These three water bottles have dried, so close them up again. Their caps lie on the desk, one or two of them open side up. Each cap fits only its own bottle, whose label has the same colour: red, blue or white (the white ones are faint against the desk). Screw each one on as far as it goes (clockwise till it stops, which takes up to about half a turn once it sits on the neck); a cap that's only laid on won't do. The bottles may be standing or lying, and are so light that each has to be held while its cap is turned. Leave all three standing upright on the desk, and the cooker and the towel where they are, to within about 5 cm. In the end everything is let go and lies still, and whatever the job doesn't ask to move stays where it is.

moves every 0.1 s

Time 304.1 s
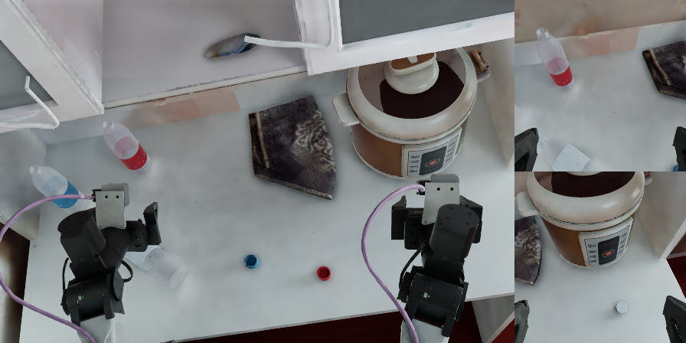C562 R532754351506554584600501492090 L392758355505554584600501493090

R502508498497499499460 L498505502497498498500
R504516497495498497460 L496510503494496496500
R508537495487496494479 L492522506488492491500
R512556494480493491500 L489531507482488486500
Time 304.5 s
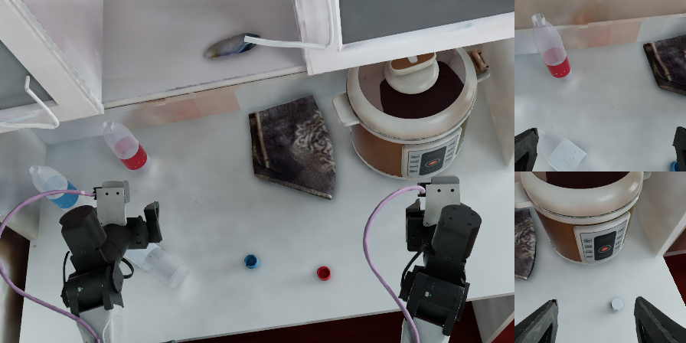C562 R534758350507557582600497493051 L391763357506560579600496496090

R516575494472488489500 L485540507476481482500
R518586494466485487500 L481546505473477480500
R518590498463480486500 L481551500470473480500
R517587501462476486500 L481551495469471481500
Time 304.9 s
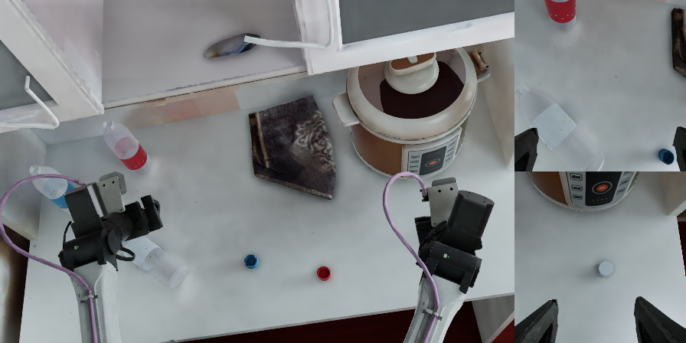C562 R540785352504581558599488510051 L387779360505581558596479521090

R516576508463473487500 L483549490468469483500
R516568515464471488500 L483549487467468484500
R515553525467469490500 L485548481466467487500
R513545528469469492500 L486548477465467488500
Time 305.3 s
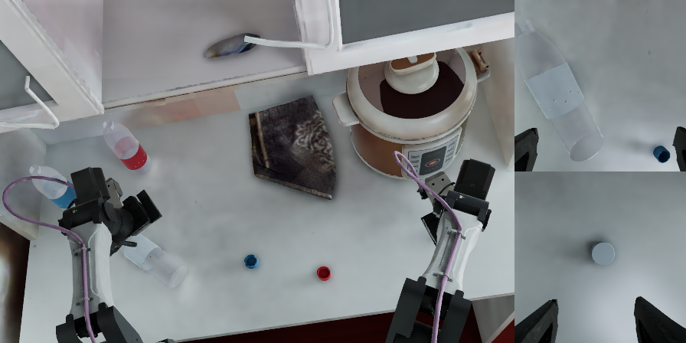C562 R546808360501597526591488540051 L383795359506595529581478554090

R509535522473473495500 L489542474467469491500
R504529512476477498500 L490536473469472493500
R499518498481484500500 L493524475475478496500
R496509491485489501500 L495515478480483498500
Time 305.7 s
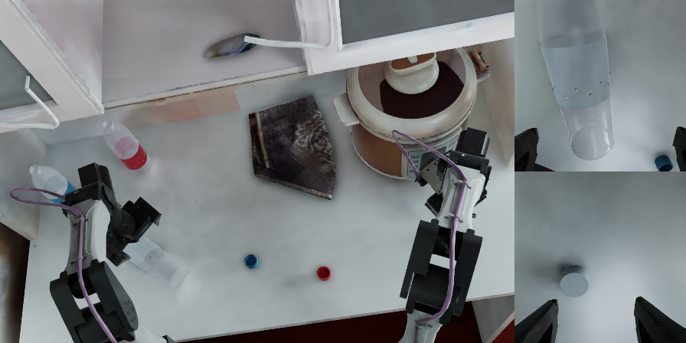C562 R549817370502600510580493559051 L381806355509599505564490577090

R494504486488493502500 L497506482487489499500
R493503485490496502500 L498501485491493500500
R493504486491497502500 L499499487493495500500
R493504486492498502500 L499499488493497500500
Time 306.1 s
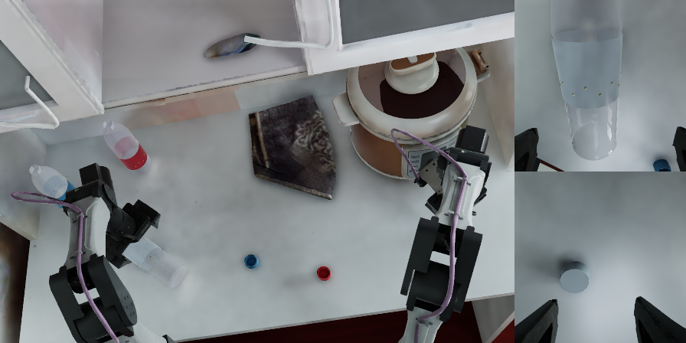C562 R549817369503600507579494561051 L381807354509600501559494581090

R493504487492498503500 L500499488493498500500
R494504489493498502500 L500499488493498500500
R496503492495499502500 L500499490494498499500
R497501495497499501500 L500500492496499499500
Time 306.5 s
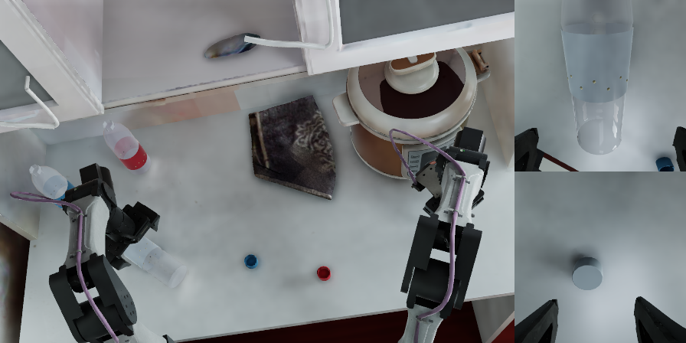C562 R548818367501600501578499563051 L381807352509600498558497582090

R499499497 L500500495
L500500498
hold
hold
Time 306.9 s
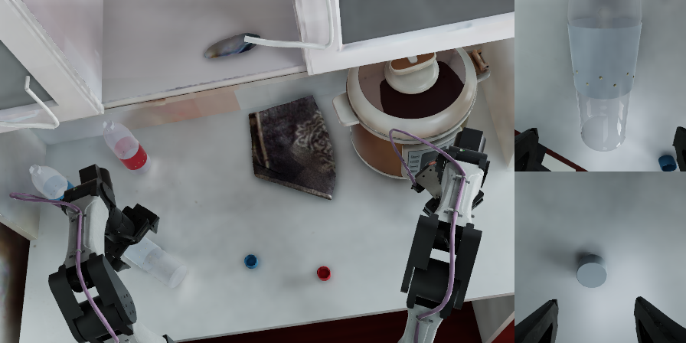C562 R547818366500600500577500563051 L381807351509599496557498582090

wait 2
R500509499 L499510501
R500519496 L498520502
R499531494 L498535502
R499540492 L499546501501501500500
R500536497 L499546502
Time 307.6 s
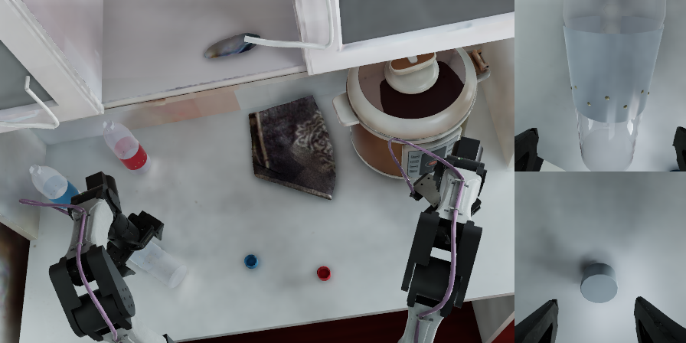C562 R547826364500600498577501564051 L381816349511599492557500582090

R502530501 L499541505504502501500
R502519503503501499500 L498530508505502502500
R502513502503501499500 L498523508505501502500
R501509499 L499514507504501502500
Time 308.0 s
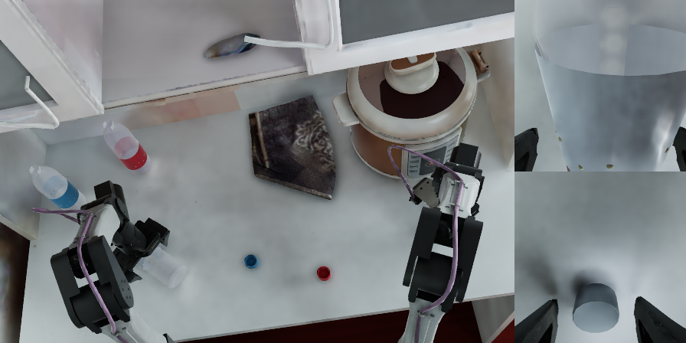C562 R547831365500600500577500564051 L381825349510599493557500582090

R501507498 L499509505503501501500
R500506497 L500506503
R500505496 L501505501
R500506496 L502504500
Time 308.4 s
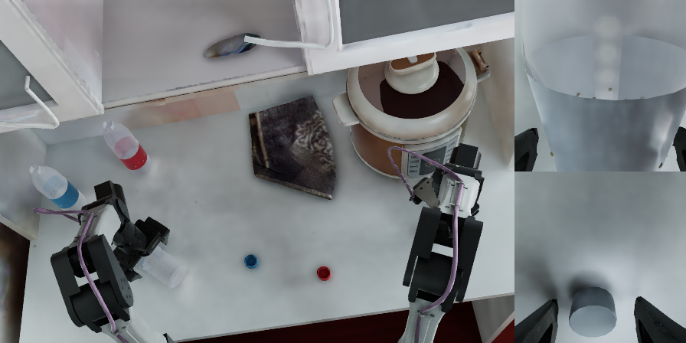C562 R547831365501600501577498564051 L380826351509599495557498582090

R500505496 L502504499
R500503498 L502504499
L502503499
hold
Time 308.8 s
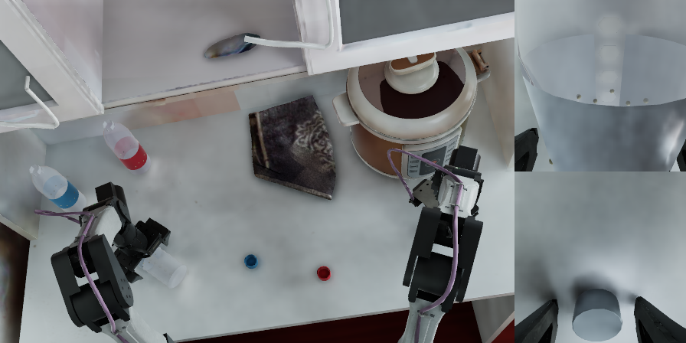C562 R547832365501600501577499564051 L380827350509599496557498582090

hold
hold
hold
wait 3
R500500499500500500468 L500499500500500500460
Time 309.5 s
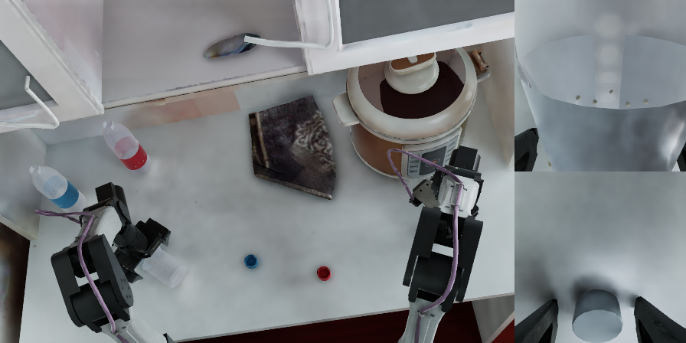C562 R547832364501600501577499564043 L380827350509599496557498582080

R500500500500500500468 L500499500500500500460
R500500500500500500484 L500499500500500500460
R500499501500500500491 L500499500500500500460
R500499500500500500491 L500500500500500500460
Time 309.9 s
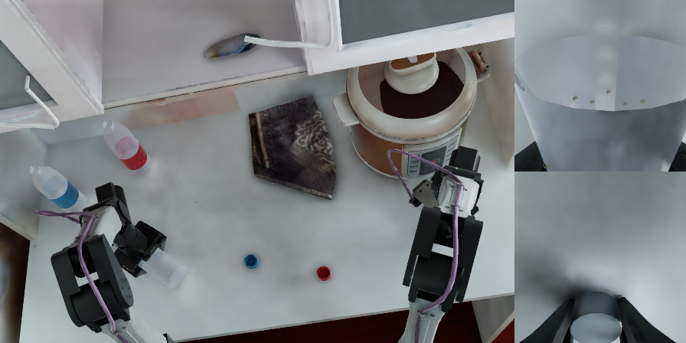C562 R547832364501600501577499564029 L380827350509599496557498582059

R500499500500500500491 L500500500500500500460
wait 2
R500498500 L500498500
R500496500 L500496500
R497487501500499501490 L500488500
R495478501501497501490 L501479501501501500490
R483463503504490501490 L504468503505505499490
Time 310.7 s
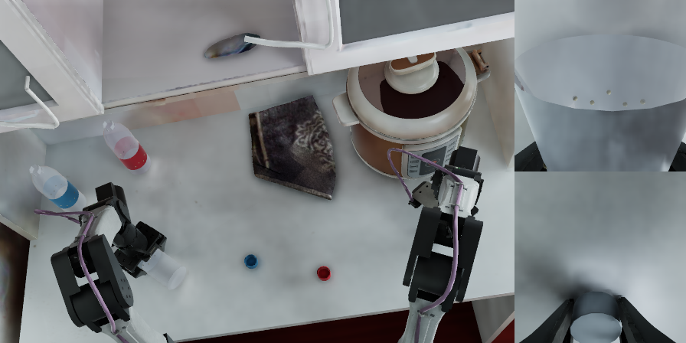C562 R546832363500600499577501563028 L381827350510599494557499582059

R471449505507484501490 L507459507509510498490
R450438506512473502490 L514459511516518497490
R435437504514465503490 L520465513521524495490
R425443498514459504490 L526473514525531495490
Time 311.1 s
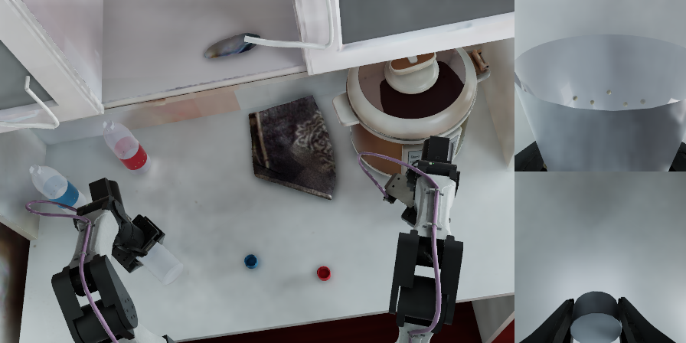C562 R531815366499599510558492581028 L383816351511599507570487570059

R421449493512457505490 L529480514528535495490
R421452492512456505490 L529482519532538497490
R422451492513455505490 L529480525535539499490
R422448494514455505490 L528478528537539501490
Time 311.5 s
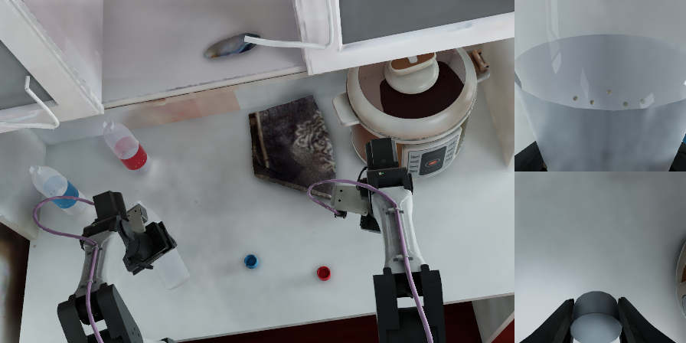C562 R505802363489598518517484597028 L391815351521595524588471537059

R422444497516455506490 L528476530538539502490
R422441499518455507490 L527476530540539504490
R422441497518455507490 L528474530541539505490
R422441496518456507490 L528473530542539506490
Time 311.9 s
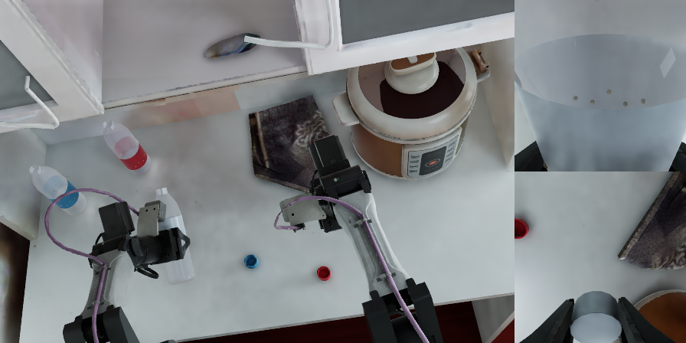C562 R480787363474594524473470592029 L397813355531586541595468495059

R422440496518456508490 L528470531543538508490
R423444495518456508490 L528469530544538509490
R423450495516456507490 L529467529545537510490
R433459493514461506490 L529466528546536511490
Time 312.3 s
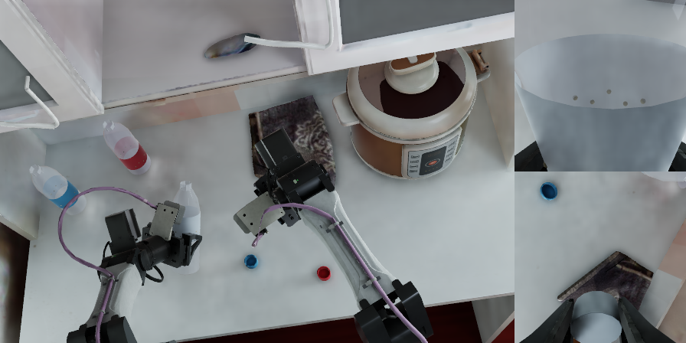C562 R455770362458587524441453565029 L404812360542573554588483455059

R442464493513465506490 L529464528547536512490
R461473493510475505490 L529463527549535513490
R474480494507482504490 L529461526550534513490
R486487496504489503490 L527464522546531512490
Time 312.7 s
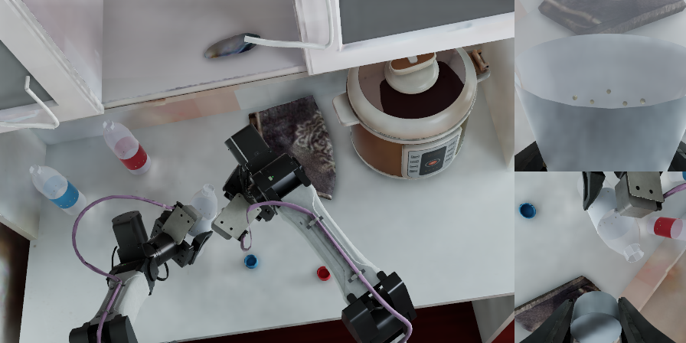C562 R444764361450584520429447546029 L411808366553558562569513429060

R491490497503493503490 L525466519543528512490
R493491498503495503490 L520468516536522509490
R493491499503496503490 L517471513530518507490
R493491499503496503490 L511475510523513504490
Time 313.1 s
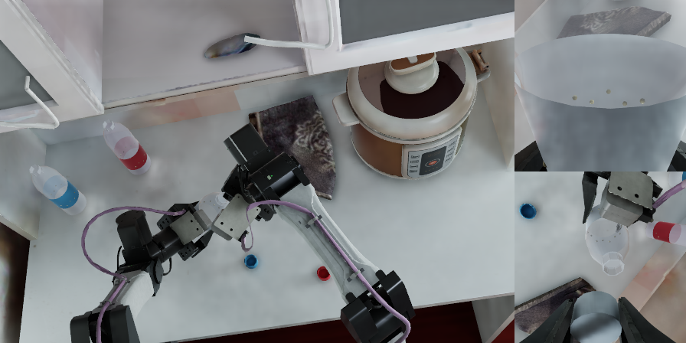C562 R443763360449584519428447544029 L415804370560546565553538424060

R494491499502496503490 L508479507517509502490
R494491499502497503490 L507482504512506500490
R496494500502498502490 L506484503509505499490
R498498500 L506485503508505499490
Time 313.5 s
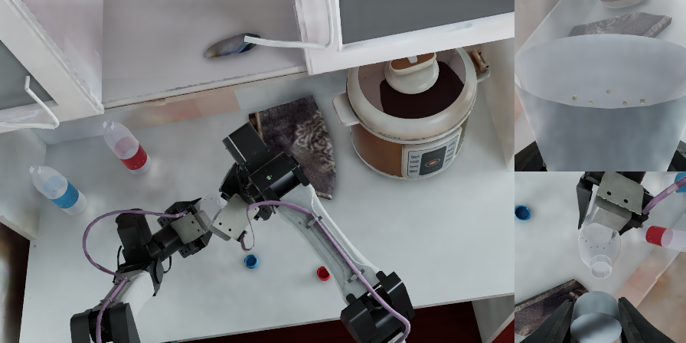C562 R442762360447583519428444541029 L416803371562543566550543425060

L506486503508504499490
L504487503507503499490
L503490502505502499490
L501494501503501499490
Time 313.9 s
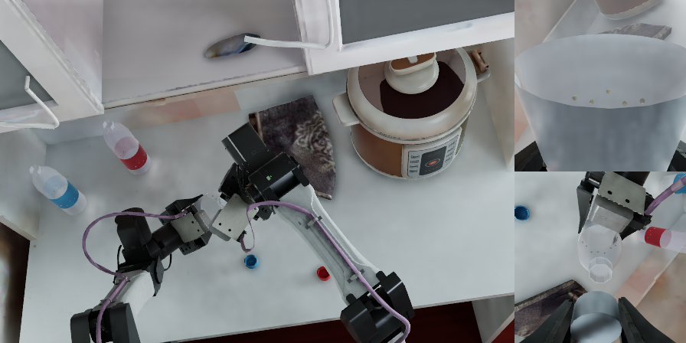C562 R442761360447583519428444540029 L417800372564539566547547426060

L500497500
hold
hold
hold
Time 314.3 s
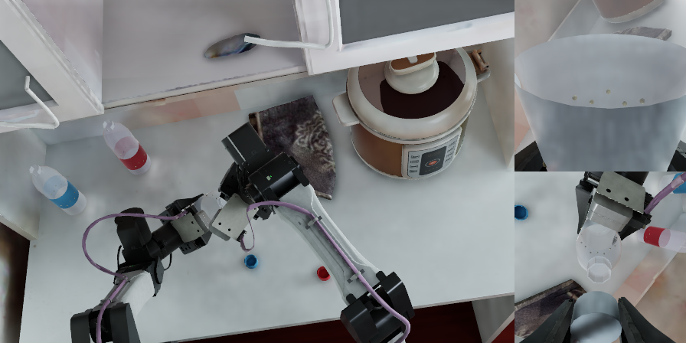C562 R442761360447582519428444540029 L418800372565538566547548426060

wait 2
R498504501498500499490
R495509502497499499490
R491515504496499498490
R488519505495498498490
R487518504496498498490
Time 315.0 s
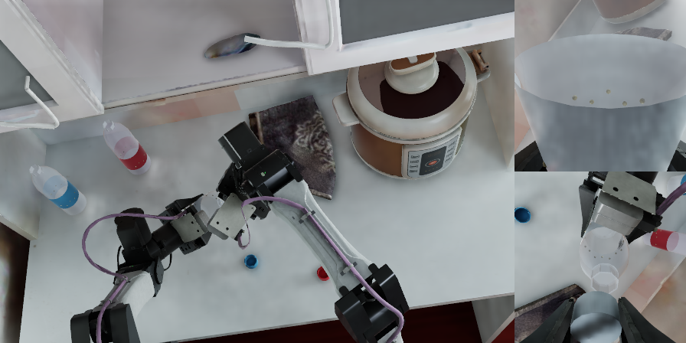C562 R440766362448584516426447542029 L418799372565538566547548426060

R487516503496498499490
R488512503
R488510503
R489509503
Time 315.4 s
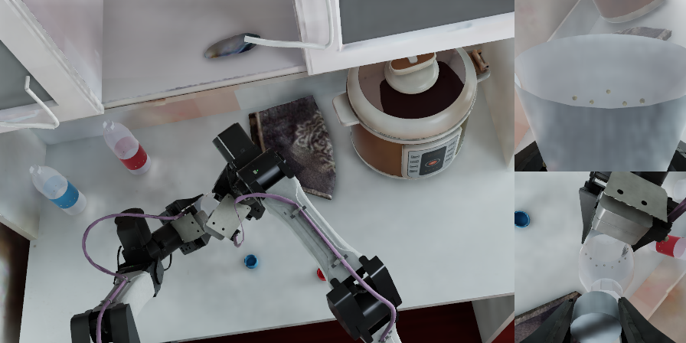C562 R437770362449585513425448541029 L418800372565538566547548426060

R489511502
R489517502
R490522502
R490522501497500499490
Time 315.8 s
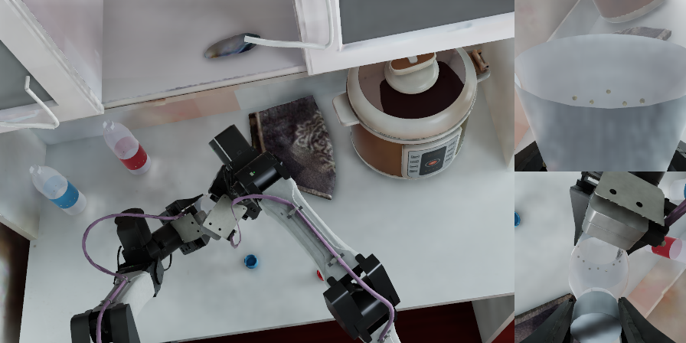C562 R435772364448584515425447540029 L417800372564539566548547426060

R492521500497500499490
R492522498497500499490 L501497501
R492524497497500499490 L502496501
R492525496496500498490 L503494501503502500490
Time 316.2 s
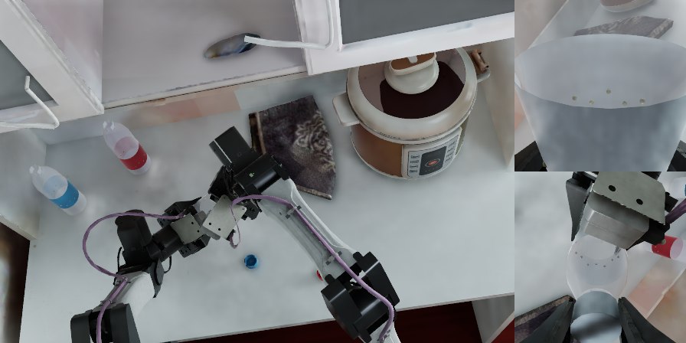C562 R434774365447583516426446539029 L416803371561542567550545426060

R494521494492506499490 L505490502504504499490
R494519493488511500490 L506488502506505499490
R495519493481523502490 L506488502506505499490
R495518493475533503490 L506488502506505499490
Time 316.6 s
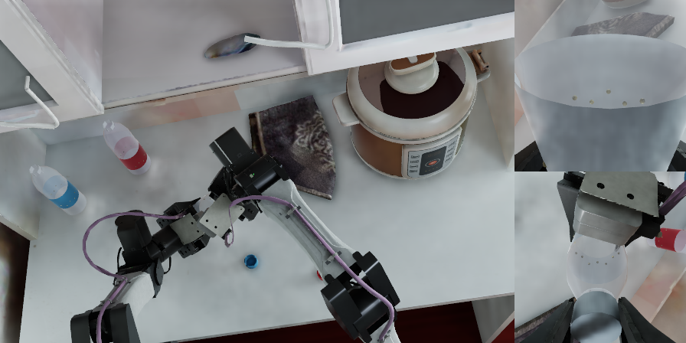C562 R433775365447583516433447552029 L415803371561543567550544426060

R495518493470540505490 L507488502505505499490
R496518492468543505490 L507488502506505499490
R496519492467545505490 L506488503505505499490
R496519492466546505490 L506488503505504499490
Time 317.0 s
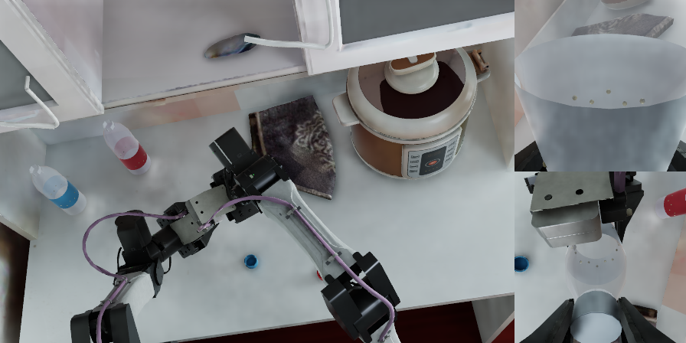C562 R433775365447583517465460585029 L416803371561542567550545426060

R496519492466546505490 L506489503505504499490
R496520492465546505490 L505490503505504499490
R496520492465546505490 L505490502504503499490
R496520492465546506490 L505491502504503499490
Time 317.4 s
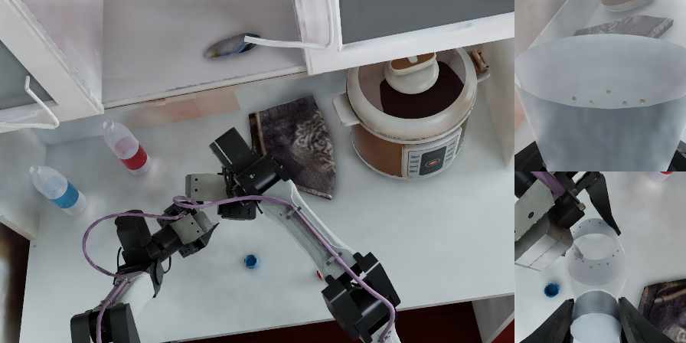C562 R434774366447583518509484598029 L416802371562542567549545426060

R497519492465546506490 L505491502504503499490
R497519492465546506490 L504491502504503499490
R496519492465546506490 L504492502503503498490
R496519492465546506490 L504493502502502499490
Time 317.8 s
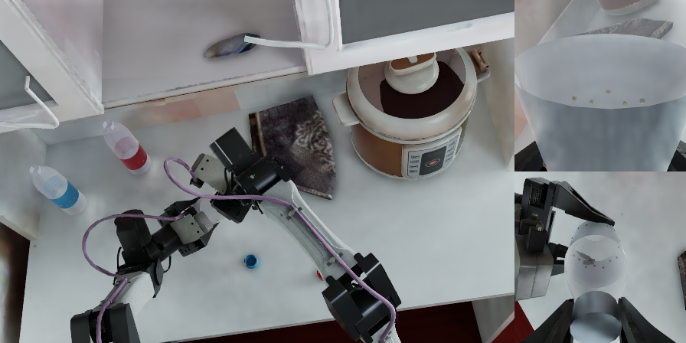C562 R434774365447583518546510588029 L416801372563540567548547426060

R497519492465546505490 L503494502
R497519492465546505490 L502496501
R497519492466545505490 L501497501
R497519492466545505490 L501498501
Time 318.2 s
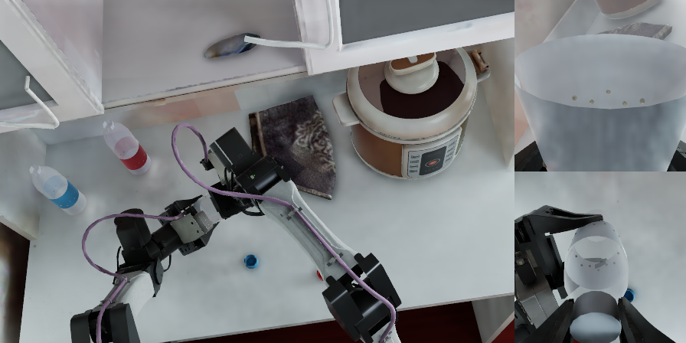C562 R434774365448583518578539548029 L417800372564539566547548426060

R497520492465545505490 L501498501
R496520492465546505490
R496520492465546506490
R496520492465546506490
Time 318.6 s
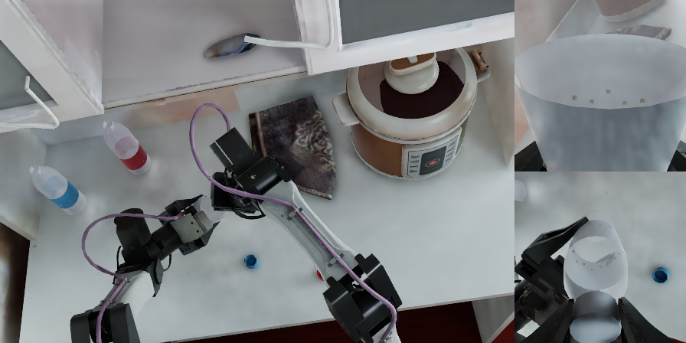C562 R435774365448584518585553499029 L417800372565539566547548426060

R496519492465545506490
R496519492465545506490
R496519492465545506490
R496519492464546506490
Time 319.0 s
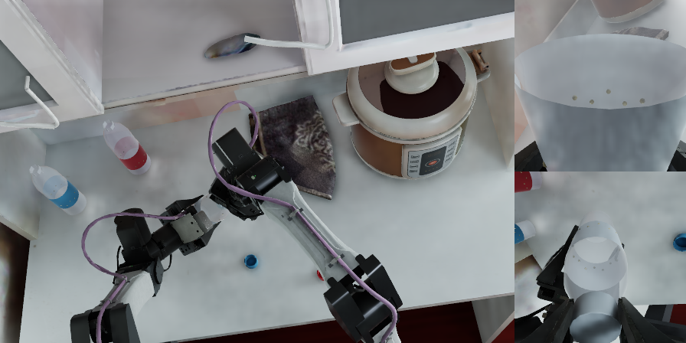C562 R435774364449584517573553456029 L418800371566539564547545424060

R496518492463549507490 L498500502
R500500500500500500490 L494498506503497503490
R500500500500500500490 L493497508504496503490
R499501500502497499490 L492497508504496504490
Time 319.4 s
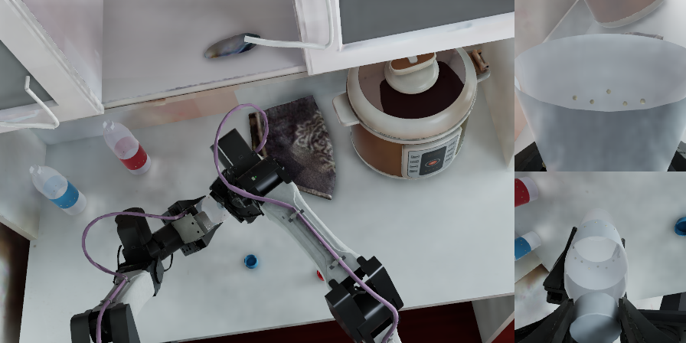C562 R435773364449584517565551444029 L419800371568538563546545424060

R500505499 L493502505501496503490
R500507499 L493504503500496503490
R500507498 L493504503500496503490
R500507498 L494504502500496503490
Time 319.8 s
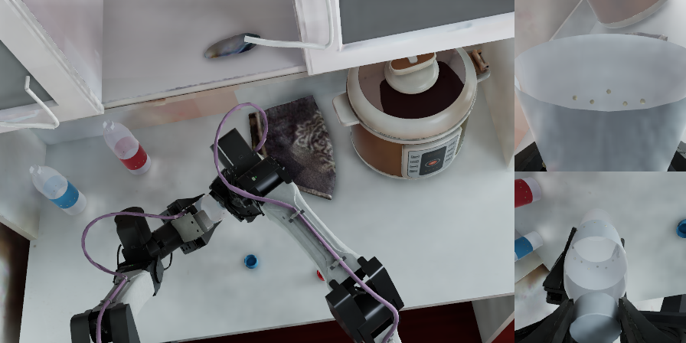C562 R435773364449584518566552445029 L419799372567537565547547425060

R500507498 L494505501499497502490
R500507497497500499490 L495505501499497502490
R500507497497500499490 L496506500498497502490
R500507497497499499490 L496506500498497502490
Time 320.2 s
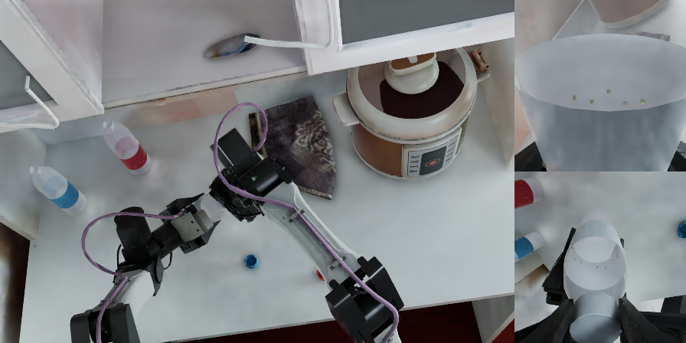C562 R435773364449584519565552445029 L418798372566537565547548426060

R500507497 L496506500498497502490
R500506497 L497505499498498501490
R500505497 L497505499
R500505496496502500490 L498505499
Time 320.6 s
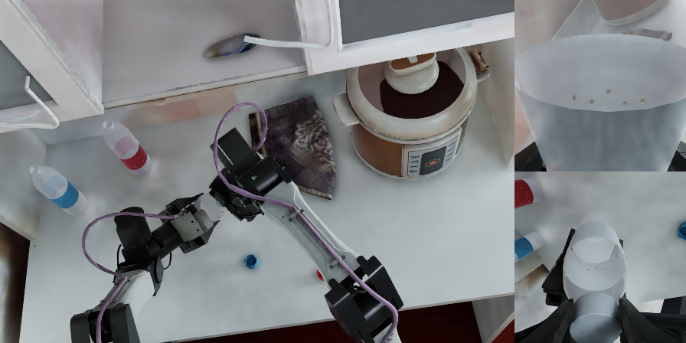C562 R435773365449584518566552446029 L418799372565538566547548426060

R500504496495504500490 L498504498
R500504496492510501490 L498503499
R500504496489515503490 L499503499
R500503497486519504490 L499502499
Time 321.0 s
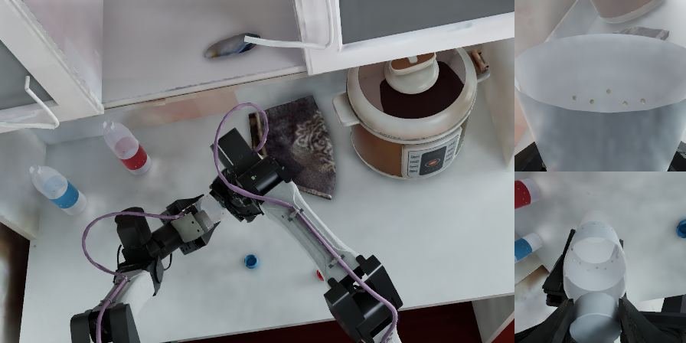C562 R435774364449584517565551443029 L418800372565539565547547425060

R500500500500500500490
R500500500500500500490 L498498502
L499498503
L499498502
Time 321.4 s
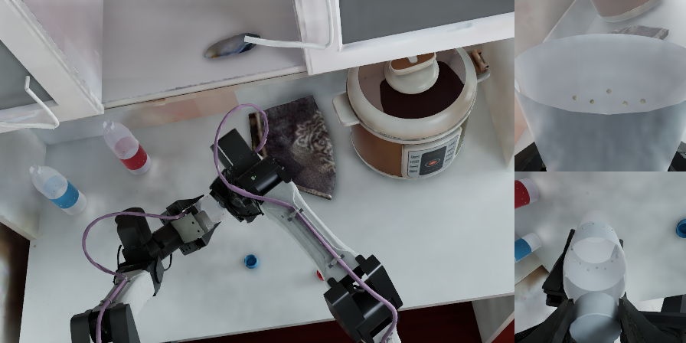C562 R435774364449584517565551444029 L418800372565539565547547425060

hold
hold
hold
R501500499499502500540
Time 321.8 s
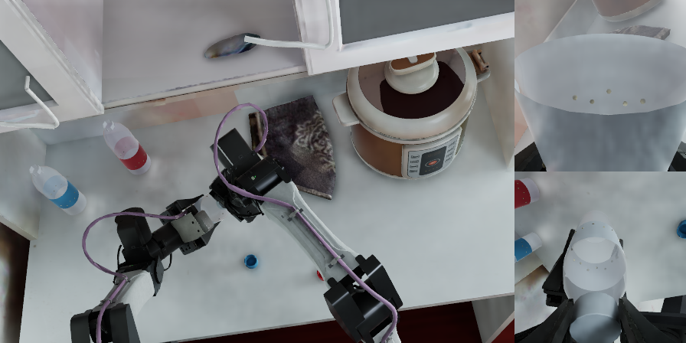C562 R435774364449584517565551443036 L418800372565539566547548426060

R501500499499502500540
R501499501500501500526 L501502498
R500494505504500500500 L503507495495501498490
R500494506505499500500 L503508495495501498490
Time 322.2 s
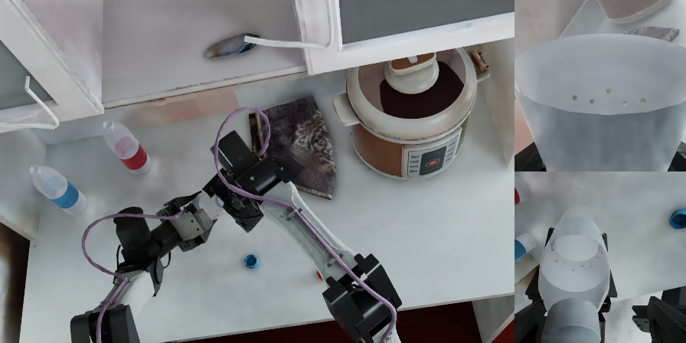C562 R435776362450585514564547439068 L417798373563537568547552428060

R500494506505499500500 L503508495495501498490
R500495506505499500500 L502508495495501498490
R501493505504499500500 L501508495495501498490
R502492504504499501500 L501508495495501498490
R505486503503500501500 L500510497496501499490
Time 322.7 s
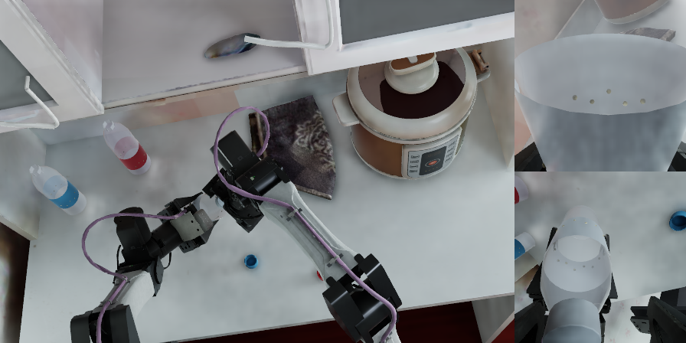C562 R435776362450586514565547441068 L417798373564537567547549427060

R508480502503500501500 L497511499
R513472500503500501500 L494513501
R515465499504500502500 L492514503
R518466499504501502500 L491512515500497498490
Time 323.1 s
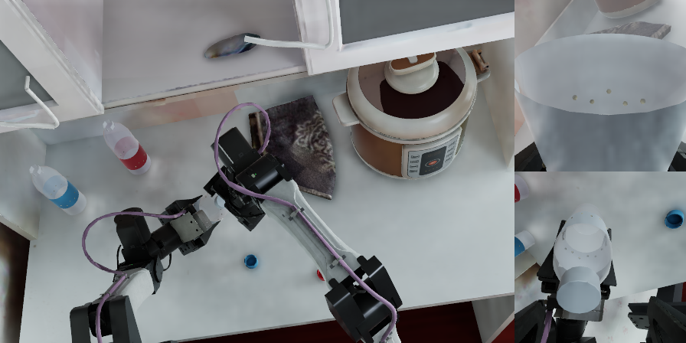C562 R437772362451586513566547441068 L416803373565540565548545425060

R518467498503501502500 L491508527501495496490
R514470497504500502500 L490503549500490491490
R510472497504500503500 L488495569501486487490
R507476497504500503500 L488490588502481482490
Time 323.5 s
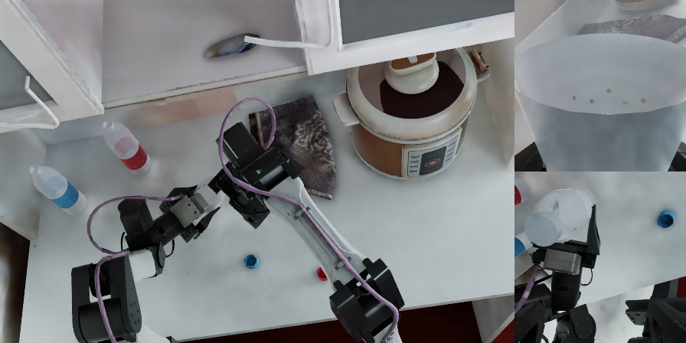C562 R440769361452587513567545441068 L414809385564538567559533426059

R506479498504500503500 L489489595502479478490
R505478500505500504500 L490489596502478474490
R504478501505500504500 L488488594502478471490
R504478501505501504500 L489492580503481473490
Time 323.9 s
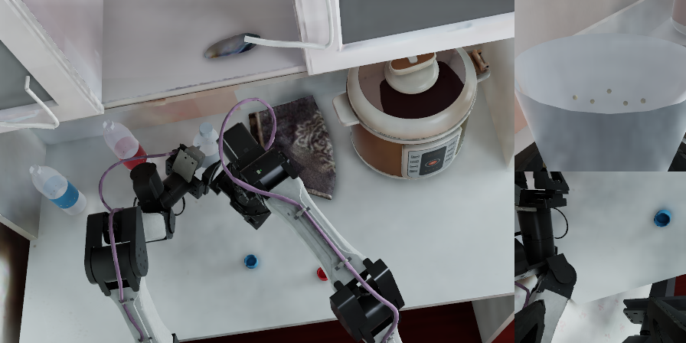C562 R441769361453587512567545441068 L414811410559527576575516436059

R504478501505501504500 L490497566503483475490
R503481501504501504500 L491504544503487482490
R502487501503500503500 L493509529504491487490
R500496501 L494508516505493493490
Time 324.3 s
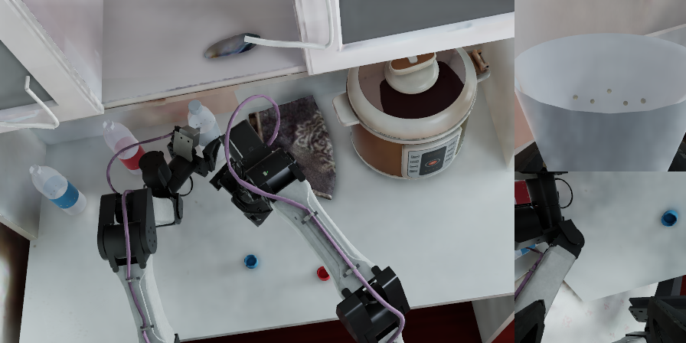C562 R442763361450585517565550442068 L413814427555514583584498445059

R499502501 L495510509504495497490
R498503501 L496512505502496499490
R499503501 L497513504501496500490
R499503501 L497513504500496501490
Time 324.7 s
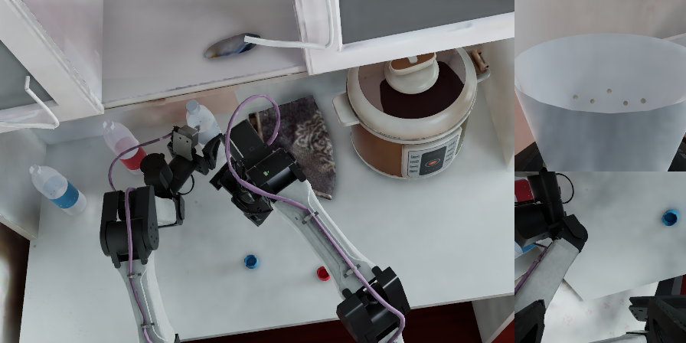C562 R442763361449585516565550443068 L413814428554510583584498446059

R499504501 L497513503499496501490
R499503501 L496514503499496501490
R499503501 L496513503499496501490
R499503501 L497513503499496501490
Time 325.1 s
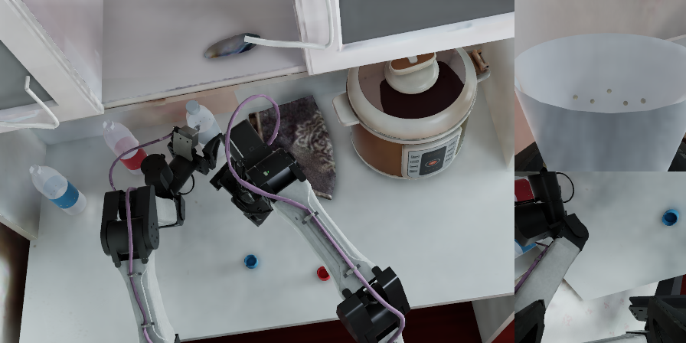C562 R442763361449585516565550443068 L413814428554509584584499446059

R499503501 L497513502498497501490
R499503501 L497513501497497501490
R499503501 L497513500496498500490
R499503501 L497513499496498500490
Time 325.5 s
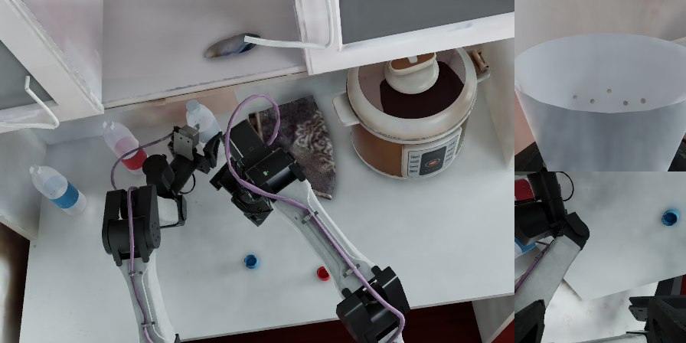C562 R442763361449585516565550443068 L412814429552507585585500448059

R499502501 L498513499495499500490
L498513498495499500490
L498513498495499500490
L498513498495499500490
L498513498495499500490
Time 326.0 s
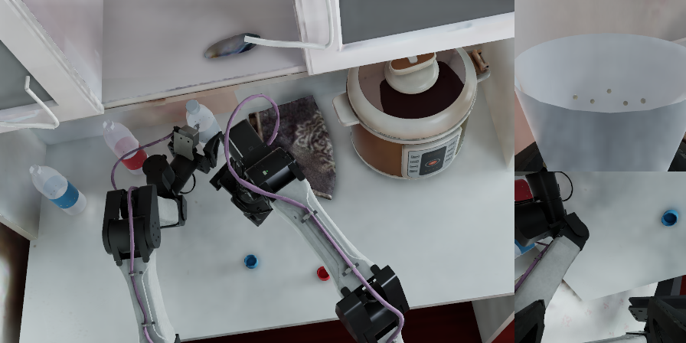C562 R442764361449585516565550442068 L412814429552507585585500448059

R502500500503498502500 L498513498495500500532
R505499500505496504500 L498513498495500500532
R512499498511491507500 L499512498495500500526
R518492496518486511500 L501496499
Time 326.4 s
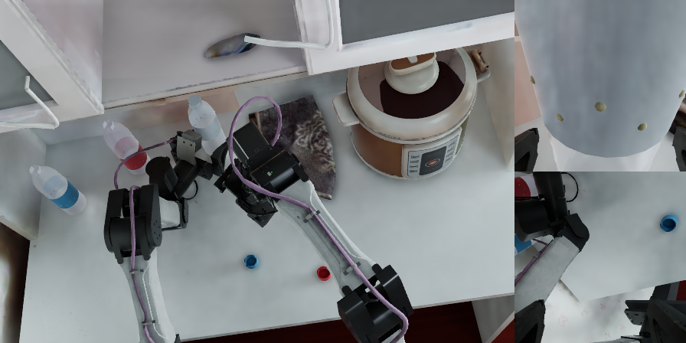C562 R444768361447583516567552446068 L412823428551516585586494450089

R522484495529480515500 L499479497506501501500
R521479496537476518500 L497476494507501501500
R519479497542474517500 L492472485507501501500
R516480499546474516500 L485462481509501501500
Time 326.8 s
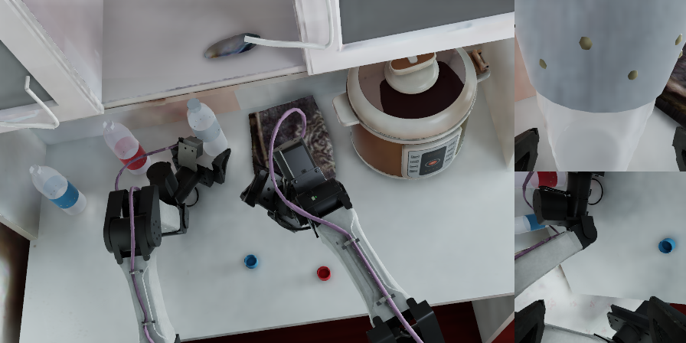C562 R454768359433570526565572476068 L411827423550521584586492450089

R515480500548474513500 L484454470510502501500
R515480499550475511500 L488450463511503501500
R515478498552476509500 L505455450507506501500
R515478496554477507500 L518461443504509501500
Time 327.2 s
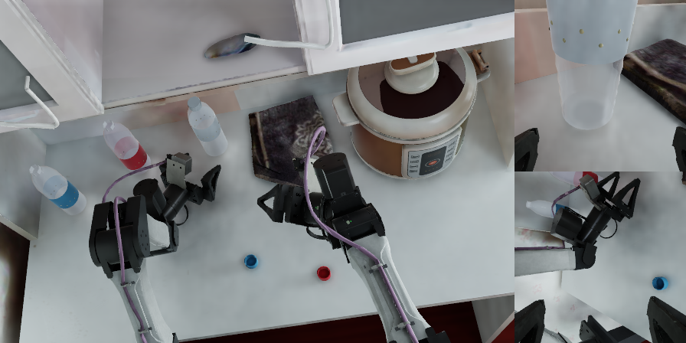C562 R462768359421550536559578520068 L408822408550523584587490451089

R515479494555479504500 L533468435500511501500
R516479494555480502500 L542474432497512501500
R516479493555482500500 L551482429493513503500
R517480492555483499500 L554488429490513504500
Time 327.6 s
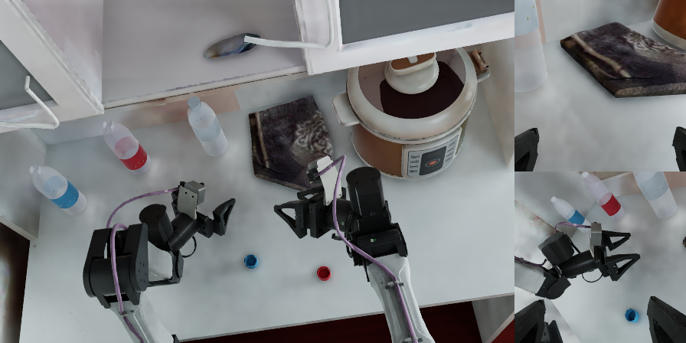C562 R469767359415531542552559561068 L421817384558532575581486443089

R516482490554484497500 L553494431488512507500
R516483488553485496500 L552501433485511509500
R512483488547487495500 L553509435483511513500
R509485487541489495500 L553515436481510516500
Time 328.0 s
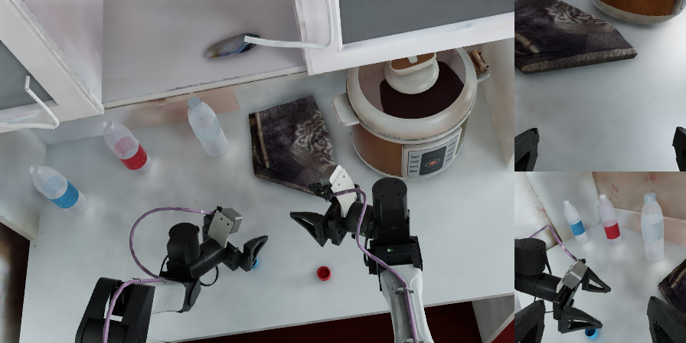C562 R475765359412517543547529584068 L438815364566544561572485433089

R504486488530491497500 L553520440481510521500
R502490489521494498500 L552522445481509525500
R500493490512496499500 L548516459486507527500
R500496492507497499500 L544509470491505526500
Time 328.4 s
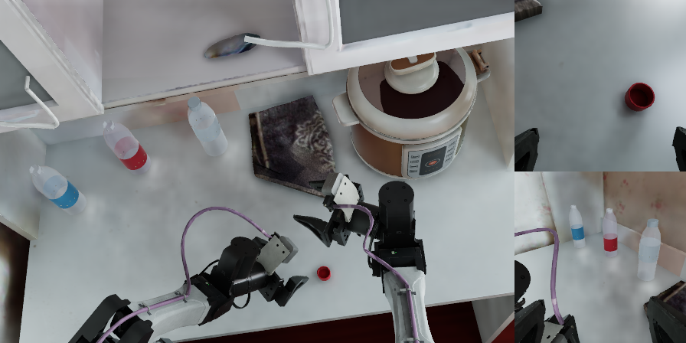C562 R476763358409510541542507591068 L460820344563567538560489420089

R500498492504498500500 L529508482494502522500
R500498493 L518509489496500518500
R500498493 L504504497498498511500
R500499495 L500499501500497505500
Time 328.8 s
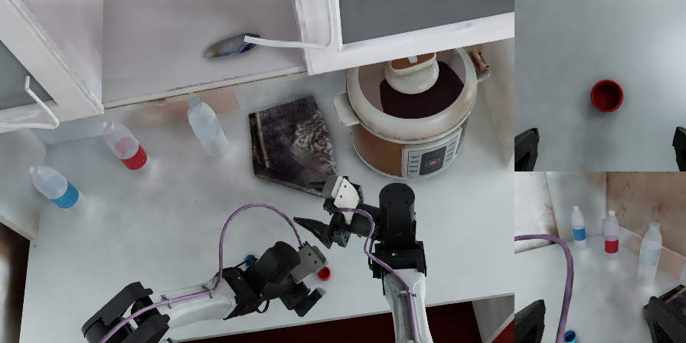C562 R476762357409509540541503591068 L468823337549582530556497417089

R500500497 L500495503
L504492504501498498500
L506491504501498497500
L507490504501498496500
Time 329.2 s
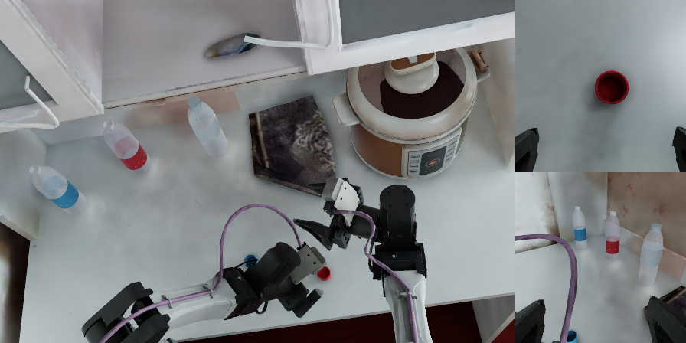C562 R476762356409509540540503592068 L467824337546583531557499418089

L507490504501499496500
L506491503501500497500
L505493502
L503495501
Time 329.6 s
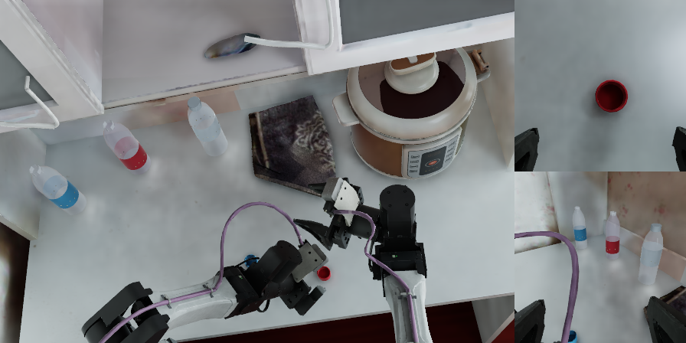C562 R476762356409509540540503592068 L468822338547582532558498419089

L502497500
L501497500
L501497500
L501498500
hold
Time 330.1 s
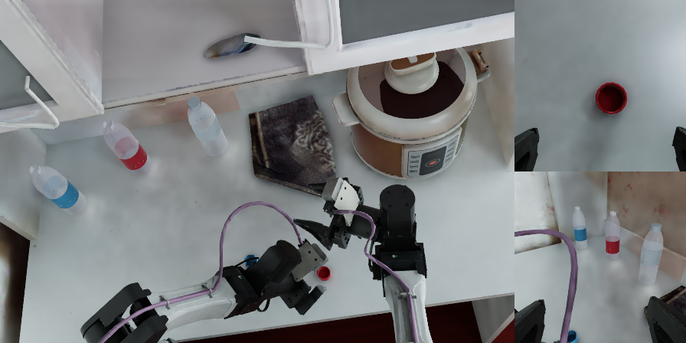C562 R476762356409509540540503592068 L469821338548582532558498419089

hold
hold
L505506501501500500461
L509511502501500500461
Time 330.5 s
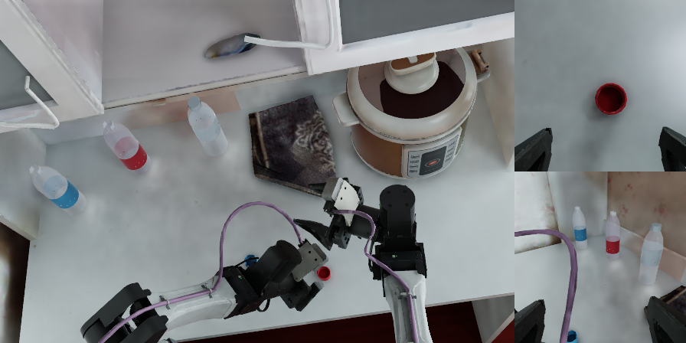C562 R476762356409509540540503592068 L469821338548581532558498418061

L515520505501500500479
L517528507
L516526510
L515520511
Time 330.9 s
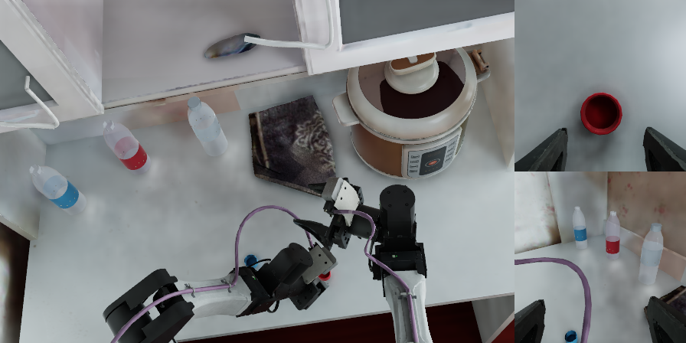C562 R476762356409509540540503592068 L473829339547583530557497418050

L513512511503498498500
L510508509502498498500
L506506506
L503505505
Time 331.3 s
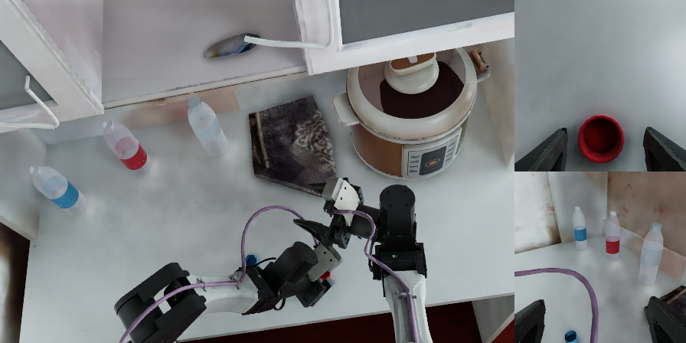C562 R476762356409509540540503592068 L476831341549581532557497418050

L501506503
L499507502
L499508502
L499508502
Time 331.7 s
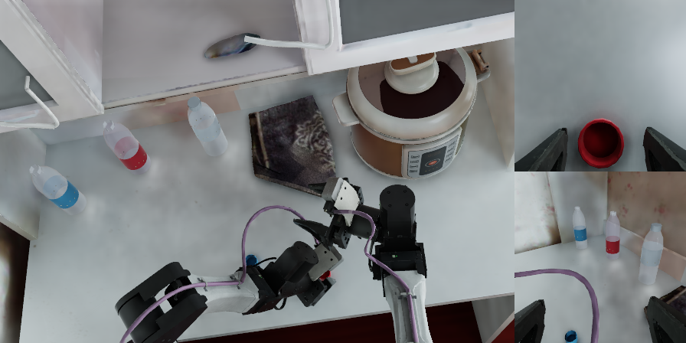C562 R476762356409509540540503592068 L476831341550581532557497418050

L498507501
L499503501
hold
hold
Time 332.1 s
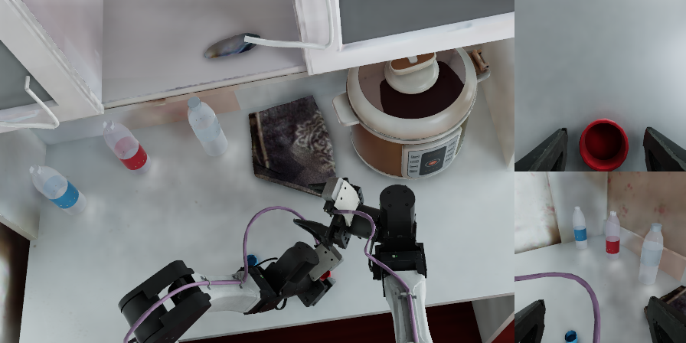C562 R476762356409509540540503592068 L476832342549581533558498419050

hold
hold
hold
L500501499500500501468
L499501499500500501468
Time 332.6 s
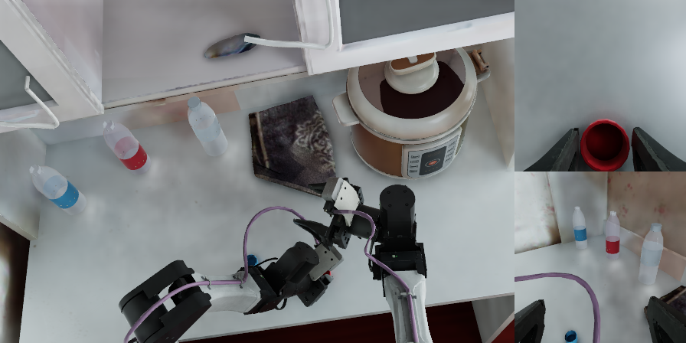C562 R476762356409509540540503592068 L476832342548581533558498419032

L500500499500500500484
L500500500500500500491
L500500500500500500491
L500500500500500500491
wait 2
L500499500
L500498500
L500490500
L500482501499499498490
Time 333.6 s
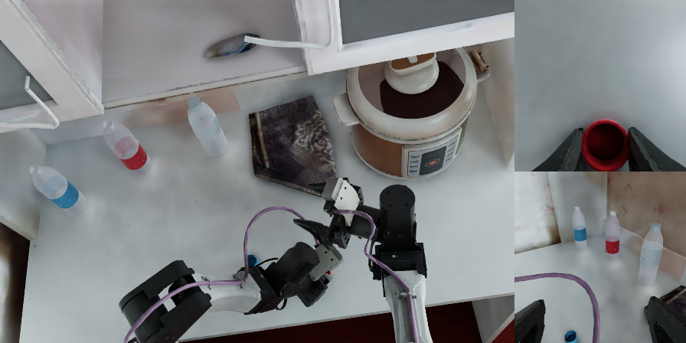C562 R476762356409509540540503591068 L476832342548581533558498419029

L498469502497495493490
L497457504495492487490
L495452507490487478490
L492455509485483473490
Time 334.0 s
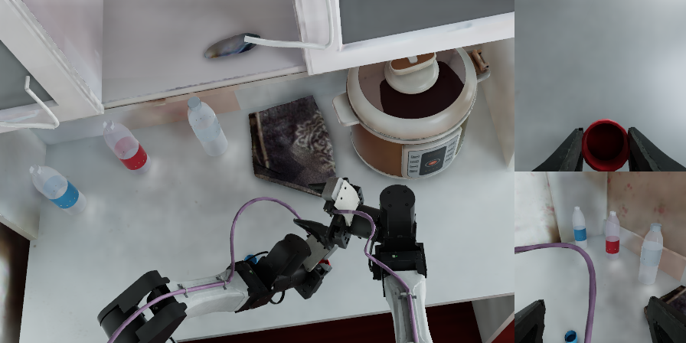C562 R476762356409509540540503591068 L477822343554576535563490423029

L489461507481482468490
L490463504479482464490
L493458505478484460490
L496450507479485457490
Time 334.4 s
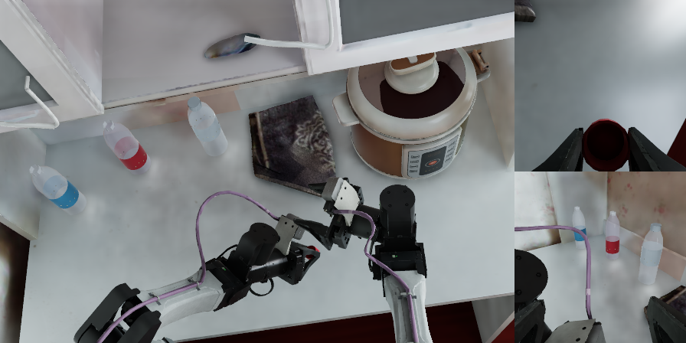C562 R476762356409509540540503591068 L472813347568564536571457444029

L498443509479488455490
L497439509479491454490
L496436510478495454490
L494432509478498454490
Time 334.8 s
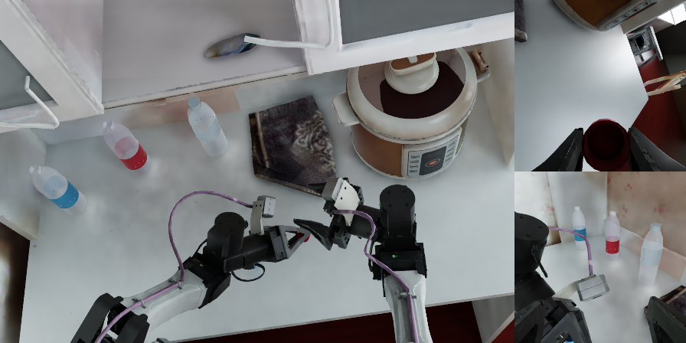C562 R476762356409509540540503591068 L470799352583541538553421469029

L493427508478503454490
L491422507479506455490
L490425504481511460490
L490430503483514466490
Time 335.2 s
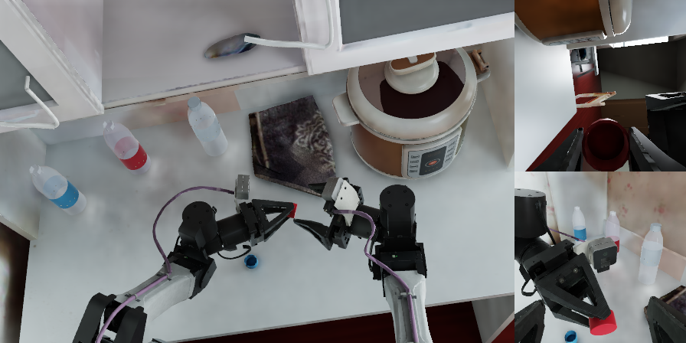C562 R476762356409509540540503591068 L467779358593508535511401494029

L493443500488514475490
L494454497492513482490
L497470493496510489490
L498482493499507494490
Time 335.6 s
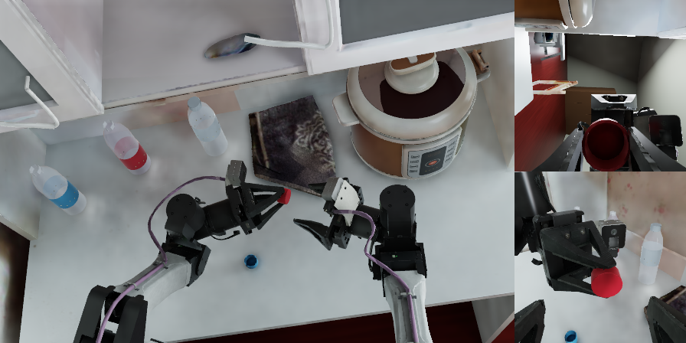C562 R476762356409509540540503591068 L465767360596494528493400505029

L499489494501505497490
L498492496502503498490
L498493497503502499490
L498494498503501499490
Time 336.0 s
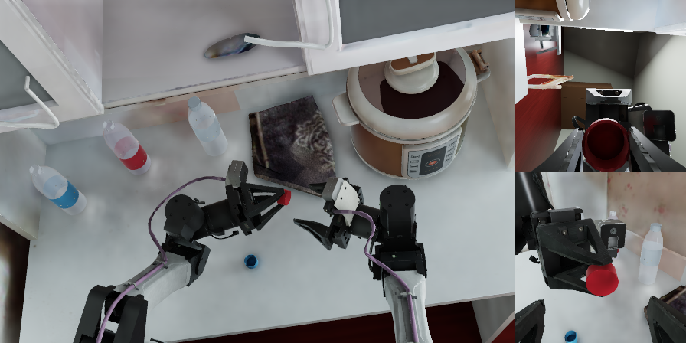C562 R476762356409509540540503591068 L465766359597493525491401507029

L498495499503501499490
L498495499
L499497500
hold
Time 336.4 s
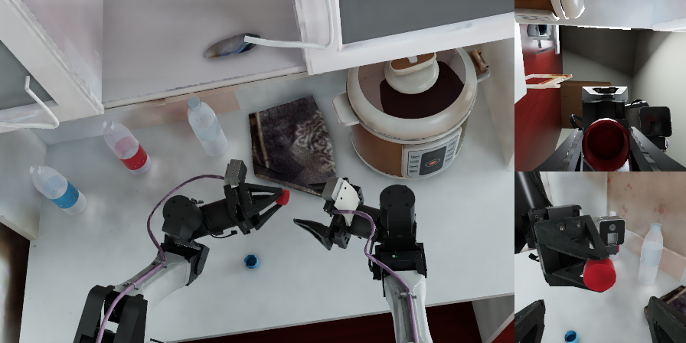C562 R476762356409509540540503591068 L465765358597491524490401504029

hold
hold
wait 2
R494500503500500500494
R488501506500500500494
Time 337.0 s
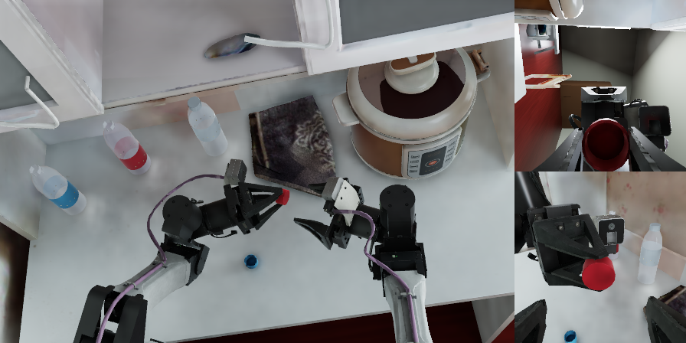C562 R475762356409509540541503591065 L465765358597491524490401504029

R481502511
R475502514
R477500515
R481495515502502500500
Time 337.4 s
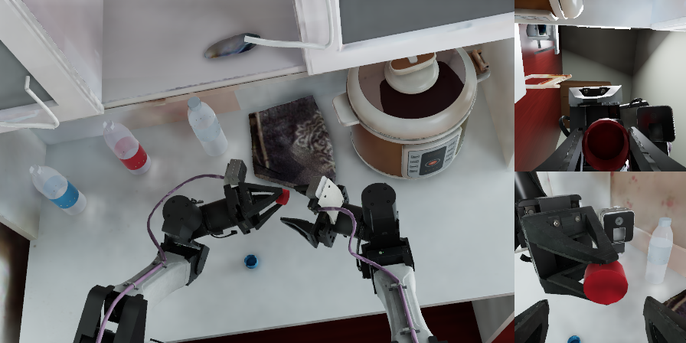C562 R468766358408511538539506592063 L465765358597491524490401504029

R487490513504502500500
R490488512504502500500
R494489509504502501500
R496490507503501501500
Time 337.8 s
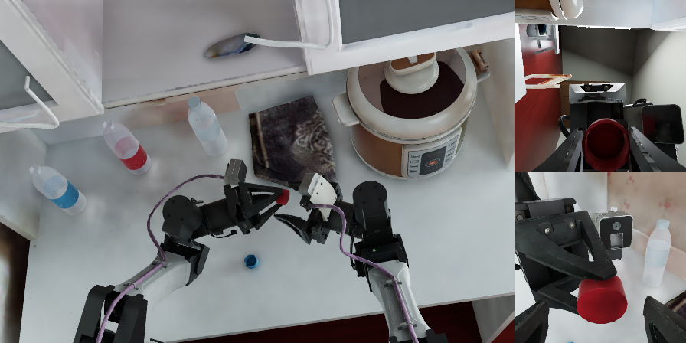C562 R466765360409511540541504591063 L465765358597491524490401504029

R497491506503500501500
R497492505
R497492505
R497492504
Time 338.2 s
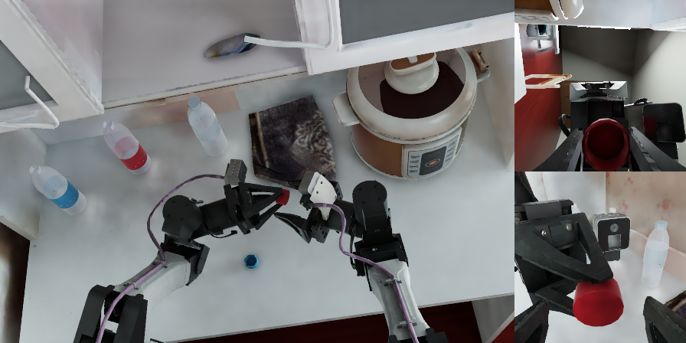C562 R466765361409511541541504591063 L465765358597491524490401504029

R497492503
R498494502
R499497501
hold
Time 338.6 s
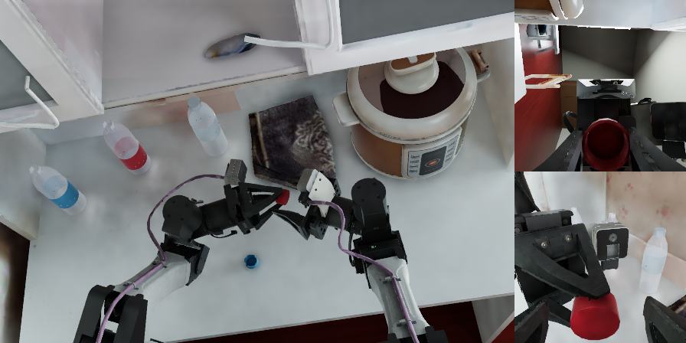C562 R465763361409509540541502591063 L465765358597491524490401504029

hold
hold
R499501500499500500460
R499501500500500500460
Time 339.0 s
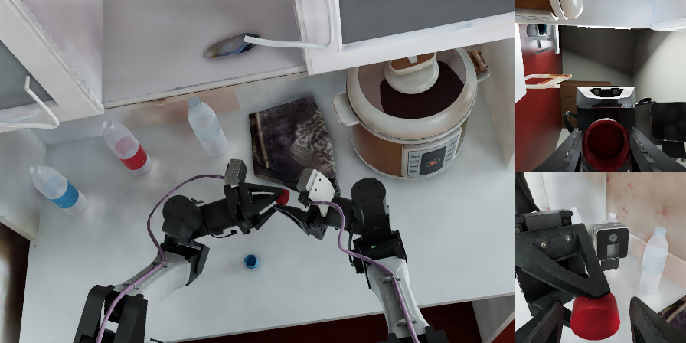C562 R465763361409509540541502591037 L465765358597491524490401504029

R500501500500500500475
R500501500500500500490
R500501500500500500491
R500501500500500500491
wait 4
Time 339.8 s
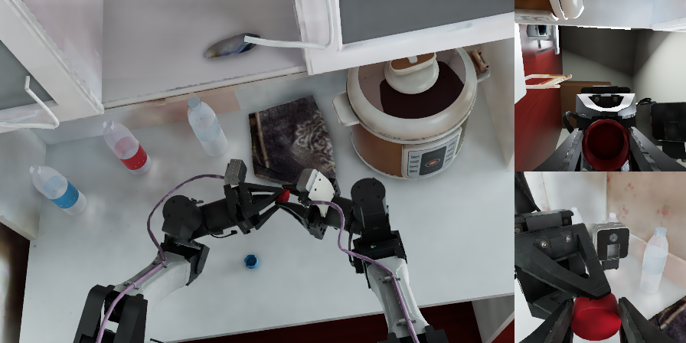C562 R465763361409509540541502591029 L465765358597491524490401504029

L500500500500500501540
L500500500500500501540
L500500500500500500540
L499500499500500500523
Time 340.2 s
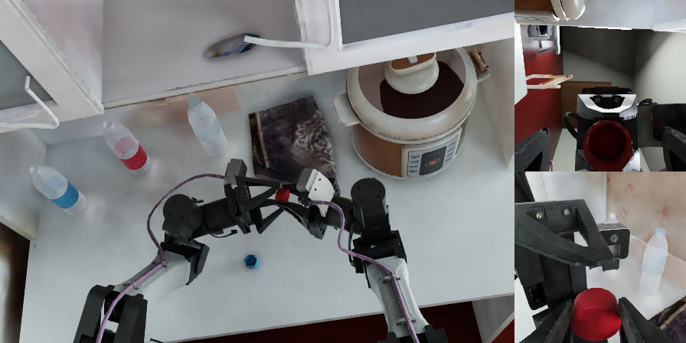C562 R465763362409509540541502591029 L465765359597492524490401504080

L499499499500500500515
hold
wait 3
L498499499
L496499498
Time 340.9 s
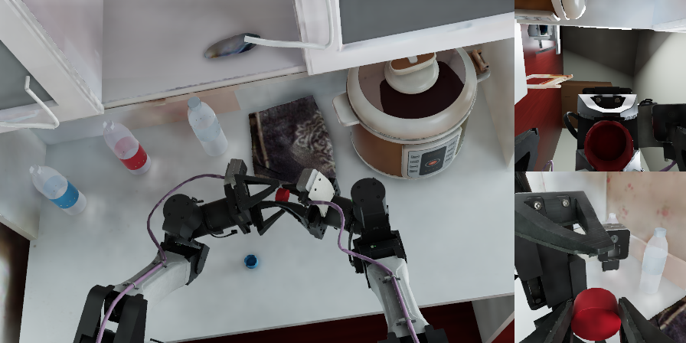C562 R465763361409509540541502591029 L465765359597492524490401505089

L487500497
L478502496501499500500
R502501498501500499490 L463509499504495501500
R504501497502500498490 L454515500508493503500
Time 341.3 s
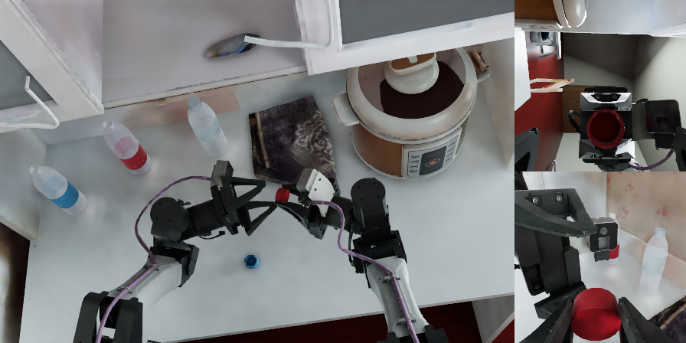C562 R465763361409509540541502591029 L456766360596492528491400503089

R502503496507500493490 L446520508517487506500
R501504495513499488490 L443523513524483509500
R494506496521497481490 L441527519530479514500
R487506498528496476490 L439532525532476518500
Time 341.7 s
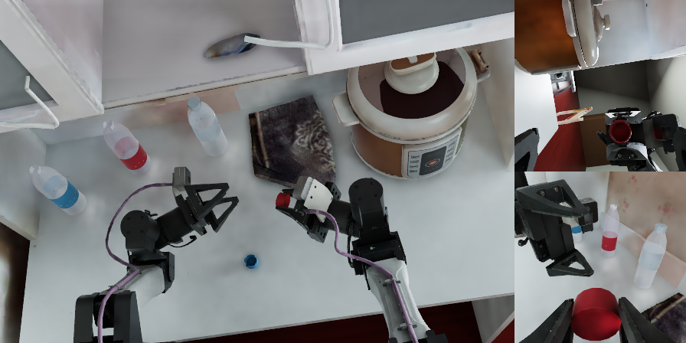C562 R464766360410515540538488592029 L437774366588493547501401483089

R482505500533493471490 L438535528532474523500
R482507501535491468490 L437534529533473526500
R483510503535489467490 L436533530532473529500
R483515503534487466490 L434534531530472532500
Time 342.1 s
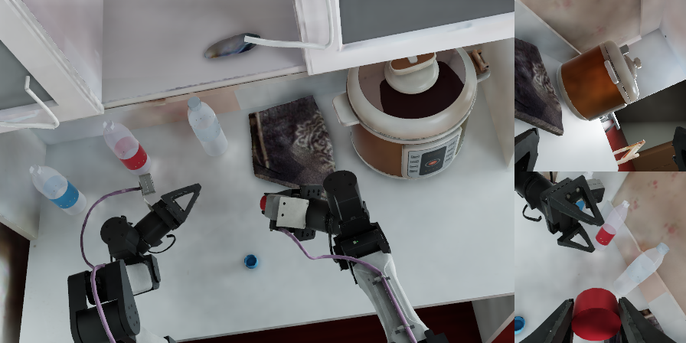C562 R456766359412528538520450584029 L416786376573497568531413463089

R484519503532485465490 L433533532527471535500
R485518502532483465490 L431529533526471538500
R486516502531480466490 L429528535523472540500
R486515501530478466490 L428530535520471541500
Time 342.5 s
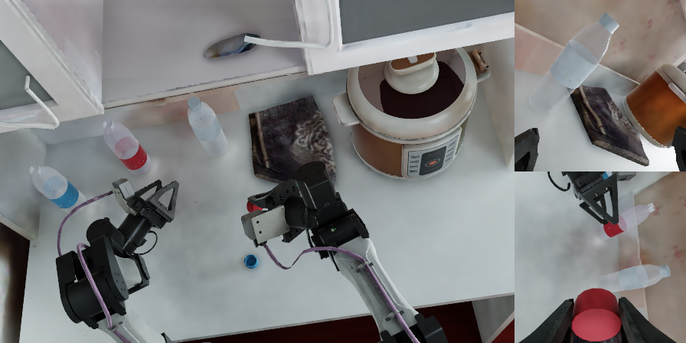C562 R449770360417545533485425565029 L394797386552502586568438461089

R488515500527477468490 L427533535516472543500
R490515498525476470490 L427534534512472544500
R494513498520480475490 L431532530508474542500
R496511498516483480490 L437530525505476538500
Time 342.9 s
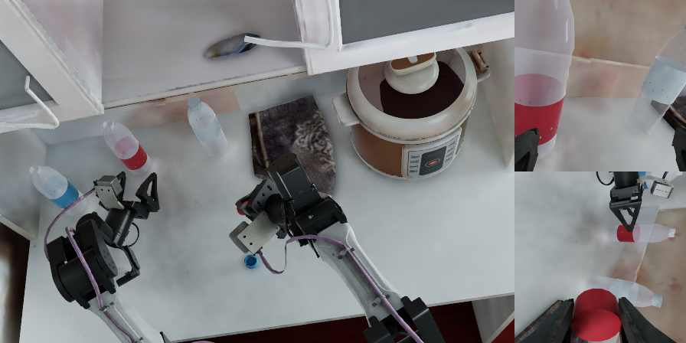C562 R444773360425559529453421540029 L372806397527506596594475476089

R500508498510488487490 L452527517501481530500
R501504499506493492490 L464525511499485522500
R502501500503496495490 L478519504498490513500
R500499500502497497490 L487516501498493507500
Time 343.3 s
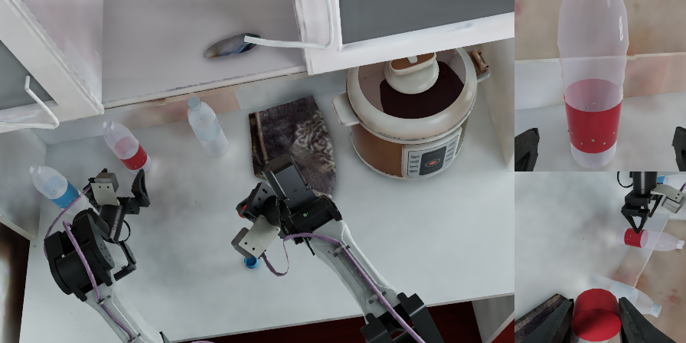C562 R445775359428564528444423531029 L362810401513508599599497487089

R499498501 L492514499497496503500
R499498500 L494513499497497501500
R499498500 L495513499497497500500
L495512499498497499500
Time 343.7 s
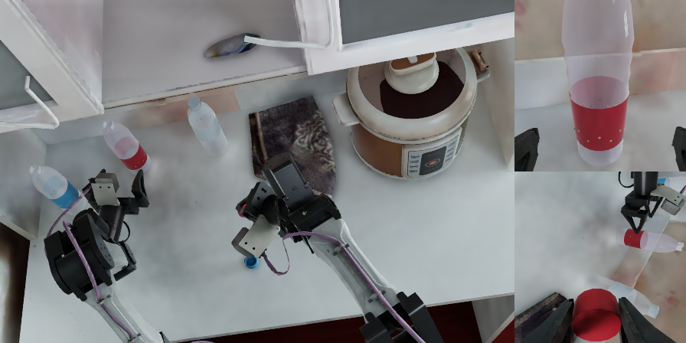C562 R444775359428564527442424529029 L362810401511509599599500489089

L496511499498498499500
L498507499
hold
hold
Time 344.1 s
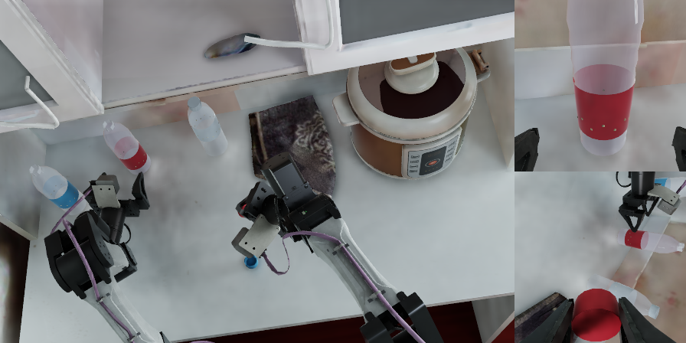C562 R445775359429565527442424529029 L361813401509511599600499491089

hold
L500498500
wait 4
L501498509
L501497519
L503499532
L506505539
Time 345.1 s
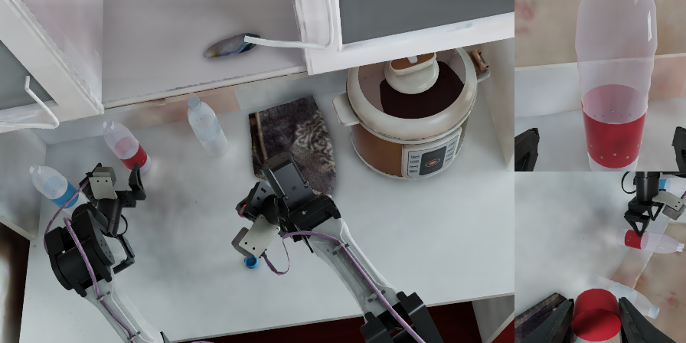C562 R444775359429565527442424529029 L359810406508507599600502492089

L509512539496501497500
L508516534495500496500
L505516524494499496500
L504515518494499496500
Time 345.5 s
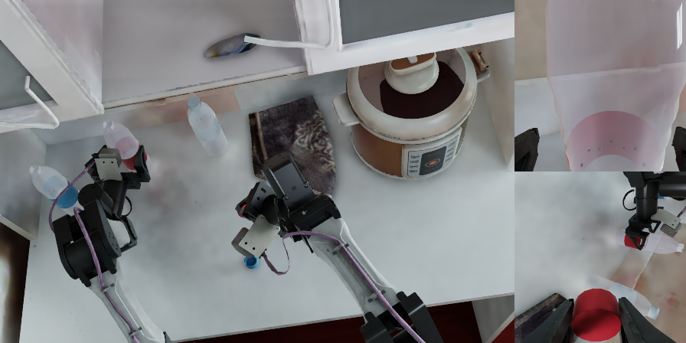C562 R444775359428565527442424529029 L360811419509507599599503490089

L504513510495499496500
L504512505495499496500
L505512502495500496500
L505510501496500497500
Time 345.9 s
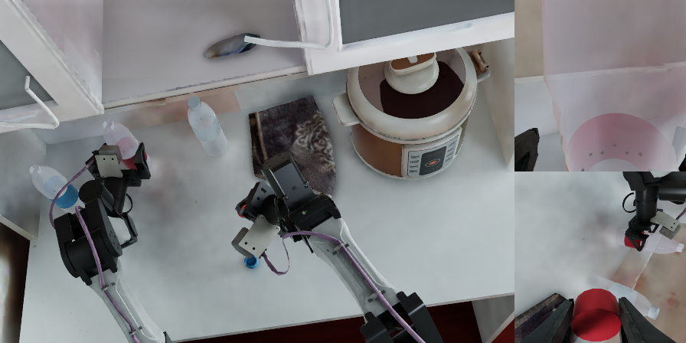C562 R444775359428565527442424529029 L360812420508508599600502491089

L506509501496501497500
L506509501496501497500
L505508501497501497500
L504505501
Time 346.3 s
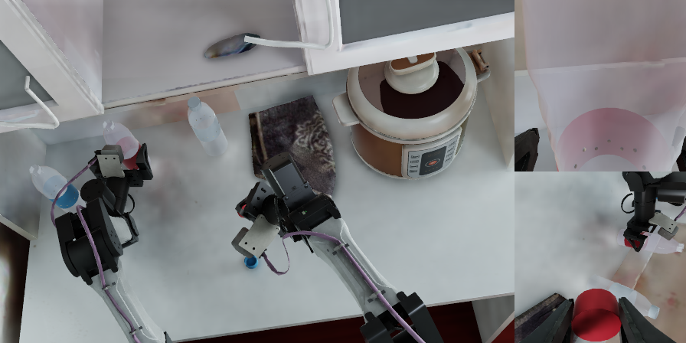C562 R444775359428565527442424529029 L361813420509510599600499491089

L501503500
hold
hold
hold
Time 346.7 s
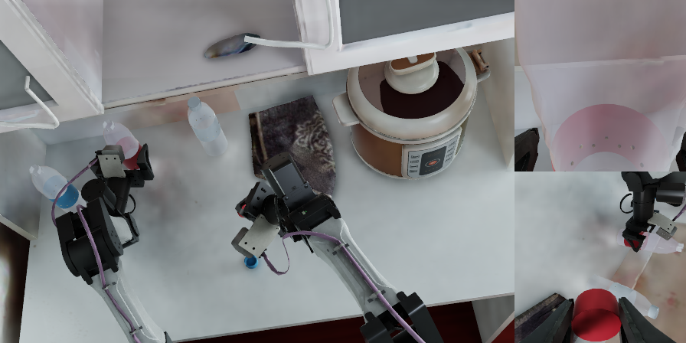C562 R444775359428564527442424529029 L362814420509511599600498491089

L500499500500500501460
L500499500500500501460
L500499500500500501460
L500499500500500500460
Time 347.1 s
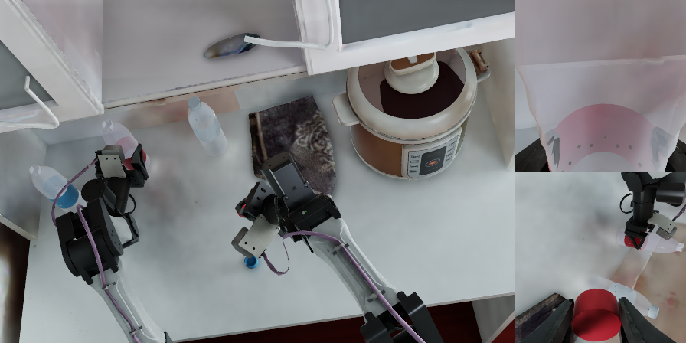C562 R444775359428564527442424529029 L362814420509511599600498491059

L500499500500500500460
L500499500500500500460
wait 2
L500498500
L500498500
L501492499
L501485499500500501490
L509479492498503506490
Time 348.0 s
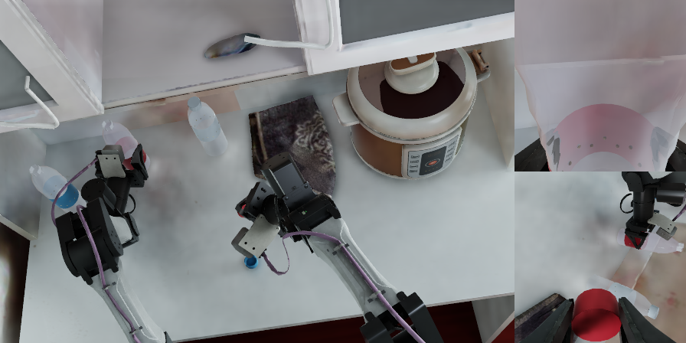C562 R444775359428564527442424529029 L362814420509512599600498491059

L517472485497506510490
L532470472496511518490
L544472464496516525490
L557483454496523530490
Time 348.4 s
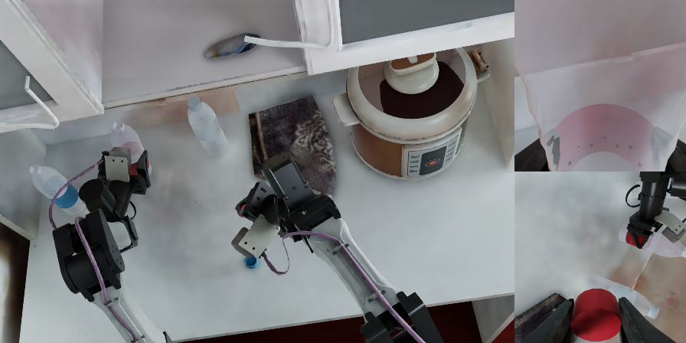C562 R444775359428564527442424529029 L367808413513519597598509485059

L563492448495527534490
L566499444496531535490
L568501442498533535490
L568501441500535534490
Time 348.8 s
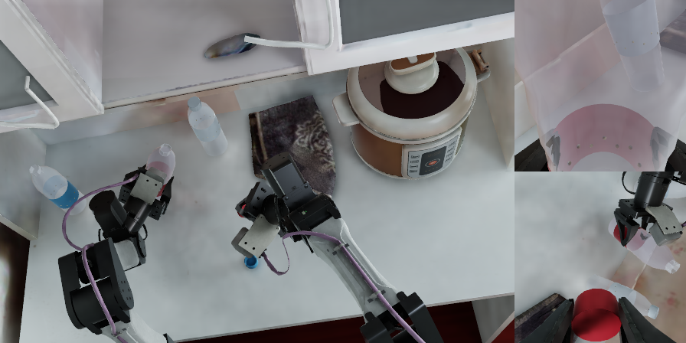C562 R444775359428564527442424529029 L388805395532534588580540455059

L568504440501536533490
L561505444503534528490
L553507448503531524490
L539508458502525517490
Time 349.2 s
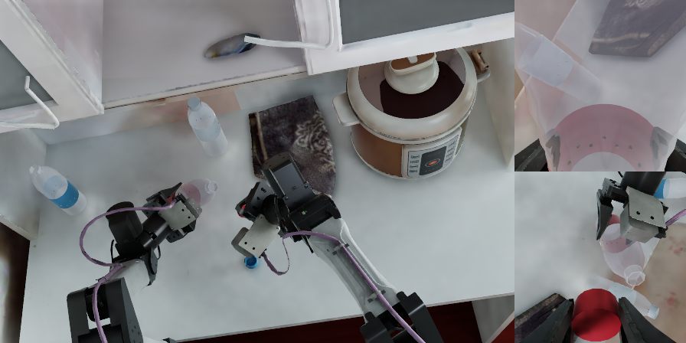C562 R444775359428564527442424529029 L404803382546542578551559438059

L530507467501519512490
L519504478501513507490
L513503485501509503490
L508501490501506501490
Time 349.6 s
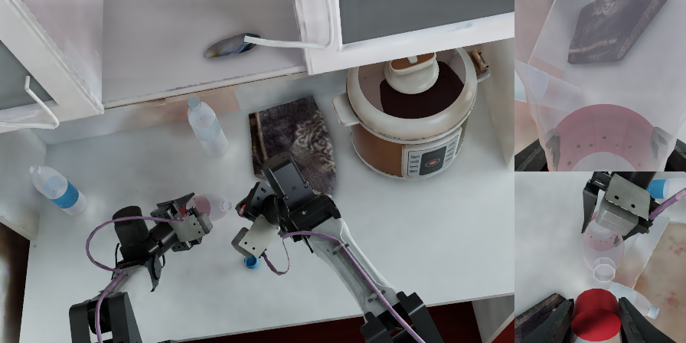C562 R444775359428564527442424529029 L409805376551548571535564432059

L507499492501504499490
L506498493501504499490
L506497494501504498490
L505496495501503499490
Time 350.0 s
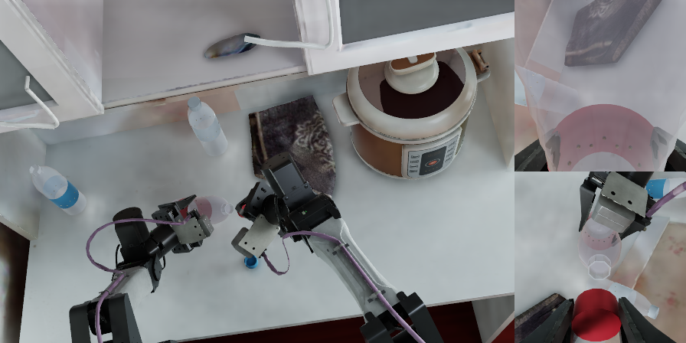C562 R444775359428564527442424529029 L410805375552548570534564431059

L504497497
L502498498
hold
hold
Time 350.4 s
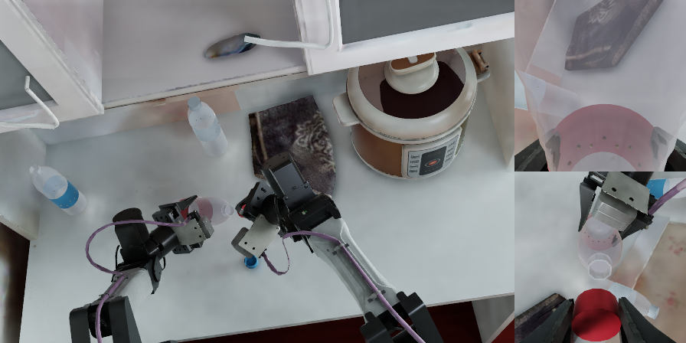C562 R444775359428564527442424529029 L411804374554547570533564431059

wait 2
R496503501499500500490
R492506501498499500490
R487511503
R484514504497498499490
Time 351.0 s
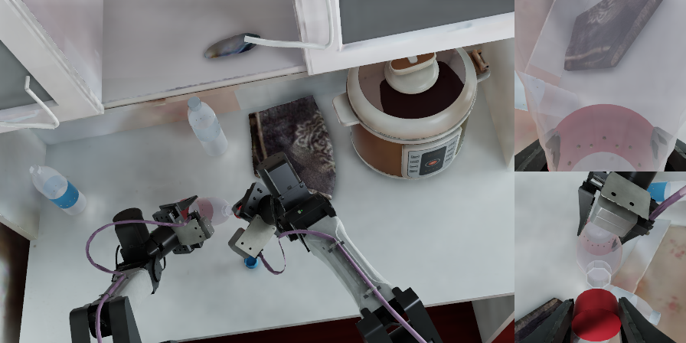C562 R442777359428565525442424530029 L411805374554547570533564431059

R485515505498498499490
R486513506498499500490
R489510506
R489509505
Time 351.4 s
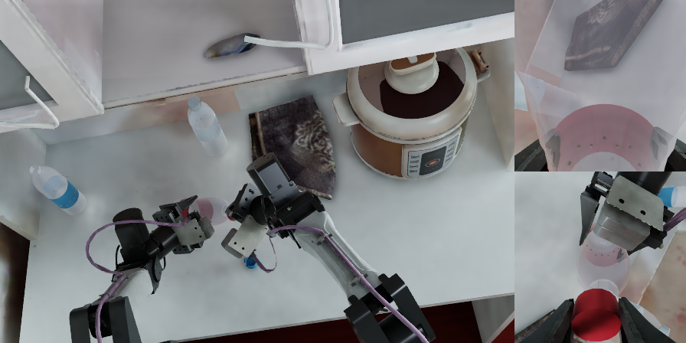C562 R437781360428566522441425530029 L411805374554547570533564431059

R489508506
R490508505
R489514504
R487516501
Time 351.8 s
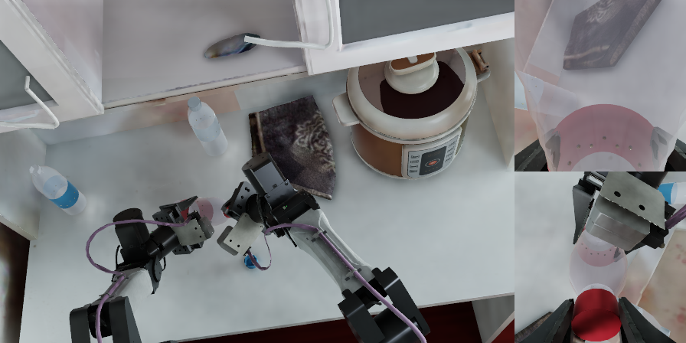C562 R435783363428565523442425530029 L411805374554548570533564431059

R488513500
R490513498 L501498501
R489515497 L502498500
R488518496 L504497500501502498490
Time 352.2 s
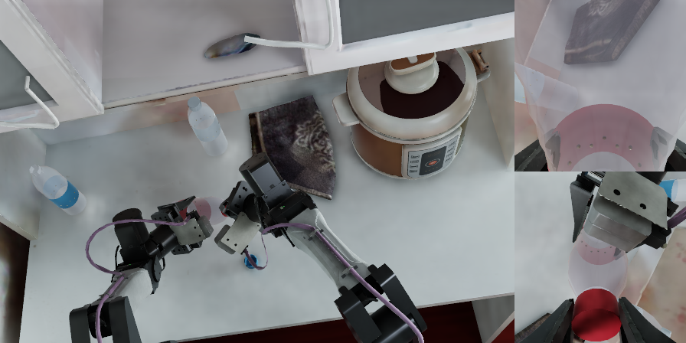C562 R434784364428565524442424530029 L410805374552549571534564431059

R488520495 L505497500501503498490
R489520494493502500490 L506497499502504498490
R491520493488506502490 L508496499502504498490
R492520492477515505490 L509496499502505498490
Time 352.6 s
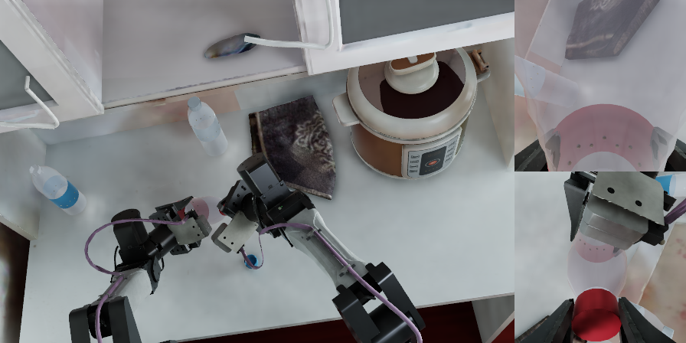C562 R433784365428564526446424536029 L408806374550549571536563431059

R493519492469523507490 L510496499502506498490
R493519491463528509490 L510495499503506498490
R493520491460531510490 L510495499503506498490
R493519491458532511490 L510495499503506498490
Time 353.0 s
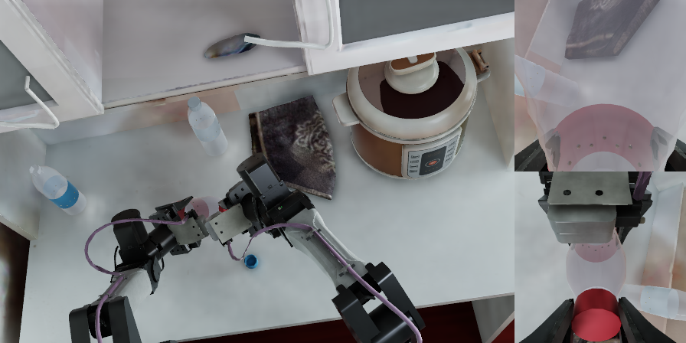C562 R433784365428564526468435569029 L408806374550549571536563431059

R493519491457533511490 L510495499503506498490
R493519491456533512490 L510495499503506498490
R493520491456533512490 L510495499503506498490
R494519491456533511490 L510495499502506498490
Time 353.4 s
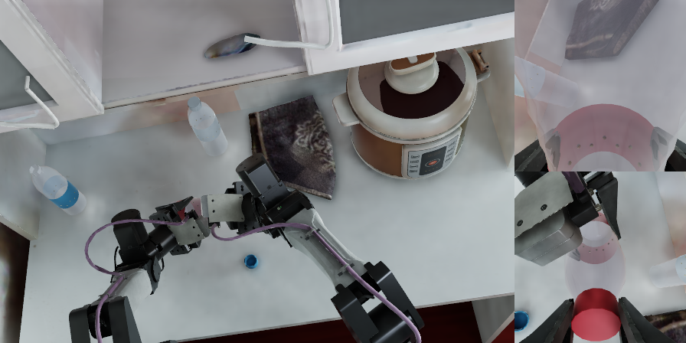C562 R432784365428564527504465593029 L409806374550549571535564431059

R494519491456533511490 L510495499502505498490
R494519491457533511490 L508496499502504498490
R494519492457533511490 L507496500502504498490
R494519492457533511490 L507496500502503498490
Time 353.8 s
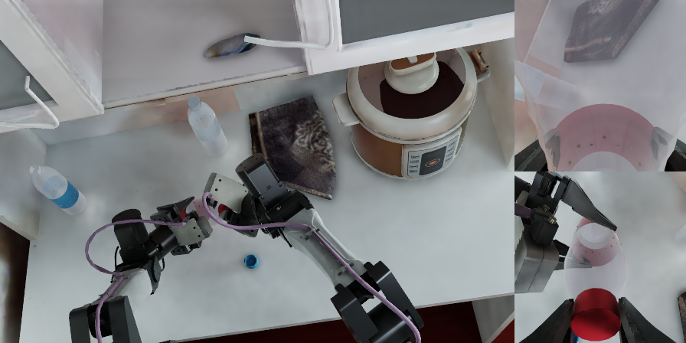C562 R432785365429565527534498594029 L409806374551549571535564431059

R494518492457533512490 L506496500502503499490
R495517492457533512490 L506495500502503499490
R495517492457533512490 L506495501502503499490
R494517491457533512490 L506495500502503499490
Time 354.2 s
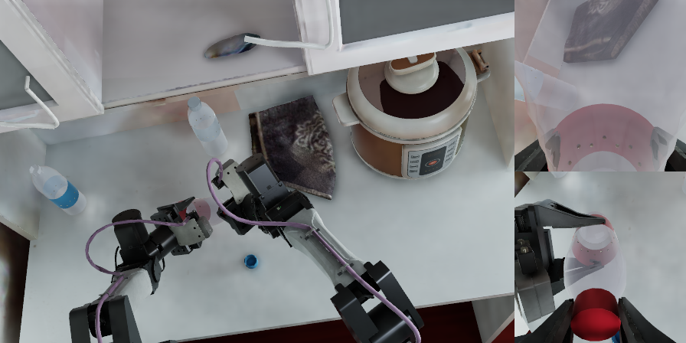C562 R433785366430566527561536570029 L409806374551549571535563431059

R495517491457533512490 L506495500502503499490
R495516491457533512490 L506495500502503499490
R495517491456533512490 L506495500502503499490
R495516491456534512490 L505495501502503499490
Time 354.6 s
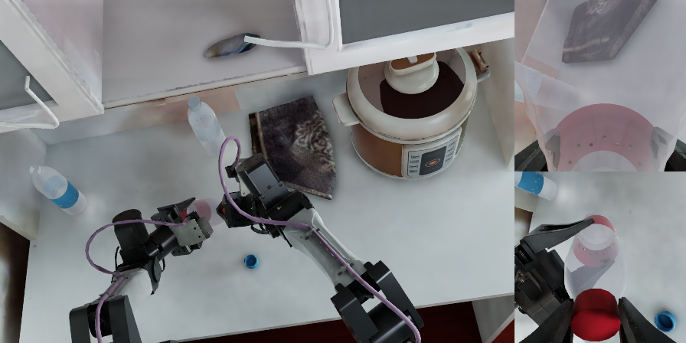C562 R433786365430566526571564529029 L410807373552549570535562430059

R500500500500500500490 L505494501502503499490
R500500500500500500490 L504492504504502500490
R499500499503497499490 L504491504504502500490
L504493503504502500490
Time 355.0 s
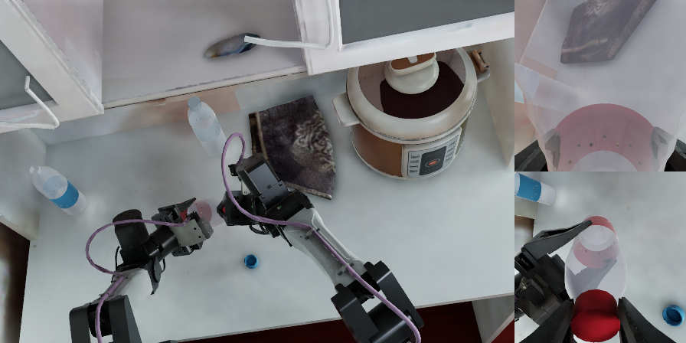C562 R433785365430567526572566523029 L410806373552549570535562430059

R499502499 L504493503503502500490
R499502499 L504493502503502500490
R499502499 L504494502503502500490
R499502499 L504494502503502500490
R499502499499501500490 L504494502503502500490
R500502498496503501490 L503494502503502500490
R500501498491507503490 L503494502503502500490
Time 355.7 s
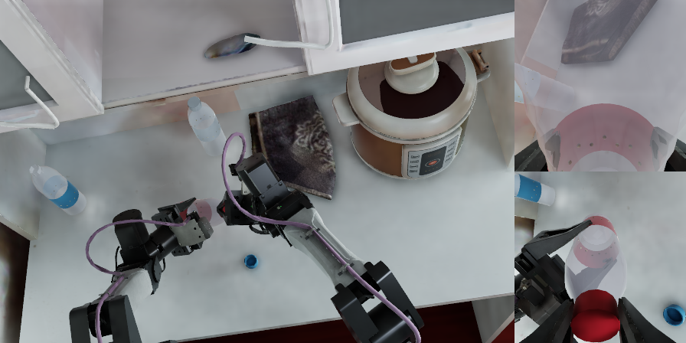C562 R433785365430567527572566522029 L410806374552549570535562430059

R501501498487511505490 L504494502503502500490
R501501498482516506490 L504494502503502500490
R500500500500500500490 L503493502503502500490
R500500500500500500490 L502493503504502500490
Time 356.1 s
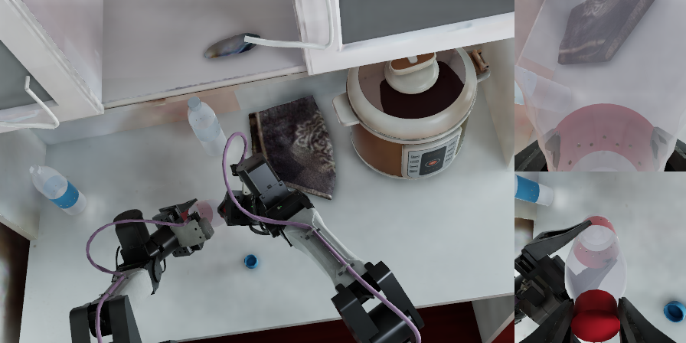C562 R434786365431567526572567520029 L410807373553550569535561429059

L502492504504502500490
L502492504504502500490
L502493503504502500490
L502493503504502500490
R500500500500500500540 L502493503504501500490
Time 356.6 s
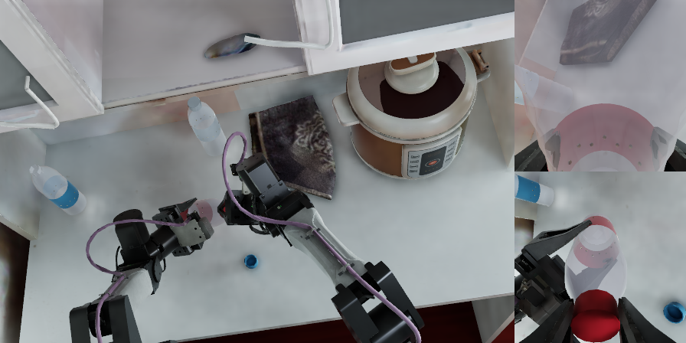C562 R434785365431567526572567520035 L411806373554548569534562430059

R500501500499500500540 L502493503503501500490
R500501500500500500526 L499496503
L488504503498494503490
L487506503497493503490
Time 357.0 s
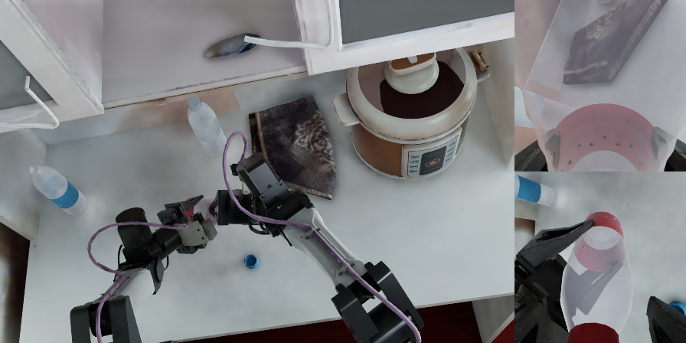C562 R433785365430567526572567519068 L415803374560544567531565431059

L487506503497493503490
L488506503497494503490
R502500500 L490506502497495502490
R503499499 L493506501498497502490
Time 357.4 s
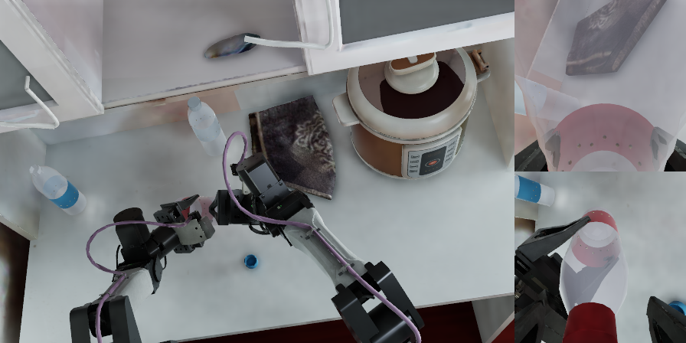C562 R433785365430567526572567519068 L412804374555546570533565431059

R508494498 L494507501
R513489496 L495507501
R520483493 L493509503498500499490
R524475491 L491512505
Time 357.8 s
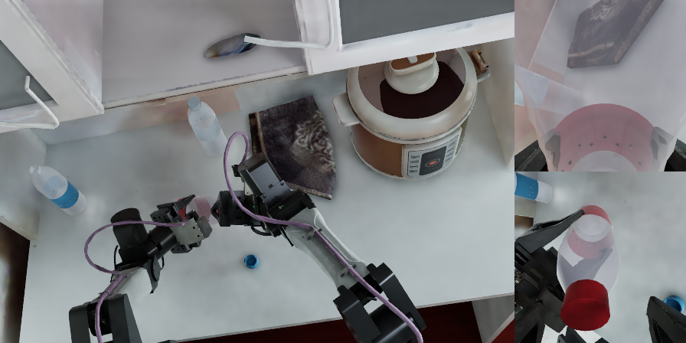C562 R435784364431568525572567519068 L409805375553547571534565432059

R525473491 L486509513498497493490
R522477491 L484504519499495488490
R515486492 L477496532499490479490
R511492494 L471488542499486472490
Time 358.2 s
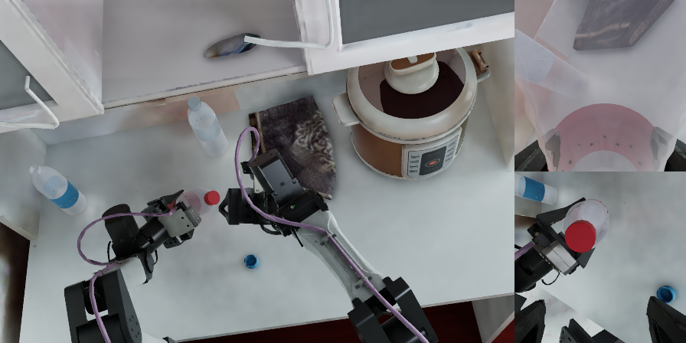C562 R440779362430567526572567519068 L403808380550546573544559432059

R508493496 L463484549499483464490
R507492497 L459483550500482459490
R506491498 L455487545500483456490
R505491498 L455490539500485455490
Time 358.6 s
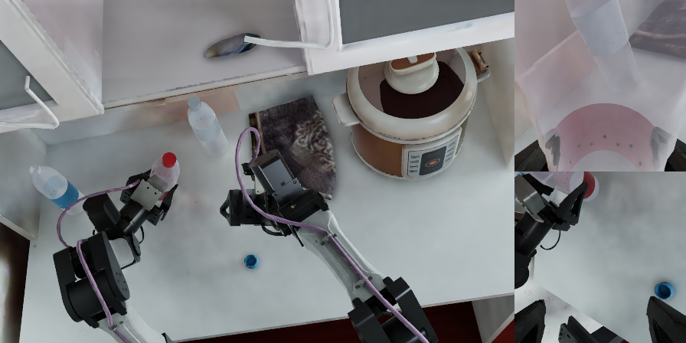C562 R441779362431568525572567519068 L386808397545529584578533447059

R505491499 L461496529501489459490
R505491499 L468501522502493464490
R505492499 L482509512502497473490
R503495499 L491513505502500481490
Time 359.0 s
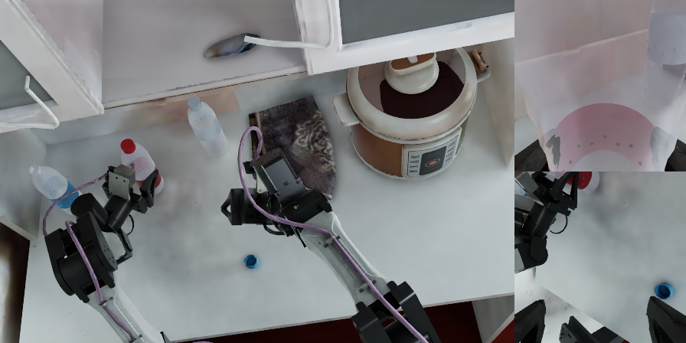C562 R442777362430567526572567520068 L374812404541516590591504458059

L500513500503502489490
R500502499 L504513499503502494490
R500502500 L505510498503502498490
R500502500 L505510498502502499490
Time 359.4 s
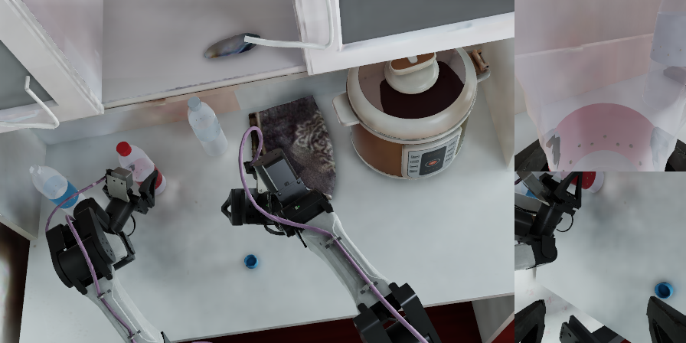C562 R442776361430567526571567521068 L374814405542511590591499458059

R500502500 L505510497
L505510497
L505510497499502498490
L505510497499502498490
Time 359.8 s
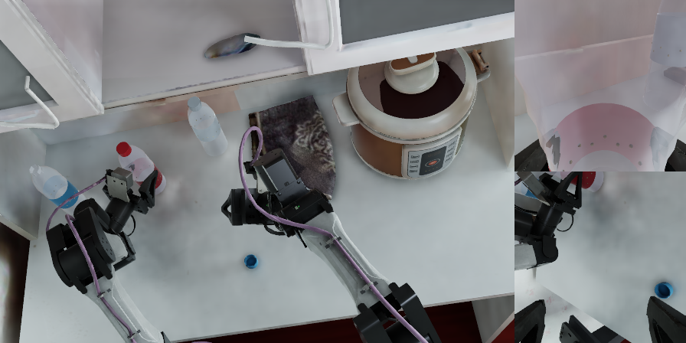C562 R442776361430567526571567521068 L374814405542510590591500458059

L505510497499502498490
L504510497498502498490
L504510497497501498490
L503510497496501498490
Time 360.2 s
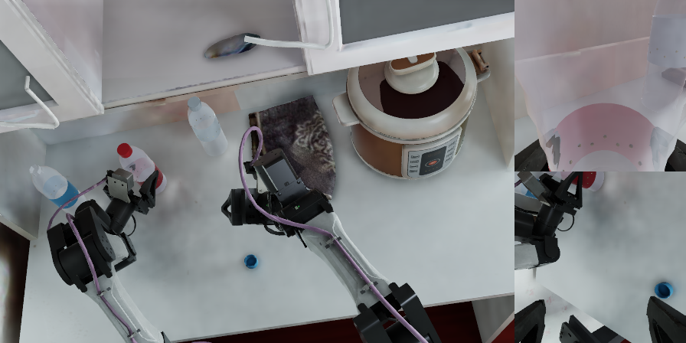C562 R442776361430567526571567521068 L374814405543508590590502457059

L503510497496501498490
L502510497496501498490
L503510498496501498490
L502510498496500498490
L502510498496500498490
L502510498496500498490
L502509498497500498490
L502508498497500498490
L502508498497500498490
L502509498496500498490
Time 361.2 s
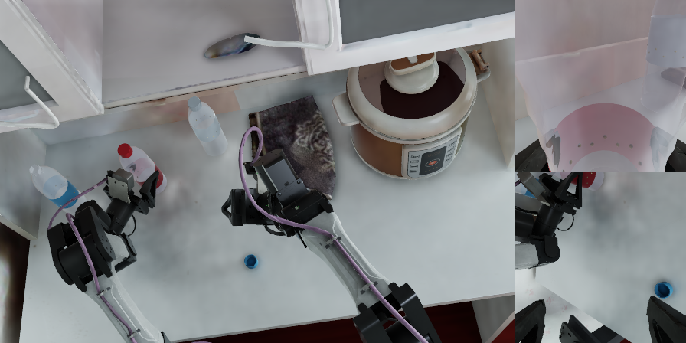C562 R442777361430567526572567520068 L374814405543507590590502456059

L502509498496500498490
R501501501502499502500 L502509498496500498532
R503502501504497505500 L502509498496500498532
R506501502510493510500 L501508498497500498527
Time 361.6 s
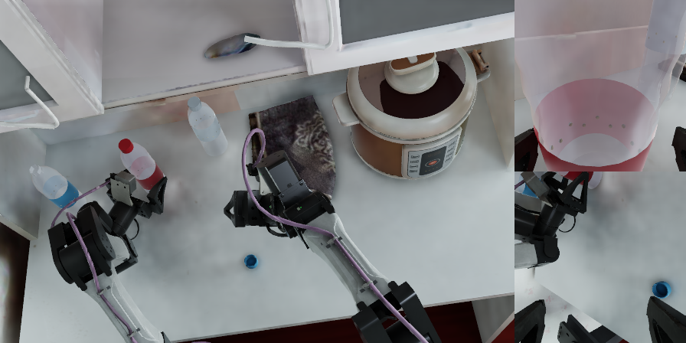C562 R443780361429566525571568520068 L375820403544513589590494456089

R508495503517489515500 L499492501503500502500
R510487502527484520500 L495480502507500504500
R510480502535480523500 L494478499508500504500
R509476502542477524500 L490475491507499504500
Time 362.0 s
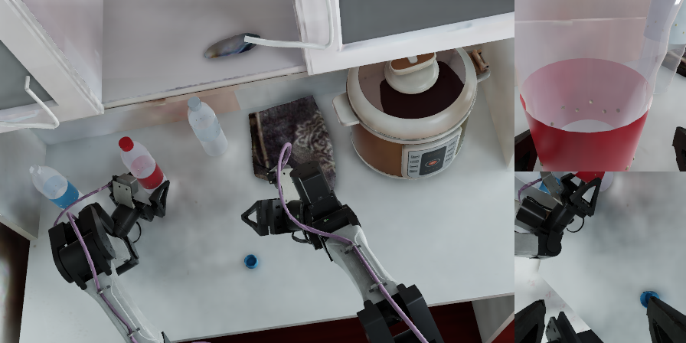C562 R450786361418551526557573538068 L376822402545514588589491456089

R508474501546476524500 L485473483507499504500
R508472499548476521500 L484469472507499505500
R509474498549476519500 L485465465507500505500
R507479497544479515500 L498469456503501504500
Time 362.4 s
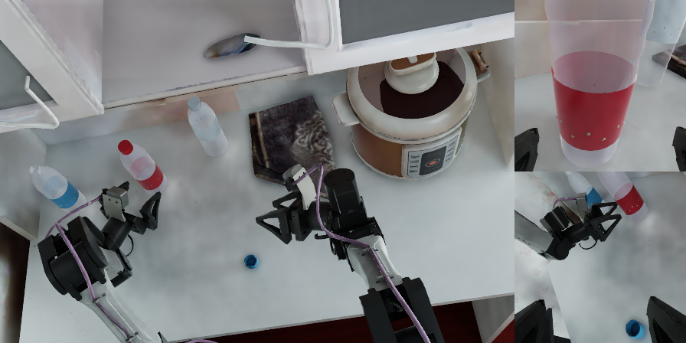C562 R455784362407527525536563569068 L372819394543515589590490458089

R506484495538482511500 L509474451500503503500
R502486493529487508500 L525482446495504502500
R500486494522490505500 L534489444491504501500
R499490496514494503500 L541496445487504501500
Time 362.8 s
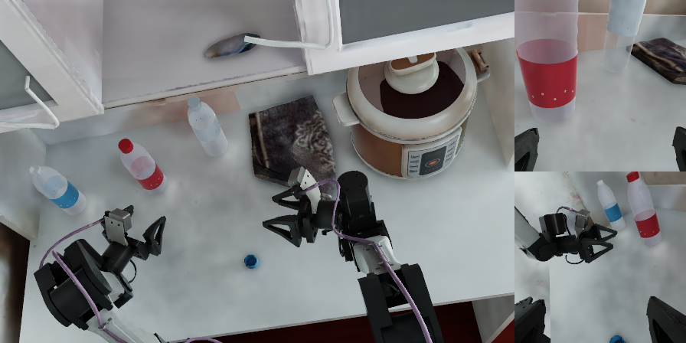C562 R457781361402511517520542589068 L380814373545522587589484458089

R499494498508496502500 L544502447485504501500
R500498499504498501500 L546507451482504503500
L549513453479504504500
L553518457476504508500
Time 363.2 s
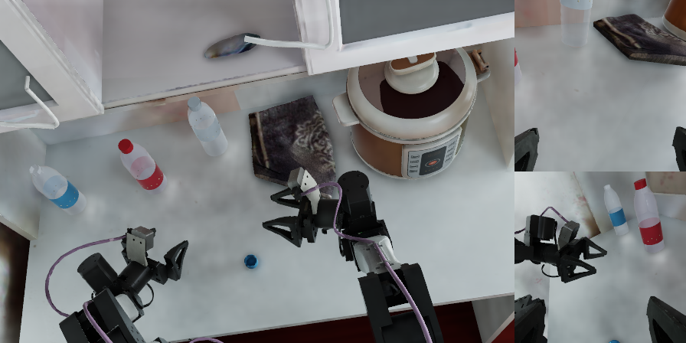C562 R457780361402509515518537591068 L396812358549535580587481455089

L554523458473503510500
L551527461472502513500
L544528465472499515500
L536528474474496518500
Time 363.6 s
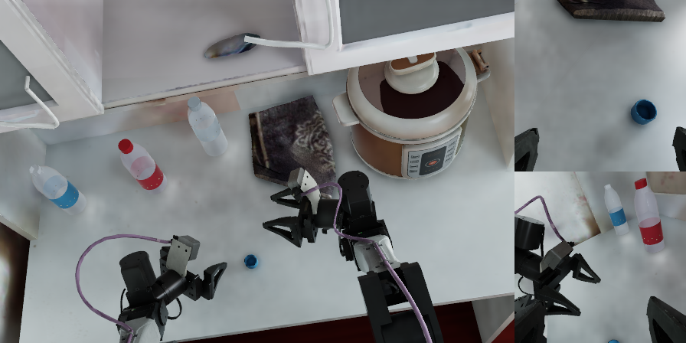C562 R457780361402509515517537591068 L417816346553557562582482446089

L530524482477494521500
L522514495485492523500
L517503508494491522500
L509497516500490518500
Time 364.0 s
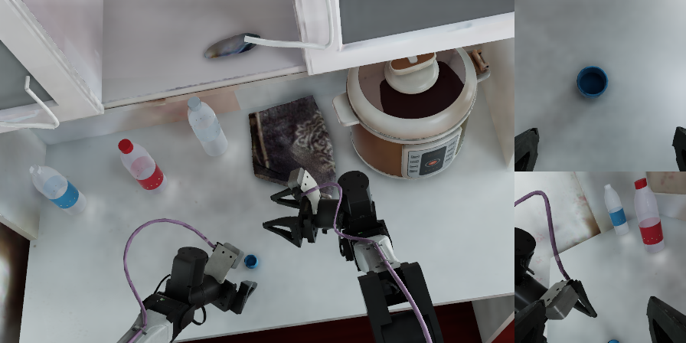C562 R457780361402509515517537591068 L430823338542579544581488443089

L505494519504490513500
L499490520506490508500
L498487519507492504500
L498486517507494501500
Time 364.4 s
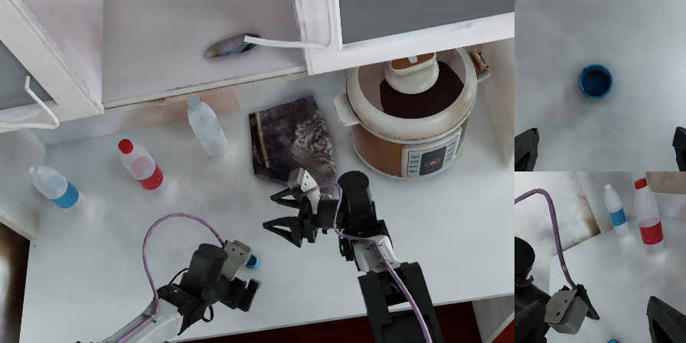C562 R457780361402509515517537591068 L431824340532584544585495447089

L499486515507495500500
L501486513507497499500
L501486513507497499500
L502487512506498499500
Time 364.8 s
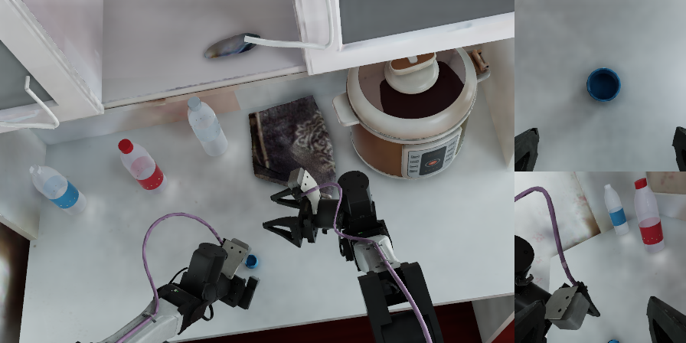C562 R457780361402509515517537591068 L430823341530583546586497450089

L503488510505499499500
L503492507504500499500
L502496503
hold
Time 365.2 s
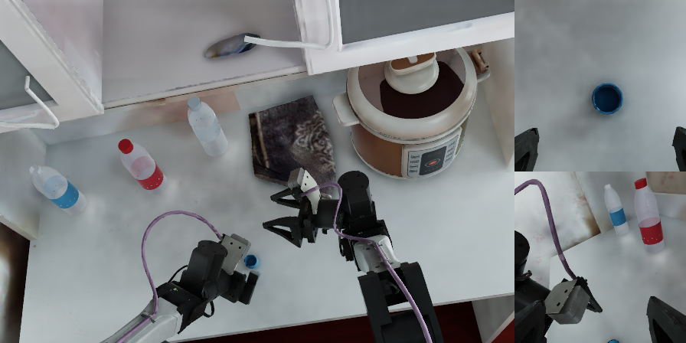C562 R457780361402509515517537591068 L431821343530581550587499450089

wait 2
L500502499
L499502498
L499502498
L499502498
L499502498
L499502498
L499502498
L500502498
L500502498
L499502498
L499502499
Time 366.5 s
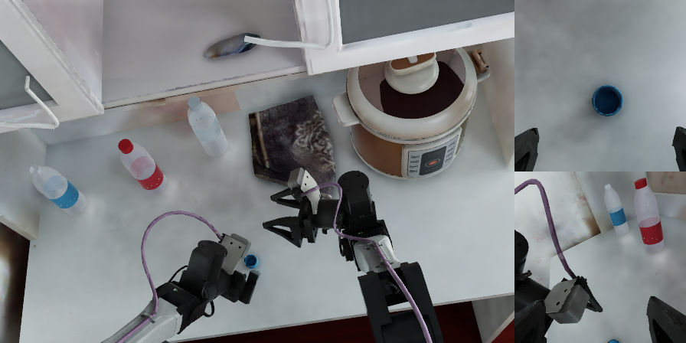C562 R457780361402509515517537591068 L431821343530581550587499450089

hold
hold
hold
L503507503500500500461
L506513506499500500461
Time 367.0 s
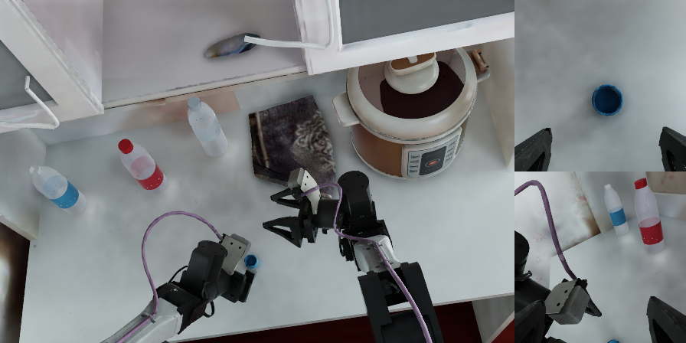C562 R457780361402509515517537591068 L431822343530581550587499450061

L509521511499499500479
L511523516
L512518518503499497500
L512512520505499496500
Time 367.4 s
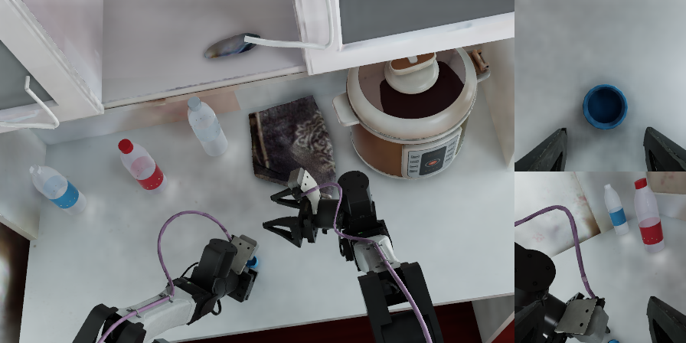C562 R457780361402509515517537591068 L432831345528584546586499449051

L511505518506499496500
L509502516505499496500
L507499511504499497500
L505498508503499498500
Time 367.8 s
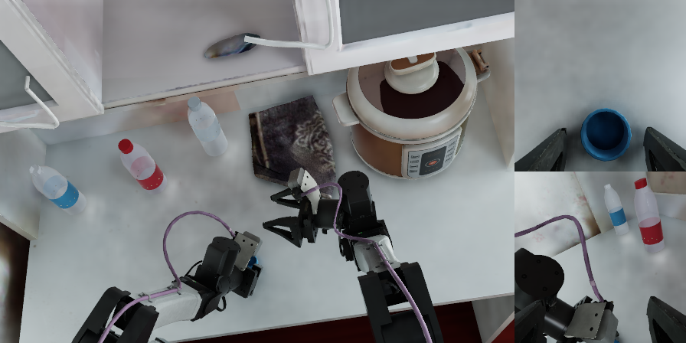C562 R457780361402509515517537591068 L434833348530582548586499449051

L503498506
L502499504
L502500503
L502500503
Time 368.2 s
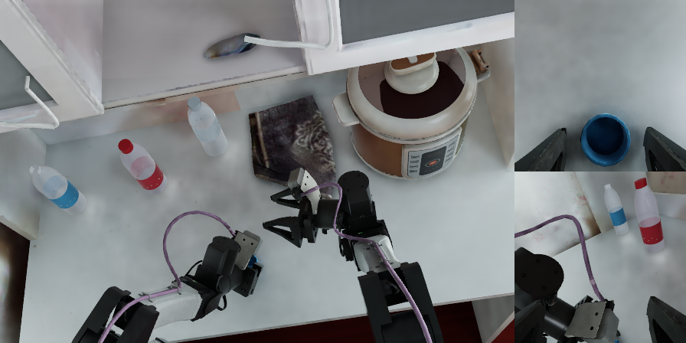C562 R457780361402509515517537591068 L435832349531581550586499449051

L501500502
L501499503
L501498503
L500499502
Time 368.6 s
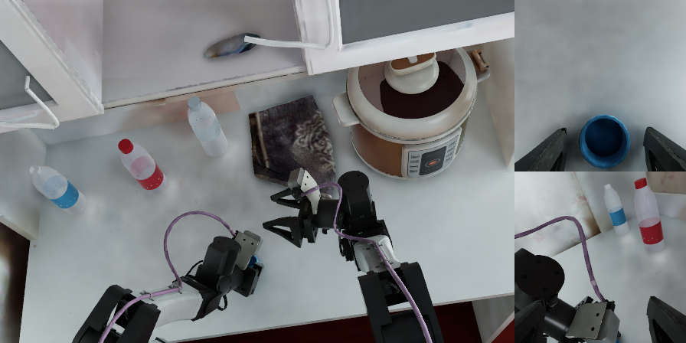C562 R457780361402509515517537591068 L435833349531581549586498450051

L500499502
L500498502
L500499502
hold
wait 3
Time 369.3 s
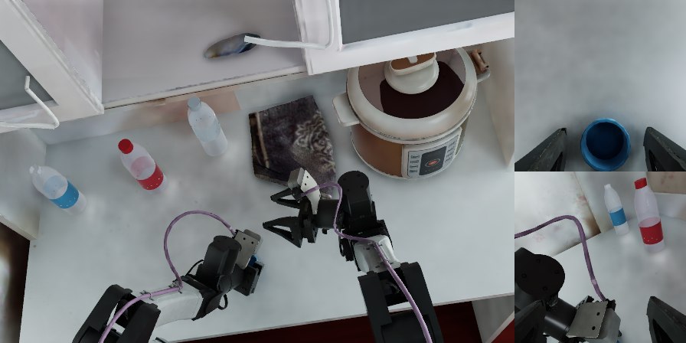C562 R457780361402509515517537591068 L435832349531581550587498450051

L500500500500500500468
L500500500500500500468
L500500500500500500484
L500500500500500500491
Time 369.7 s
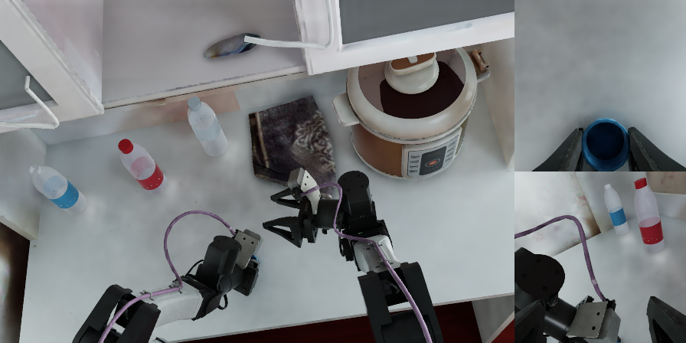C562 R457780361402509515517537591068 L435832349531581550587498450028

L500500500500500500491
L500500500500500500491
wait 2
L500498500
L500497500
L500489500499499499490
L500482500499498498490
L501471500498495491490
L502466499496492486490
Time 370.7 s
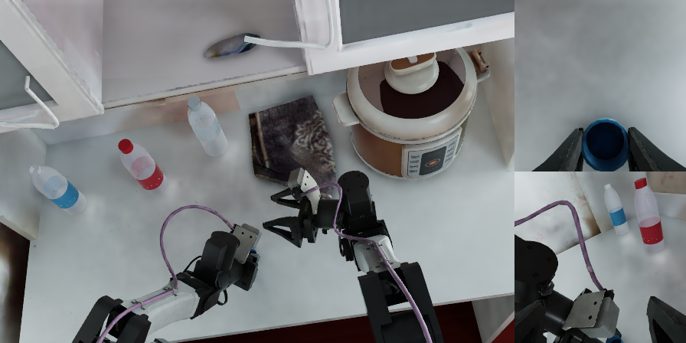C562 R457780361402509515517537591068 L436827351532579552587497451028

L501469498492487477490
L503472497489485470490
L505475497486483464490
L509473498485484459490
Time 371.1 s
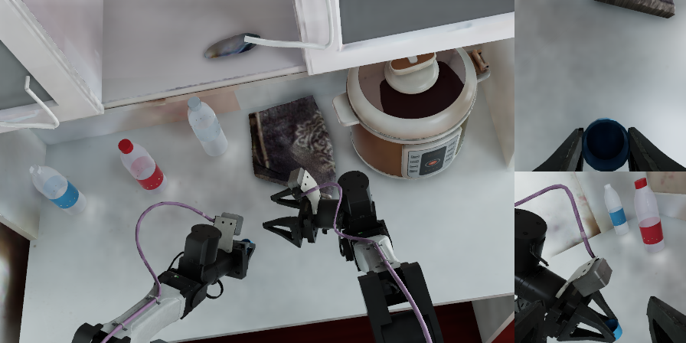C562 R457780361402509515517537591068 L436817353542572555590473467028

L511470499484485456490
L513466501485486454490
L515462502485488453490
L516459503485490453490
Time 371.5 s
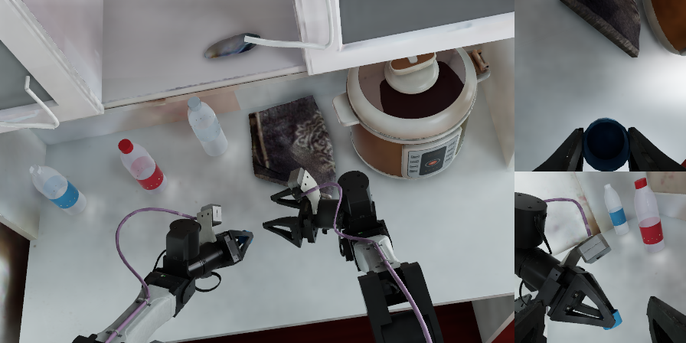C562 R457780361402509515517537591068 L438809355558559556575435490028

L515457503483493453490
L515455503482495453490
L515452504481498453490
L515450505480501453490
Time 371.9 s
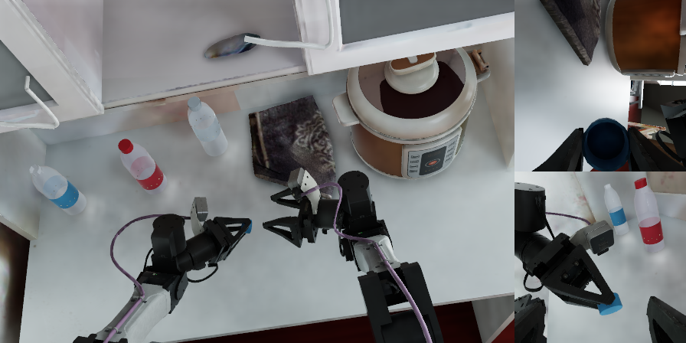C562 R457780361402509515517537591068 L442797358575537555535408515028

L514450505480504457490
L512451504482506462490
L510457501487507471490
L508466498490507478490
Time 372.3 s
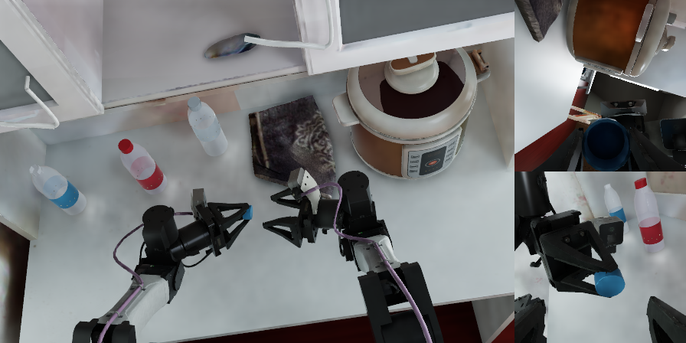C562 R457780361402509515517537591068 L445786360585519549502405532028

L505477496494506486490
L503485496497505491490
L502490497500504495490
L501492497501503497490
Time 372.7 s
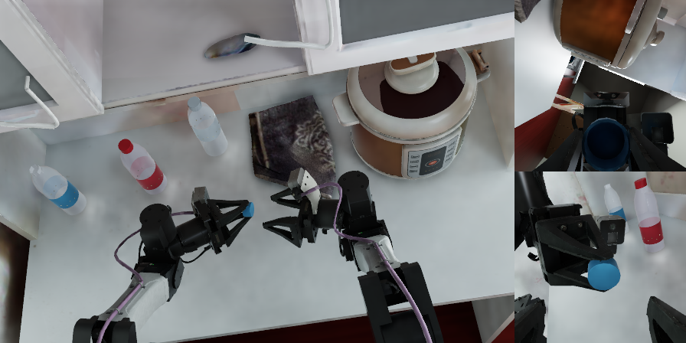C562 R457780361402509515517537591068 L445783360587514547495407537028

L501494497502503498490
L500494497502502498490
L500495498502502499490
L500497499
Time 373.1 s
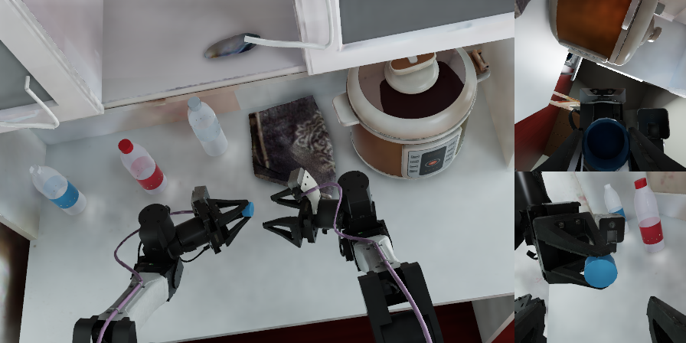C562 R457780361402509515517537591068 L445782360588512545494407537028

hold
hold
hold
hold
R493500502500500500494
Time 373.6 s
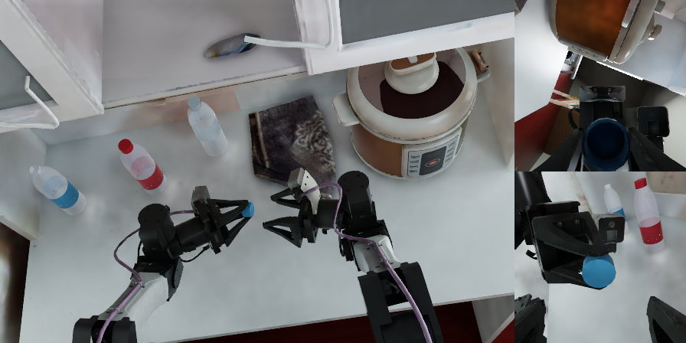C562 R457780361402509515518537591067 L446781360589512545494407536028

R486500504500500500494
R478500506
R471497506
R472492508504500501500
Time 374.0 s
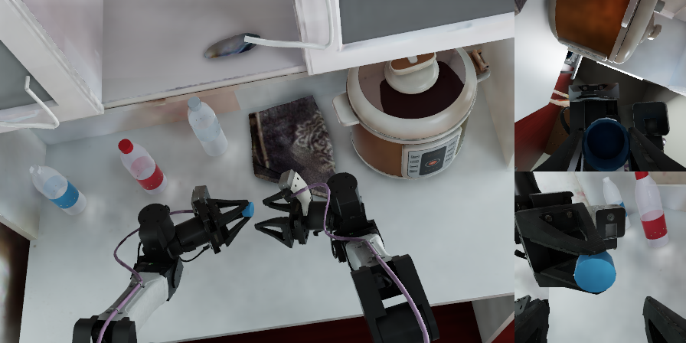C562 R451783361402511514518540590063 L446781360589512545494407536028

R476490509505501502500
R483489509505501502500
R487490508504501502500
R491489506504501502500
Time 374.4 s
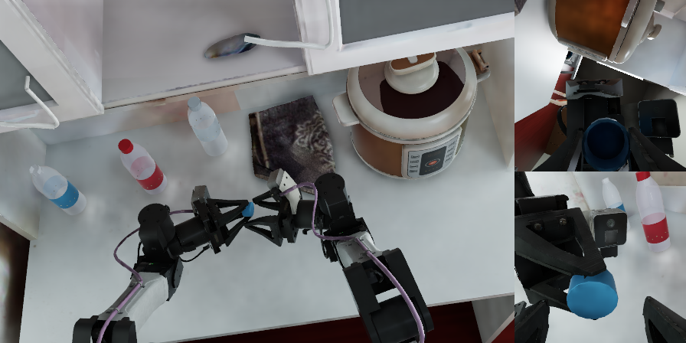C562 R446783362402511515518540590063 L446781360589512545495407536028

R494489505504500502500
R495490504504500501500
R495490503504500501500
R495490503504499501500
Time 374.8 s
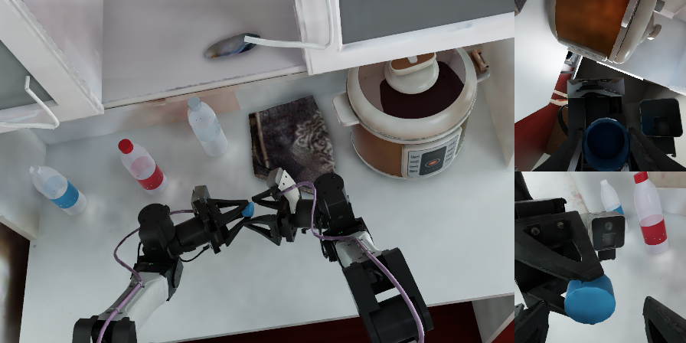C562 R446783363402511516519539590063 L446781360589512545495407536028

R495491502503499501500
R496492502503499501500
R498496500
hold
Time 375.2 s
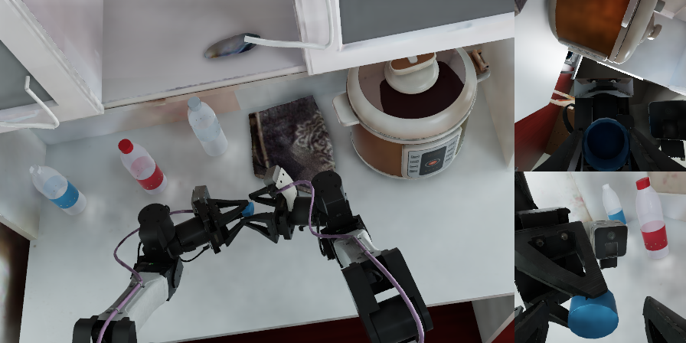C562 R445781363402510516518537591063 L446781360589512545495407536028

hold
hold
R500499500501500500460
R500499500501500500460
R500499500501500500476
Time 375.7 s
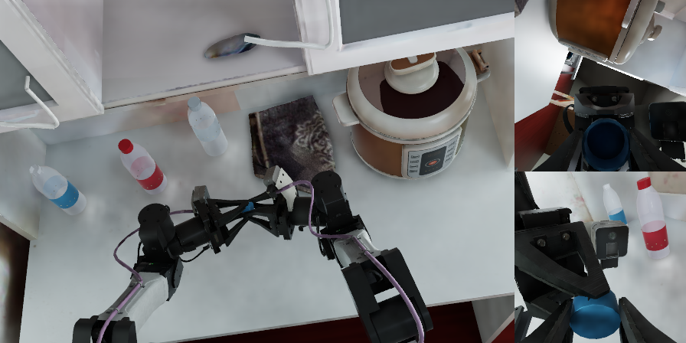C562 R445781363402510515518537591029 L445781360589512545495407536028

R500499500501500500490
R500499500501500500491
R500499500501500500491
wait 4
L500500500500500500540
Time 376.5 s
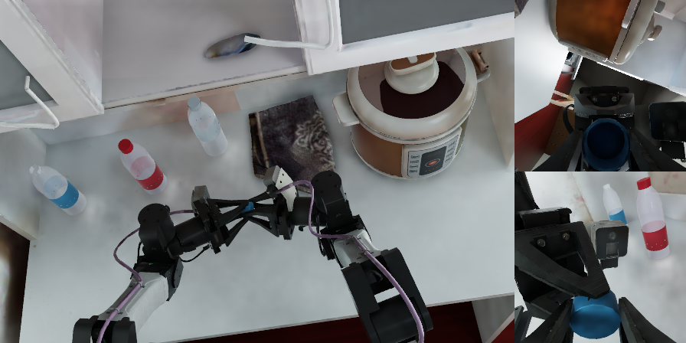C562 R445781363402510515518537591029 L445781360588512545495407536035

L500499500500500500540
L500500499500500500540
L500500499500500500523
L500501499500500500516
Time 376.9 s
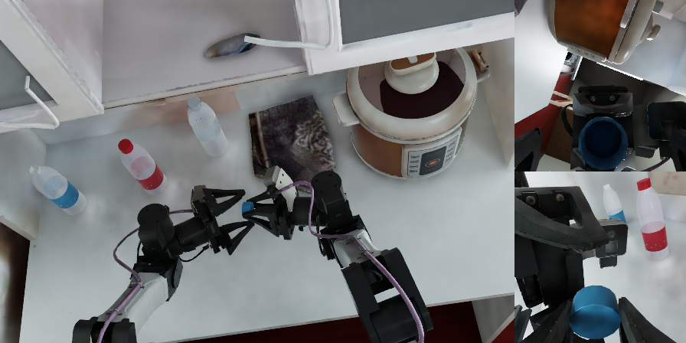C562 R445781363402510516518536592029 L445781360588512545494407535087

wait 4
L499501499
L498501498
L490500495
L482500492
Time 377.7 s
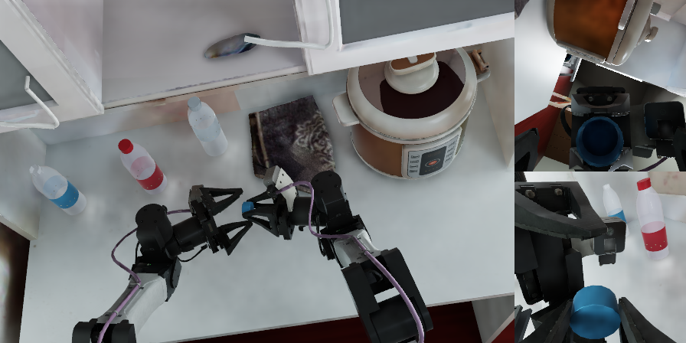C562 R445781363402510516518536591029 L444780360588512546494406535089

R503499500501500500490 L471501489503498503500
R505498500502501499490 L465505486506498505500
R507495500508501496490 L458511490512494510500
R508492499514502492490 L455517496517492514500
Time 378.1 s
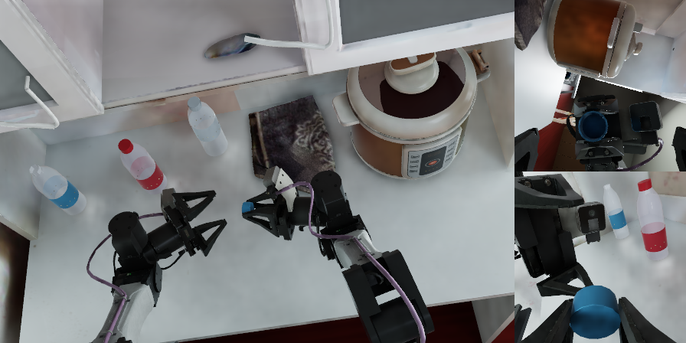C562 R445780363402511516518533593029 L429779360581511557497403524089

R506489499523502486490 L451521503521488519500
R504489500529502480490 L448522509524486524500
R502492500532500475490 L443522513526485528500
R500499498533498470490 L438522517527484531500
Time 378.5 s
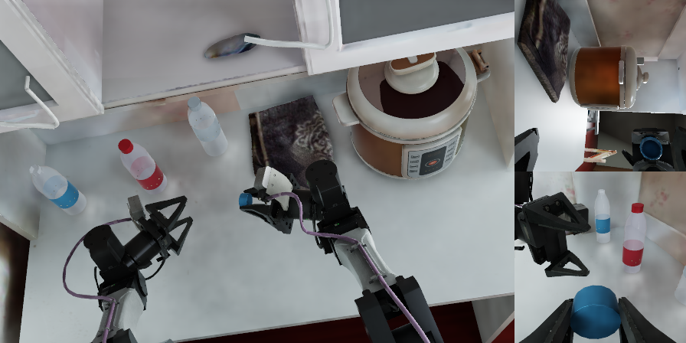C562 R446771364404517522523504597029 L414785363569513571513401507089

R499506496532495466490 L433522518526483535500
R501510494531493464490 L430520518526482538500
R503511493529490462490 L428518517524482541500
R505510492528487462490 L425517516522481542500
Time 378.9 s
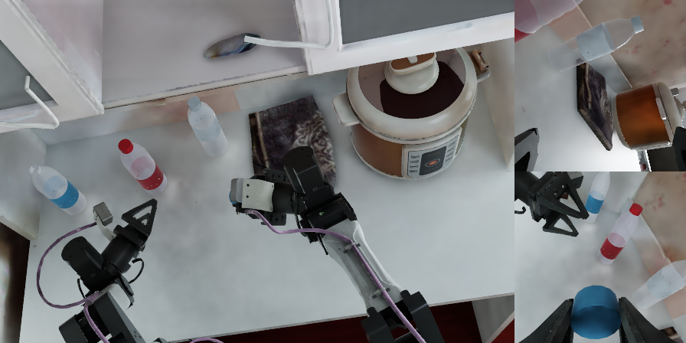C562 R442764364412538527510460591029 L388795369544516588547412493089

R506509492527483461490 L423515515520481544500
R507512492525480461490 L420512515519480546500
R507518492522478460490 L418510514516480548500
R508523490519476459490 L418510512513479549500
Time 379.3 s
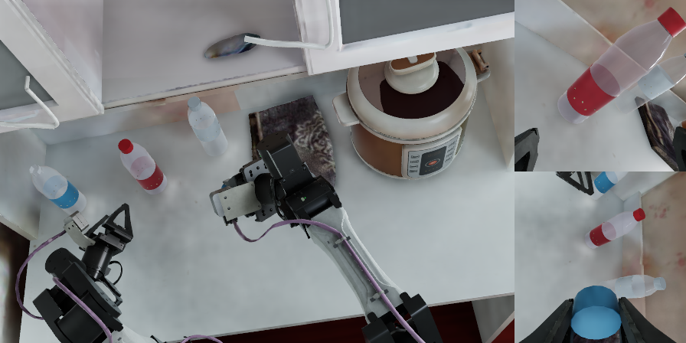C562 R440757364422556528478434572029 L363804373518517597577437497089

R508523489517474460490 L419511509509479549500
R509520489515473462490 L421513506506478549500
R511521488511476467490 L429513503503479544500
R512522488507479471490 L437513501501480540500
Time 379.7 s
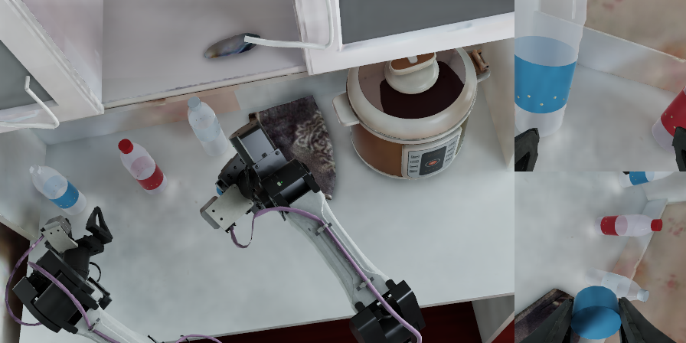C562 R439755364434570526447431550029 L341810375493515599594469511089

R513524488502485477490 L453508500500484532500
R511523490498489483490 L466504499500488525500
R510522492496494488490 L480501499500492516500
R507520494495496491490 L489500499500495510500
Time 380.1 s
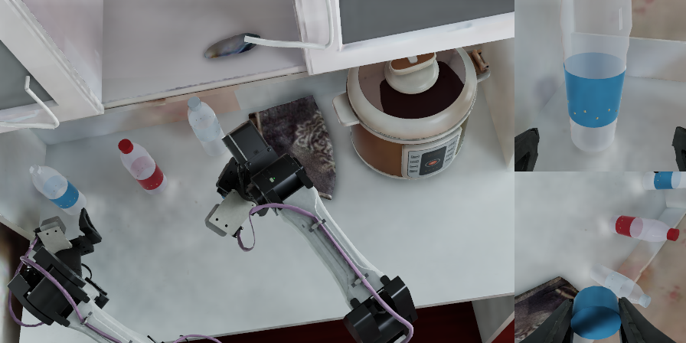C562 R440757362442578524432438539029 L329812375478512597597494523089

R505518495495497494490 L494502499500497506500
R503516495495498495490 L497504499500498503500
R503514496495499496490 L498504499
R502509497497499497490 L498505499
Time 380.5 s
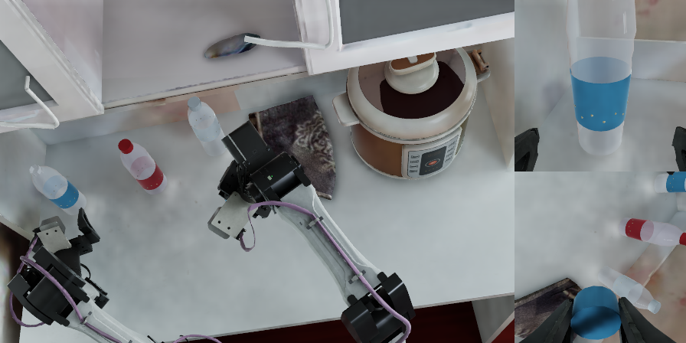C562 R442760361446581520428442540029 L328812375475511596597498525089

R501505498 L499505500
R500502499 L499503500
hold
hold
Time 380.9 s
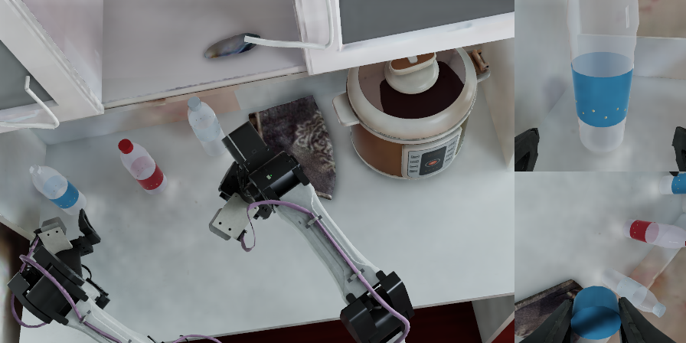C562 R442761360447582519428444540029 L327813375474511596597499526089

hold
hold
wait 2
L497502510
L493502519
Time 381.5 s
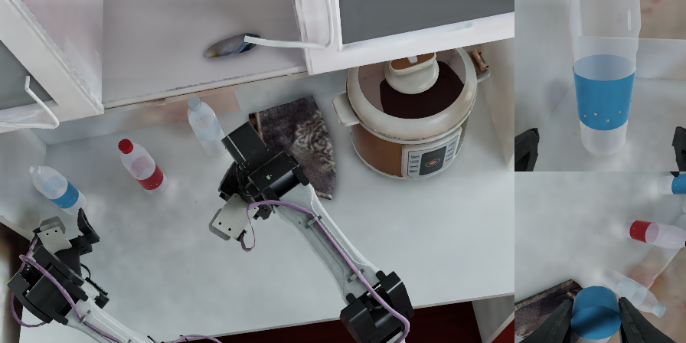C562 R442761360447582519427444540029 L327812375474510596597499526089

L490504533
L491508541
L493512541498501496500
L492515536497500495500
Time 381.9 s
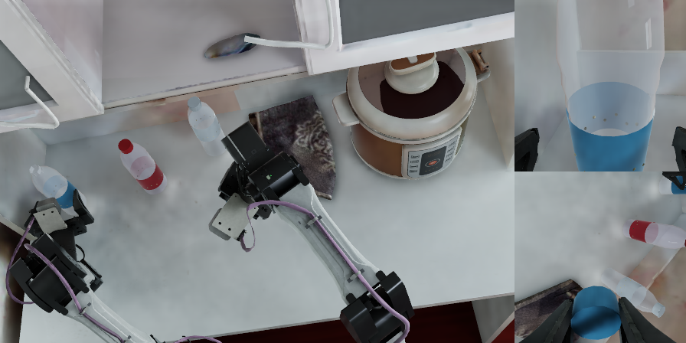C562 R442761360446582519428444540029 L322811389475506597597503525089

L494515525496499495500
L496514519496499495500
L500512511497499495500
L502511506497500495500
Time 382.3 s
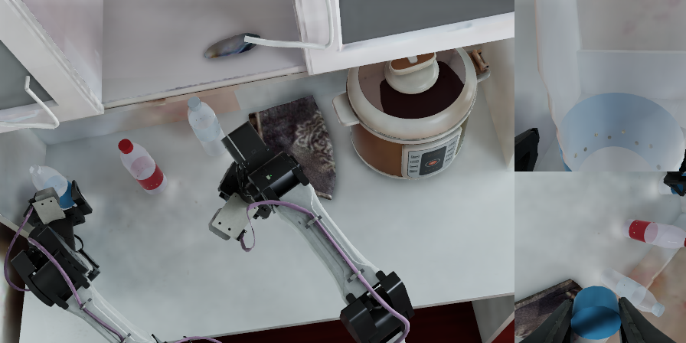C562 R442761361446582519428443540029 L319813394474507596597502526089

L504510503497500495500
L504508502498501496500
L504507502498501496500
L504506503498501496500
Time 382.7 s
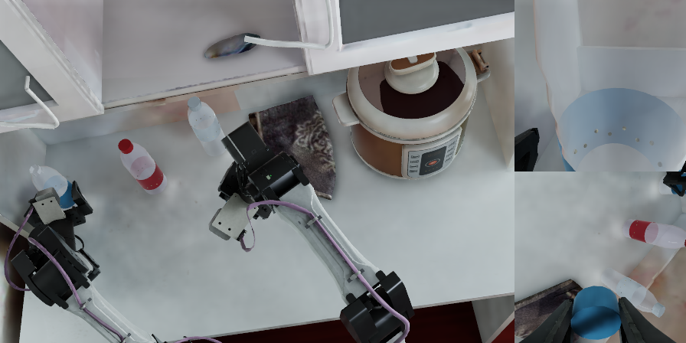C562 R442761360446582519428444540029 L319814394474509596596501526089

L504506503498501497500
L503504502
L502501501
hold
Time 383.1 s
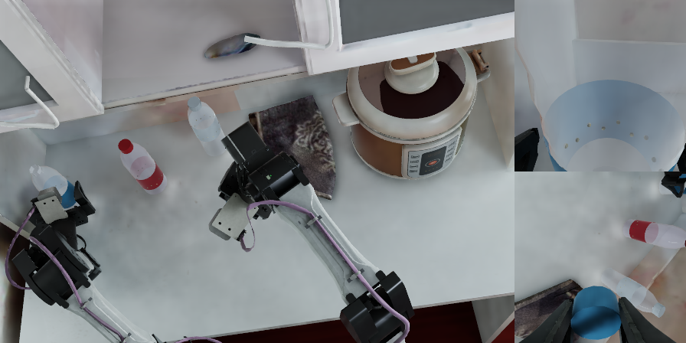C562 R442761360446582519428444540029 L321815394475511596597499526089

hold
hold
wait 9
L500498500501500500460
L500498500501500500460
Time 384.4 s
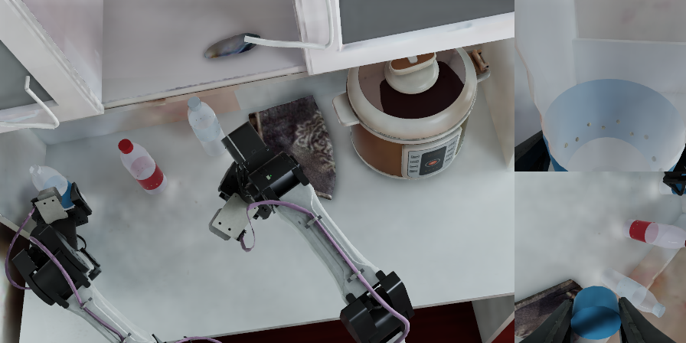C562 R442761360446582519428444540029 L321815394475511596597499526065

L500498500501500500460
L500499500501500500460
L500499500501500500460
L500498500500500500460
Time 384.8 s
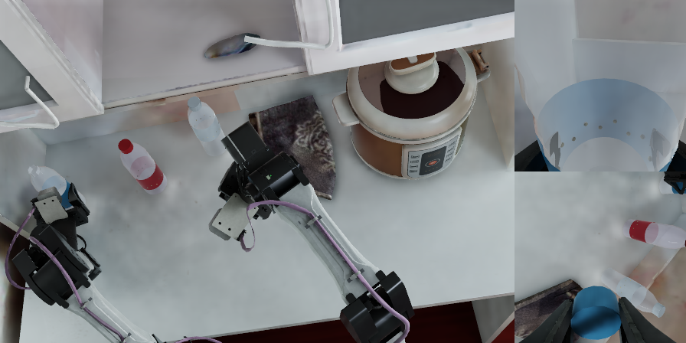C562 R442761360446582519428444540029 L321815394475511596597499526059

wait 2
L500497500
L500496500
L501490499
L502483498500501501490
L512475489498504503490
L522470481496507505490
L541474470493513508490
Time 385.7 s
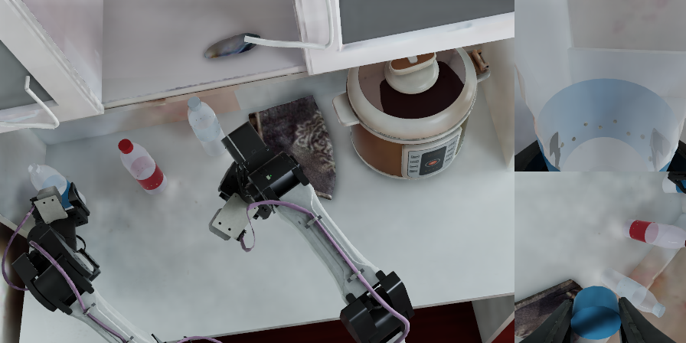C562 R442761360446582519428444540029 L324810392476512596597500524059

L552482462491518510490
L565493457490523512490
L574499456489527514490
L583501461490531515490
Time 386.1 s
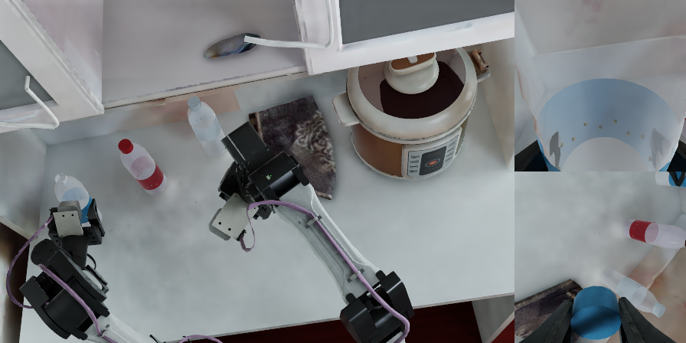C562 R442761360446582519428444540029 L344803378495519598599514502059

L587501464491533516490
L591503470492534516490
L595506473492535515490
L599510479492536514490
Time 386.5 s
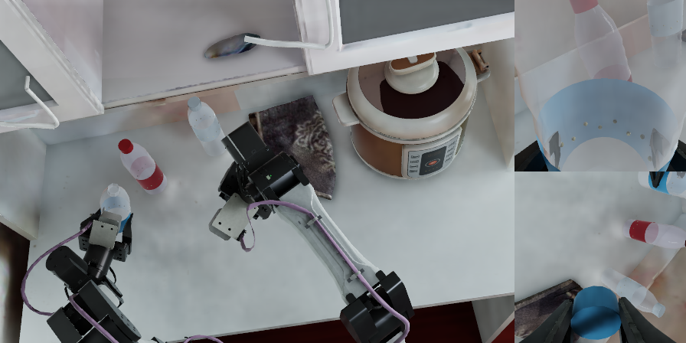C562 R442761360446582519428444540029 L369798371522525594590533471059

L598512482493536513490
L595514488493535512490
L592514492494534511490
L580513496495529510490
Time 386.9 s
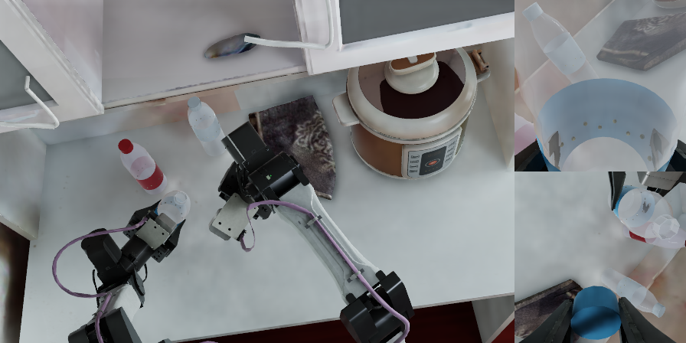C562 R442761360446582519428444540029 L401798370552532579566543439059

L566509501497524510490
L544503505499516508490
L529502507499511506490
L513506504498505503490
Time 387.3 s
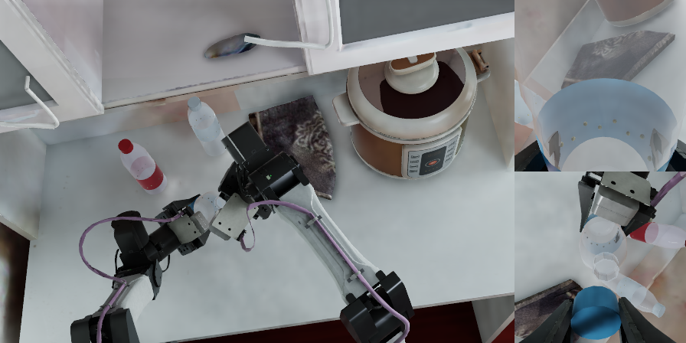C562 R442761360446582519428444540029 L417798372565536567549549428059

L504507502497502502490
L501506500497500501490
L501504500
L501503499
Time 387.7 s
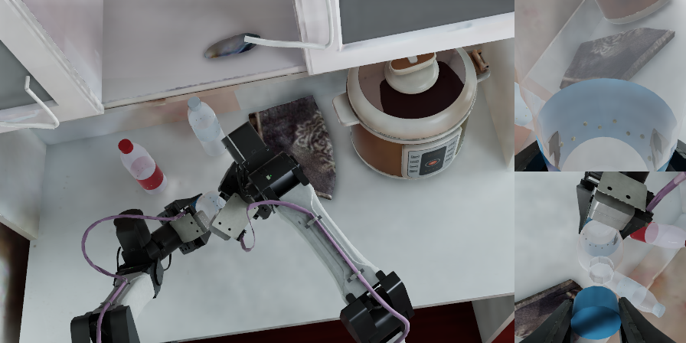C562 R442761360446582519428444540029 L417799372564537567548549427059

L500503499
L500502500
L500502500
hold
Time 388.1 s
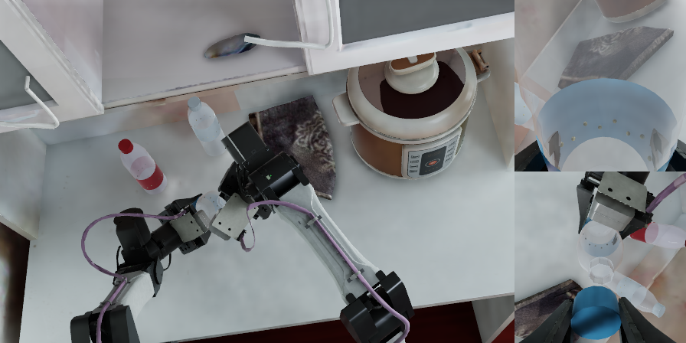C562 R442761360446582519428444540029 L417799372564538567548548426059

hold
hold
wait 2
R498503502498500500490
R495507504497499499490
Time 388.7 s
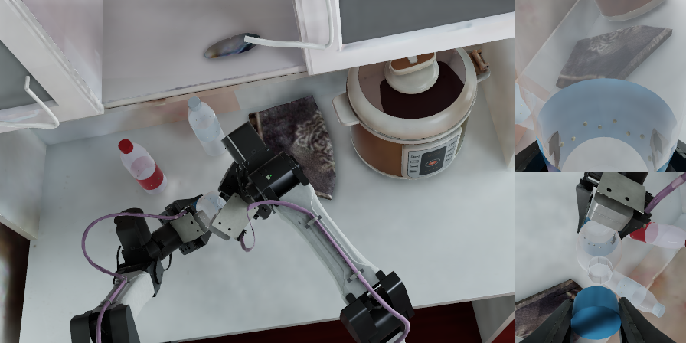C562 R442761361447582519427444540029 L417800372564539566548547426059

R491513506496498498490
R487517507495498498490
R486518506495497498490
R487516503495497498490
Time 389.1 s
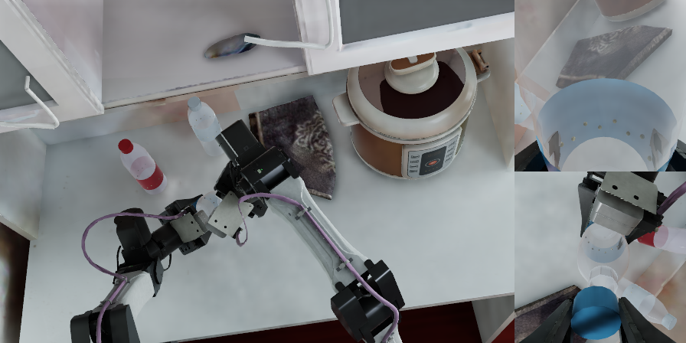C562 R439767363449585515425448541029 L417800372564539566548547426059

R489512502496497500490
R490511502498498501490
R490510502
R489513502
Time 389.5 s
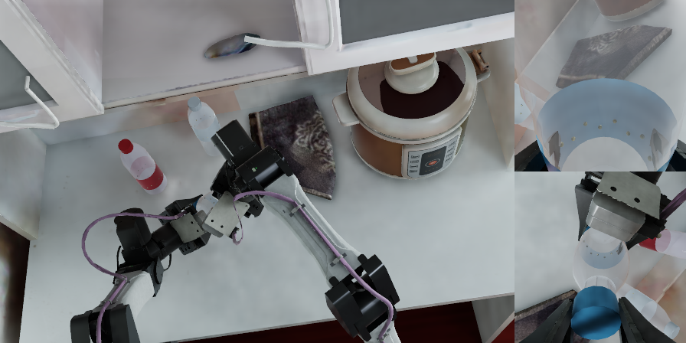C562 R436769363449585514425448541029 L417800372564539566548547426059

R488518502
R488522502
R489521502497500499490
R490521500497499499490 L501498500
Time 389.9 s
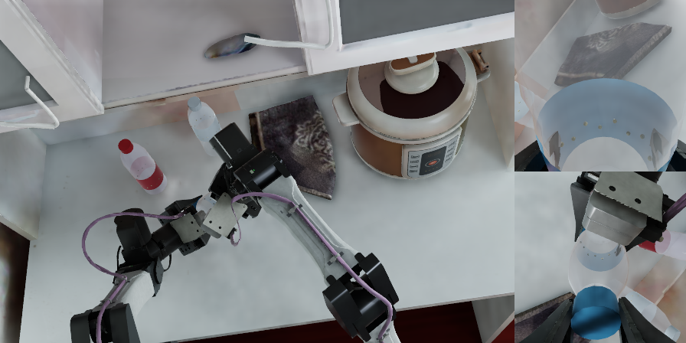C562 R435771364448584515425447540029 L417801372564540566548547426059

R490523499497499499490 L502496500
R489526498496499499490 L502496500
R490526497496499499490 L503494500503502499490
R492523495492504500490 L505491500504504499490
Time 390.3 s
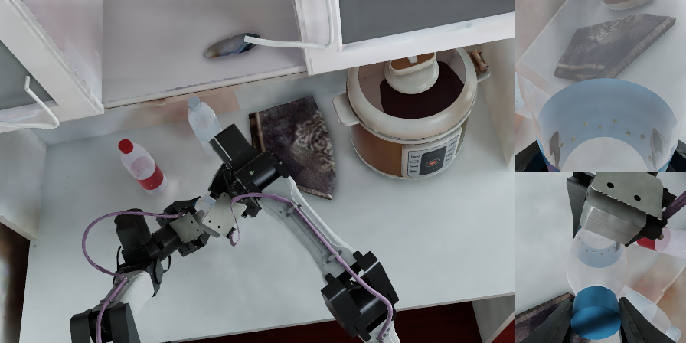C562 R434773365448584516426446541029 L415802372561542567550545426059

R493521493488509500490 L507490499505504498490
R493520493481521502490 L507489500505505498490
R494520493475530503490 L507489500505505498490
R494520492470537504490 L507490499504505498490
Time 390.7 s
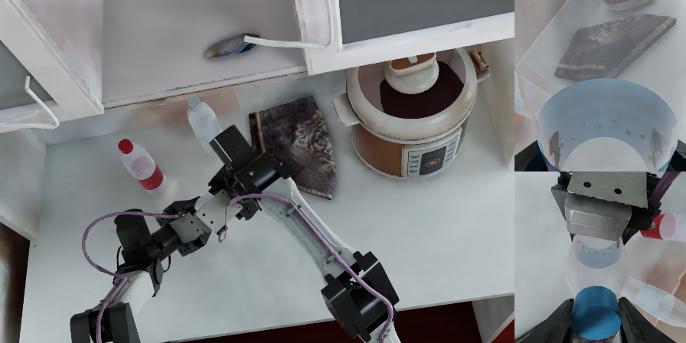C562 R434774366447583517440449562029 L415802372561542567550546426059

R494520492468541505490 L506490499504504498490
R495520493467543505490 L506492499503504499490
R495520493467544505490 L505492500503503499490
R496520494467545505490 L504493500503502499490
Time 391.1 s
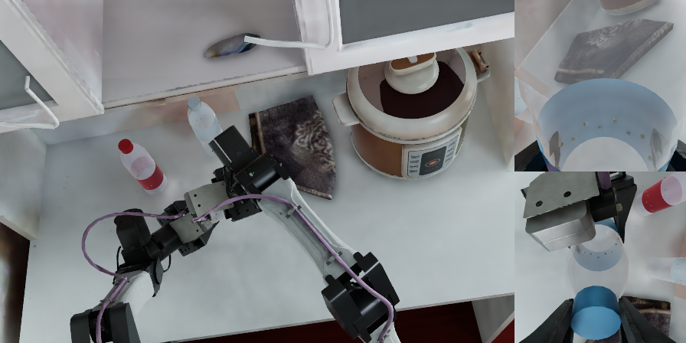C562 R434773365447583517475466591029 L416801372563540566549546426059

R496521494466546505490 L503494500502502500490
R495521495466546505490 L502495500
R495522495466546505490 L502496501
R495523495466546505490 L501496501
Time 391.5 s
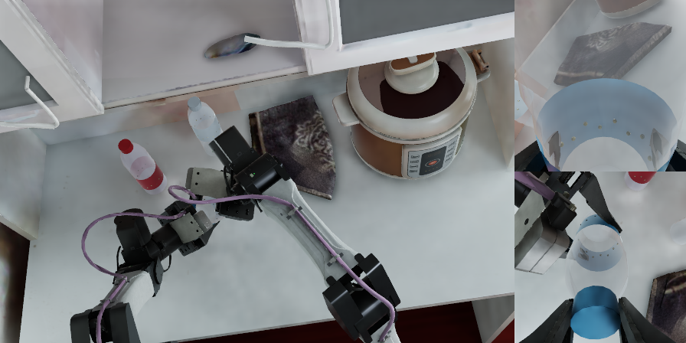C562 R434773365448583517514488598029 L417801372564540566549546426059

R495522495465546506490 L501496501
R494522495465547506490 L500496501
R494521495464547506490 L500496502
R493521495464547507490 L499496502
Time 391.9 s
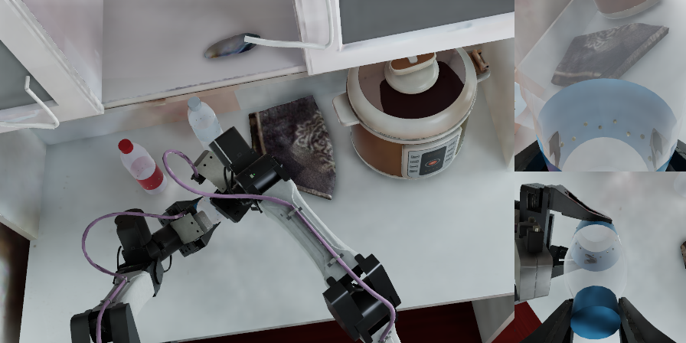C562 R435773365449584518556517581029 L417801371565540565548544424059

R493520495464548507490 L499496503503500501490
R500500500500500500490 L497494505504499502490
R500500500500500500490 L495494507505497503490
R499501500502496499490 L494495508505497504490
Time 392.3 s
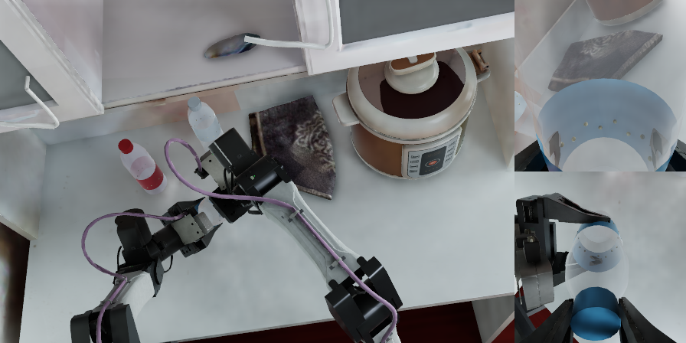C562 R436772364450584518566524572029 L419800371567538564547544424059

R499505500 L494499506503497503490
R498507501 L493502505501497503490
R498508501 L493502505501497503490
R498508500 L494503505500497503490
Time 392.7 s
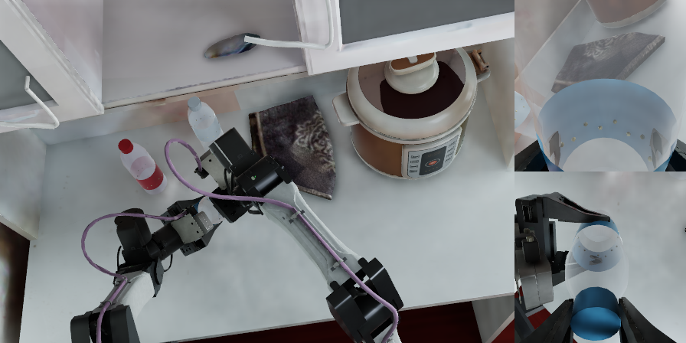C562 R436771364450584519565523572029 L419799371567537564547546424059

R498508500 L494503504500497503490
R498508500 L494503504500497503490
R498508499 L495504503499497502490
R498509499497499499490 L495504502499497502490
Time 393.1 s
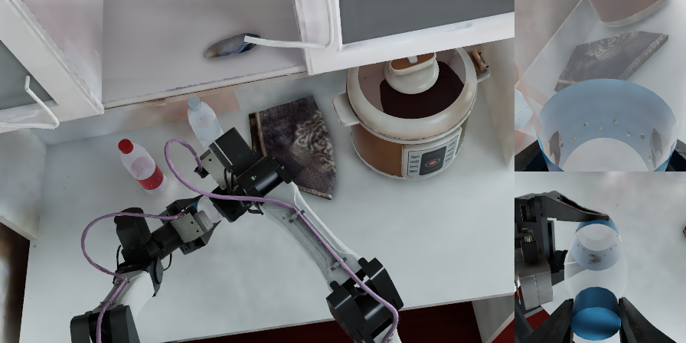C562 R436771364450584520565522572029 L418799372566537565547547425059

R498509499497499499490 L496504501499498501490
R498509498495502500490 L496505501
R498509498493504501490 L497505501
R498509498490510502490 L497505500
R498509498486516503490 L498505500
R498509498482522505490 L498505500
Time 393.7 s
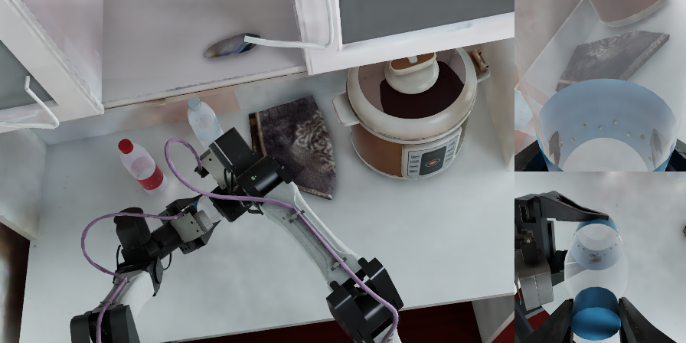C562 R436771364450584520567523571029 L418799372566537565546548425059

R500500500500500500490 L498504500
R500500500500500500490 L497504501
L497503501499497501490
L498504500
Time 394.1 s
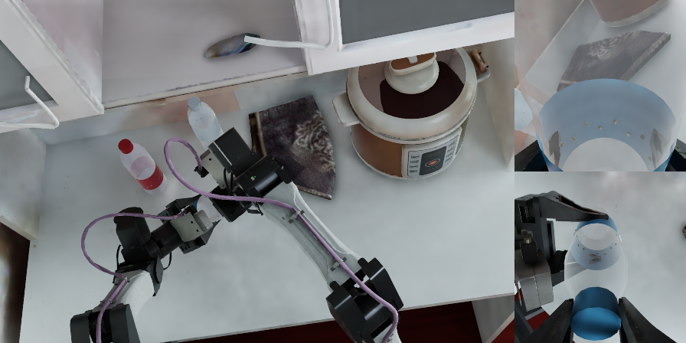C562 R436771364450584520567522571029 L418798372566537566547549426059

L499505499
L498505498497498500490
R501501498 L499505498497499500490
R501501498498501500540 L499505498497499500490
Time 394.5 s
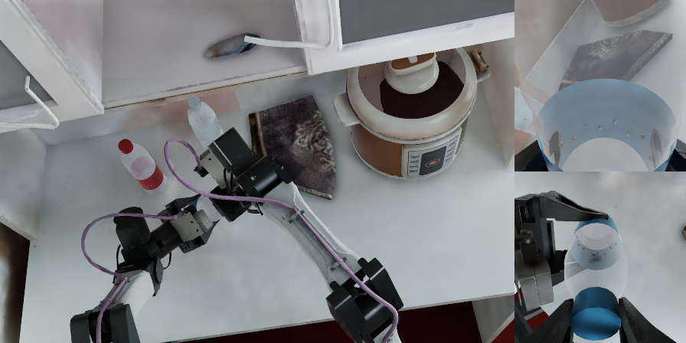C562 R436771364450584521566522571029 L418798372566537566547549426059

R501501498498501500540 L499505498497499500490
R500500500499501500526 L500506497496499499490
R499499503 L501506495494500498490
R498498504 L502506495495500497490
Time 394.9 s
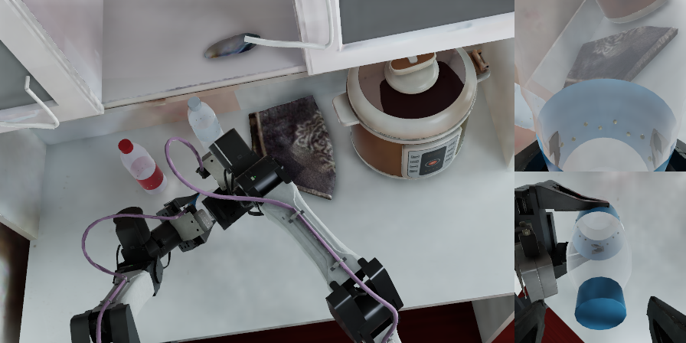C562 R436772363451585518568525569068 L417798373564537567546552428059

R498498504503499501500 L502506495495500497490
R498497504503499501500 L502504496496500497490
R499495503503499501500 L502505496496500498490
R501494502 L501505496497500498490
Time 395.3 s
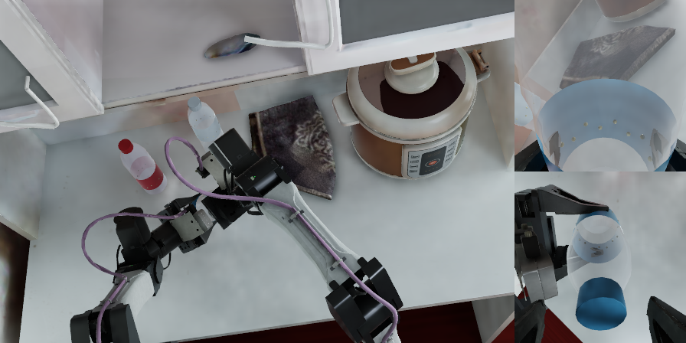C562 R436772363450585518568525569068 L417799373564538567547549427059

R506488500 L499506498
R510481499 L498508499
R519472496502501500500 L497511500
R526464494502502501500 L496515501
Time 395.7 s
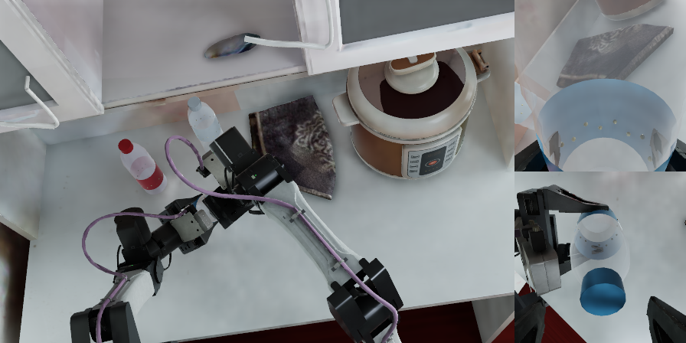C562 R438770363451585518568524569068 L417801373564539566548547426059

R544464491503508501500 L507514503499504495490
R558464487503512501500 L519511504499506492490
R575470484505519502500 L543506504498511485490
R586480484505524501500 L563501504496514480490
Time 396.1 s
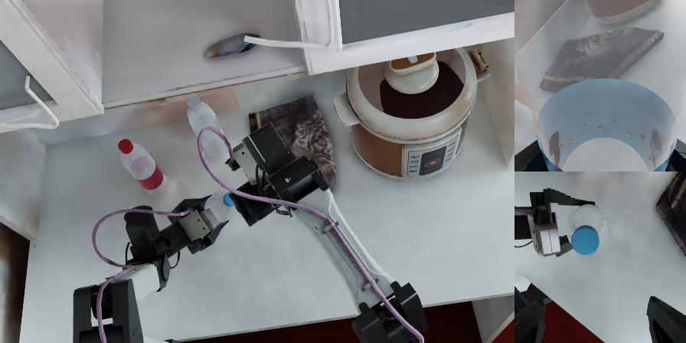C562 R456762360453584526576524560068 L424806374571537560547539421059

R592490486506529500500 L578497503493517475490
R591492490509530500500 L584492504491518473490
R589492492513530499500 L583486507490518472490
R589491493515530499500 L581483510490518473490
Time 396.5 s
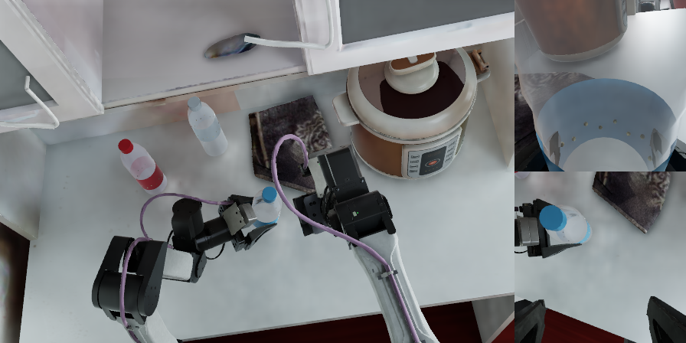C562 R482761355462583541590522537068 L449811373587528541537517409059

R589491493518529497500 L566488507491516477490
R589491494519529495500 L553496503491514481490
R589492493521527492500 L531504500494509487490
R588491494522526489500 L517510500498505492490
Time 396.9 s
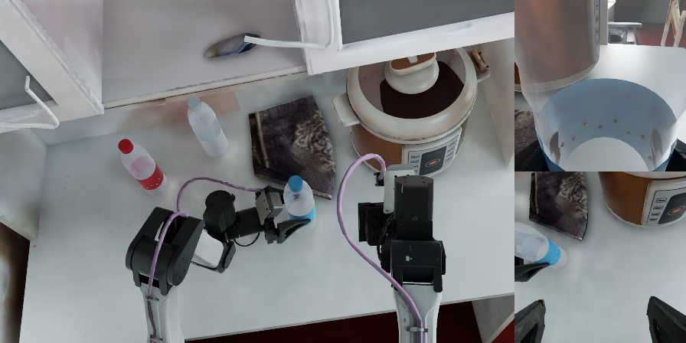C562 R516761350487575565599516502068 L469813374596514523524498403059

R580490494521523487500 L506510500501502495490
R569488495520519485500 L503508500503502496490
R550486498517512487500 L502504501504501497490
R536486499514508488500 L501502501504501498490
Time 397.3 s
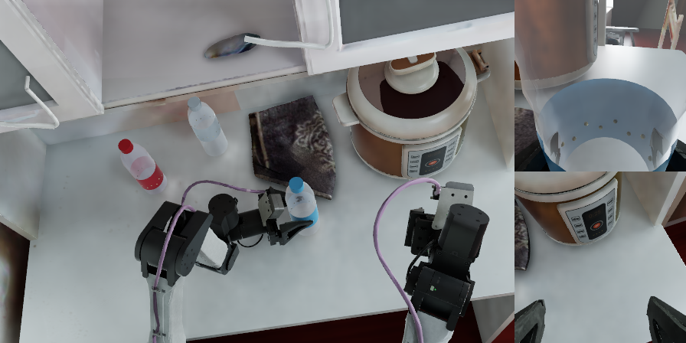C562 R538761346512565575598507479068 L470816374597511522523496403059

R519486502510503491500 L501502500503501499490
R509487503508500493500 L501502500503501499490
R503489502506499495500 L501503500
R502491501505500496500 L500503500
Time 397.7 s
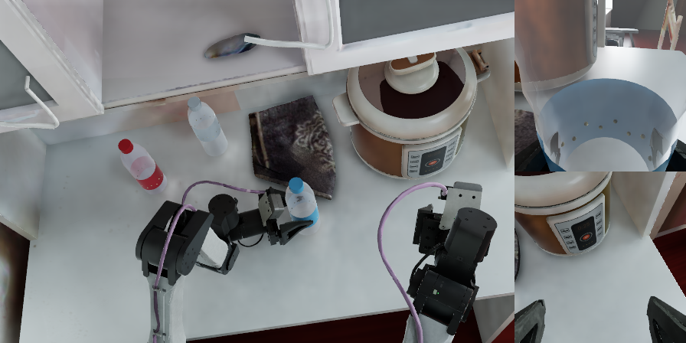C562 R541760347515561578598504478068 L470815374597511522522497403059

R502493500504500497500 L500503500
R502493500504500497500
R502494500503500498500
R501496500 L500502500
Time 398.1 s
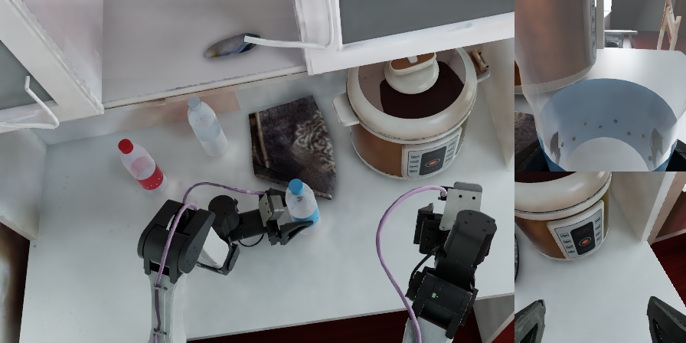C562 R541759347516558580598502478068 L471816374597509522522499402059

hold
hold
hold
hold
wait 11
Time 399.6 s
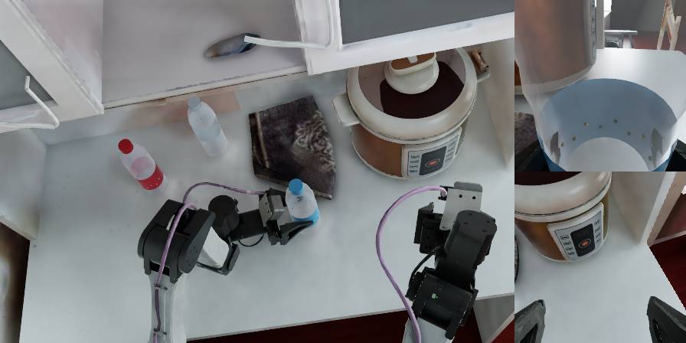C562 R541758347517557580598502478068 L471816374597509522522499402059

L500501500499499501532
L500502500499499501532
L499501500499499500526
hold
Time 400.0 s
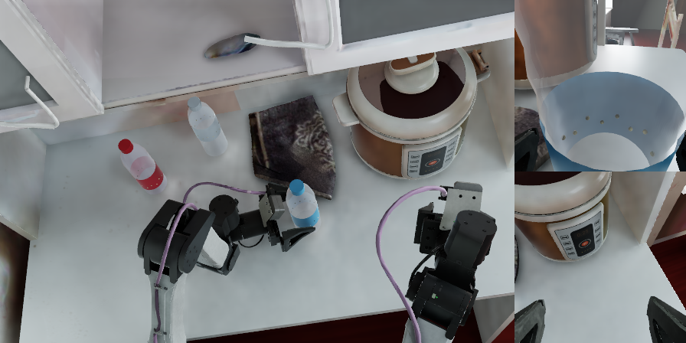C562 R541758347517557580598502478068 L470817374597511522522497403089

L500497500
L500496500
L500496500
L500496499
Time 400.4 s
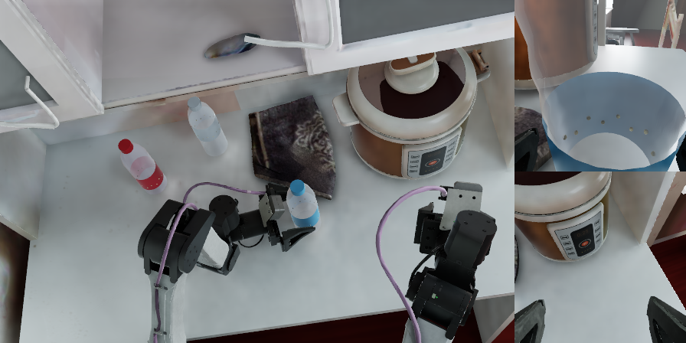C562 R541758347517557580598502478068 L470817374597511522523497403089

L500497499
L492496498
L485494496
L472490492
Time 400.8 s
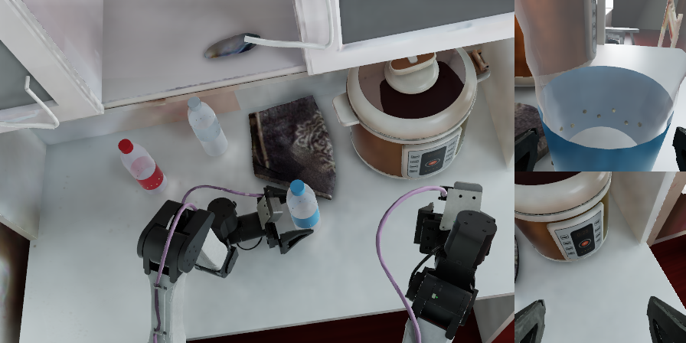C562 R541758347517557580598502478068 L469817373597511523523497403089

L461482491
L463476492504502499500
L471476492505504499500
L486485492504505500500
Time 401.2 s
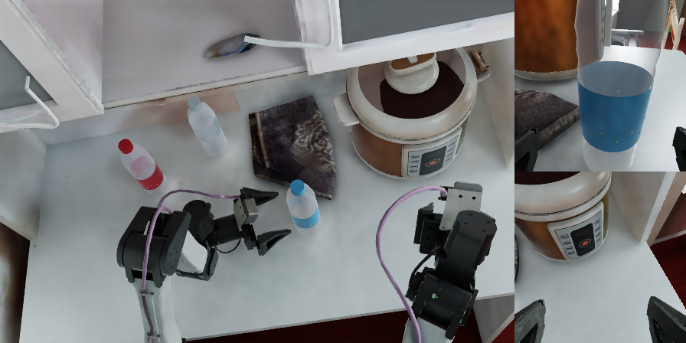C562 R541758347517557580598502478068 L457813372596510526526497404089

L494492492502505500500
L499495494501504500500
L499494496501503500500
L499494497
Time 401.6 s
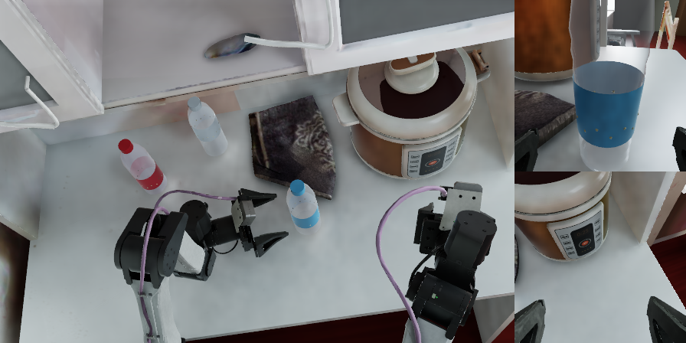C562 R541758347517557580598502478068 L456813371597510523524497403089

L499494497
L499494498
L499496499
hold
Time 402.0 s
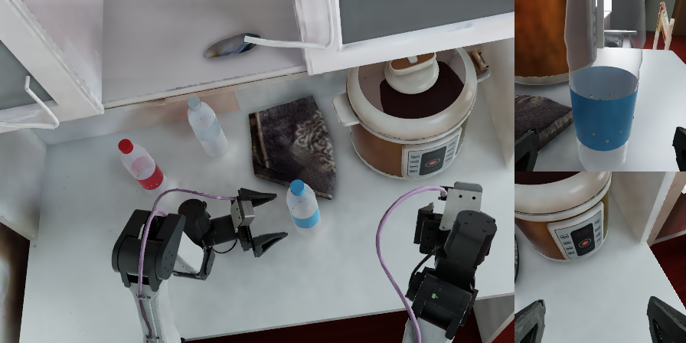C562 R541758347517557580598502478068 L456811370597510522522498402089

hold
hold
hold
hold
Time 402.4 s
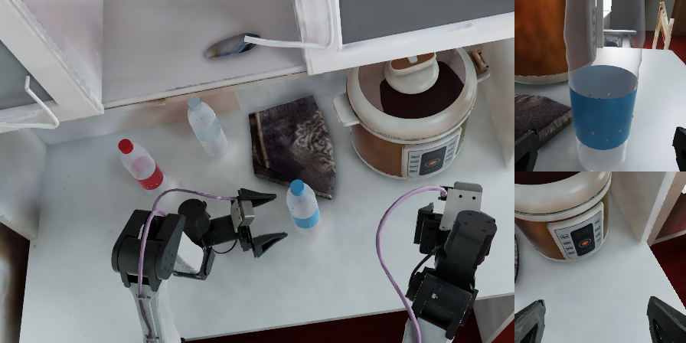C562 R541758347517557580598502478068 L456812370597510522522498402089

hold
hold
hold
hold
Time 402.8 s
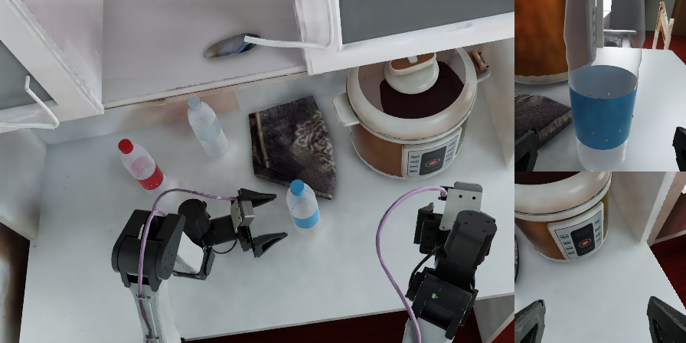C562 R541758347517557580598502478068 L456812370597510522522498402089

hold
hold
hold
hold
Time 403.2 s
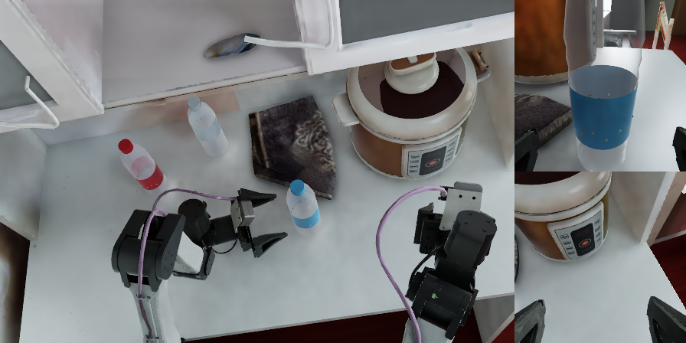C562 R541758347517557580598502478068 L456812370597510522522498402089

hold
hold
hold
hold
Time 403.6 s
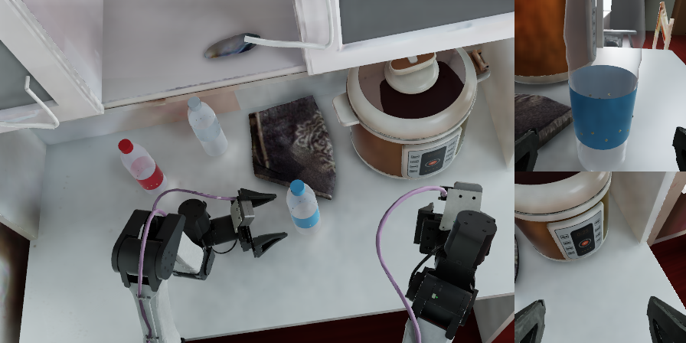C562 R541758347517557580598502478068 L456812370597510522522498402089

done
